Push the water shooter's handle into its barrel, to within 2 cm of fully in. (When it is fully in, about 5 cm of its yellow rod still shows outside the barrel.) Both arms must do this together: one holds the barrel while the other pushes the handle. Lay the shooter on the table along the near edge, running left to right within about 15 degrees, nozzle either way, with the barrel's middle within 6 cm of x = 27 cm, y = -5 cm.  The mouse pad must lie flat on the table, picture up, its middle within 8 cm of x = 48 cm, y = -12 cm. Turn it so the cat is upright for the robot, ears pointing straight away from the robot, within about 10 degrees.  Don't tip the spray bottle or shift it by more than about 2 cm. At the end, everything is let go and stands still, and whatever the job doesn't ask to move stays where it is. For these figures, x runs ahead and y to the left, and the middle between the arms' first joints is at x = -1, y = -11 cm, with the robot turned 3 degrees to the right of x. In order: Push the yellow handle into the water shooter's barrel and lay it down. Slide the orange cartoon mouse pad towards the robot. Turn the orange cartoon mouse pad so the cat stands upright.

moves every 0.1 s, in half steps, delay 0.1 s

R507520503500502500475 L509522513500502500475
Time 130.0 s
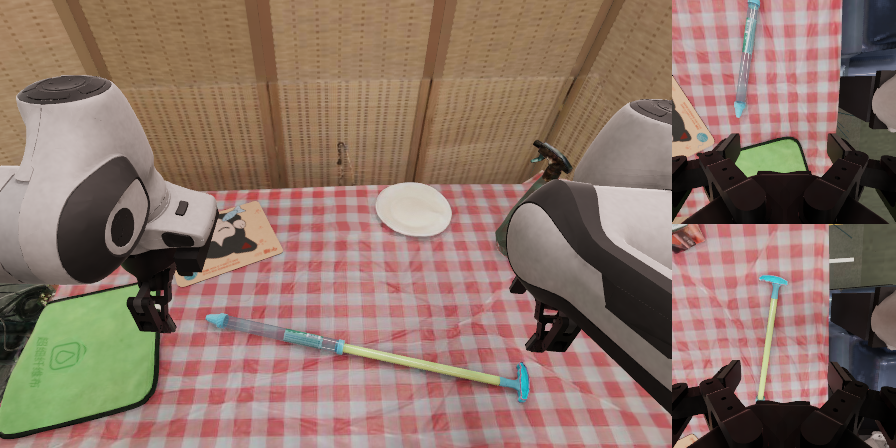C549 R569628323497600497493497400085e565541207 L445627330501600499497499400085e439540213

R513540505500504500475 L519542523500504500475
R526578509502506499479 L535582544500508500479
R534612510500508497488 L550616558498510501487
R541634510499510498500 L558642562497512500500
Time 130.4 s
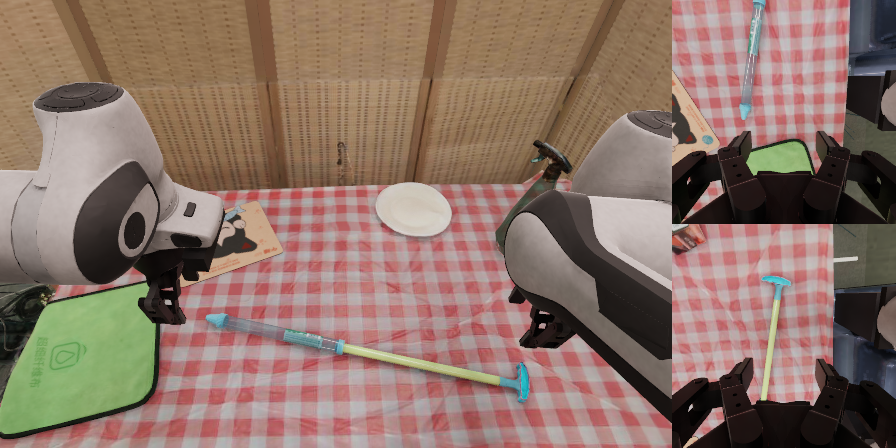C549 R571634325497600500491499400060e565539210 L448633335501600501494501400060e440538220

R545644508498512497500 L562652564496514501500
R545648508498512497500 L561656562496514501500
R543650509497512495500 L558656562496514501500
R538652510497512495500 L553658558496514498500
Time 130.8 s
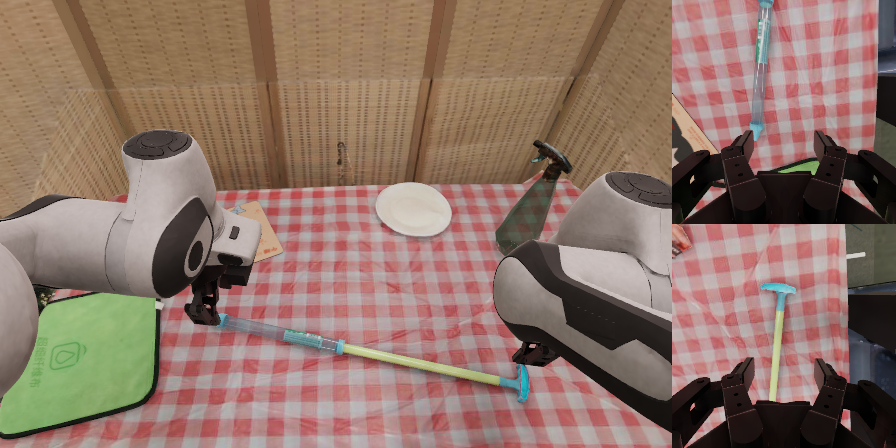C549 R576654326498600501486501401060e565536222 L455654344500600502487501401060e441533240

R537654511497512495500 L550658558497514500500
R533646509498512497500 L541646552497512500500
R529636507496510498500 L535634546496512501500
R522616504496508498500 L526612538496510501500
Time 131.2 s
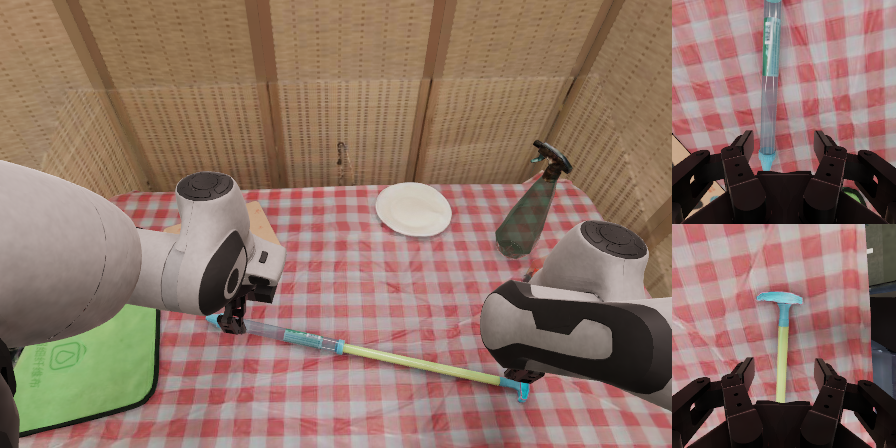C549 R580674328499600502481502402060e567533241 L461674350501600501482501402060e444535263

R518598505496506498500 L520592532498508501500
R513572505 L516568526
R512554506 L511548519
R510532508 L509530513
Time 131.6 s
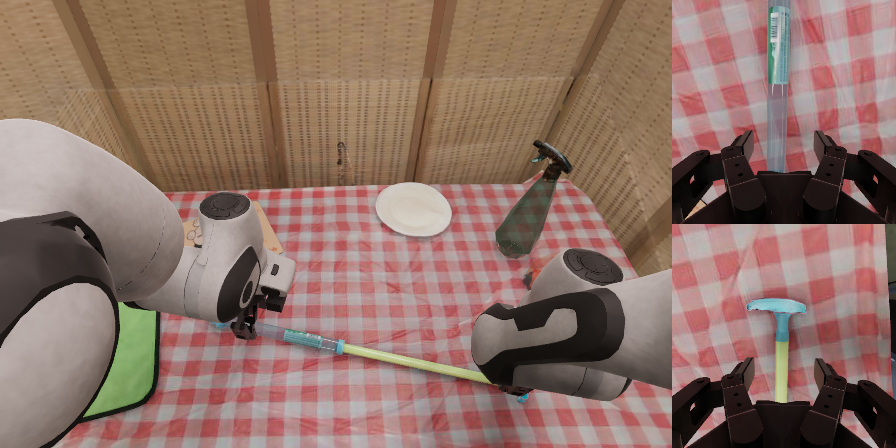C549 R581685327500600501479501402060e569534256 L463686353501600500479500402060e446538276

R507520507 L507516510
R507512507 L505510507
R506510505 L505506504
R505508504 L504506502
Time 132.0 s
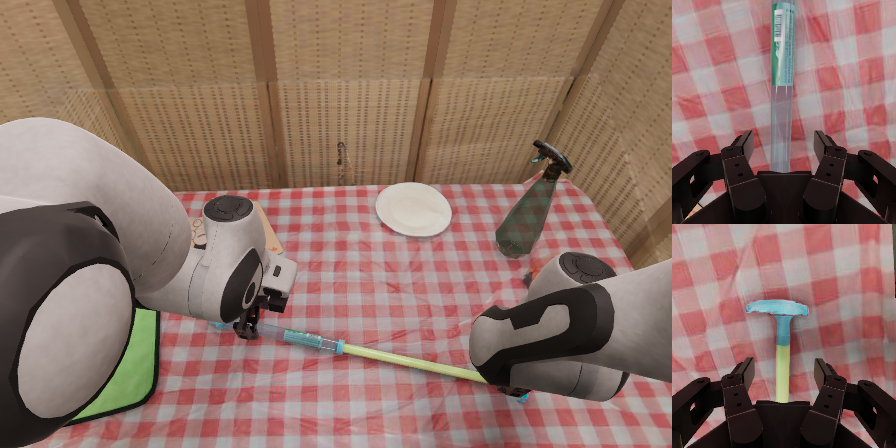C549 R582686328500600500479500402060e569534259 L464687354501600500479500402060e447539279

R507510503 L504506502
R507510503 L504508502
R507510503 L504508502
R507510503 L504508502
R505510504 L504508502
R504508502 L504508502
R504506502 L504506502
R501504502 L503506500
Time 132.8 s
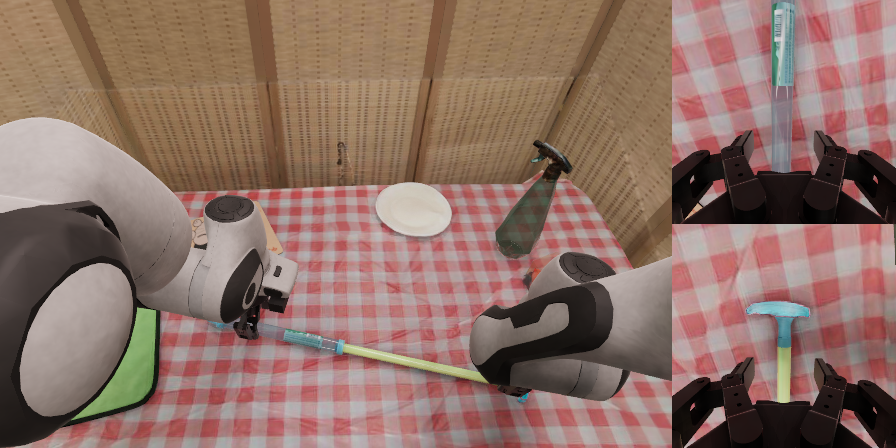C549 R582687328500600500479500402060e569534260 L464687354500600500478500402060e447539279

R501504502 L501504502
hold
hold
hold
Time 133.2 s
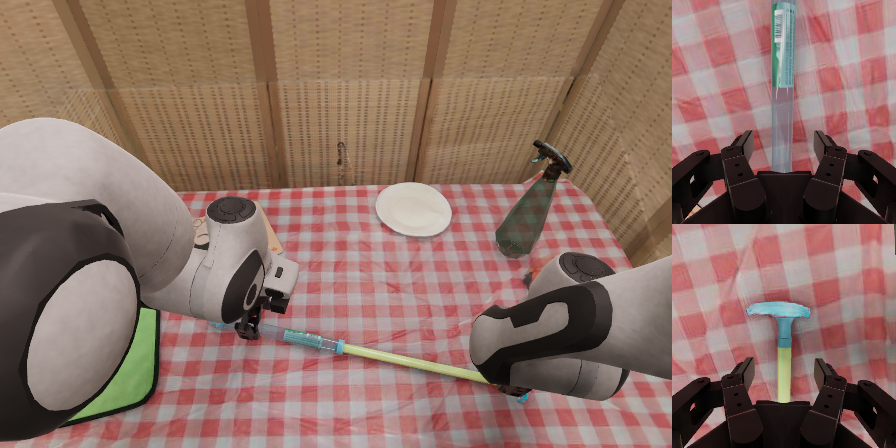C549 R582687328500600500479500402060e570535261 L464688354500600500478500402060e447540280

hold
R506520501 L502518499
R507538500 L500536497
R506550498 L502548496
R503556498 L499554496
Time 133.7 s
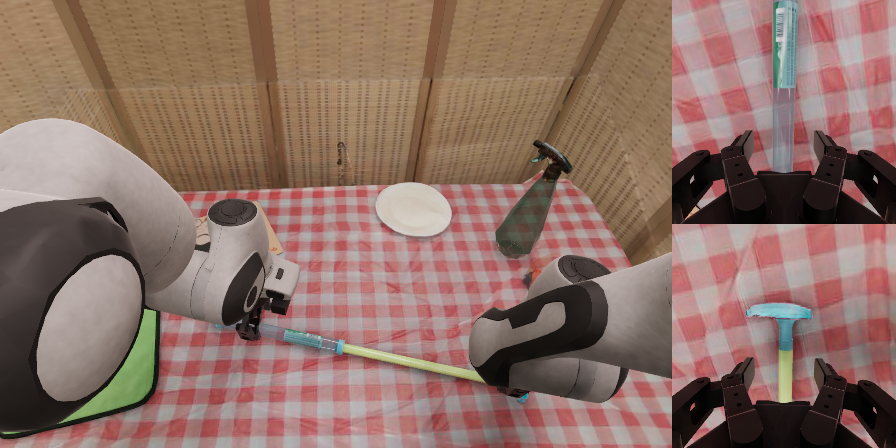C549 R583690328500600501477501403060e570536264 L464691354500600501478501402060e447541282

R503546500 L499546498
R501536502 L498536501
R499522506 L498520504
R496510505 L496508505
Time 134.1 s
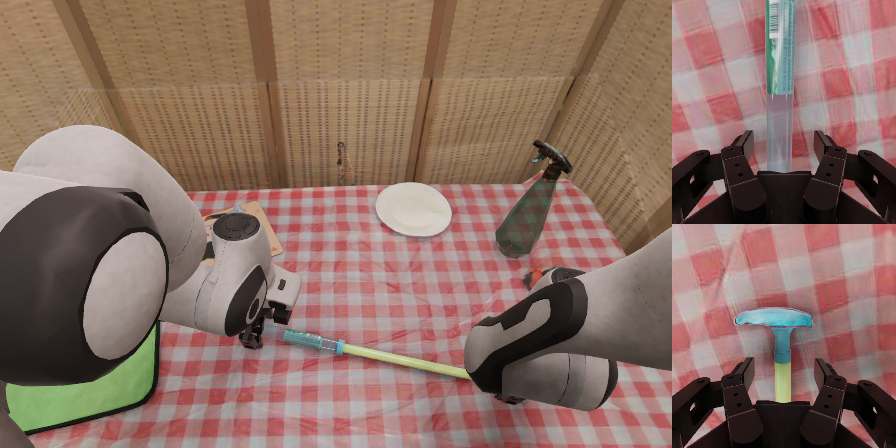C549 R584697328500600500476500403060e571538272 L465697353500600500478500402060e448543287

R496502505 L495500503
R495498503 L495498503
R495498503 L494498502
R494498502 L494498502
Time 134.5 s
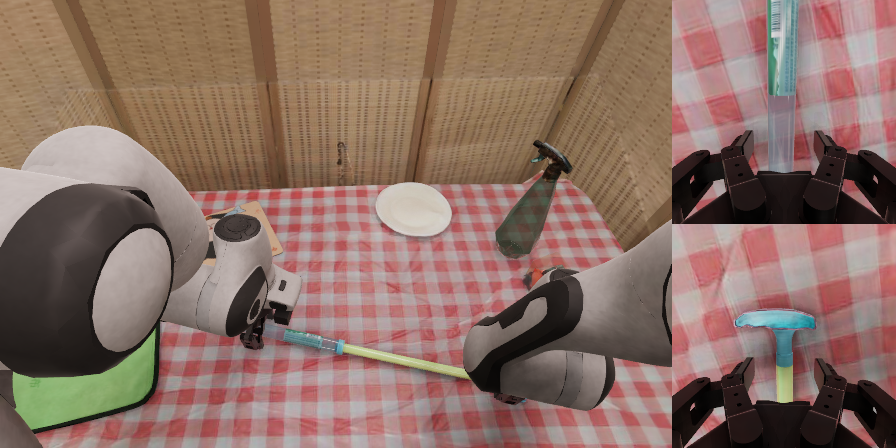C549 R584697328500600500476500403060e571539273 L465697354500600500478500402060e448544288

R494498502 L494498502
R494498502 L496498501
R494498502 L496498501
R494498502
R496498501
hold
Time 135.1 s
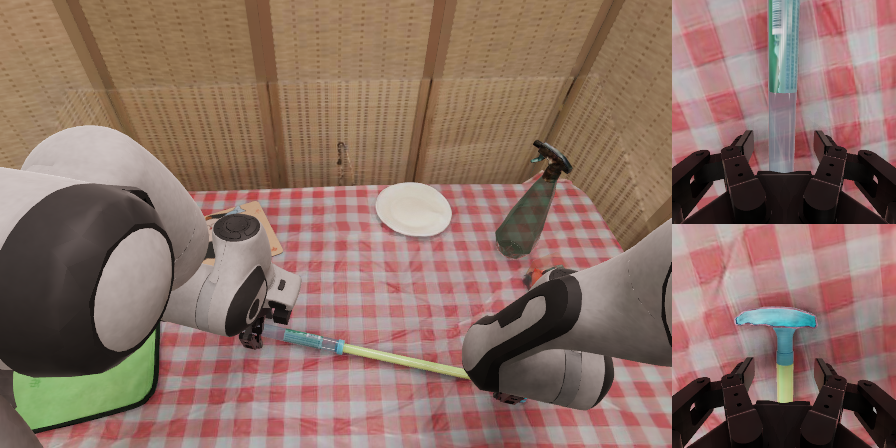C549 R583697328500600500478500403060e571539273 L465697354500600500478500402060e448544288

hold
hold
R502498499500498500460 L499498498500500500460
R502498499500498500460 L499498498500500500460
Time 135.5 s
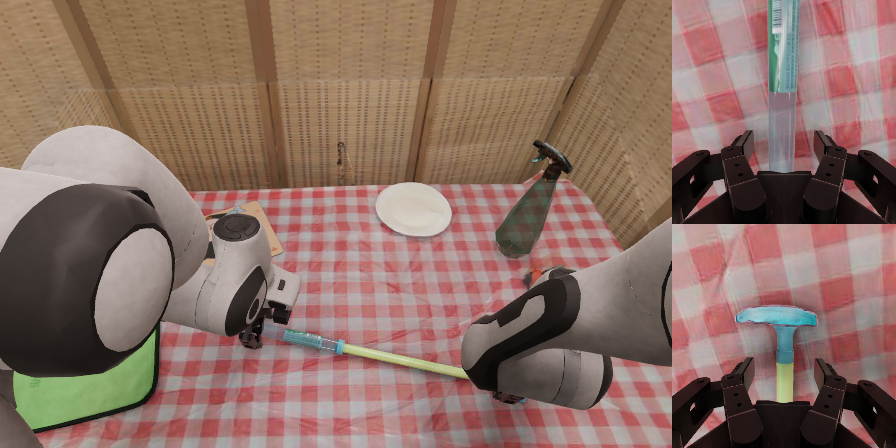C549 R583697328500600500478500402056e571539273 L464697354500600500478500402056e448544288

R500498500500500500460 L499498498500500500460
R500498500500500500460 L499498498500500500460
R500498500500500500464 L499498498500500500461
R500498500500500500473 L502498499500500500470
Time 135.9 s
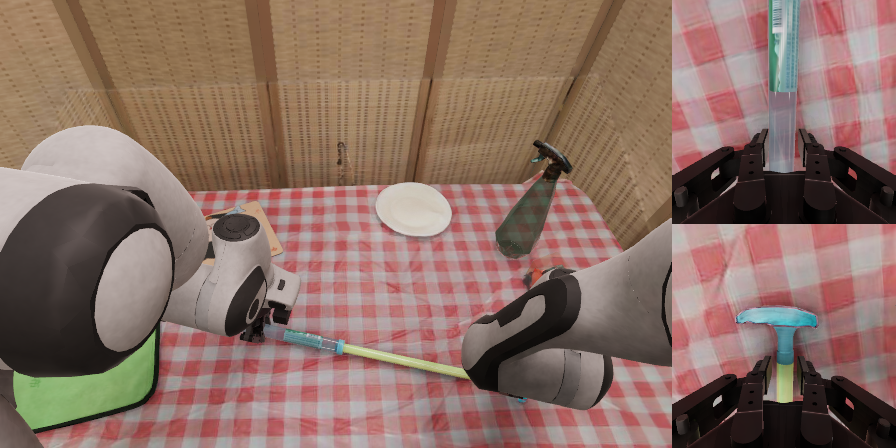C549 R583697328500600500479500402018e571539273 L464697354500600500478500402025e448544288

R499498498500500500482 L500498497500500500475
R499498498500500500483 L500498497500500500475
R499500498500500500483 L500498497500500500475
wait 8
R496484498 L500484497
R494468499 L501468494
R470454492 L511454473500498500490
R444444483500496500490 L519444450498496501490
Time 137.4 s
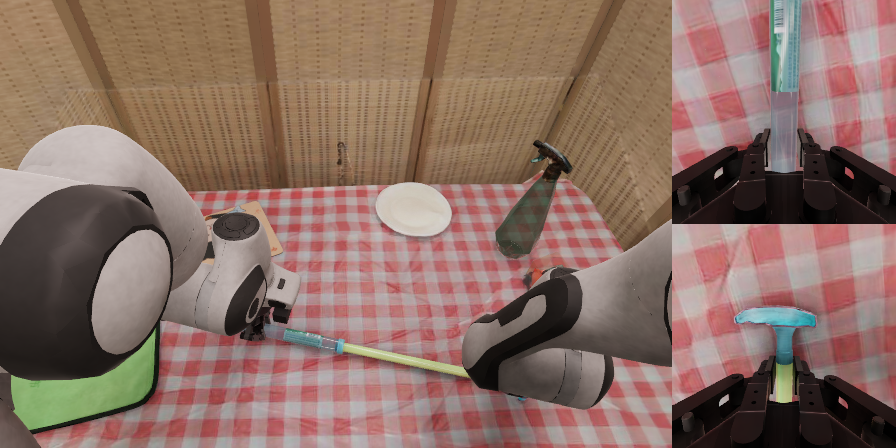C549 R583696329500600501479501402017e570538271 L464695355500600501479501402025e448543285

R406450470497494500490 L533454418497492500490
R378462461497492500490 L544466396497490500490
R361472455497488500490 L551478381497488500490
R360480454499488498490 L555486376497486500490
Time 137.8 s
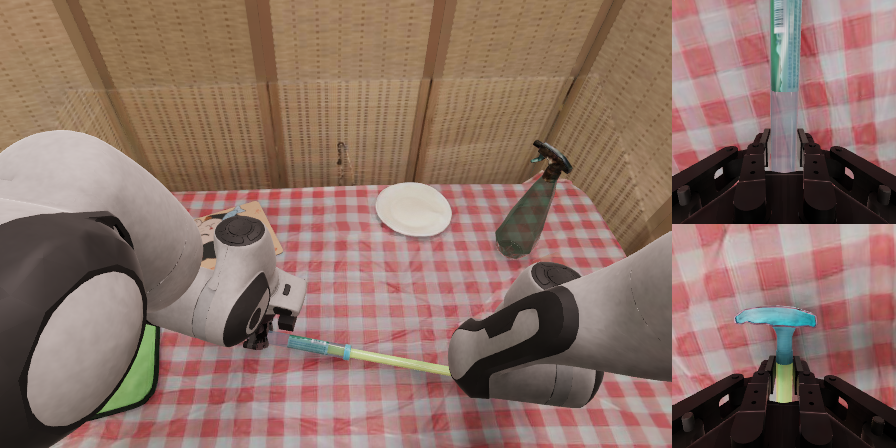C549 R569691326499600500483500401017e567535264 L469690343499600500483500402025e448539276

R363482454499484498490 L555488379499482498490
R365484457499482498490 L554488385500480497490
R378488461500482500490 L549492395502478496490
R387494464500480500490 L544494406503476498490
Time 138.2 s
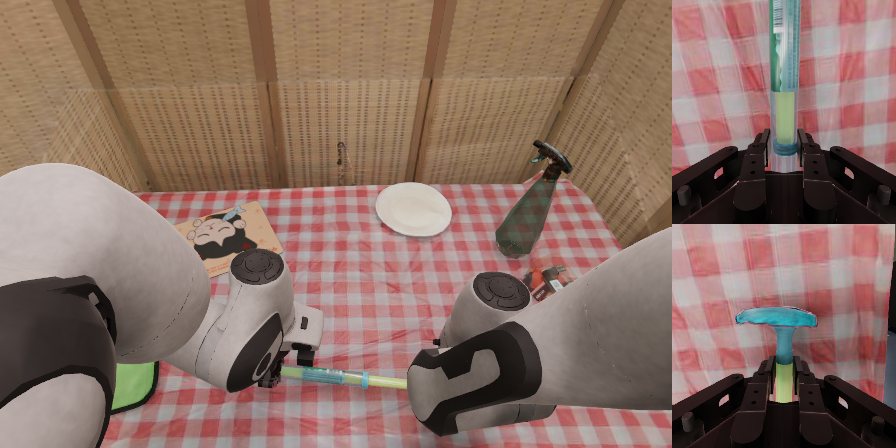C549 R549690321500600500493500400017e562534260 L476690326499600499491499400025e450536268

R411506470500482500490 L536508426503478498490
R428520477500486500490 L530520442503482498490
R455528485500492500490 L522528465502488496490
R474536491 L515534482500492497490
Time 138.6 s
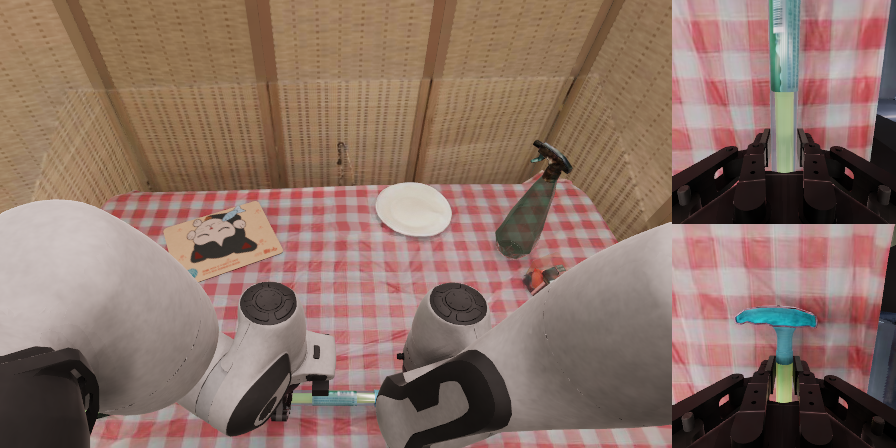C549 R537691317499600500502500400017e559535260 L480692316499600500501500400025e451535264

R486534498 L514532495
R493532500 L514530502
R495526503 L512524506
R496520508 L511518512
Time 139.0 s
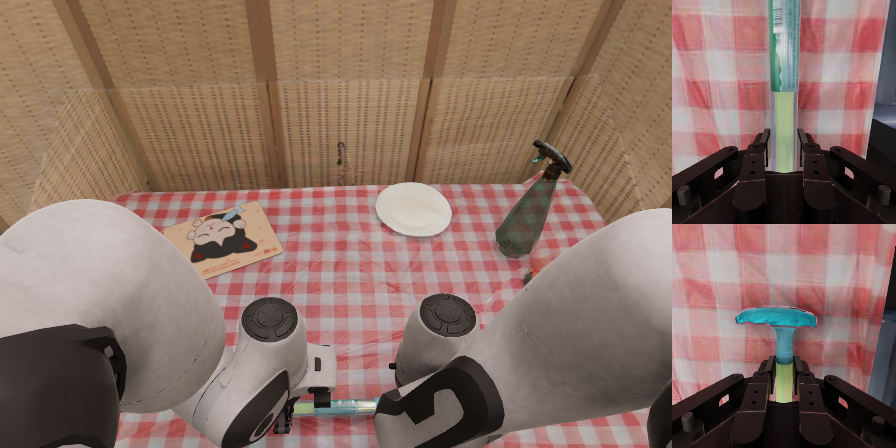C549 R536695316499600500504500400017e558536265 L480695314499600499502499400025e452536267

R496514508 L512512514
R497510509 L512508514
R499508508 L512506514
R497506507 L512504514
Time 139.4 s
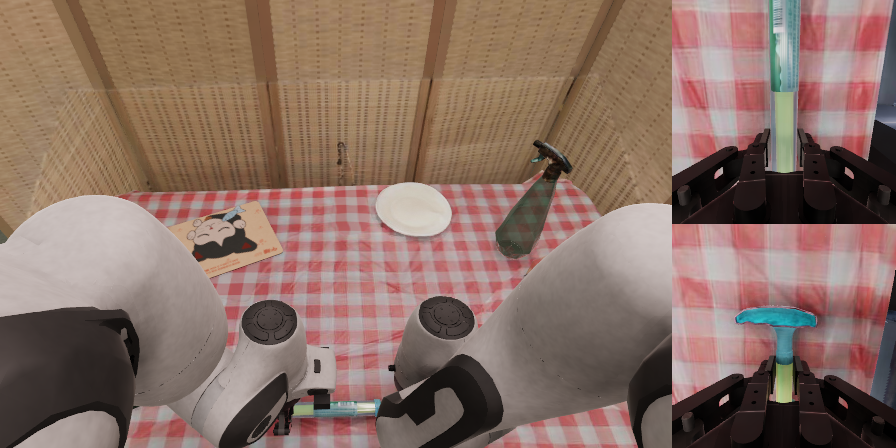C549 R536696316499600500504500400017e558537267 L480696314499600499503499400025e452537269

R497506507 L512504514
R497506507 L512504514
R497506507 L512504514
R497506507 L512504514
R497506507 L511504512
R496506505 L510504510
R492504503 L507502507
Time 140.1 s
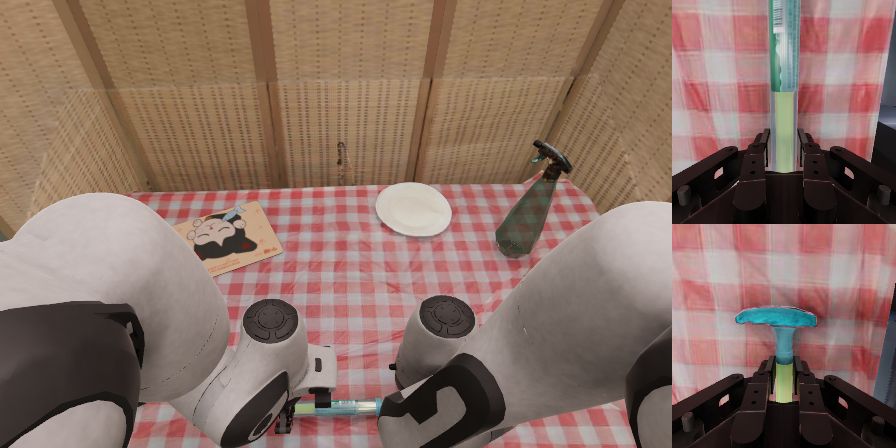C549 R536697316500600500503500400017e558537268 L481697314500600499502499400025e453537270

R492502503 L506500505
R494500502 L508498504
R494500502 L508498504
R494500502500502500540 L508498504502498499535
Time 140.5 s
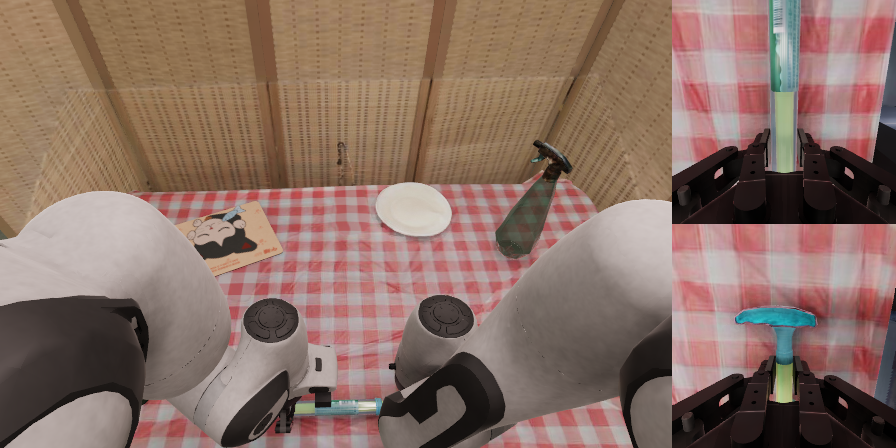C549 R536697316500600500503500400017e558537268 L481697314500600499502499400025e453537271

R494500502500502500540 L508498504502498499535
R494498502500500500540 L508496504502498499535
R497494500500498500533 L503494500500500500527
R502482499500496500524 L498486497498500501518
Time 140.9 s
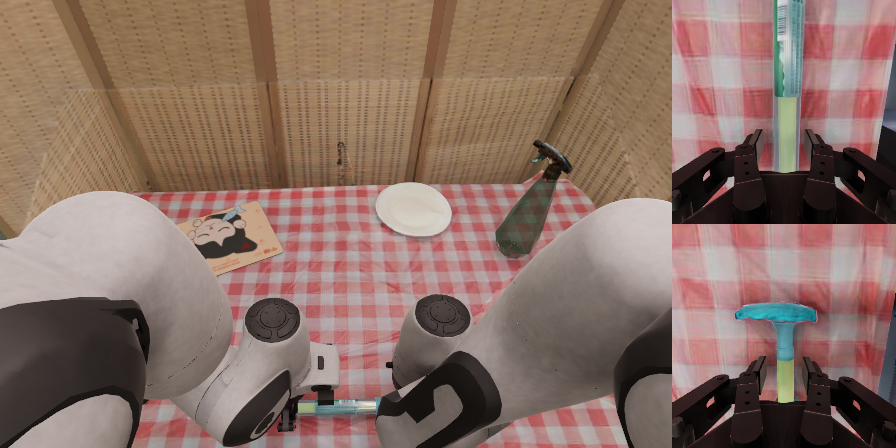C549 R535697317500600500501500400045e557537269 L482696316500600500503500400050e453537270

R503472498500496500515 L495476496498500501510
R505450497500496500505 L490454500
R511430495 L483432504
R521388495500494497500 L460412537500518503500
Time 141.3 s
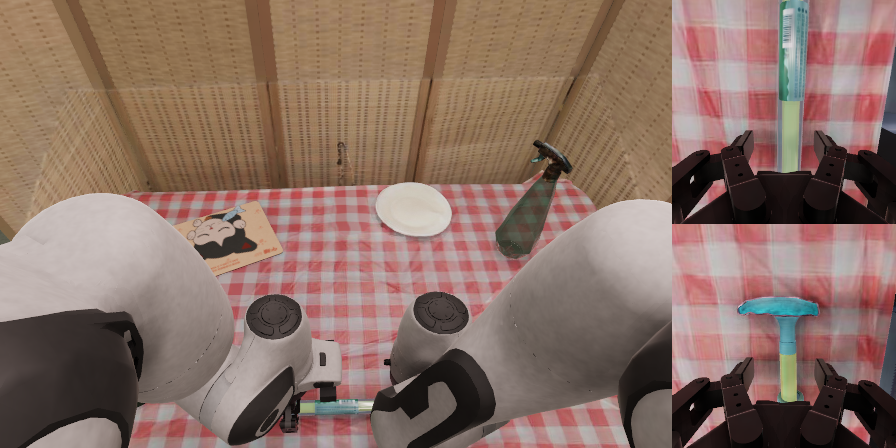C549 R534695318499600500500500400060e557537266 L483694317501600501504501400060e452536268

R529354497500494497500 L440400568501532504500
R538330498502494499500 L419410598501542504500
R543316499503492500500 L406426614500546503500
R547332494503492500500 L399450621498548504500
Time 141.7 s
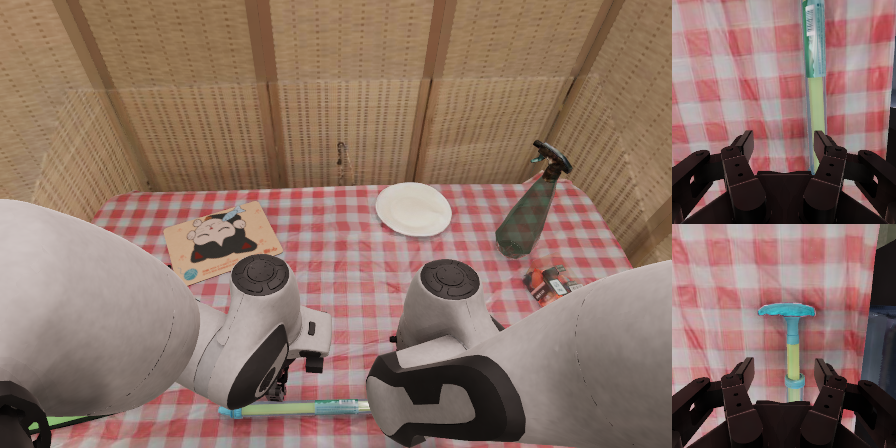C549 R537676321501600499500499400060e562533243 L475680331500600504487504401060e447534258

R546354490502494503500 L399470624496548505500
R540394484500494503500 L403486626495546506500
R536426482498494501500 L407500629495544506500
R528458481498492501500 L411512631493542505500
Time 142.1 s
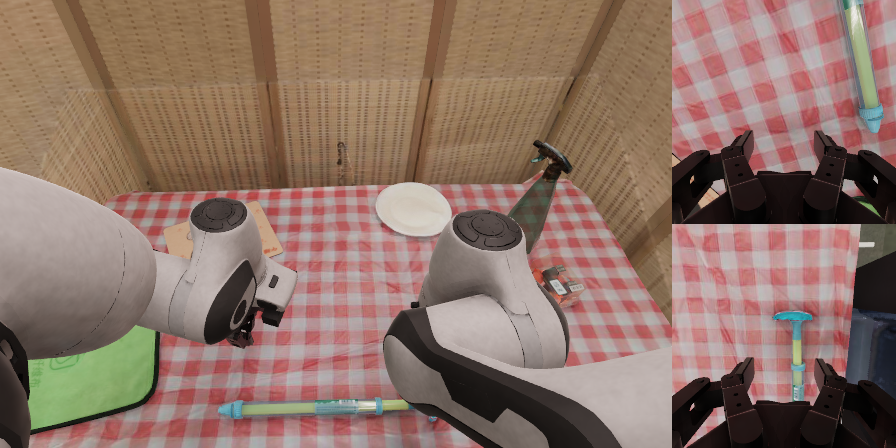C549 R541657322500600502499502400060e567535223 L461674351500600507467507406060e444535263

R521478481496492501500 L410518633492540506500
R518490480496492501500 L410524633492540506500
R516494481496492501500 L410526636492540506500
R516494484496494501500 L411528638493540505500
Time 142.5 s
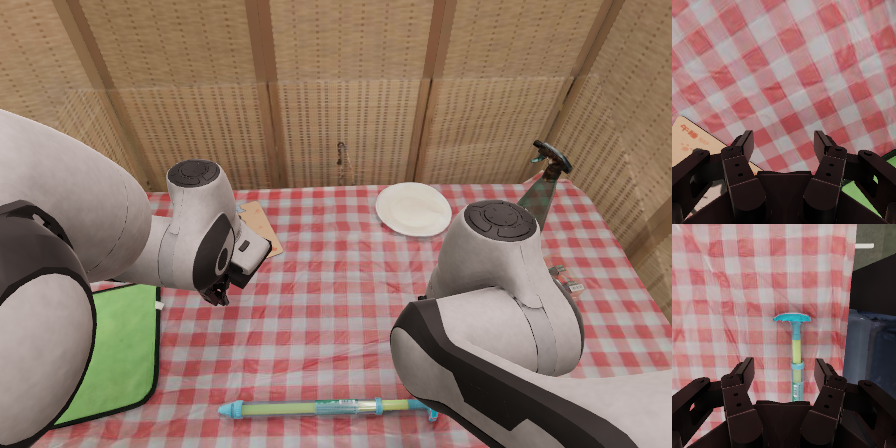C549 R541655322500600502500502400060e567536219 L448675371498600508450506414060e443539277

R516494484496494501500 L412530640492538503500
R516494484496494501500 L414534638492538503500
R515494482496494501500 L415536640492538503500
R515494482496494501500 L418540640491538501500
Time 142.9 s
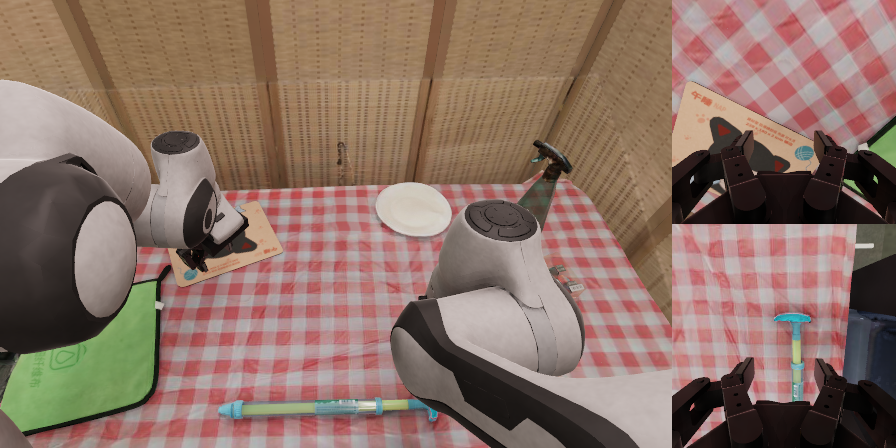C549 R542655322500600501500501400060e567536219 L436677389496599509437505423060e441545290

R512494486498494501500 L418542640493538500500
R511494488498494501500 L419544642493540500500
R508494487498494501500 L422548643494542499500
R508494487498494501500 L423552644494544499500
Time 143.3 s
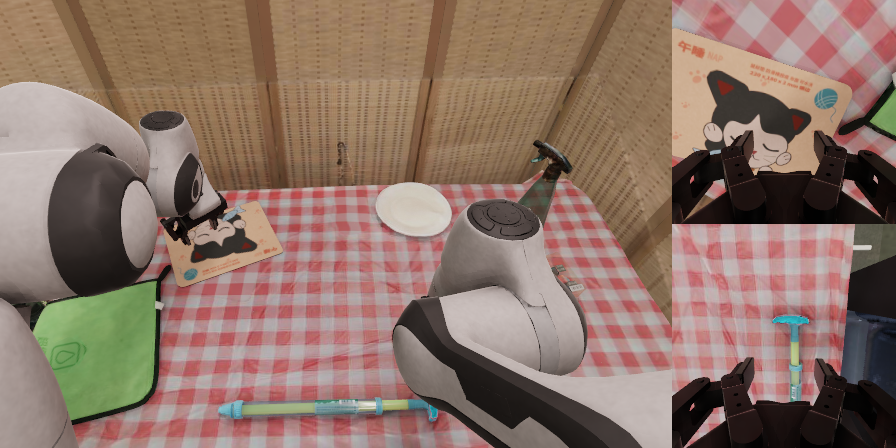C549 R542655321500600501500501400060e567536219 L423681409494599510424502435060e437556304

R508494487498494501500 L421556645494546499500
R508494487498494501500 L427558634494540499500
R508494487498494501500 L434558622494532499500
R508494487 L448552600496522498500
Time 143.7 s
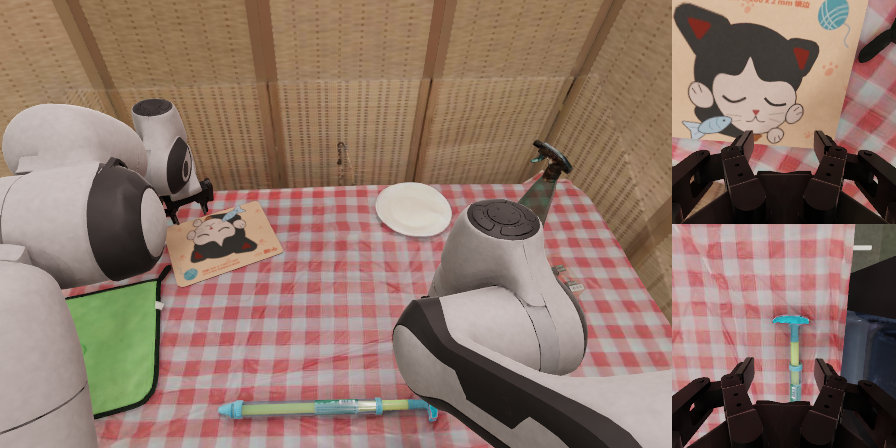C549 R543655321500600500501500400060e567536219 L411688430494599510412499452060e431574317

R506496488 L460546582495514496500
R503498491 L471536559497508495500
R500500493 L478526545497506495500
R500504493 L485516528497506495500
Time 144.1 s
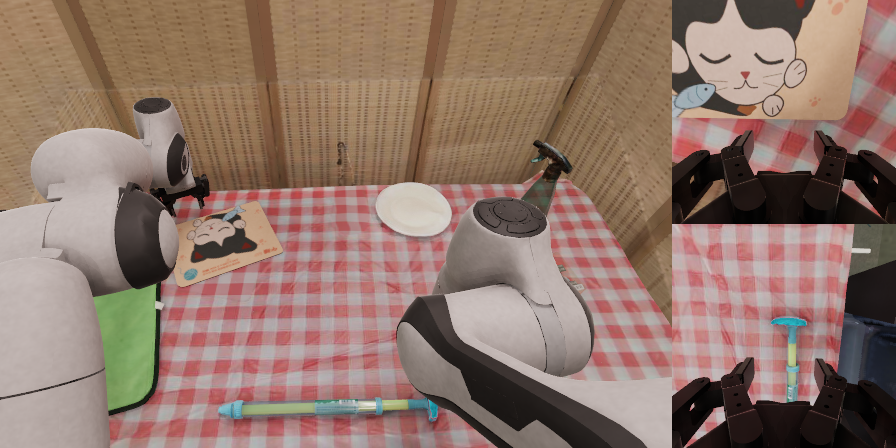C549 R544654321500600500503500400060e567537217 L406694439493599510410498456060e428588323

R498504494 L490506514495504493500
R498506494 L492502506495504493500
R498506494 L493498500495504493500
R498506494 L495498496495504493500
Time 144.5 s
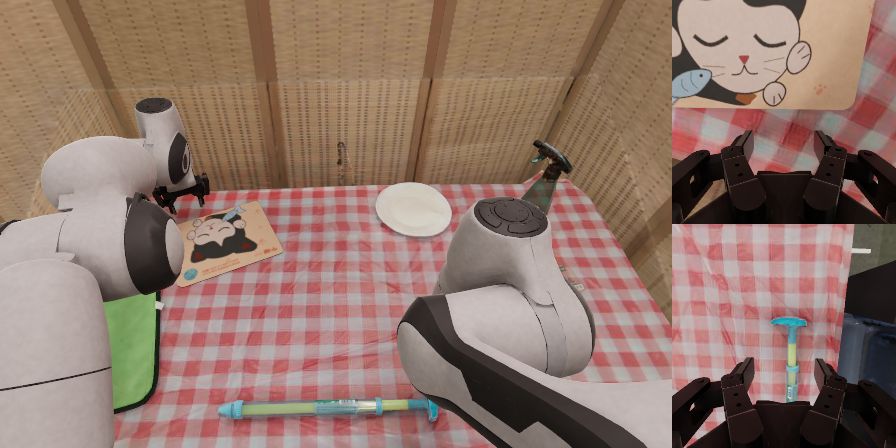C549 R544654321500600500503500400060e567537217 L405695442493599510410498456060e428593324

R498504494 L495500493495504493500
R498504494 L495500493495504493500
R499504496 L495500493495504493500
R499504496 L495500493495504493500
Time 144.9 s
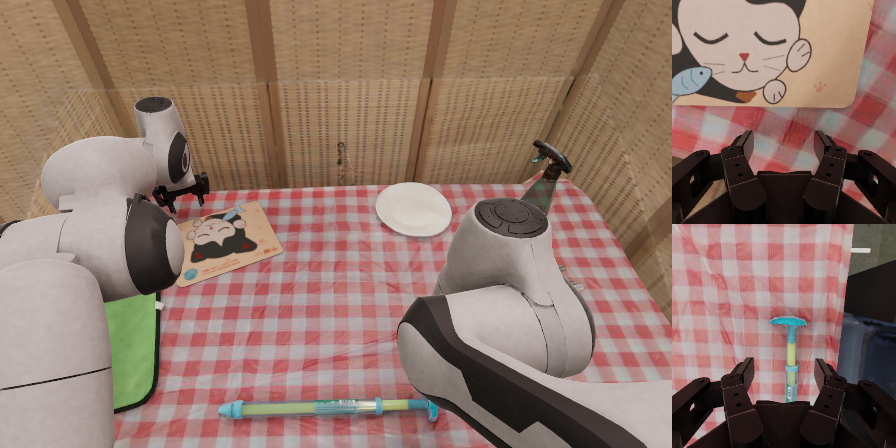C549 R544654320500600500503500400060e567537217 L405695442493599510410498456060e427593324

R499504496 L495500493495504493500
R499504496 L497502492495504493500
R499502496 L497502495497504495500
R498502497 L498502497
hold
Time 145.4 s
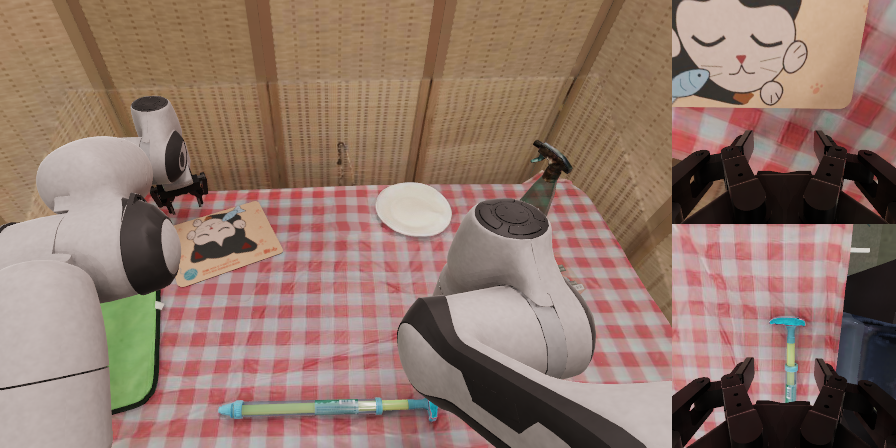C549 R544654320500600500503500400060e567537217 L404695441494599509410499457060e427593324

hold
hold
hold
hold
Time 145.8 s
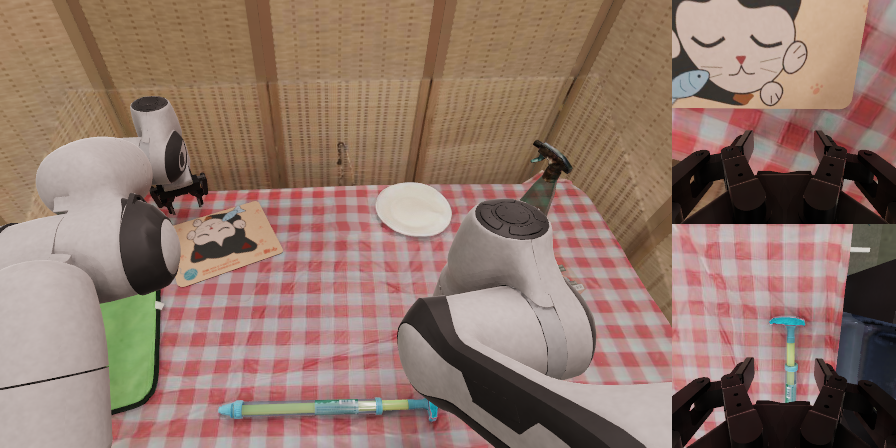C549 R543654320500600500503500400060e567537217 L405695441495599509410499457060e426594324

hold
hold
hold
hold
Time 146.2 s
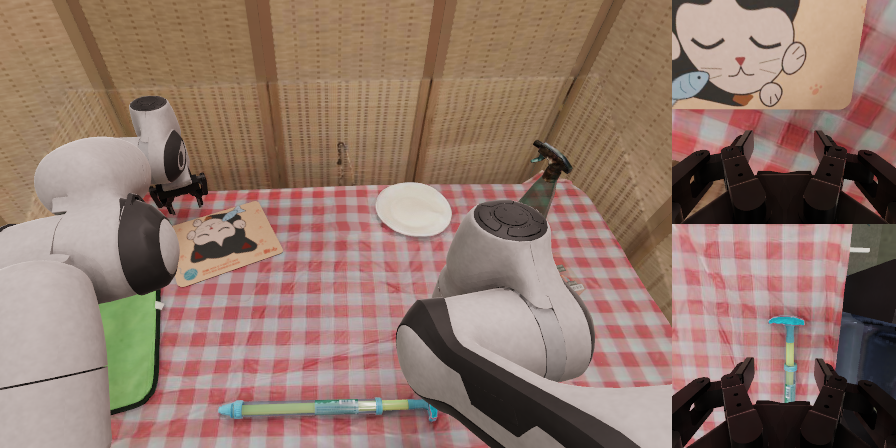C549 R543654320500600500503500400060e567537217 L405695441496600509409500458060e426594324

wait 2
L500502500499500498482
L502508499499500498482
L502514499500500500486
L501518502500500500495
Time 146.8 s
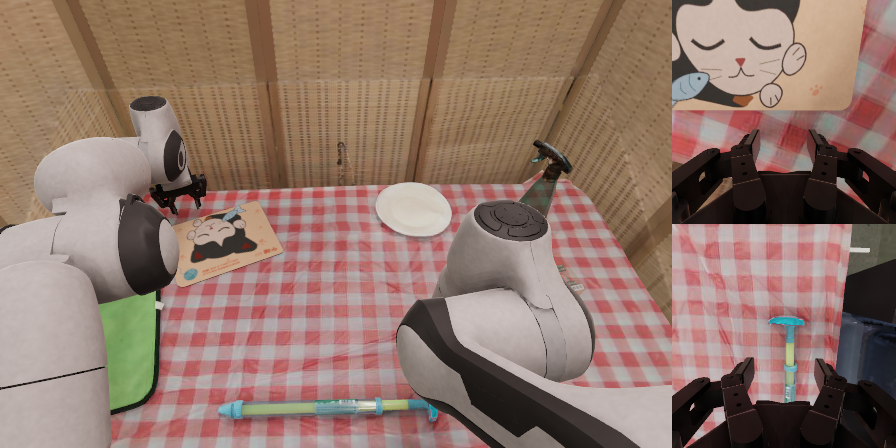C549 R543654320500600500503500400060e567537216 L405696441496600508409500458042e426594324

L501520502
L501520504
L501520504
L501518504
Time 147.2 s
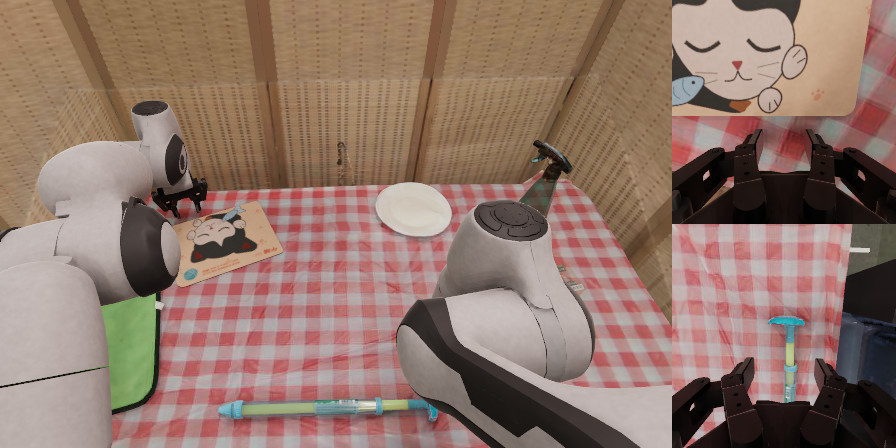C549 R543654320500600500503500400060e567537216 L405698440496600507409499458042e426596325

L503512498
L504506492
L508506490
L509504481
L512504475
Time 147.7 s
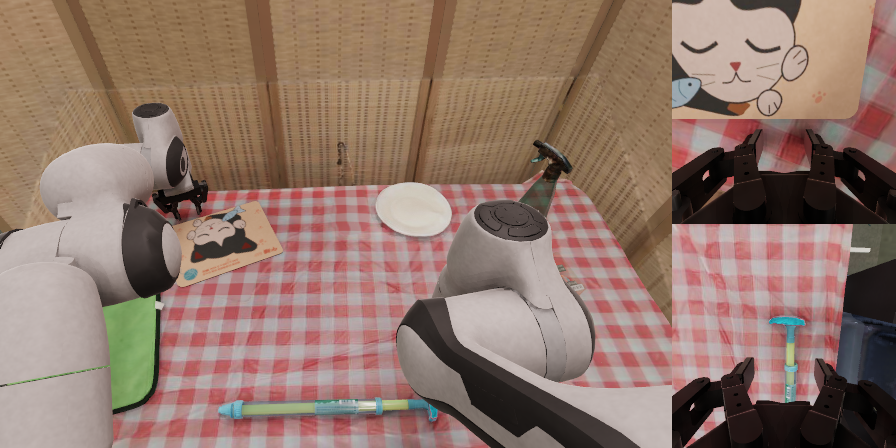C549 R543654320500600500503500400060e567537216 L405700440496600507409499458042e426596325

L514502468
L517500459
L520500455
L521500449499496498500
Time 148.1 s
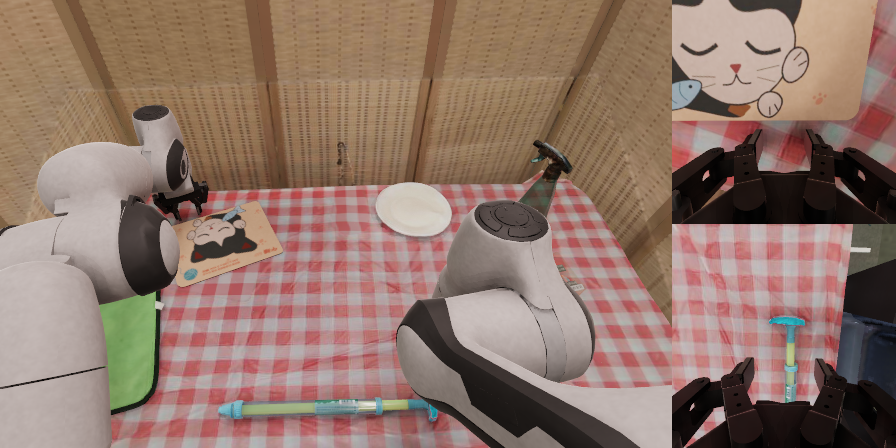C549 R543654320500600500503500400060e567537216 L406700439496600509409500458042e426593324

L519500447500494500500
L518500446500492500500
L519504443498490501500
L517502444497490500500
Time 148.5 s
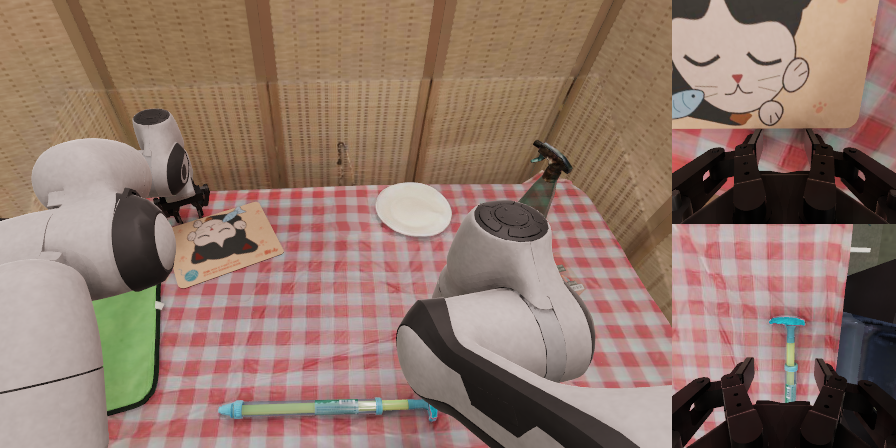C549 R543654320500600500503500400060e567537216 L407700437496599509409501458042e426590323

L519504443497490500500
L519504443498488501500
L520506442498488501500
L521506439498486501500
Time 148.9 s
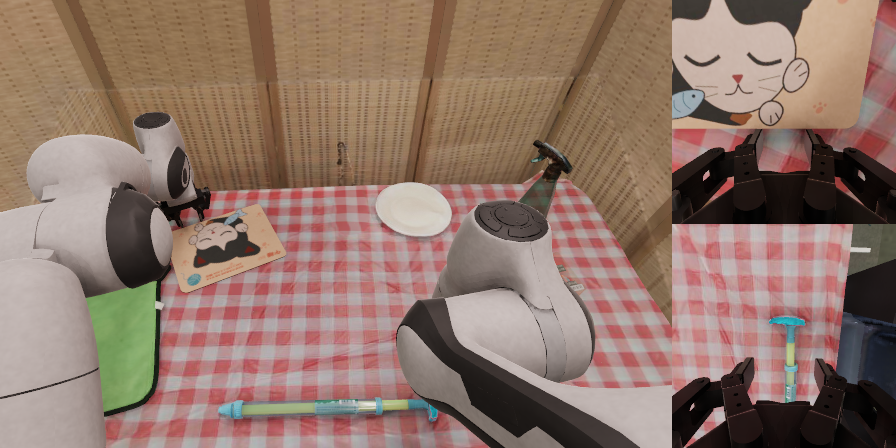C549 R543654320500600500503500400060e567537216 L408700434496599509410501456042e427586322

L519504440498486501500
L518502439497486502500
L516502440497486502500
L515506438497486502500
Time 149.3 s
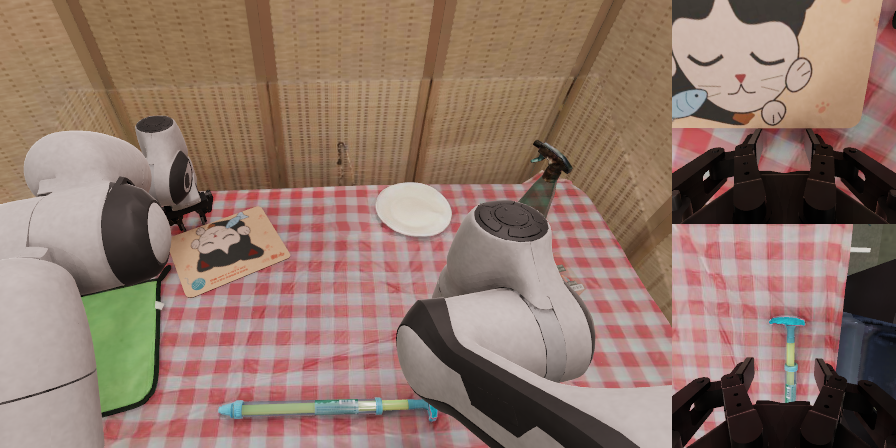C549 R543654320500600500503500400060e567537216 L411700430496600509412501452042e428582321

L514506439498486501500
L512504440498486501500
L514508439498486501500
L515508438498486501500
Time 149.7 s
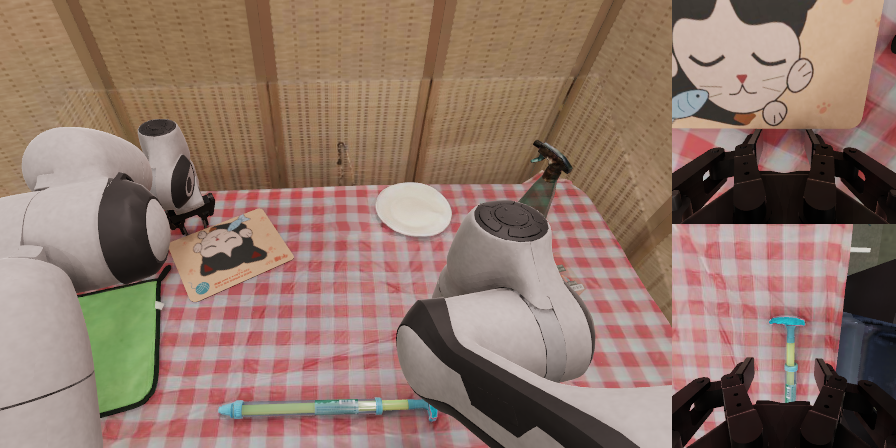C549 R543654320500600500503500400060e567537216 L412700427496600509414501450042e428580320

L515508438498486501500
L516508435497484502500
L516510435497484502500
L517510434497484502500
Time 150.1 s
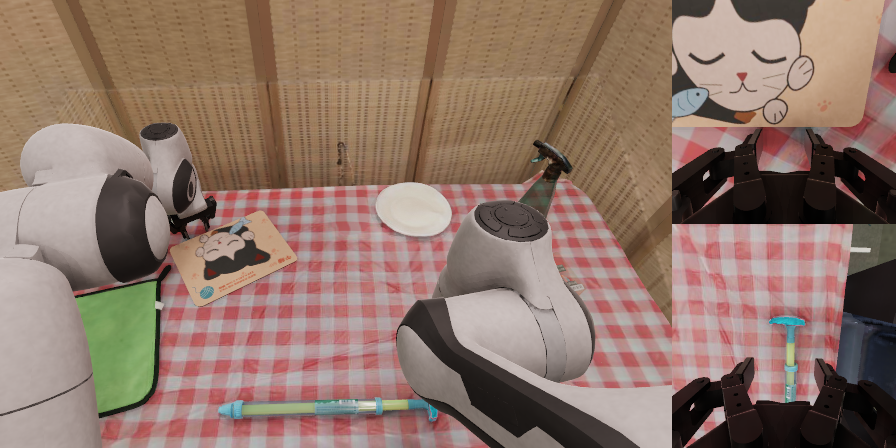C549 R543654320500600500503500400060e567537216 L414700424495599509415501447042e430577318

L517504434497486500500
L517502434497486500500
L517502434497484500500
L517504437498484501500
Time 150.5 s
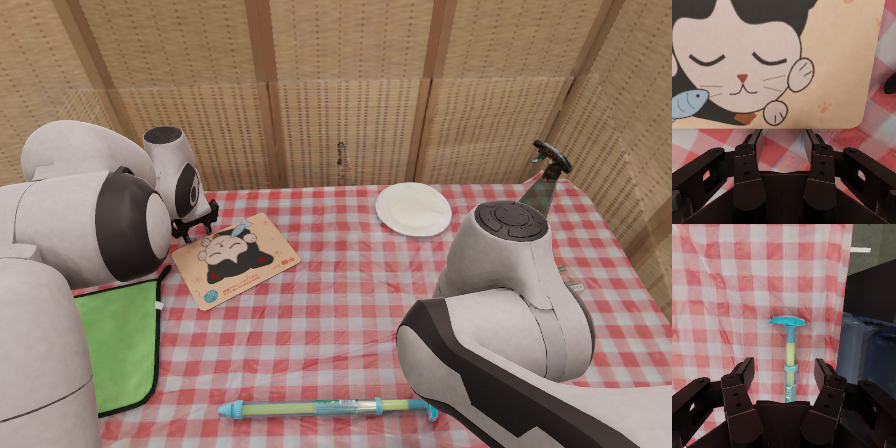C549 R543654320500600500503500400060e567537216 L416700420495600508417500444042e431574317

L518504439498486501500
L518504439500486500500
L518502439500486500500
L518502439500486500500
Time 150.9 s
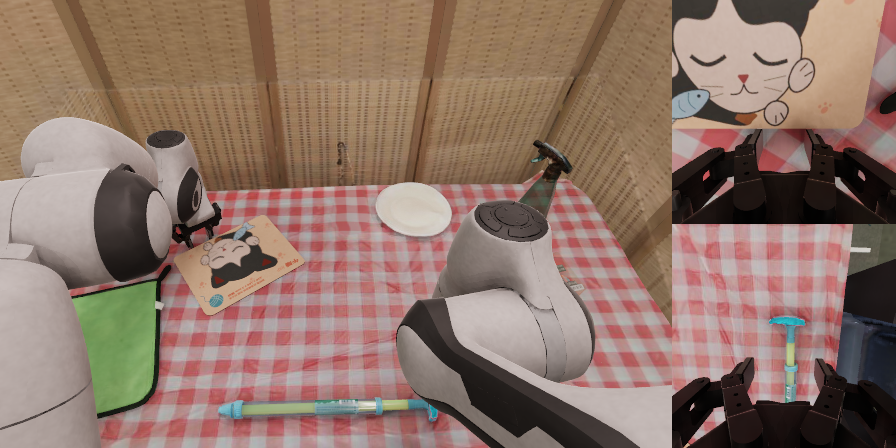C549 R543654320500600500503500400060e567537216 L418700417495600508419500441042e432572316

L518504439498486501500
L519504440498486501500
L519504440498486501500
L519506440500486500500
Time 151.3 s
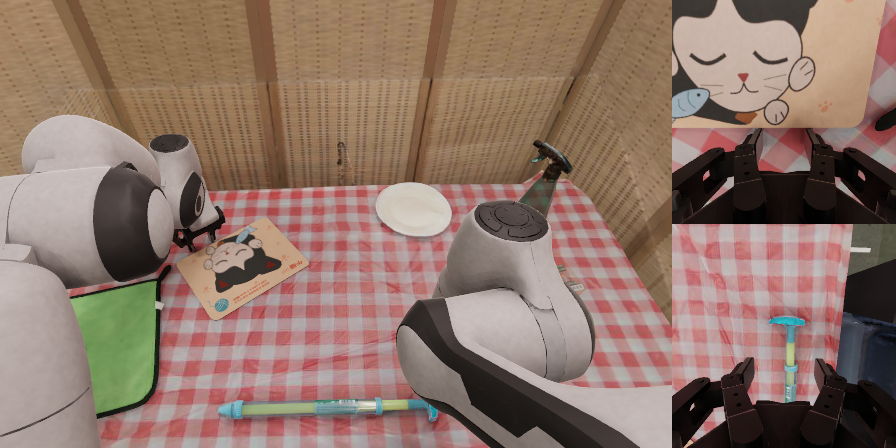C549 R543654320500600500503500400060e567537216 L420700414494600508421500438042e433569315

L520508437500486500500
L519502440499486498500
L520502437497486500500
L520500437497486500500
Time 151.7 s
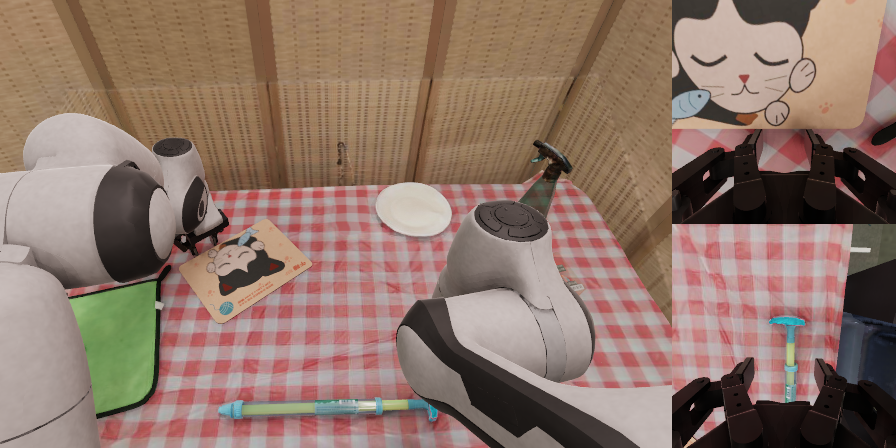C549 R543654320500600500503500400060e567537216 L422700412494599508423500436042e435568313

L523502438499484498500
L521504439500484500500
L519502440500486500500
L520504442500486500500
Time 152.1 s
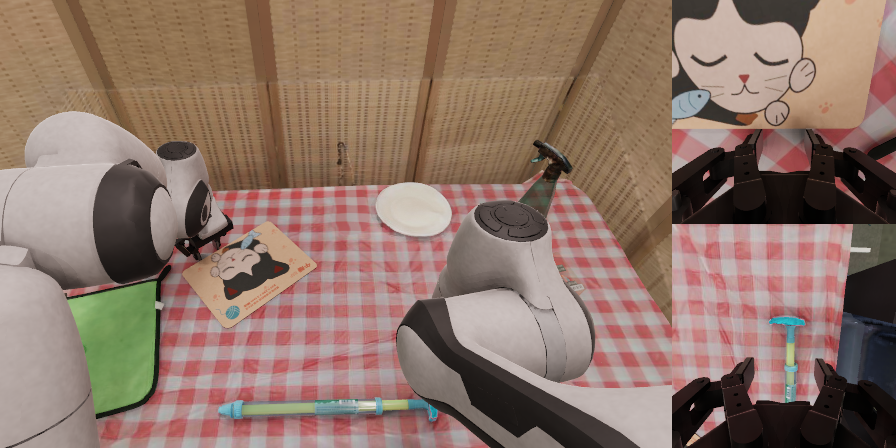C549 R543654320500600500503500400060e567537216 L424700408494600507425500434042e436566312

L522502441500486500500
L522502441500484500500
L522504441499484498500
L520502442499486498500
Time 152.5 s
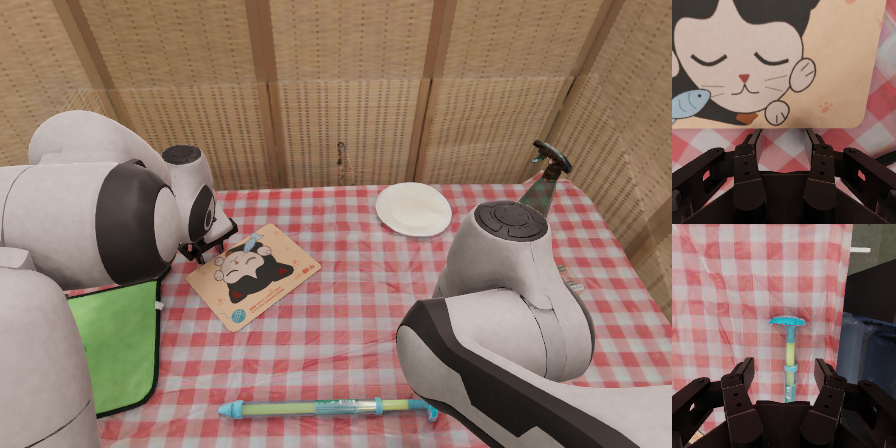C549 R543654320500600500503500400060e567537217 L427700405493600507428500431042e438564311

L519500443499486498500
L520502442500486500500
L522502441500484500500
L522502441500484500500
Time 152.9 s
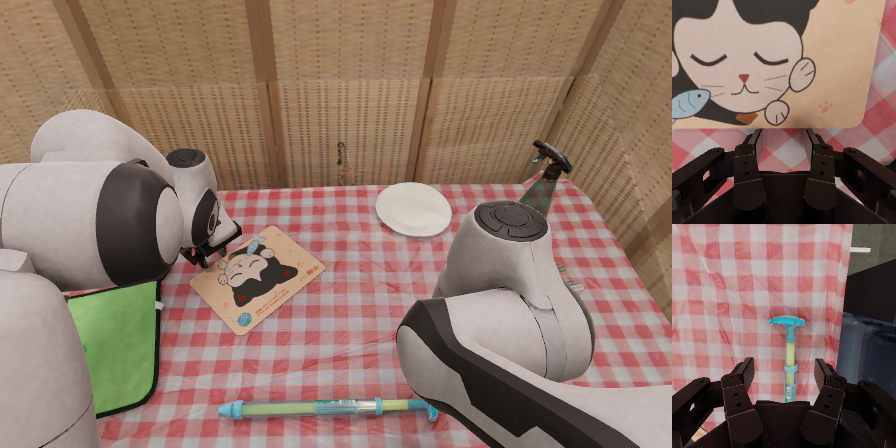C549 R543654320500600500503500400060e567537217 L429699402493600506430499429042e439562310

L522502443500486500500
L522498443502486499500
L522492443500484497500
L522494443500484497500
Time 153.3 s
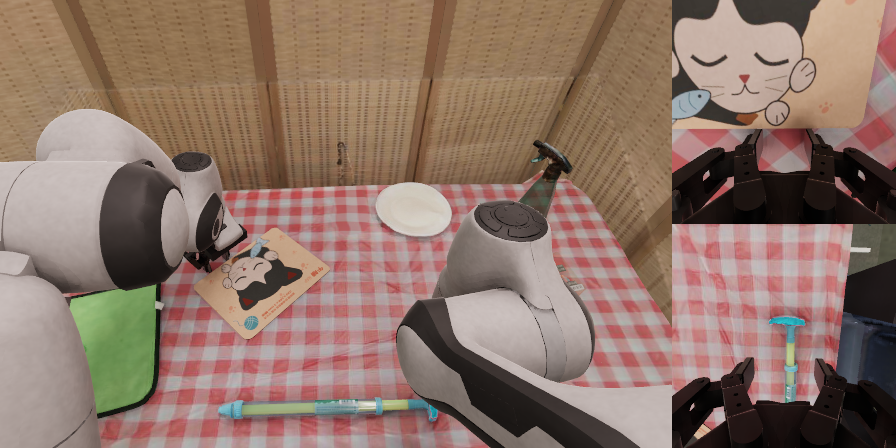C549 R543654320500600500503500400060e567537217 L432699399492600506432499427042e441561308

L522494443502484499500
L518494449502484499500
L519494450502484499500
L517494451502484499500
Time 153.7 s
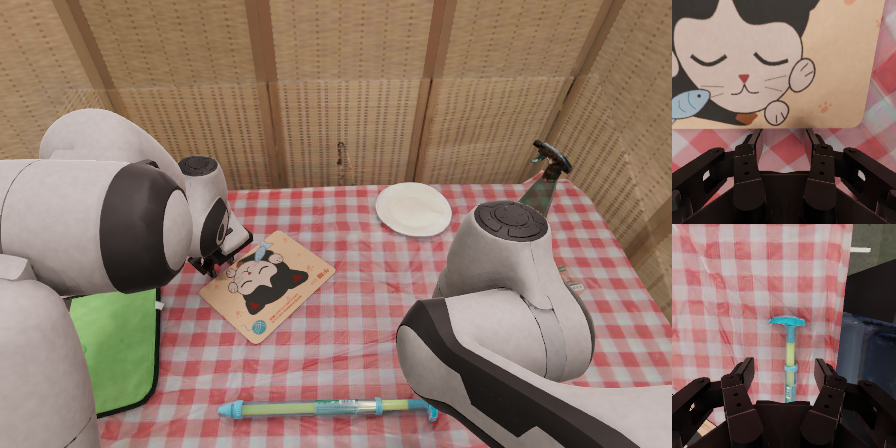C549 R543654320500600500503500400060e567537217 L435699396492600505435499424042e442559307

L517496451502484499500
L517492451502484499500
L516496453502484499500
L516494453502484499500
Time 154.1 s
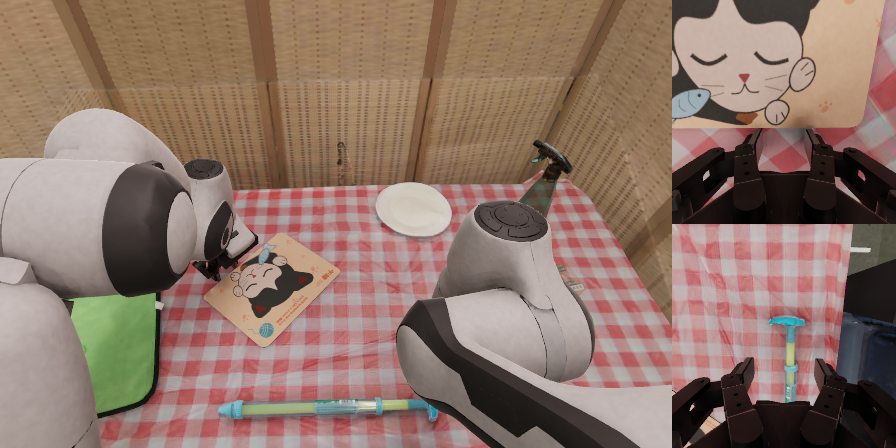C549 R543654320500600500503500400060e567537217 L438699393492600504437499422042e444558306

L516494453504484499500
L517494451504484499500
L519496450503484498500
L517496451502484499500
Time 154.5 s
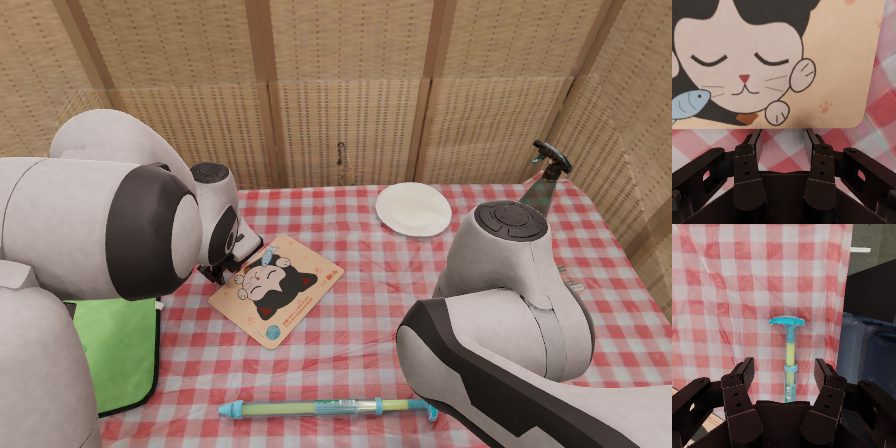C549 R543654320500600500503500400060e567537217 L441699391492600505440499420042e446557305

L518492453502484499500
L518492453502484499500
L520492452502484499500
L518496453502484499500
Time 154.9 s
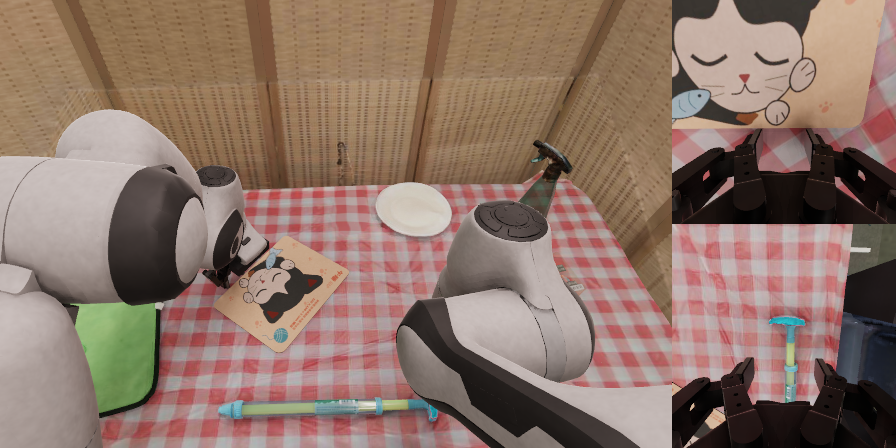C549 R543654320500600500503500400060e567537217 L444699388492600504442499418042e447556304

L515498455503484498500
L509500460503486498500
L509500460503486498500
L511498460502486499500
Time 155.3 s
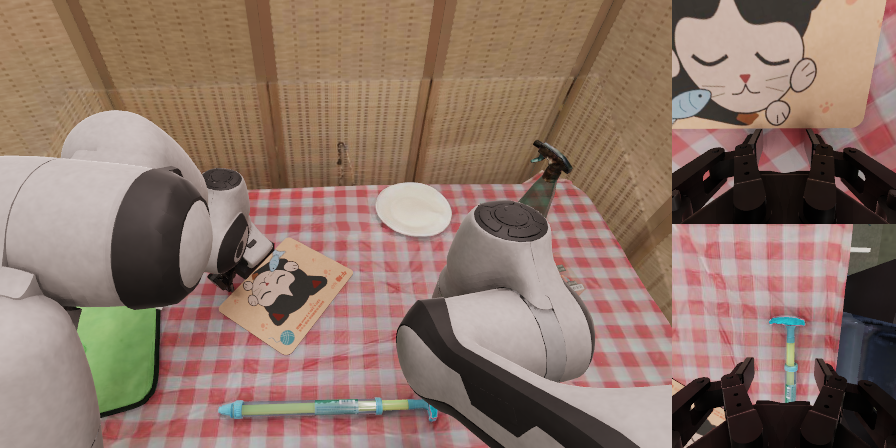C549 R543654320500600500503500400060e567537217 L446699387492600504445499417042e448556303

L516496457502486499500
L515494458502488499500
L510494462502488499500
L504496463502490499500
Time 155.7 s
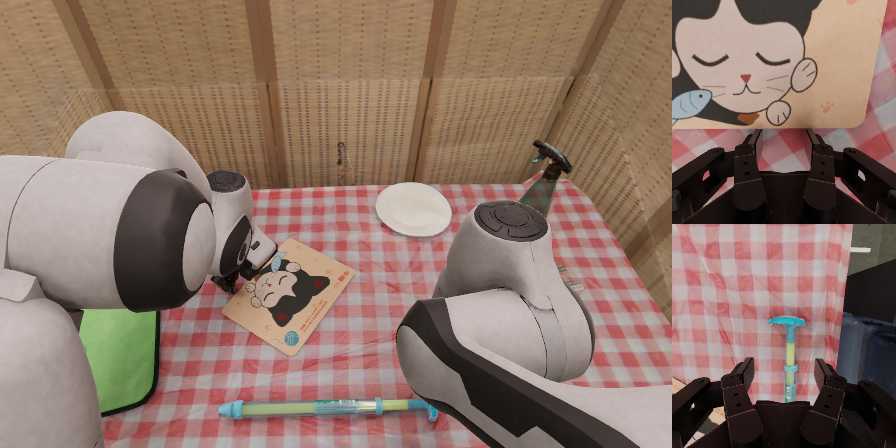C549 R543654320500600500503500400060e567537217 L448699385491600504446499416042e449555302

L499496467502490499500
L495496469502490499500
L500500500500500500500
hold
hold
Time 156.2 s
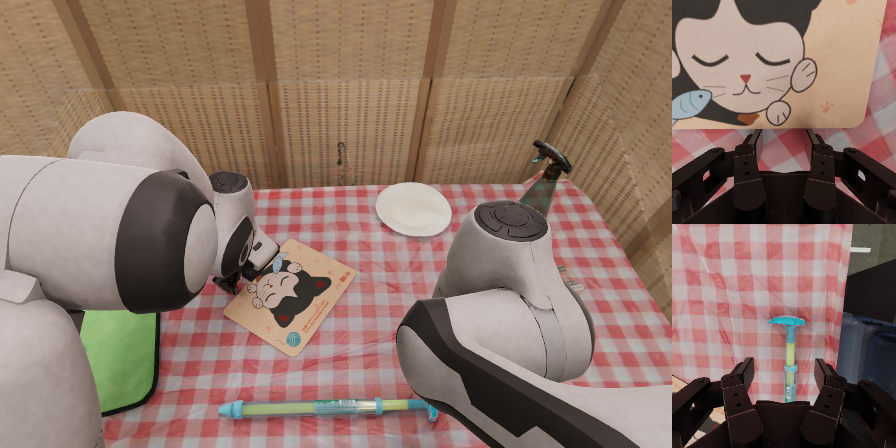C549 R543654320500600500503500400060e567537217 L448699386491600504445499416042e450555302

L498500497
L495502493
L494500492
L494500492
L494500492
L494500492
L494500492
L494500492
L495500493
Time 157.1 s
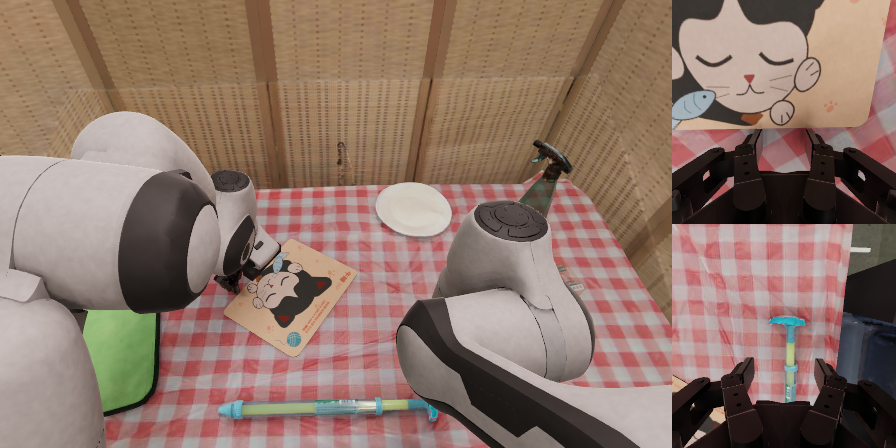C549 R543654320500600500503500400060e567537217 L449699386491600504445499416042e450555303

L495500493
L495500493
L495500493
L495500493
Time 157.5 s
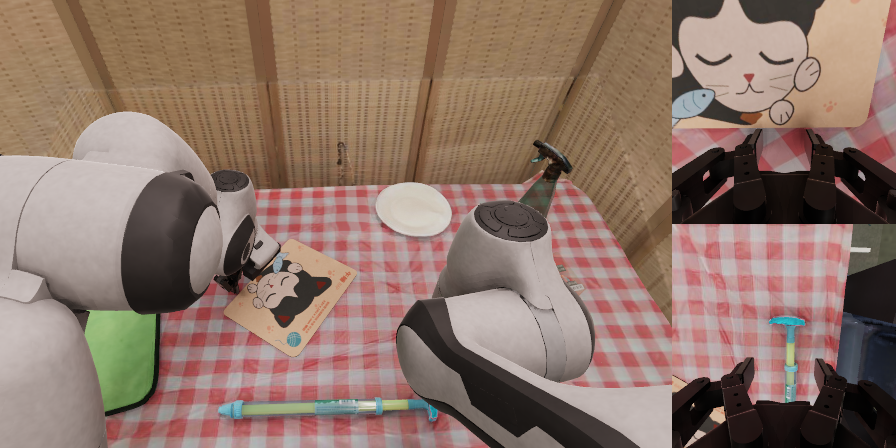C549 R543654320500600500503500400060e567537217 L449699386491600504446499416042e450555302

L495500493
L497500495
L497500495
L497500495
L497500495
L497500495
L497500495
L497500495
L494502487504500502500
L490502482506498505500
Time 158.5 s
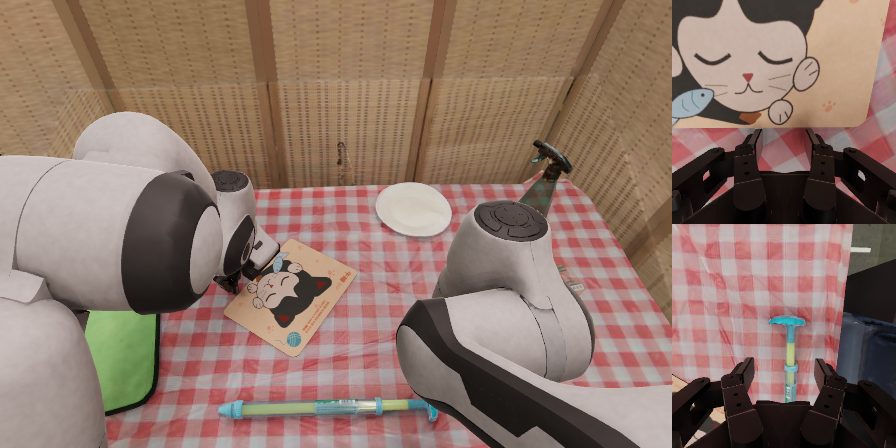C549 R543654320500600500503500400060e567537217 L448699386491600504446499416042e451555302

L487500478506498505500
L485496471
L484496470
L485494471
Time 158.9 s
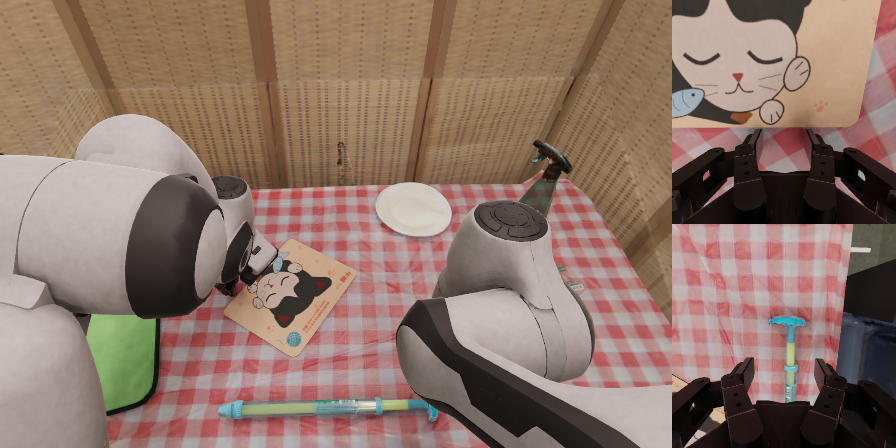C549 R543654320500600500503500400060e567537217 L447699383490599506446500416042e452554301

L486496473
L487496475
L488496476
L488496479
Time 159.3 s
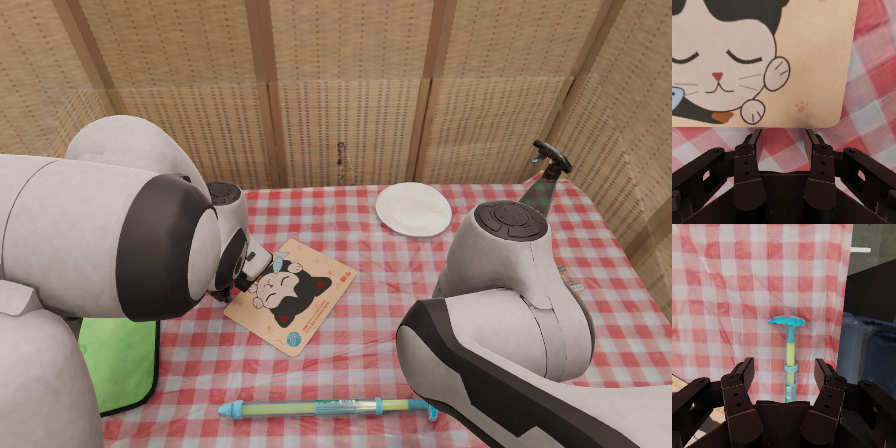C549 R543654320500600500503500400060e567537217 L444699380490599506447499415042e451553299

L493494476
L497494475
L499494474
L508496477503498500500
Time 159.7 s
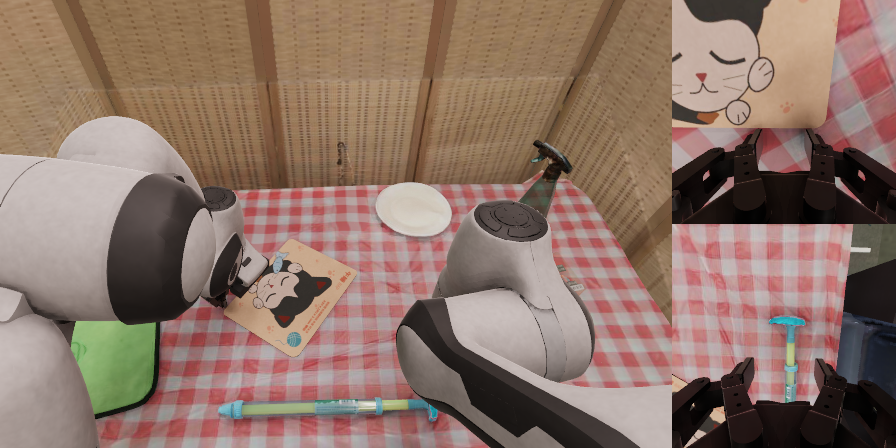C549 R543654320500600500503500400060e567537217 L443699376489599506447499415042e450551298

L518496480503496500500
L527496483503494500500
L531496485503494500500
L537496486503492500500
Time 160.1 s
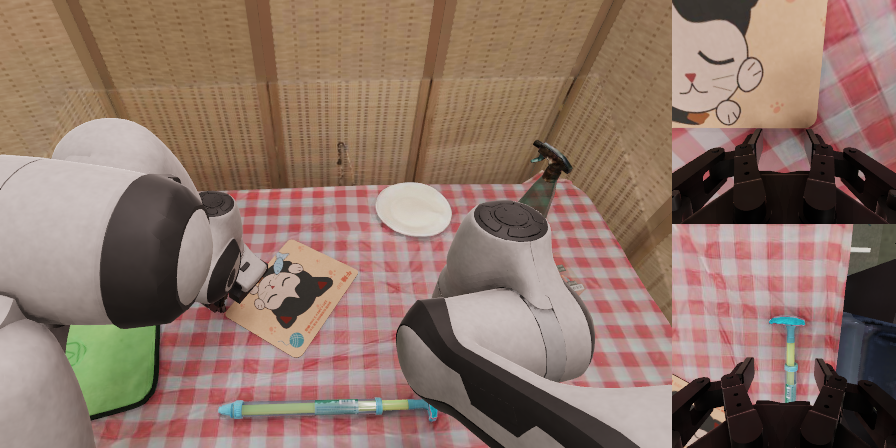C549 R543654320500600500503500400060e567537217 L443699373489599505449499414042e451550297

L540494487503492500500
L542494487503492500500
L542496490501494502500
L540496491501494502500
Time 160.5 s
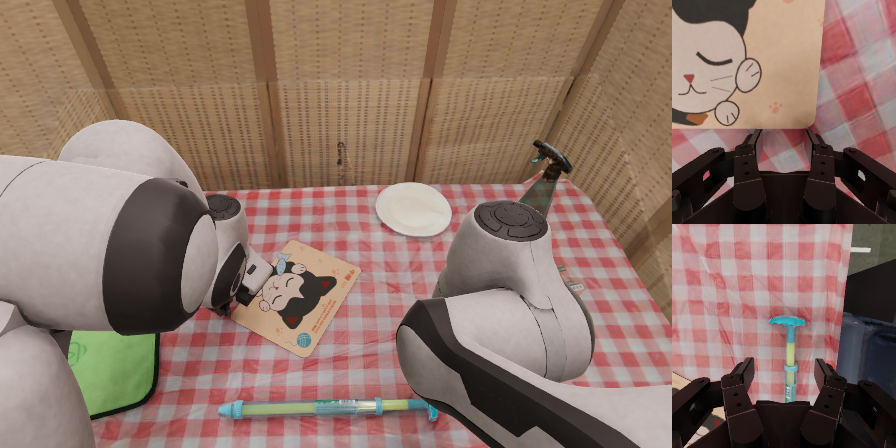C549 R543654320500600500503500400060e567537217 L447699371489599505453499412042e452550296

L540492491501492502500
L539492490501492502500
L538492488501492502500
L538492488501492502500
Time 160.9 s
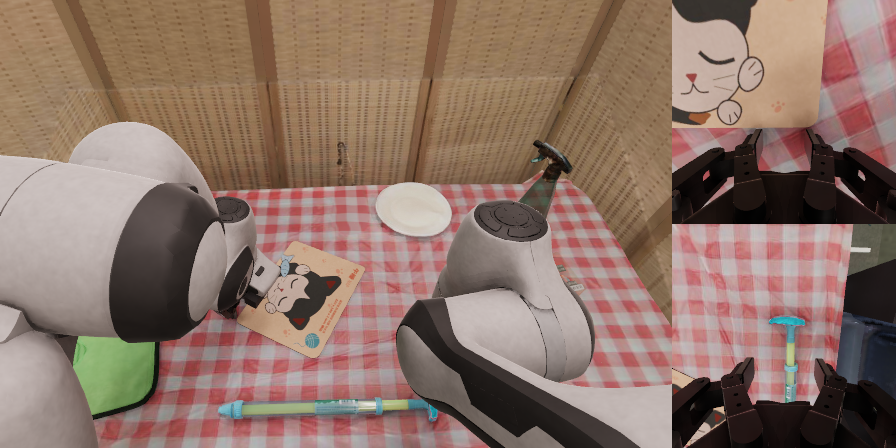C549 R543654320500600500503500400060e567537217 L450699370489599505456500410042e454550295

L538492488501490502500
L538492488501490502500
L535492488500490500500
L535492488500490500500
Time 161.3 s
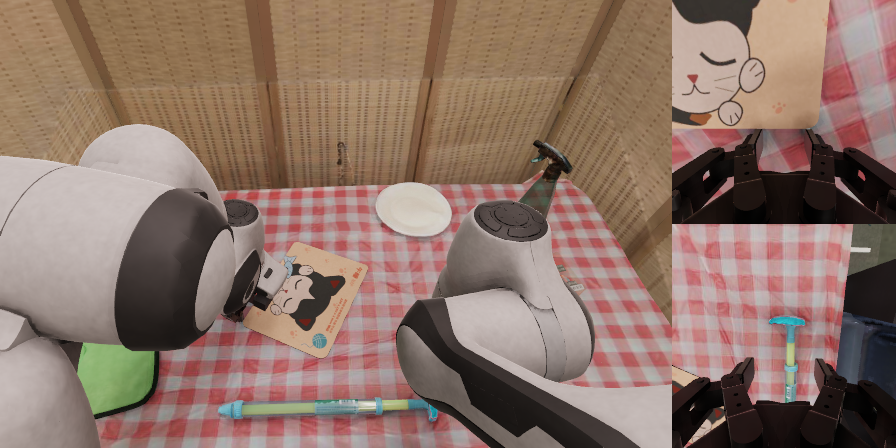C549 R543654320500600500503500400060e567537217 L453699368489599505460500408042e456549294

L535492488500490500500
L540492487500488500500
L538492488500488500500
L541492489500488500500
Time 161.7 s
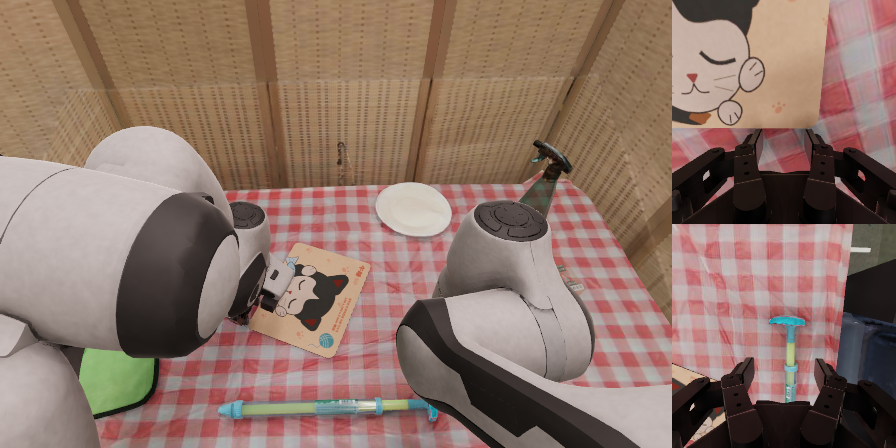C549 R543654320500600500503500400060e567537217 L456699366488599504465500406042e457549293

L541494489500488500500
L541494489500488500500
L539494490500490500500
L541494489500490500500
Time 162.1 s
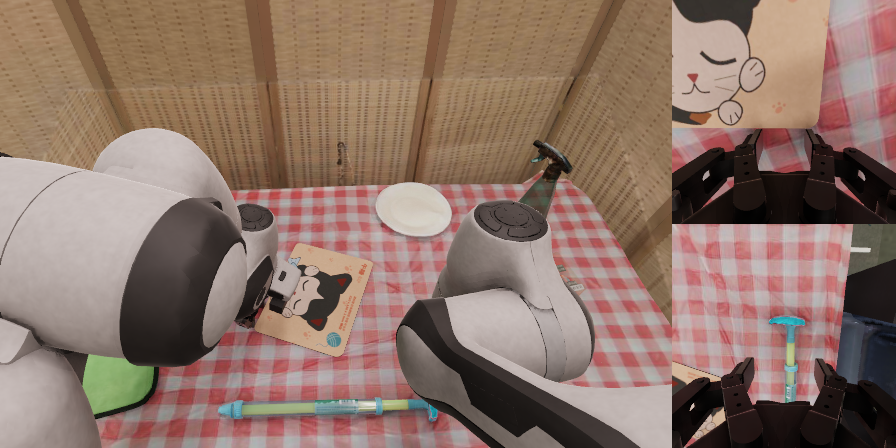C549 R543654320500600500503500400060e567537217 L459699365488599504470500405042e458549292

L542496490500490500500
L544496489500488500500
L544496489500488500500
L544498489500488500500
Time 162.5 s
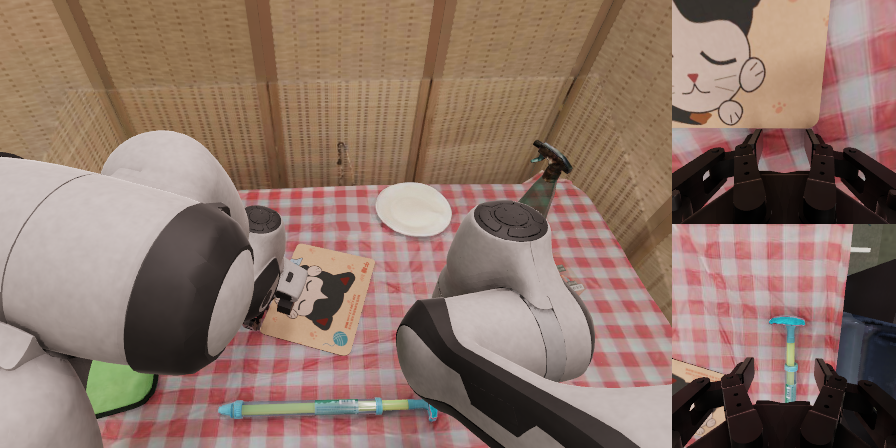C549 R543654320500600500503500400060e567537217 L462699363488599504474500403042e460548291

L545498488500490500500
L546498490500488500500
L546502490500488500500
L546504490500488500500
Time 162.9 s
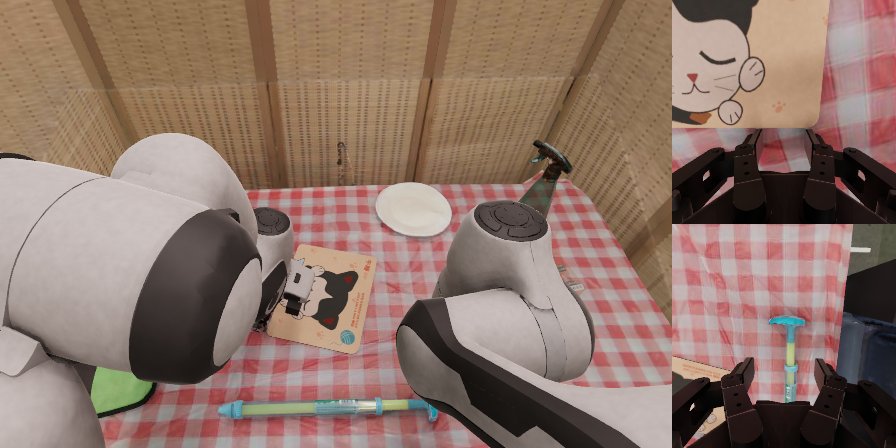C549 R543654320500600500503500400060e567537217 L465699362487599503478500403042e461548290

L546508490500488500500
L545504491500488500500
L546500492499488498500
L544500493499490498500
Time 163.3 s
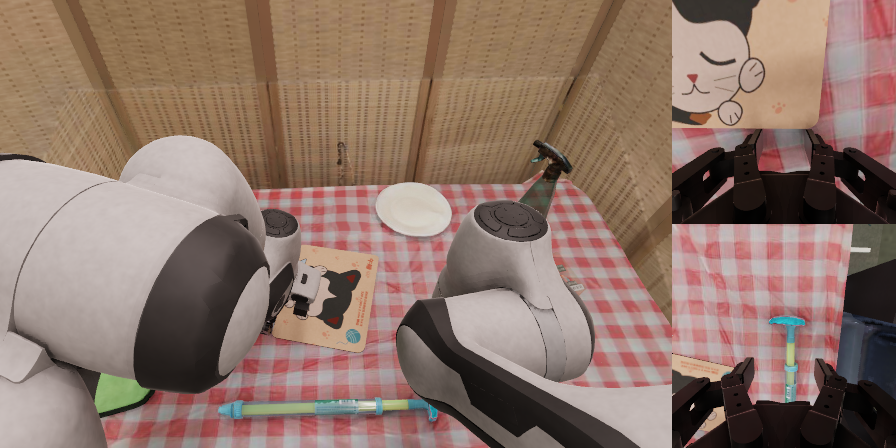C549 R543654320500600500503500400060e567537217 L468699361487599503481500402042e462548290

L544500493499490498500
L545500495500490500500
L544498496500492500500
L540498499500494500500
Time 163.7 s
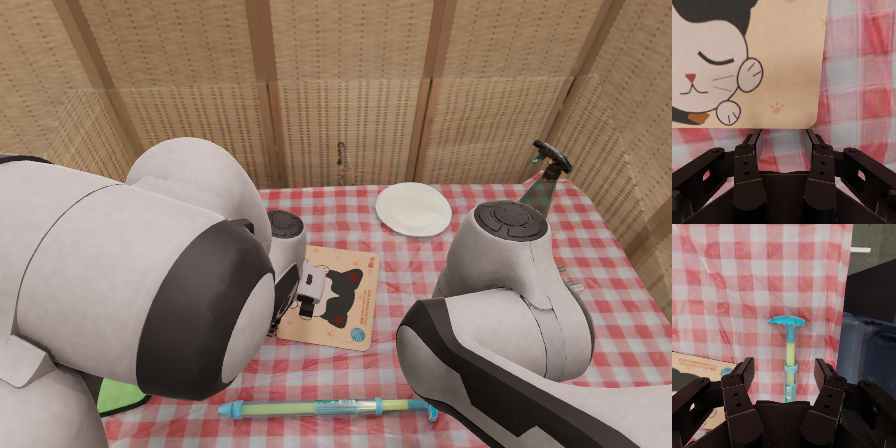C549 R543654320500600500503500400060e567537217 L470699360487599502485500401042e464548289

L533498502
L527500503
L523496506
L500500500500500500500
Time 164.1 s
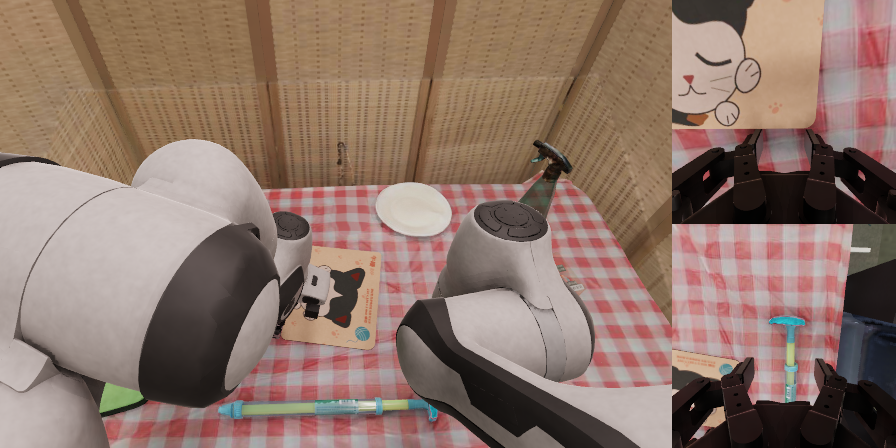C549 R543654320500600500503500400060e567537217 L472699359487599502486500401042e464548289

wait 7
R486514508498494504482 L499478498
R469526515496488505482 L495456496
R439554531495480511486 L498440497
R416578544493476515500 L503428500
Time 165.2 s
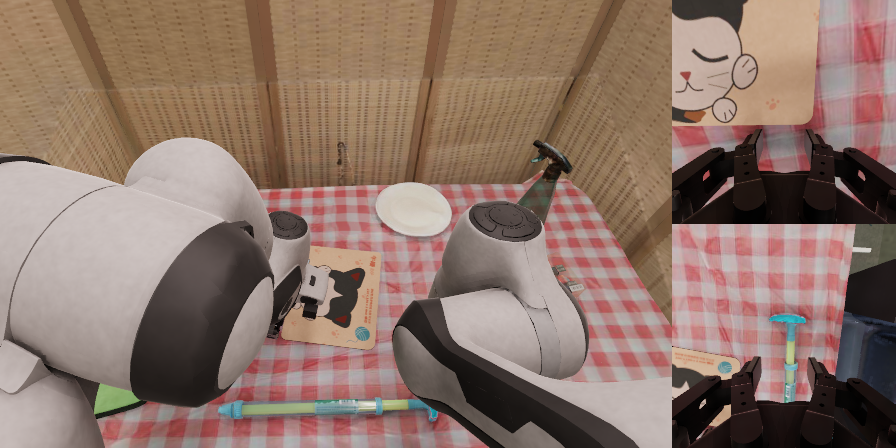C549 R540656321498600500507500400042e566535223 L471697359487599501485499401042e462547287

R405600552491474516500 L511424519503494498500
R402614556489474515500 L517426535504490495500
R407624555490474514500 L532438580505480489500
R412630556490476514500 L547452623507470485500
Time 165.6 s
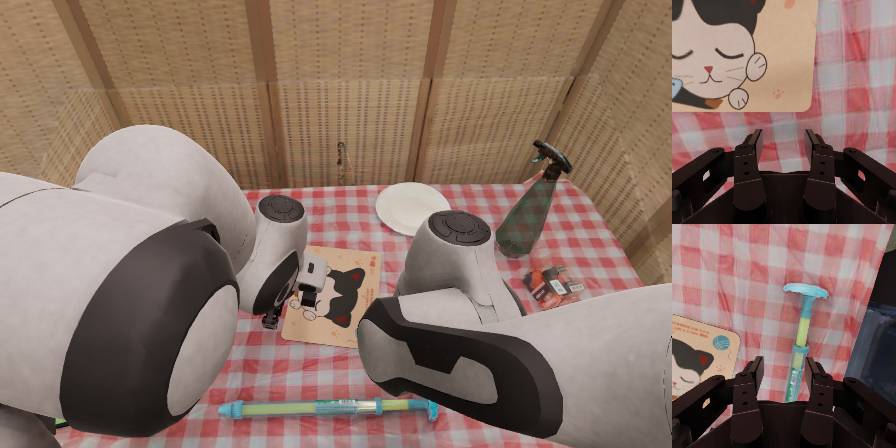C549 R526670326492600496519498402042e562534244 L471688362489599502488501401042e459544284

R426624552494478512500 L560472656506466481500
R439618545495480511500 L570494673505468482500
R455598536499486508500 L574518680503470483500
R465580530499492506500 L578534685501472484500
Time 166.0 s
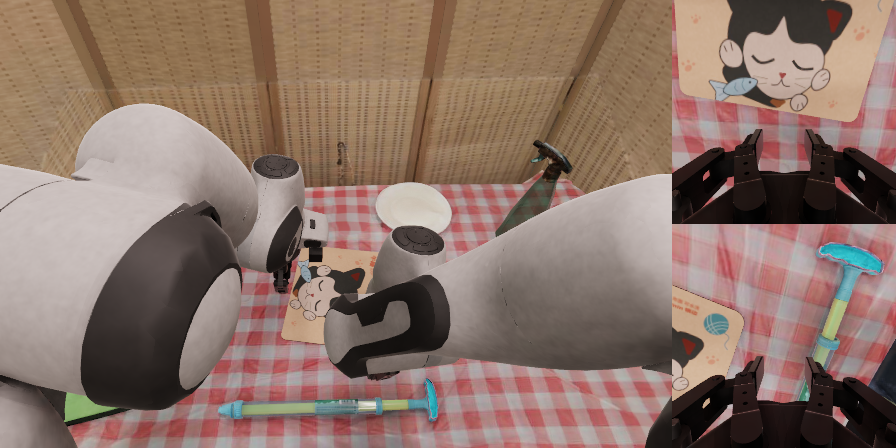C549 R517687331487599491528495404042e555537266 L477682382497600506506506400042e460548290

R474556523501496504500 L581544685500472483500
R482538520 L582550687501470480500
R487518516504496502500 L577550673501470480500
R492506513505496504500 L574550658499472481500
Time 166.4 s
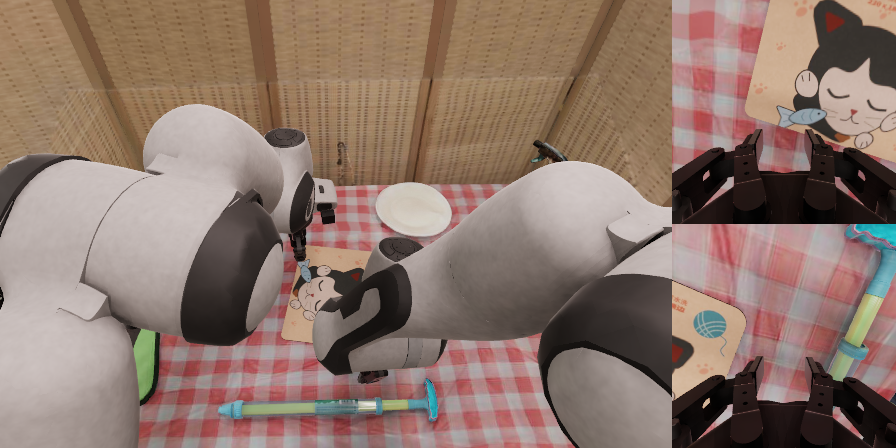C549 R514695333487599490529494404042e551541276 L484687405504600507520506402042e463560303

R494498512505496504500 L567546631500480486500
R496496508505498504500 L562540610499486488500
R496496508 L556532583500490490500
R497496507 L551524562500494493500
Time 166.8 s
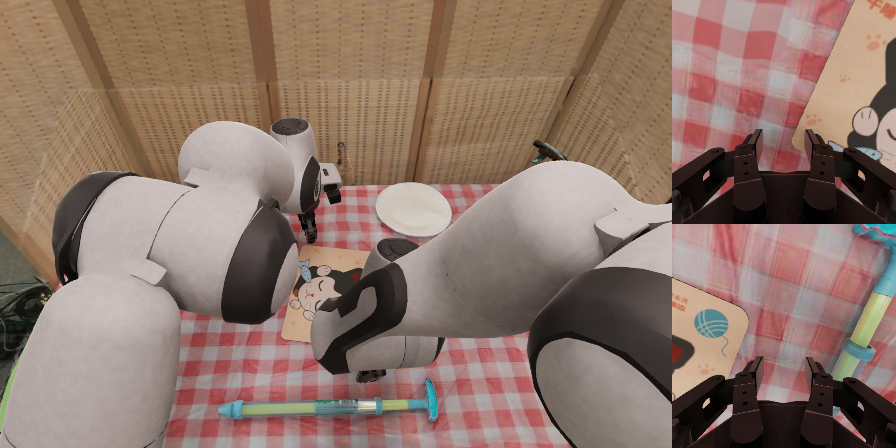C549 R514695333487599490529494404042e550542278 L488693420507599507529505404042e465573313

R497496507 L544514542500496493500
R499496508 L541506530500498493500
R499496508 L537500521498498494500
R499496508 L535498515498498494500
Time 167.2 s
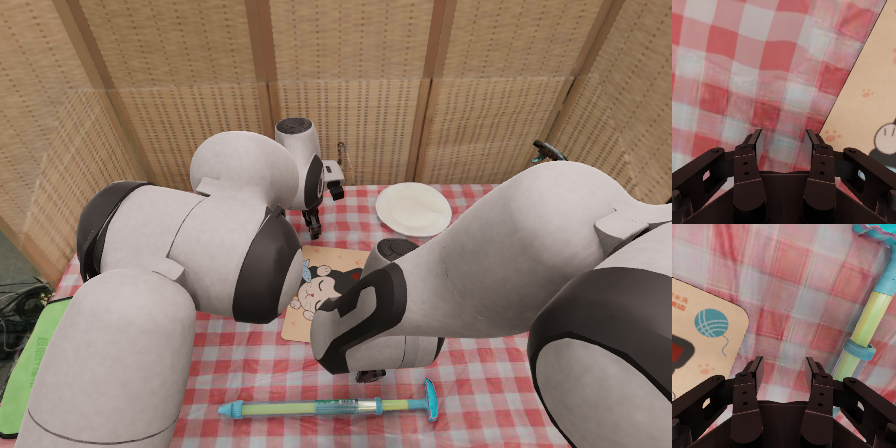C549 R514695333487599490529494404042e550542278 L489695424508599508530505405042e465578316

R499496508 L534498513
R499496508 L534498513
R499498506 L532500512
L532500512
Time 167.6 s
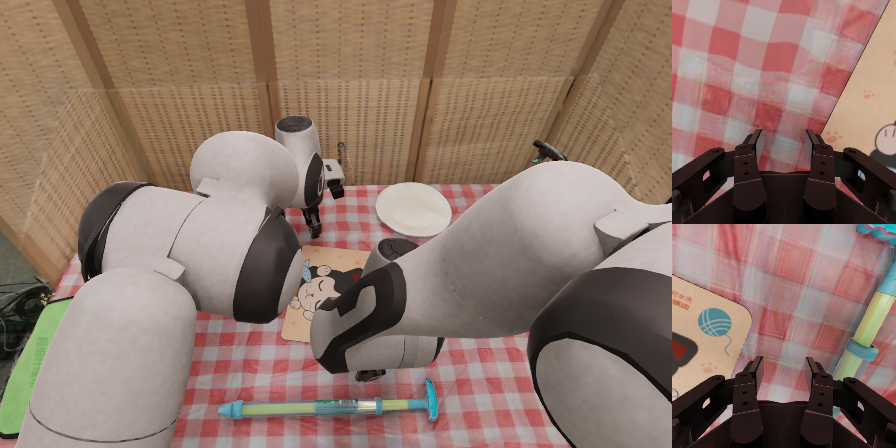C549 R513695334486599491529496405042e550542277 L489695424508599507530505405042e465578316

L534500510
L534500510
L534500510
L534500510
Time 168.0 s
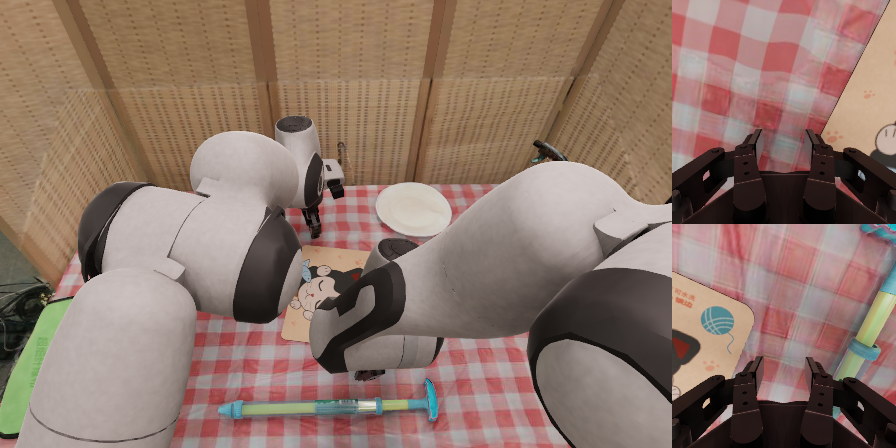C549 R513695335486599492530496405042e550542277 L489695424508599507530505405042e465579316

L534500510
L528500509
L520500508
L511502505
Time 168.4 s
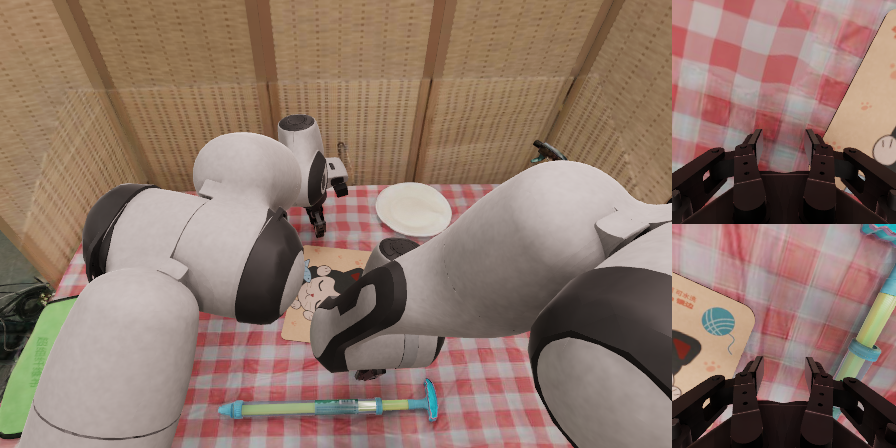C549 R513695335485599492530496405042e551542278 L492695425510599507530504405042e466580316

L504500502
hold
hold
hold
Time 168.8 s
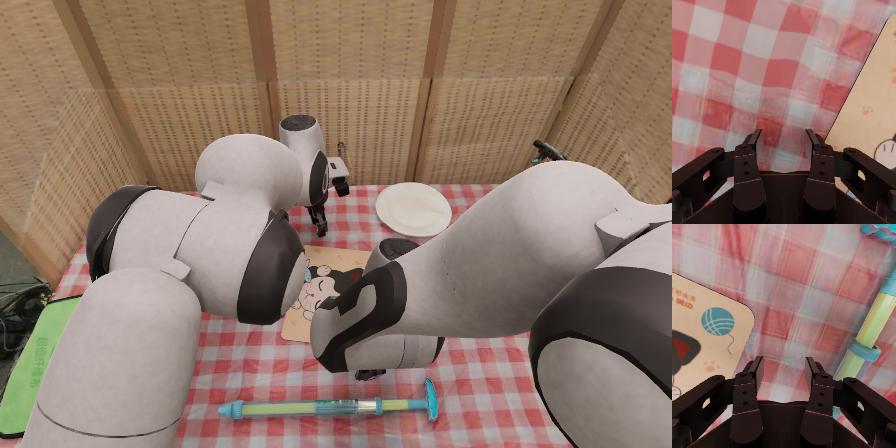C549 R513695335485599492530496405042e551542278 L493695425511599507531503405042e466580317

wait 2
R497506500 L503506500501502502500
R493516500500504500500 L505514504501504502500
R492520499 L505516504
R492528499 L502520503
R493532500 L501522504
R494534502 L499522506
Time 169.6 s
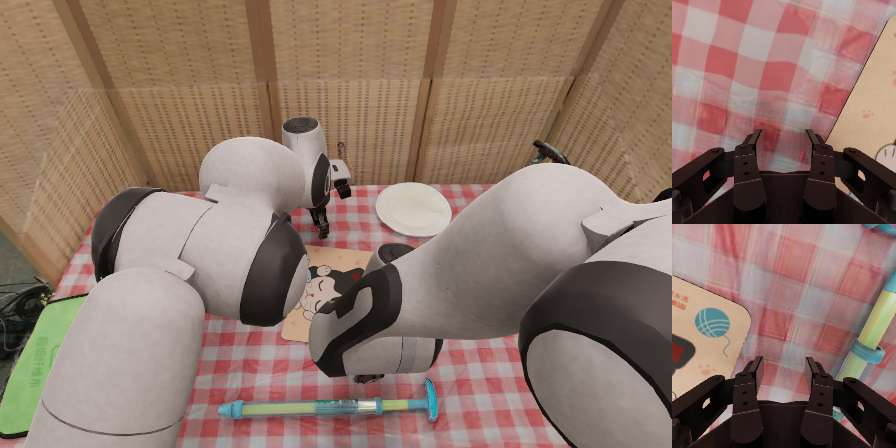C549 R513698334485599492529497404042e550543280 L494697425510599506530503405042e466582317

R493534505 L497522507
R494528512 L497516500
R497522517 L497510492
R498518518 L496506491
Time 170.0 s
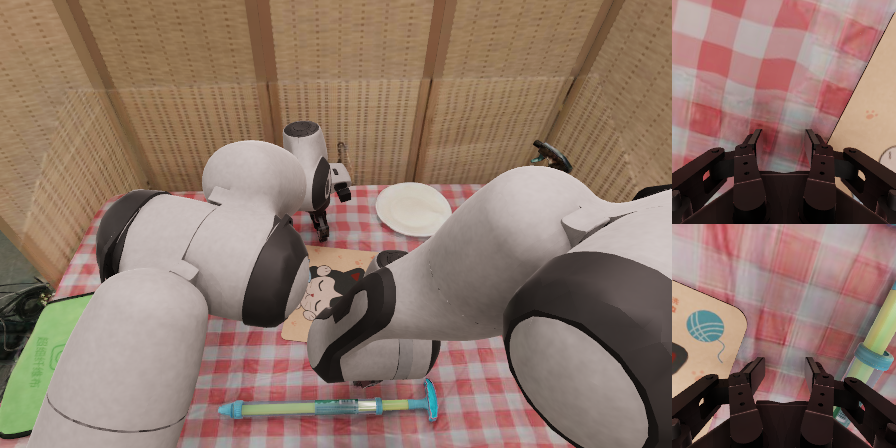C549 R513700334486599493528497404042e549544282 L494699425510599506530502405042e467583318

R503512525 L492504481
R505508531497498500500 L489502474
R509506538 L484500467504500499500
R513504542497496500500 L483500461
R514506537 L482498457
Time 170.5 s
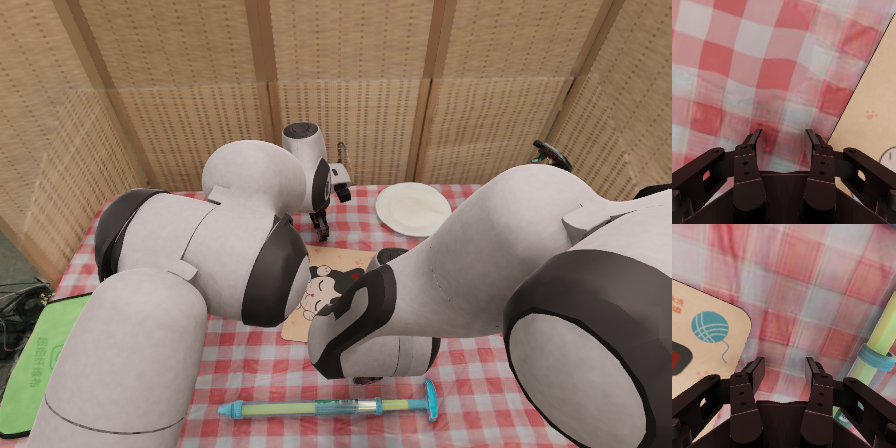C549 R513699336485599493528498404042e549545282 L494699424511599507531504405042e467582317

R519510528496492498500 L476496458500498500500
R525514522496488498500 L470498460500496500500
R529514521496486498500 L464498466501492502500
R535516519496486498500 L459498470501490502500
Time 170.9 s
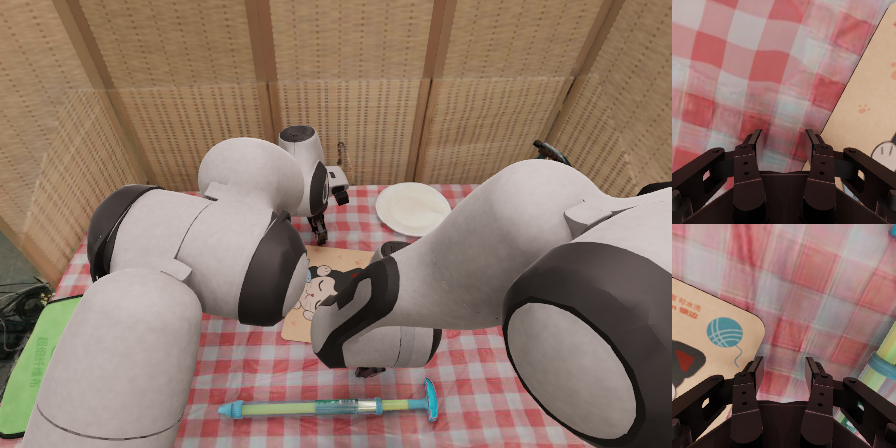C549 R514699338484599493532498405042e550545283 L492699422511599507533503406042e466579316

R537514518495488496500 L461500471501490502500
R539514517497486495500 L461500471501488502500
R540516519497484495500 L459500473501486502500
R544516518497482495500 L456502472501484502500
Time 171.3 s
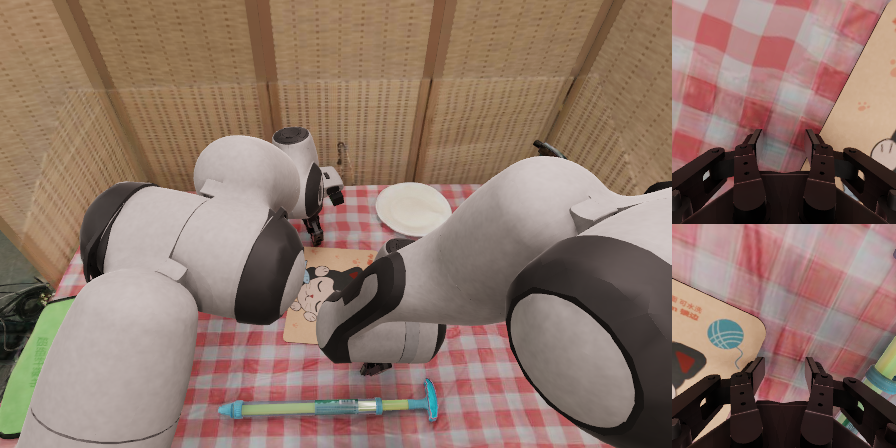C549 R516700339485599492538498407042e551545284 L489699421511599508538503408042e466578316

R551514521497482495500 L454500473501484502500
R553512519497484495500 L457498474501486502500
R555506523495484496500e516506513 L458500471501486502500
R559506525495480496500 L458500468501484502500
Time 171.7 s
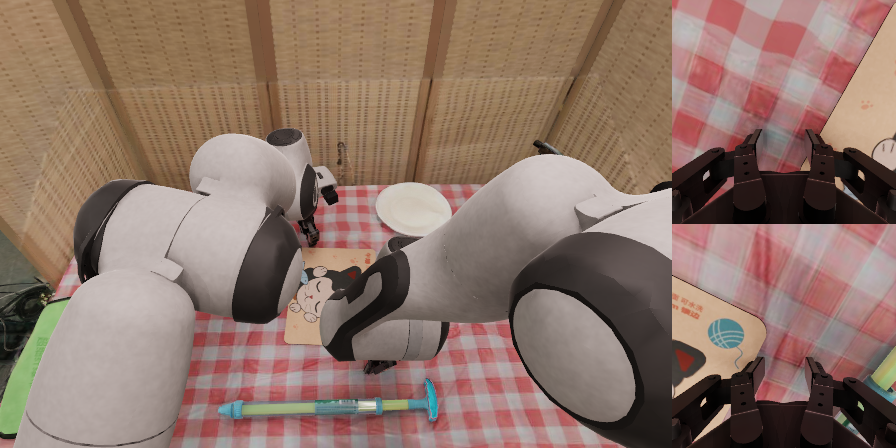C549 R518699340486599491545499411042e552545284 L485699420510599509545503411042e465577315

R560508526495482496500 L459500465501482502500
R554506525497478495500e516508516 L458498461500482503500
R557504529497478495500 L461498461501484504500
R552504529497482495500 L461498459501484504500
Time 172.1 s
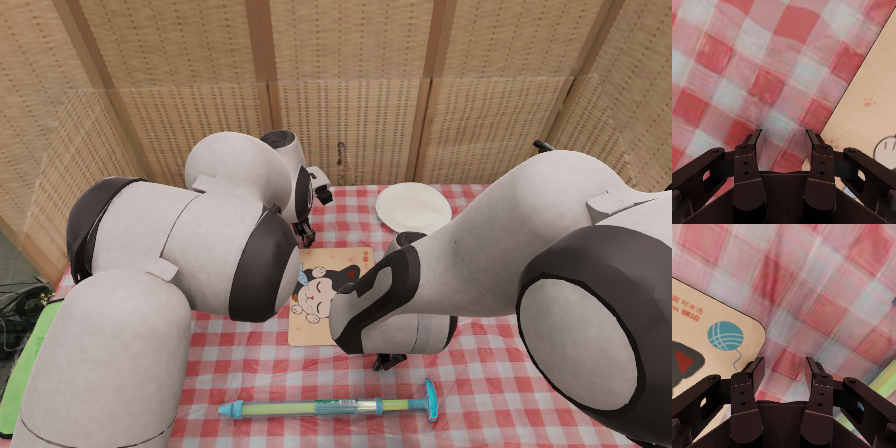C549 R523699342487599490552498415042e553545285 L482699419510599509553503415042e464575314

R543506526495482496500 L464494459502484503500
R537508525495480496500 L466494455501484502500
R537508528497480495500 L466496455501482502500
R536508526498482497500 L470496457500484503500
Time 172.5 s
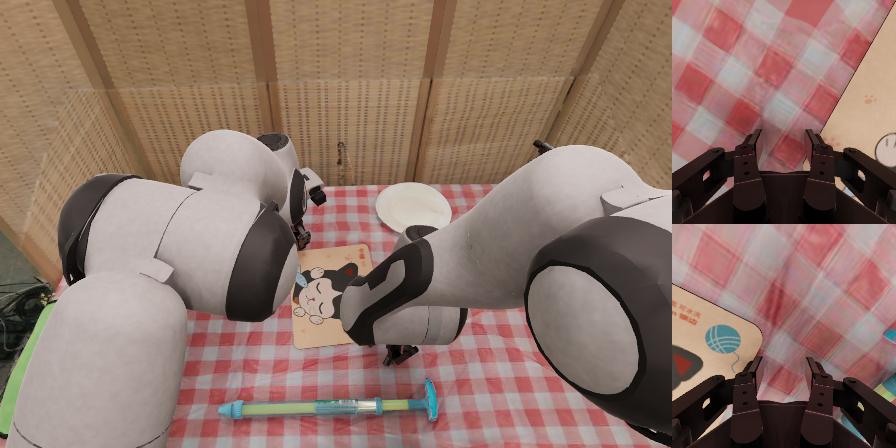C549 R527699343488599489558498419042e555545285 L478699417509599510559503419042e464573313

R535510529498482497500 L472496456500484503500
R536506531498482497500 L474496455501484502500
R536508534497482495500 L472498453501482502500
R536508534497482495500 L474496452501482502500
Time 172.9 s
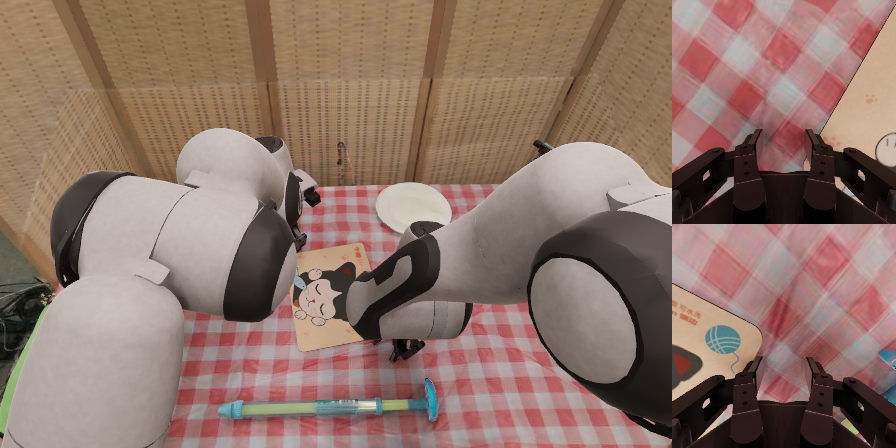C549 R530699345489599488566498425042e556546286 L475699415508599511566503425042e464571312

R533508533497482495500 L474496452501484504500
R533508533497482495500 L476498451501484504500
R532506536498482497500 L477498450500484503500
R534508538498482497500 L476496448501484502500
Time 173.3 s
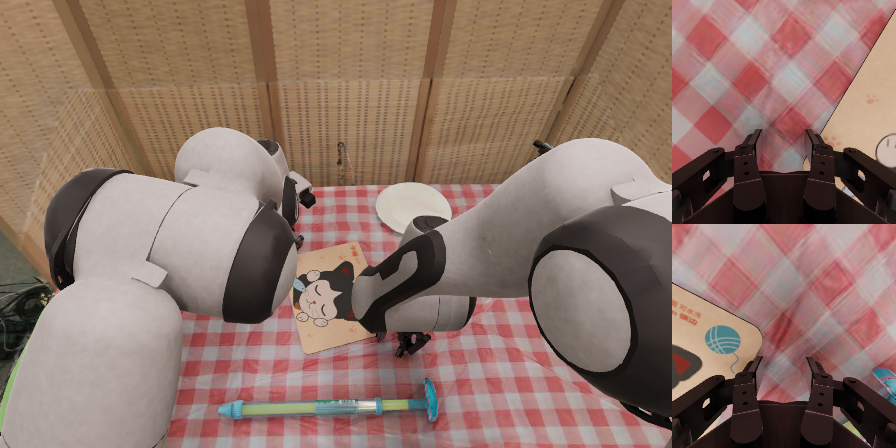C549 R532699347490599487572498431042e557546287 L472699413506599512573503431042e464570311

R535508539498480497500 L475496447501482502500
R531508537497482495500 L478498447501484502500
R531508537498482494500 L479496446500484503500
R530502540498482494500 L482498447500484503500
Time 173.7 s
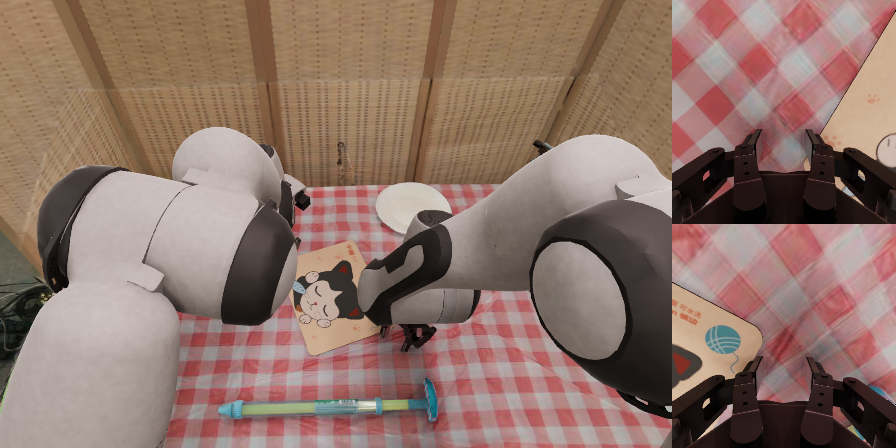C549 R535699350491599486578498437042e558547289 L469699410505599512578504438042e465568310

R531502541499482496500 L482500447498484501500
R533504543499482496500 L482504447500484500500
R527504539498482497500 L484504445500484500500
R524506537497482495500 L483504444500484503500
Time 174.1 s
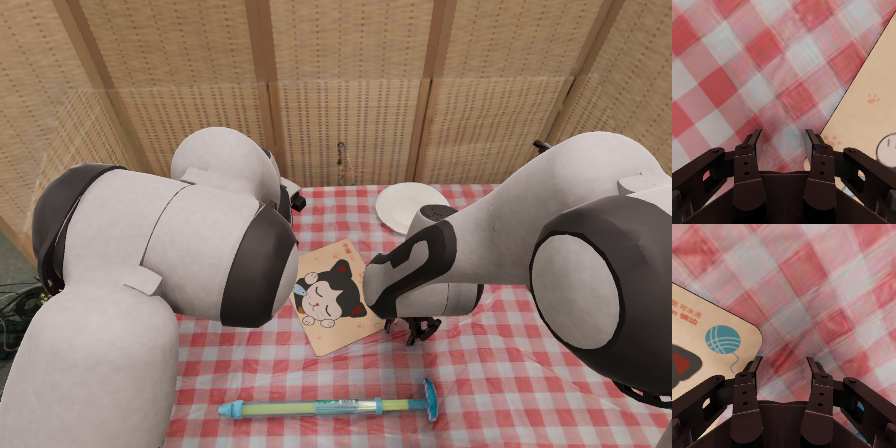C549 R538699353492599486582499443042e559548290 L467699408505599513583503445042e465566308

R522508538497480495500 L482506439500484503500
R524508542498480494500 L481506438498484504500
R525508546499480496500 L481506435497484502500
R524506544499482496500 L483508437497484502500
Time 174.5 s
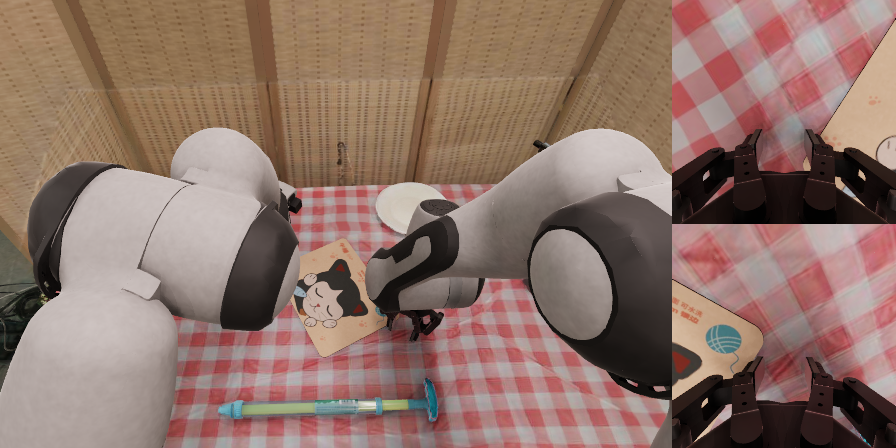C549 R540699356493599485587498451042e560549291 L466699405503599514588504452042e465565307

R523508543499482496500 L483508437498484501500
R522510546499482496500 L483508434498484501500
R522508546498480494500 L485506433497484502500
R523506550498480494500 L482502429497484502500
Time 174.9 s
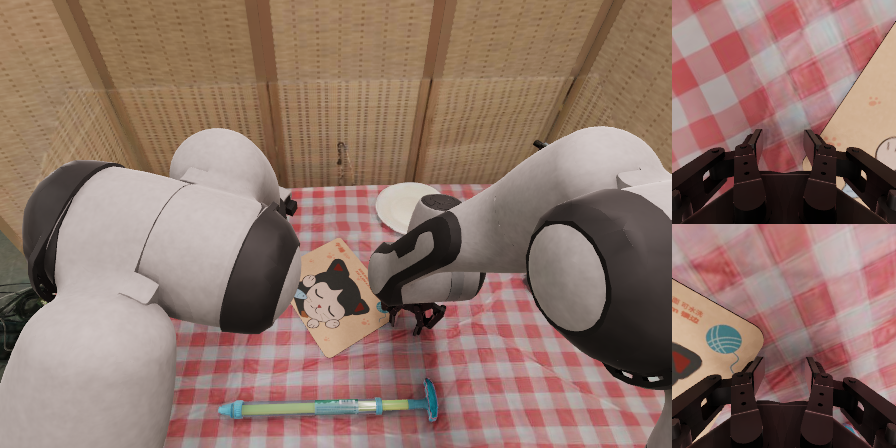C549 R541699358494599484591498458042e561550293 L464699402502599514592503460042e466564306

R523504550499482496500 L485502433497486502500
R522508548499482496500 L487502433498486501500
R520512547499482496500 L490502434498484501500
R517508545498480494500 L493502434498484501500
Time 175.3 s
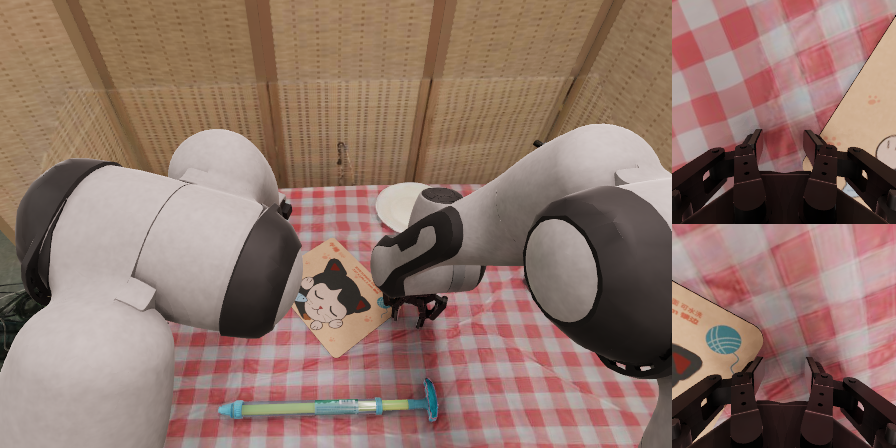C549 R543699362496599484594499466042e561551295 L462699398501599514595503468042e466562304

R517510549500480493500 L494502431498484501500
R518508553500476493500e501526529 L496502435498486501500
R518508558500474493500 L497502433498484501500
R515510556499478496500 L497500433498484501500
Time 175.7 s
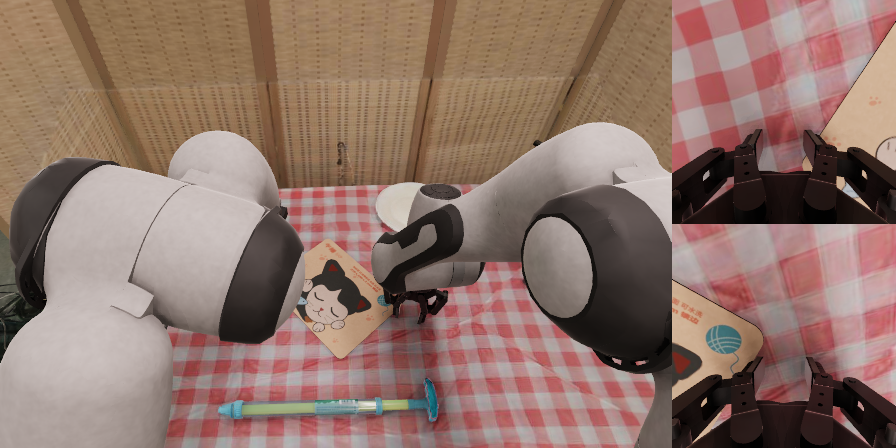C549 R544699365497599484596498474042e561552296 L460699395500599514597503476042e467560302

R514510551499480496500 L499500432498484501500
R512508552499480496500 L499500432498484501500
R511512551501480494500 L501500436498486501500
R509512552501480494500 L501496436498486501500
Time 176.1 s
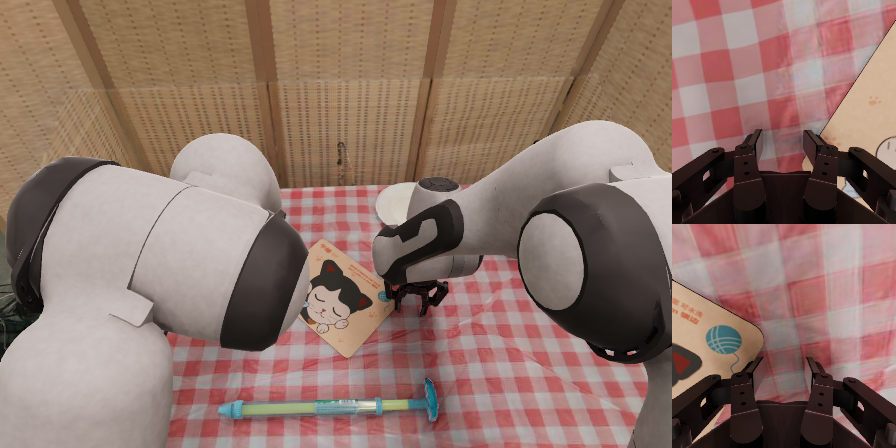C549 R545699369499599483598498482042e562554298 L459700391498599513599504484042e468559300

R507512551501480494500 L503496434498484501500
R506512554502480496500 L505498433498484501500
R506506561502476496500e499530530 L506502435500484500500
R506504564501476494500 L507502437499486498500
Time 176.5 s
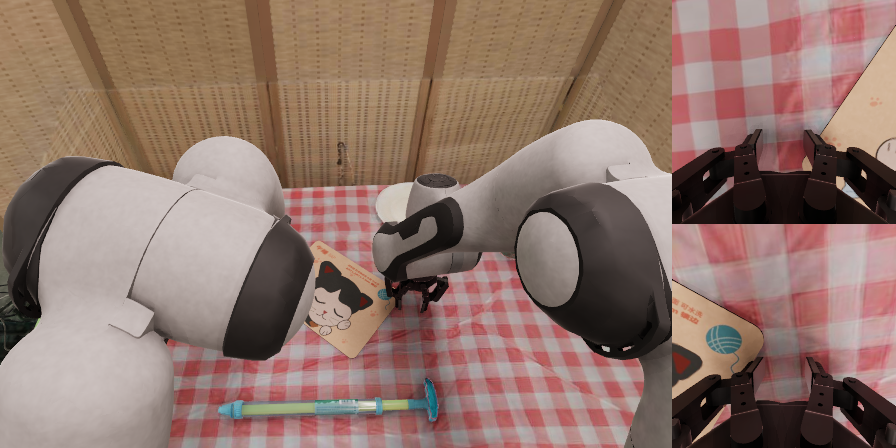C549 R546699371500599484600498490042e562555299 L458699387496599513600505493042e469558298

R504506561499480496500 L509502435499486498500
R501510550499480496500 L509502435497484500500
R500512549499480496500 L510500434497484500500
R500512549501480494500 L510500434497484500500
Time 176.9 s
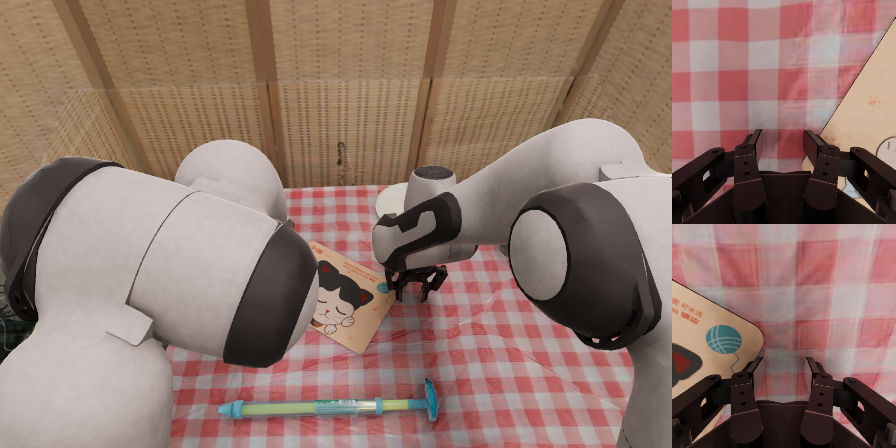C549 R547699376501599484600498498042e562557301 L458700384496599513600504500042e470557297

R498508550501482494500 L511500436497486500500
R497510551502480496500 L513500435499486498500
R494514551500480497500 L513500435499484498500
R494516551500480497500 L515504434499484498500
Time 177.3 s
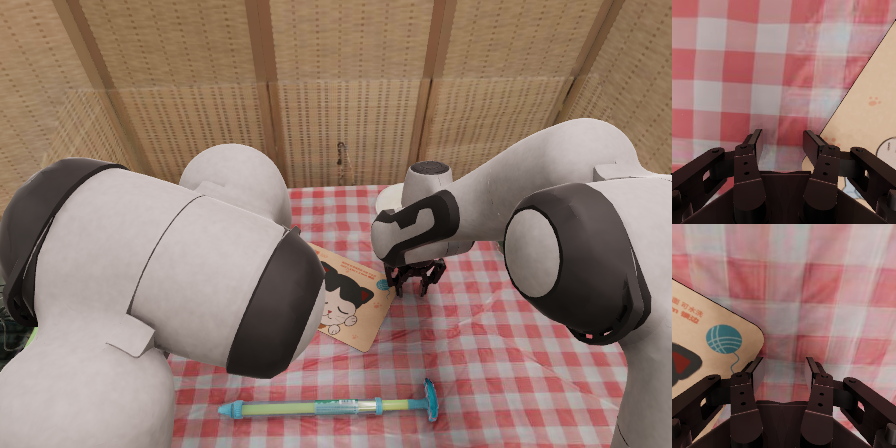C549 R547699380503599484600498508042e562559303 L458700380495599513599504510042e472556295

R492512555502480496500 L515502434497484500500
R490508556502478496500e496536529 L516504435497486500500
R487506562501476494500 L517502434497486500500
R486510556499478496500 L519500433497484500500
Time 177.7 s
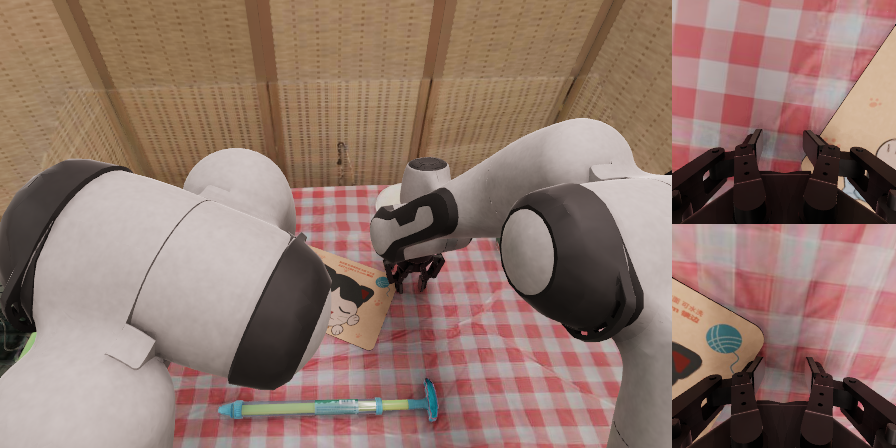C549 R547699384505599485599498516042e562561304 L458700377493599513598504518042e473555293

R487514551499480496500 L520500430497484500500
R486516546499480496500 L522500431497484500500
R487514544500480497500 L520500435496486498500
R484512547500480497500 L521502436498486497500
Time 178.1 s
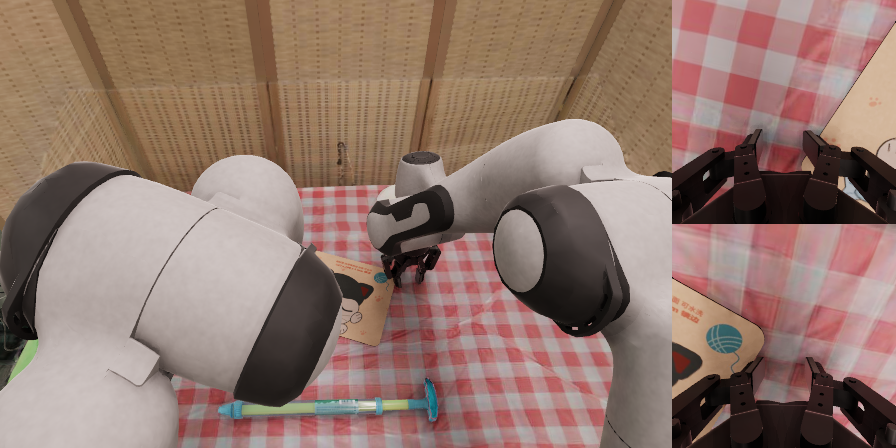C549 R546699387506599485597498524042e562563306 L459700372492599512596505527042e475554291

R481512553500478497500e495536528 L524500437498484497500
R478514557502476496500 L526500436498484497500
R478516552502480496500 L526500436496486498500
R477508548500482497500e493534525 L527500437496486498500
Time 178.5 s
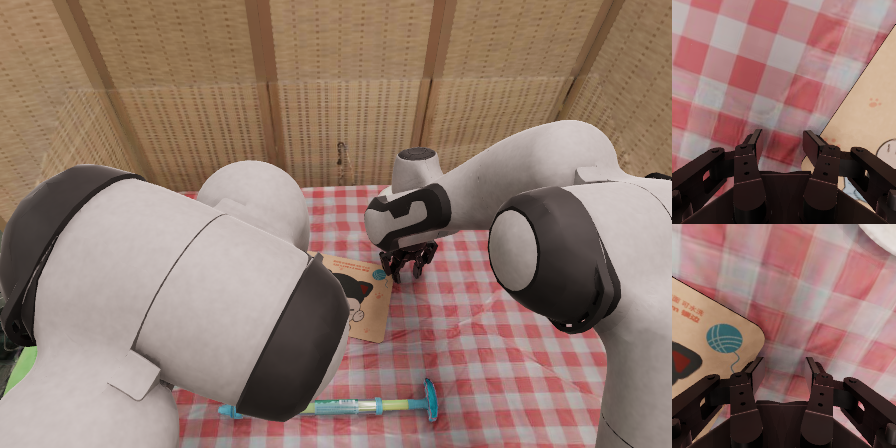C549 R546699390507599485595498532042e562565308 L460700369491599512594505535042e476554289

R477508548502482496500 L524500444496490498500
R477508540502484496500 L525498446496492498500
R478512535500486497500 L525496446498490497500
R478512535500486497500 L527496444497490495500
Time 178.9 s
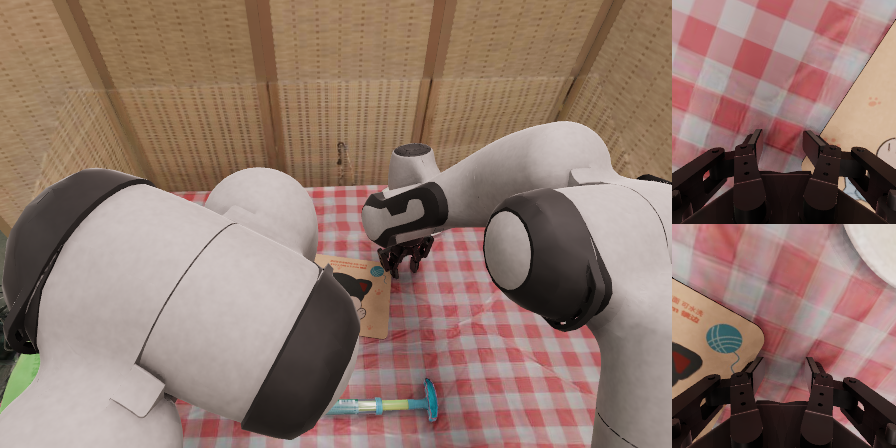C549 R545699394508599487592498539042e562567309 L461700366489599511591505541042e477553287

R480510531500488497500 L526496450497492495500
R479510527500492497500 L523496457497496495500
R482510523500494497500 L521496463
R484508519 L520496466
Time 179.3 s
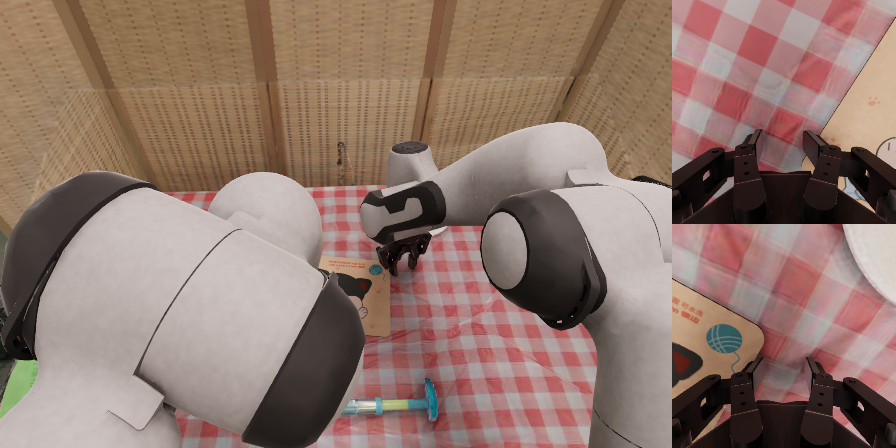C549 R544699396508599487591498542042e562568310 L461700364489599511590505544042e478553285

R484508519 L519496467
R500500500500500500500 L500500500500500500500
hold
hold
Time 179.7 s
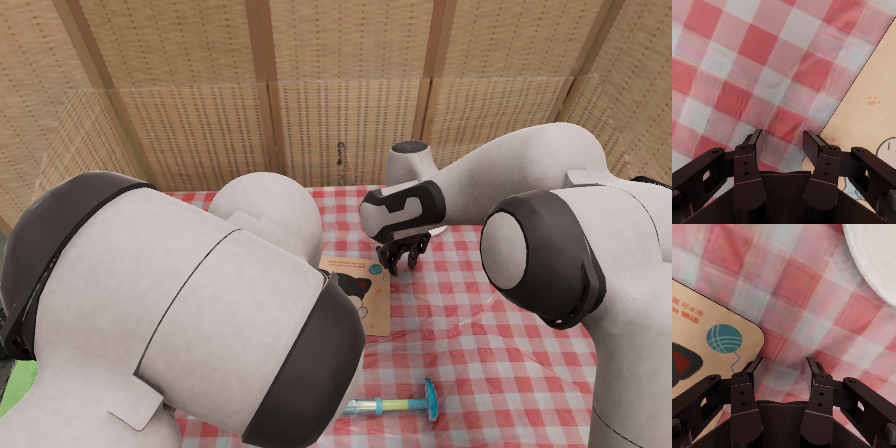C549 R544699396508599487591498542042e562568310 L461700364489599510589505544042e478553285

hold
hold
hold
hold
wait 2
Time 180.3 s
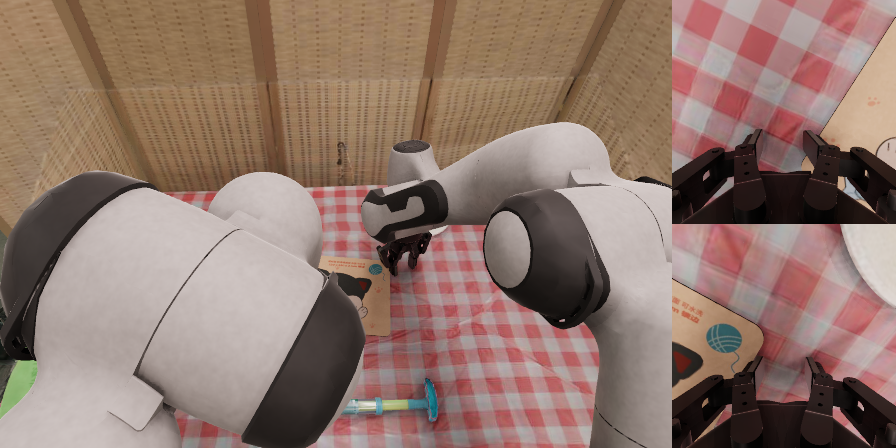C549 R544699396508599487591499542042e562568310 L461700364489599511589505544042e478553285

hold
hold
hold
hold
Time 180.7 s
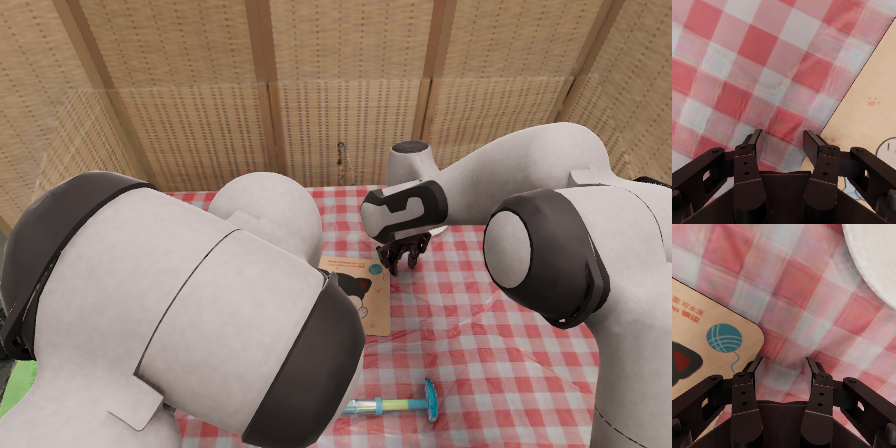C549 R544699396508599487590498543042e562568310 L461700364489599511589505544042e478553285

hold
hold
hold
hold
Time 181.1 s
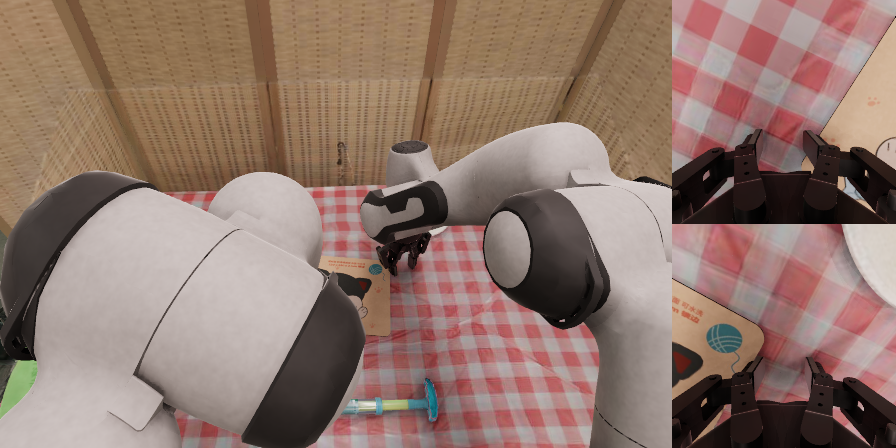C549 R544699396508599487591498542042e562568310 L461700364489599511589505544042e478552285

R503480500 L496478498
R504460502 L495454496
R504444502 L495440496
R508430501 L500430493
R513410501503500500500 L502420486495500493500
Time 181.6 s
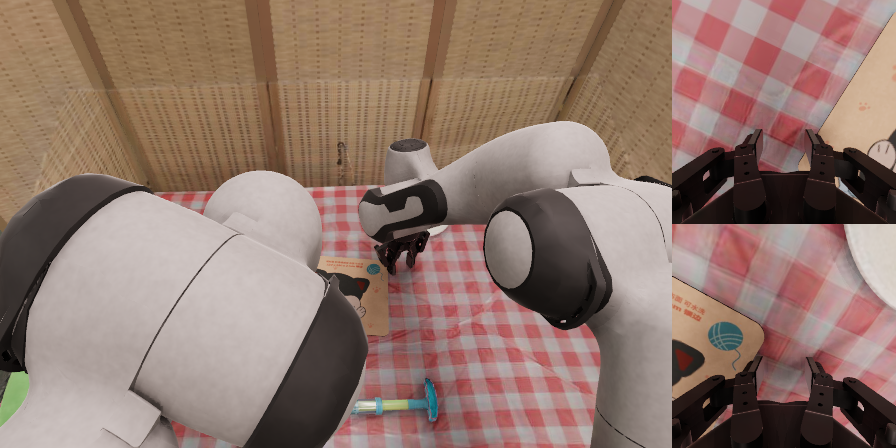C549 R542697396508599487590498543042e562566309 L461694367488599511589506545042e477550282

R517396500505502504500 L500414478491500491500
R519364496510502508500 L499386474488500486500
R519338492514502510500 L499360471485500481500
R519336489514500510500 L505360469483500480500
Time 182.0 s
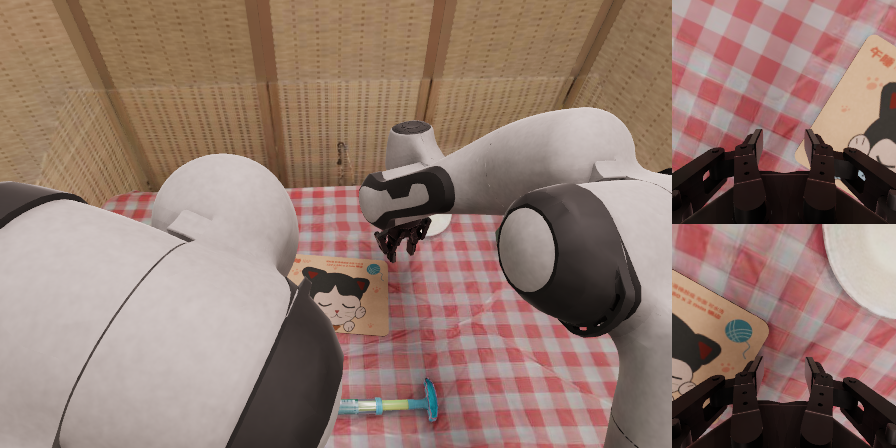C549 R542683399506600492591498542042e563560303 L460679368488599508589507544042e468543274

R519344485514498510500 L512372468484500477500
R518378480509498509500 L515408465486500476500
R517410479506498508500 L518438466487502478500
R518446480 L519470467491502480500
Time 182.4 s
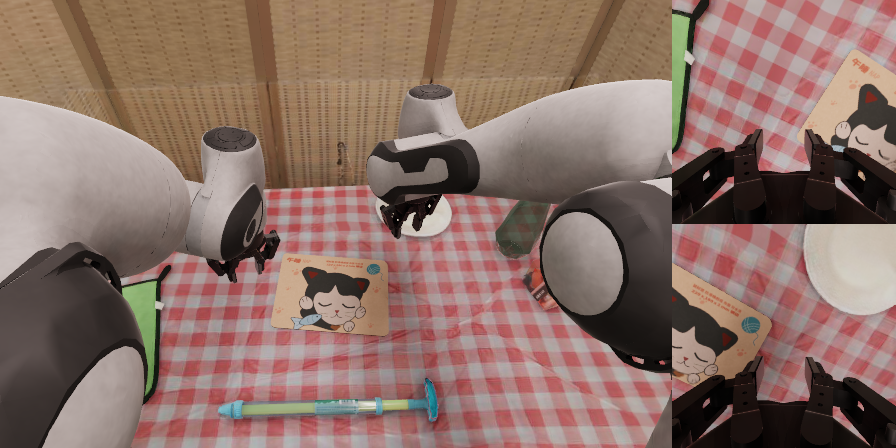C549 R542664399503600500591498542042e564551294 L459661367494600503589504545042e448536267

R516470484 L518488473492502486500
R515482487 L511500478494502492500
R514484492 L506506481
R514482495 L503508483
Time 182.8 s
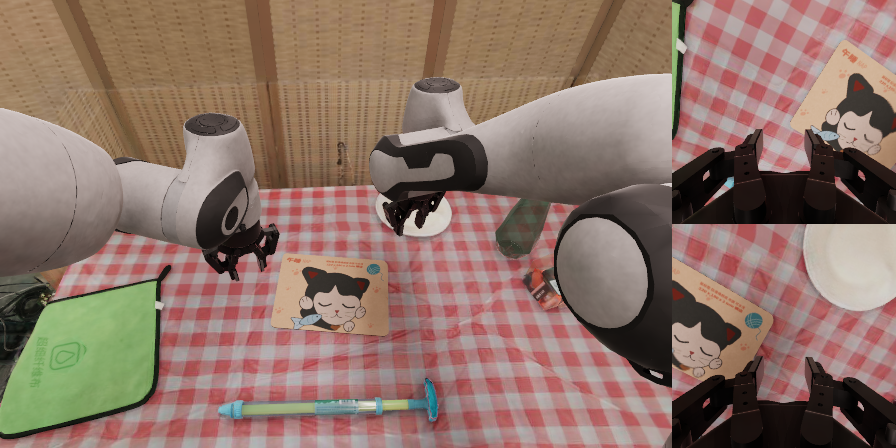C549 R542663397502600500591498542042e564549292 L461659366500600501589500545042e438535266

R513480498 L501508484
R513478498 L501508484
R513478498 L501508484
R513480498 L501508484
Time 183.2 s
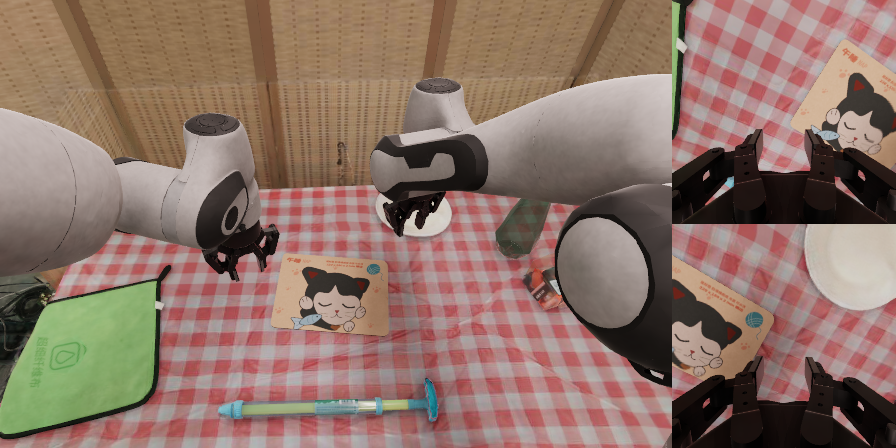C549 R543662397502600500591499542042e565549291 L461659366500600501589500545042e437535266

R510482498 L501508484
R509486496 L502506486
R508488494 L504506488
R508490494 L504504492
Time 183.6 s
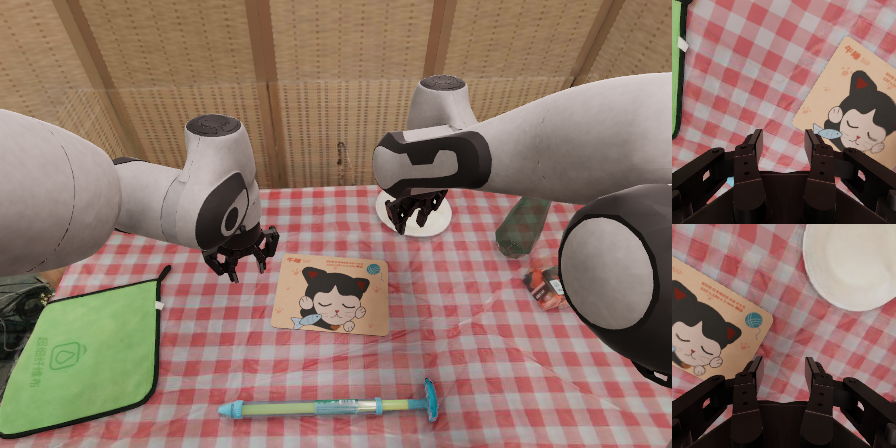C549 R543661397501600500591499542042e565548291 L461659365499600500590501544042e437535266

R507490495 L503504493
R507490495 L502504496
R507490495 L501504494
R507490495 L501504494
R507490495 L501504494
R507490495 L502504496
R507492495 L502504496
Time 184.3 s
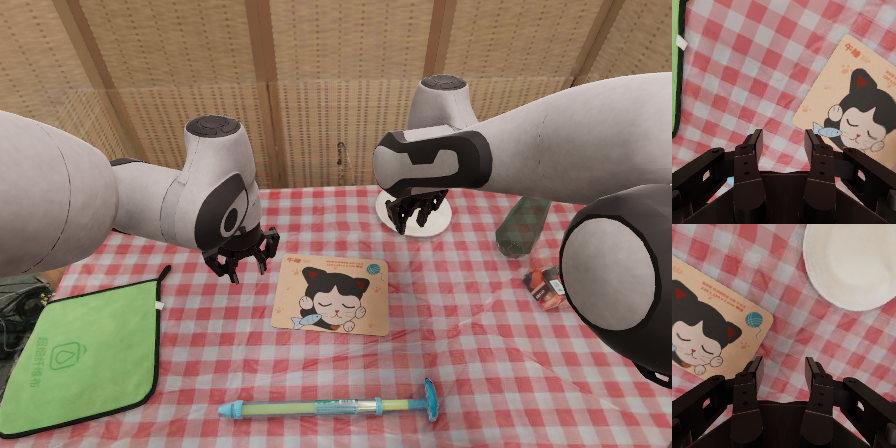C549 R543661397500600500591499542042e565548291 L461660364499600500590501544042e436535266

R507494495 L502502496
R505498497
hold
hold
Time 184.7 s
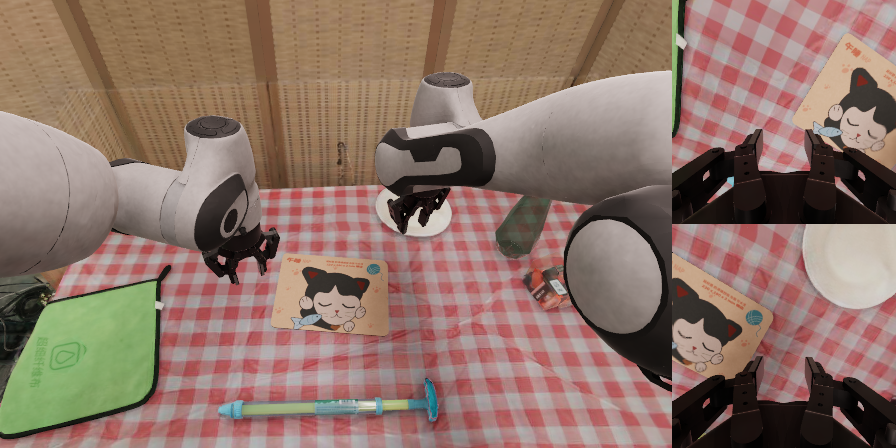C549 R544660396500600500591500542042e565548290 L461660364500600500590501544042e436535266

hold
hold
hold
hold
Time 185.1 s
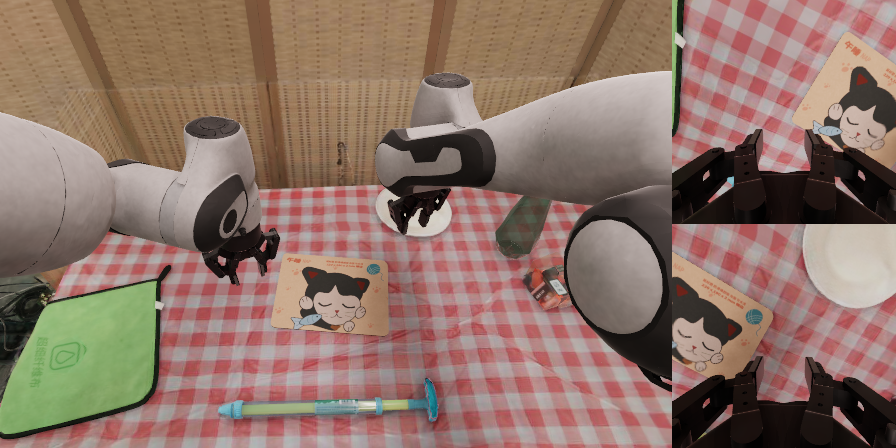C549 R544660396500600500591500542042e565547290 L461660364500600499590500544042e436535266

hold
hold
hold
hold
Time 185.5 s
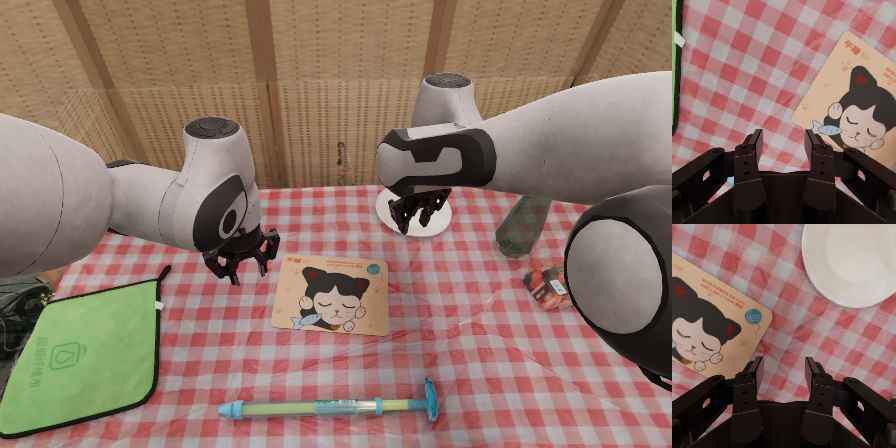C549 R544660396500600500591500542042e565547290 L461660364500600499590500544042e435535266

hold
hold
hold
hold
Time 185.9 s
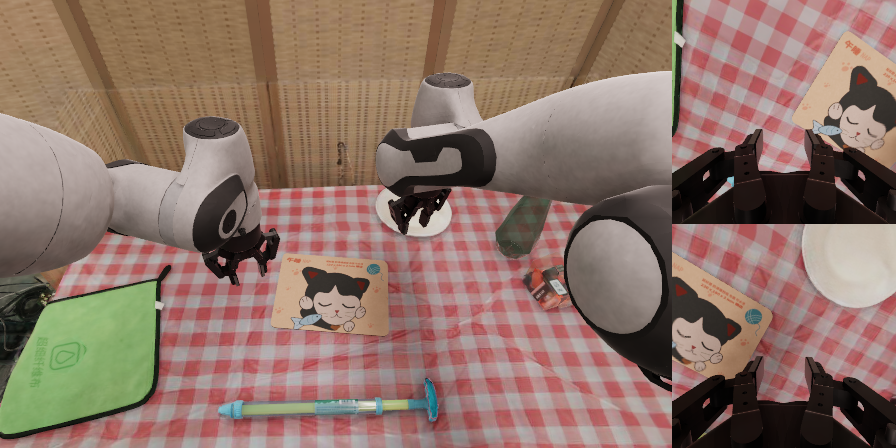C549 R544660396500600500591500542042e565547290 L461660364500600499590500544042e435535266

hold
hold
hold
hold
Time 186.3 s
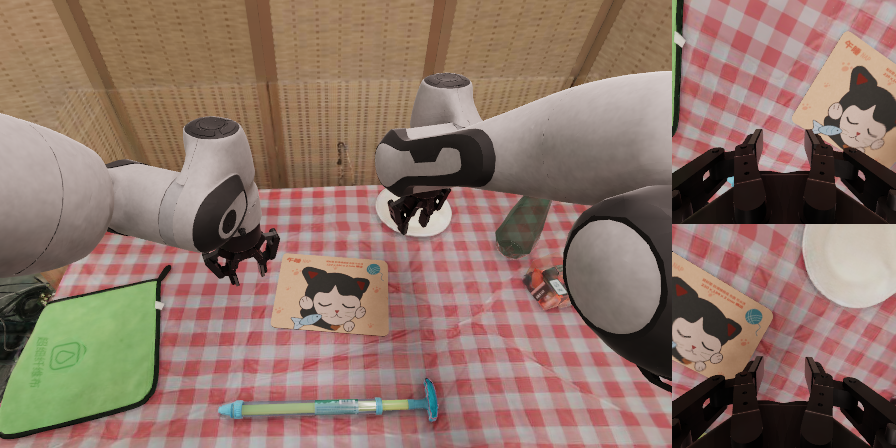C549 R544660396501600500591500542042e565547290 L461660364500600499590500544042e435535266

done
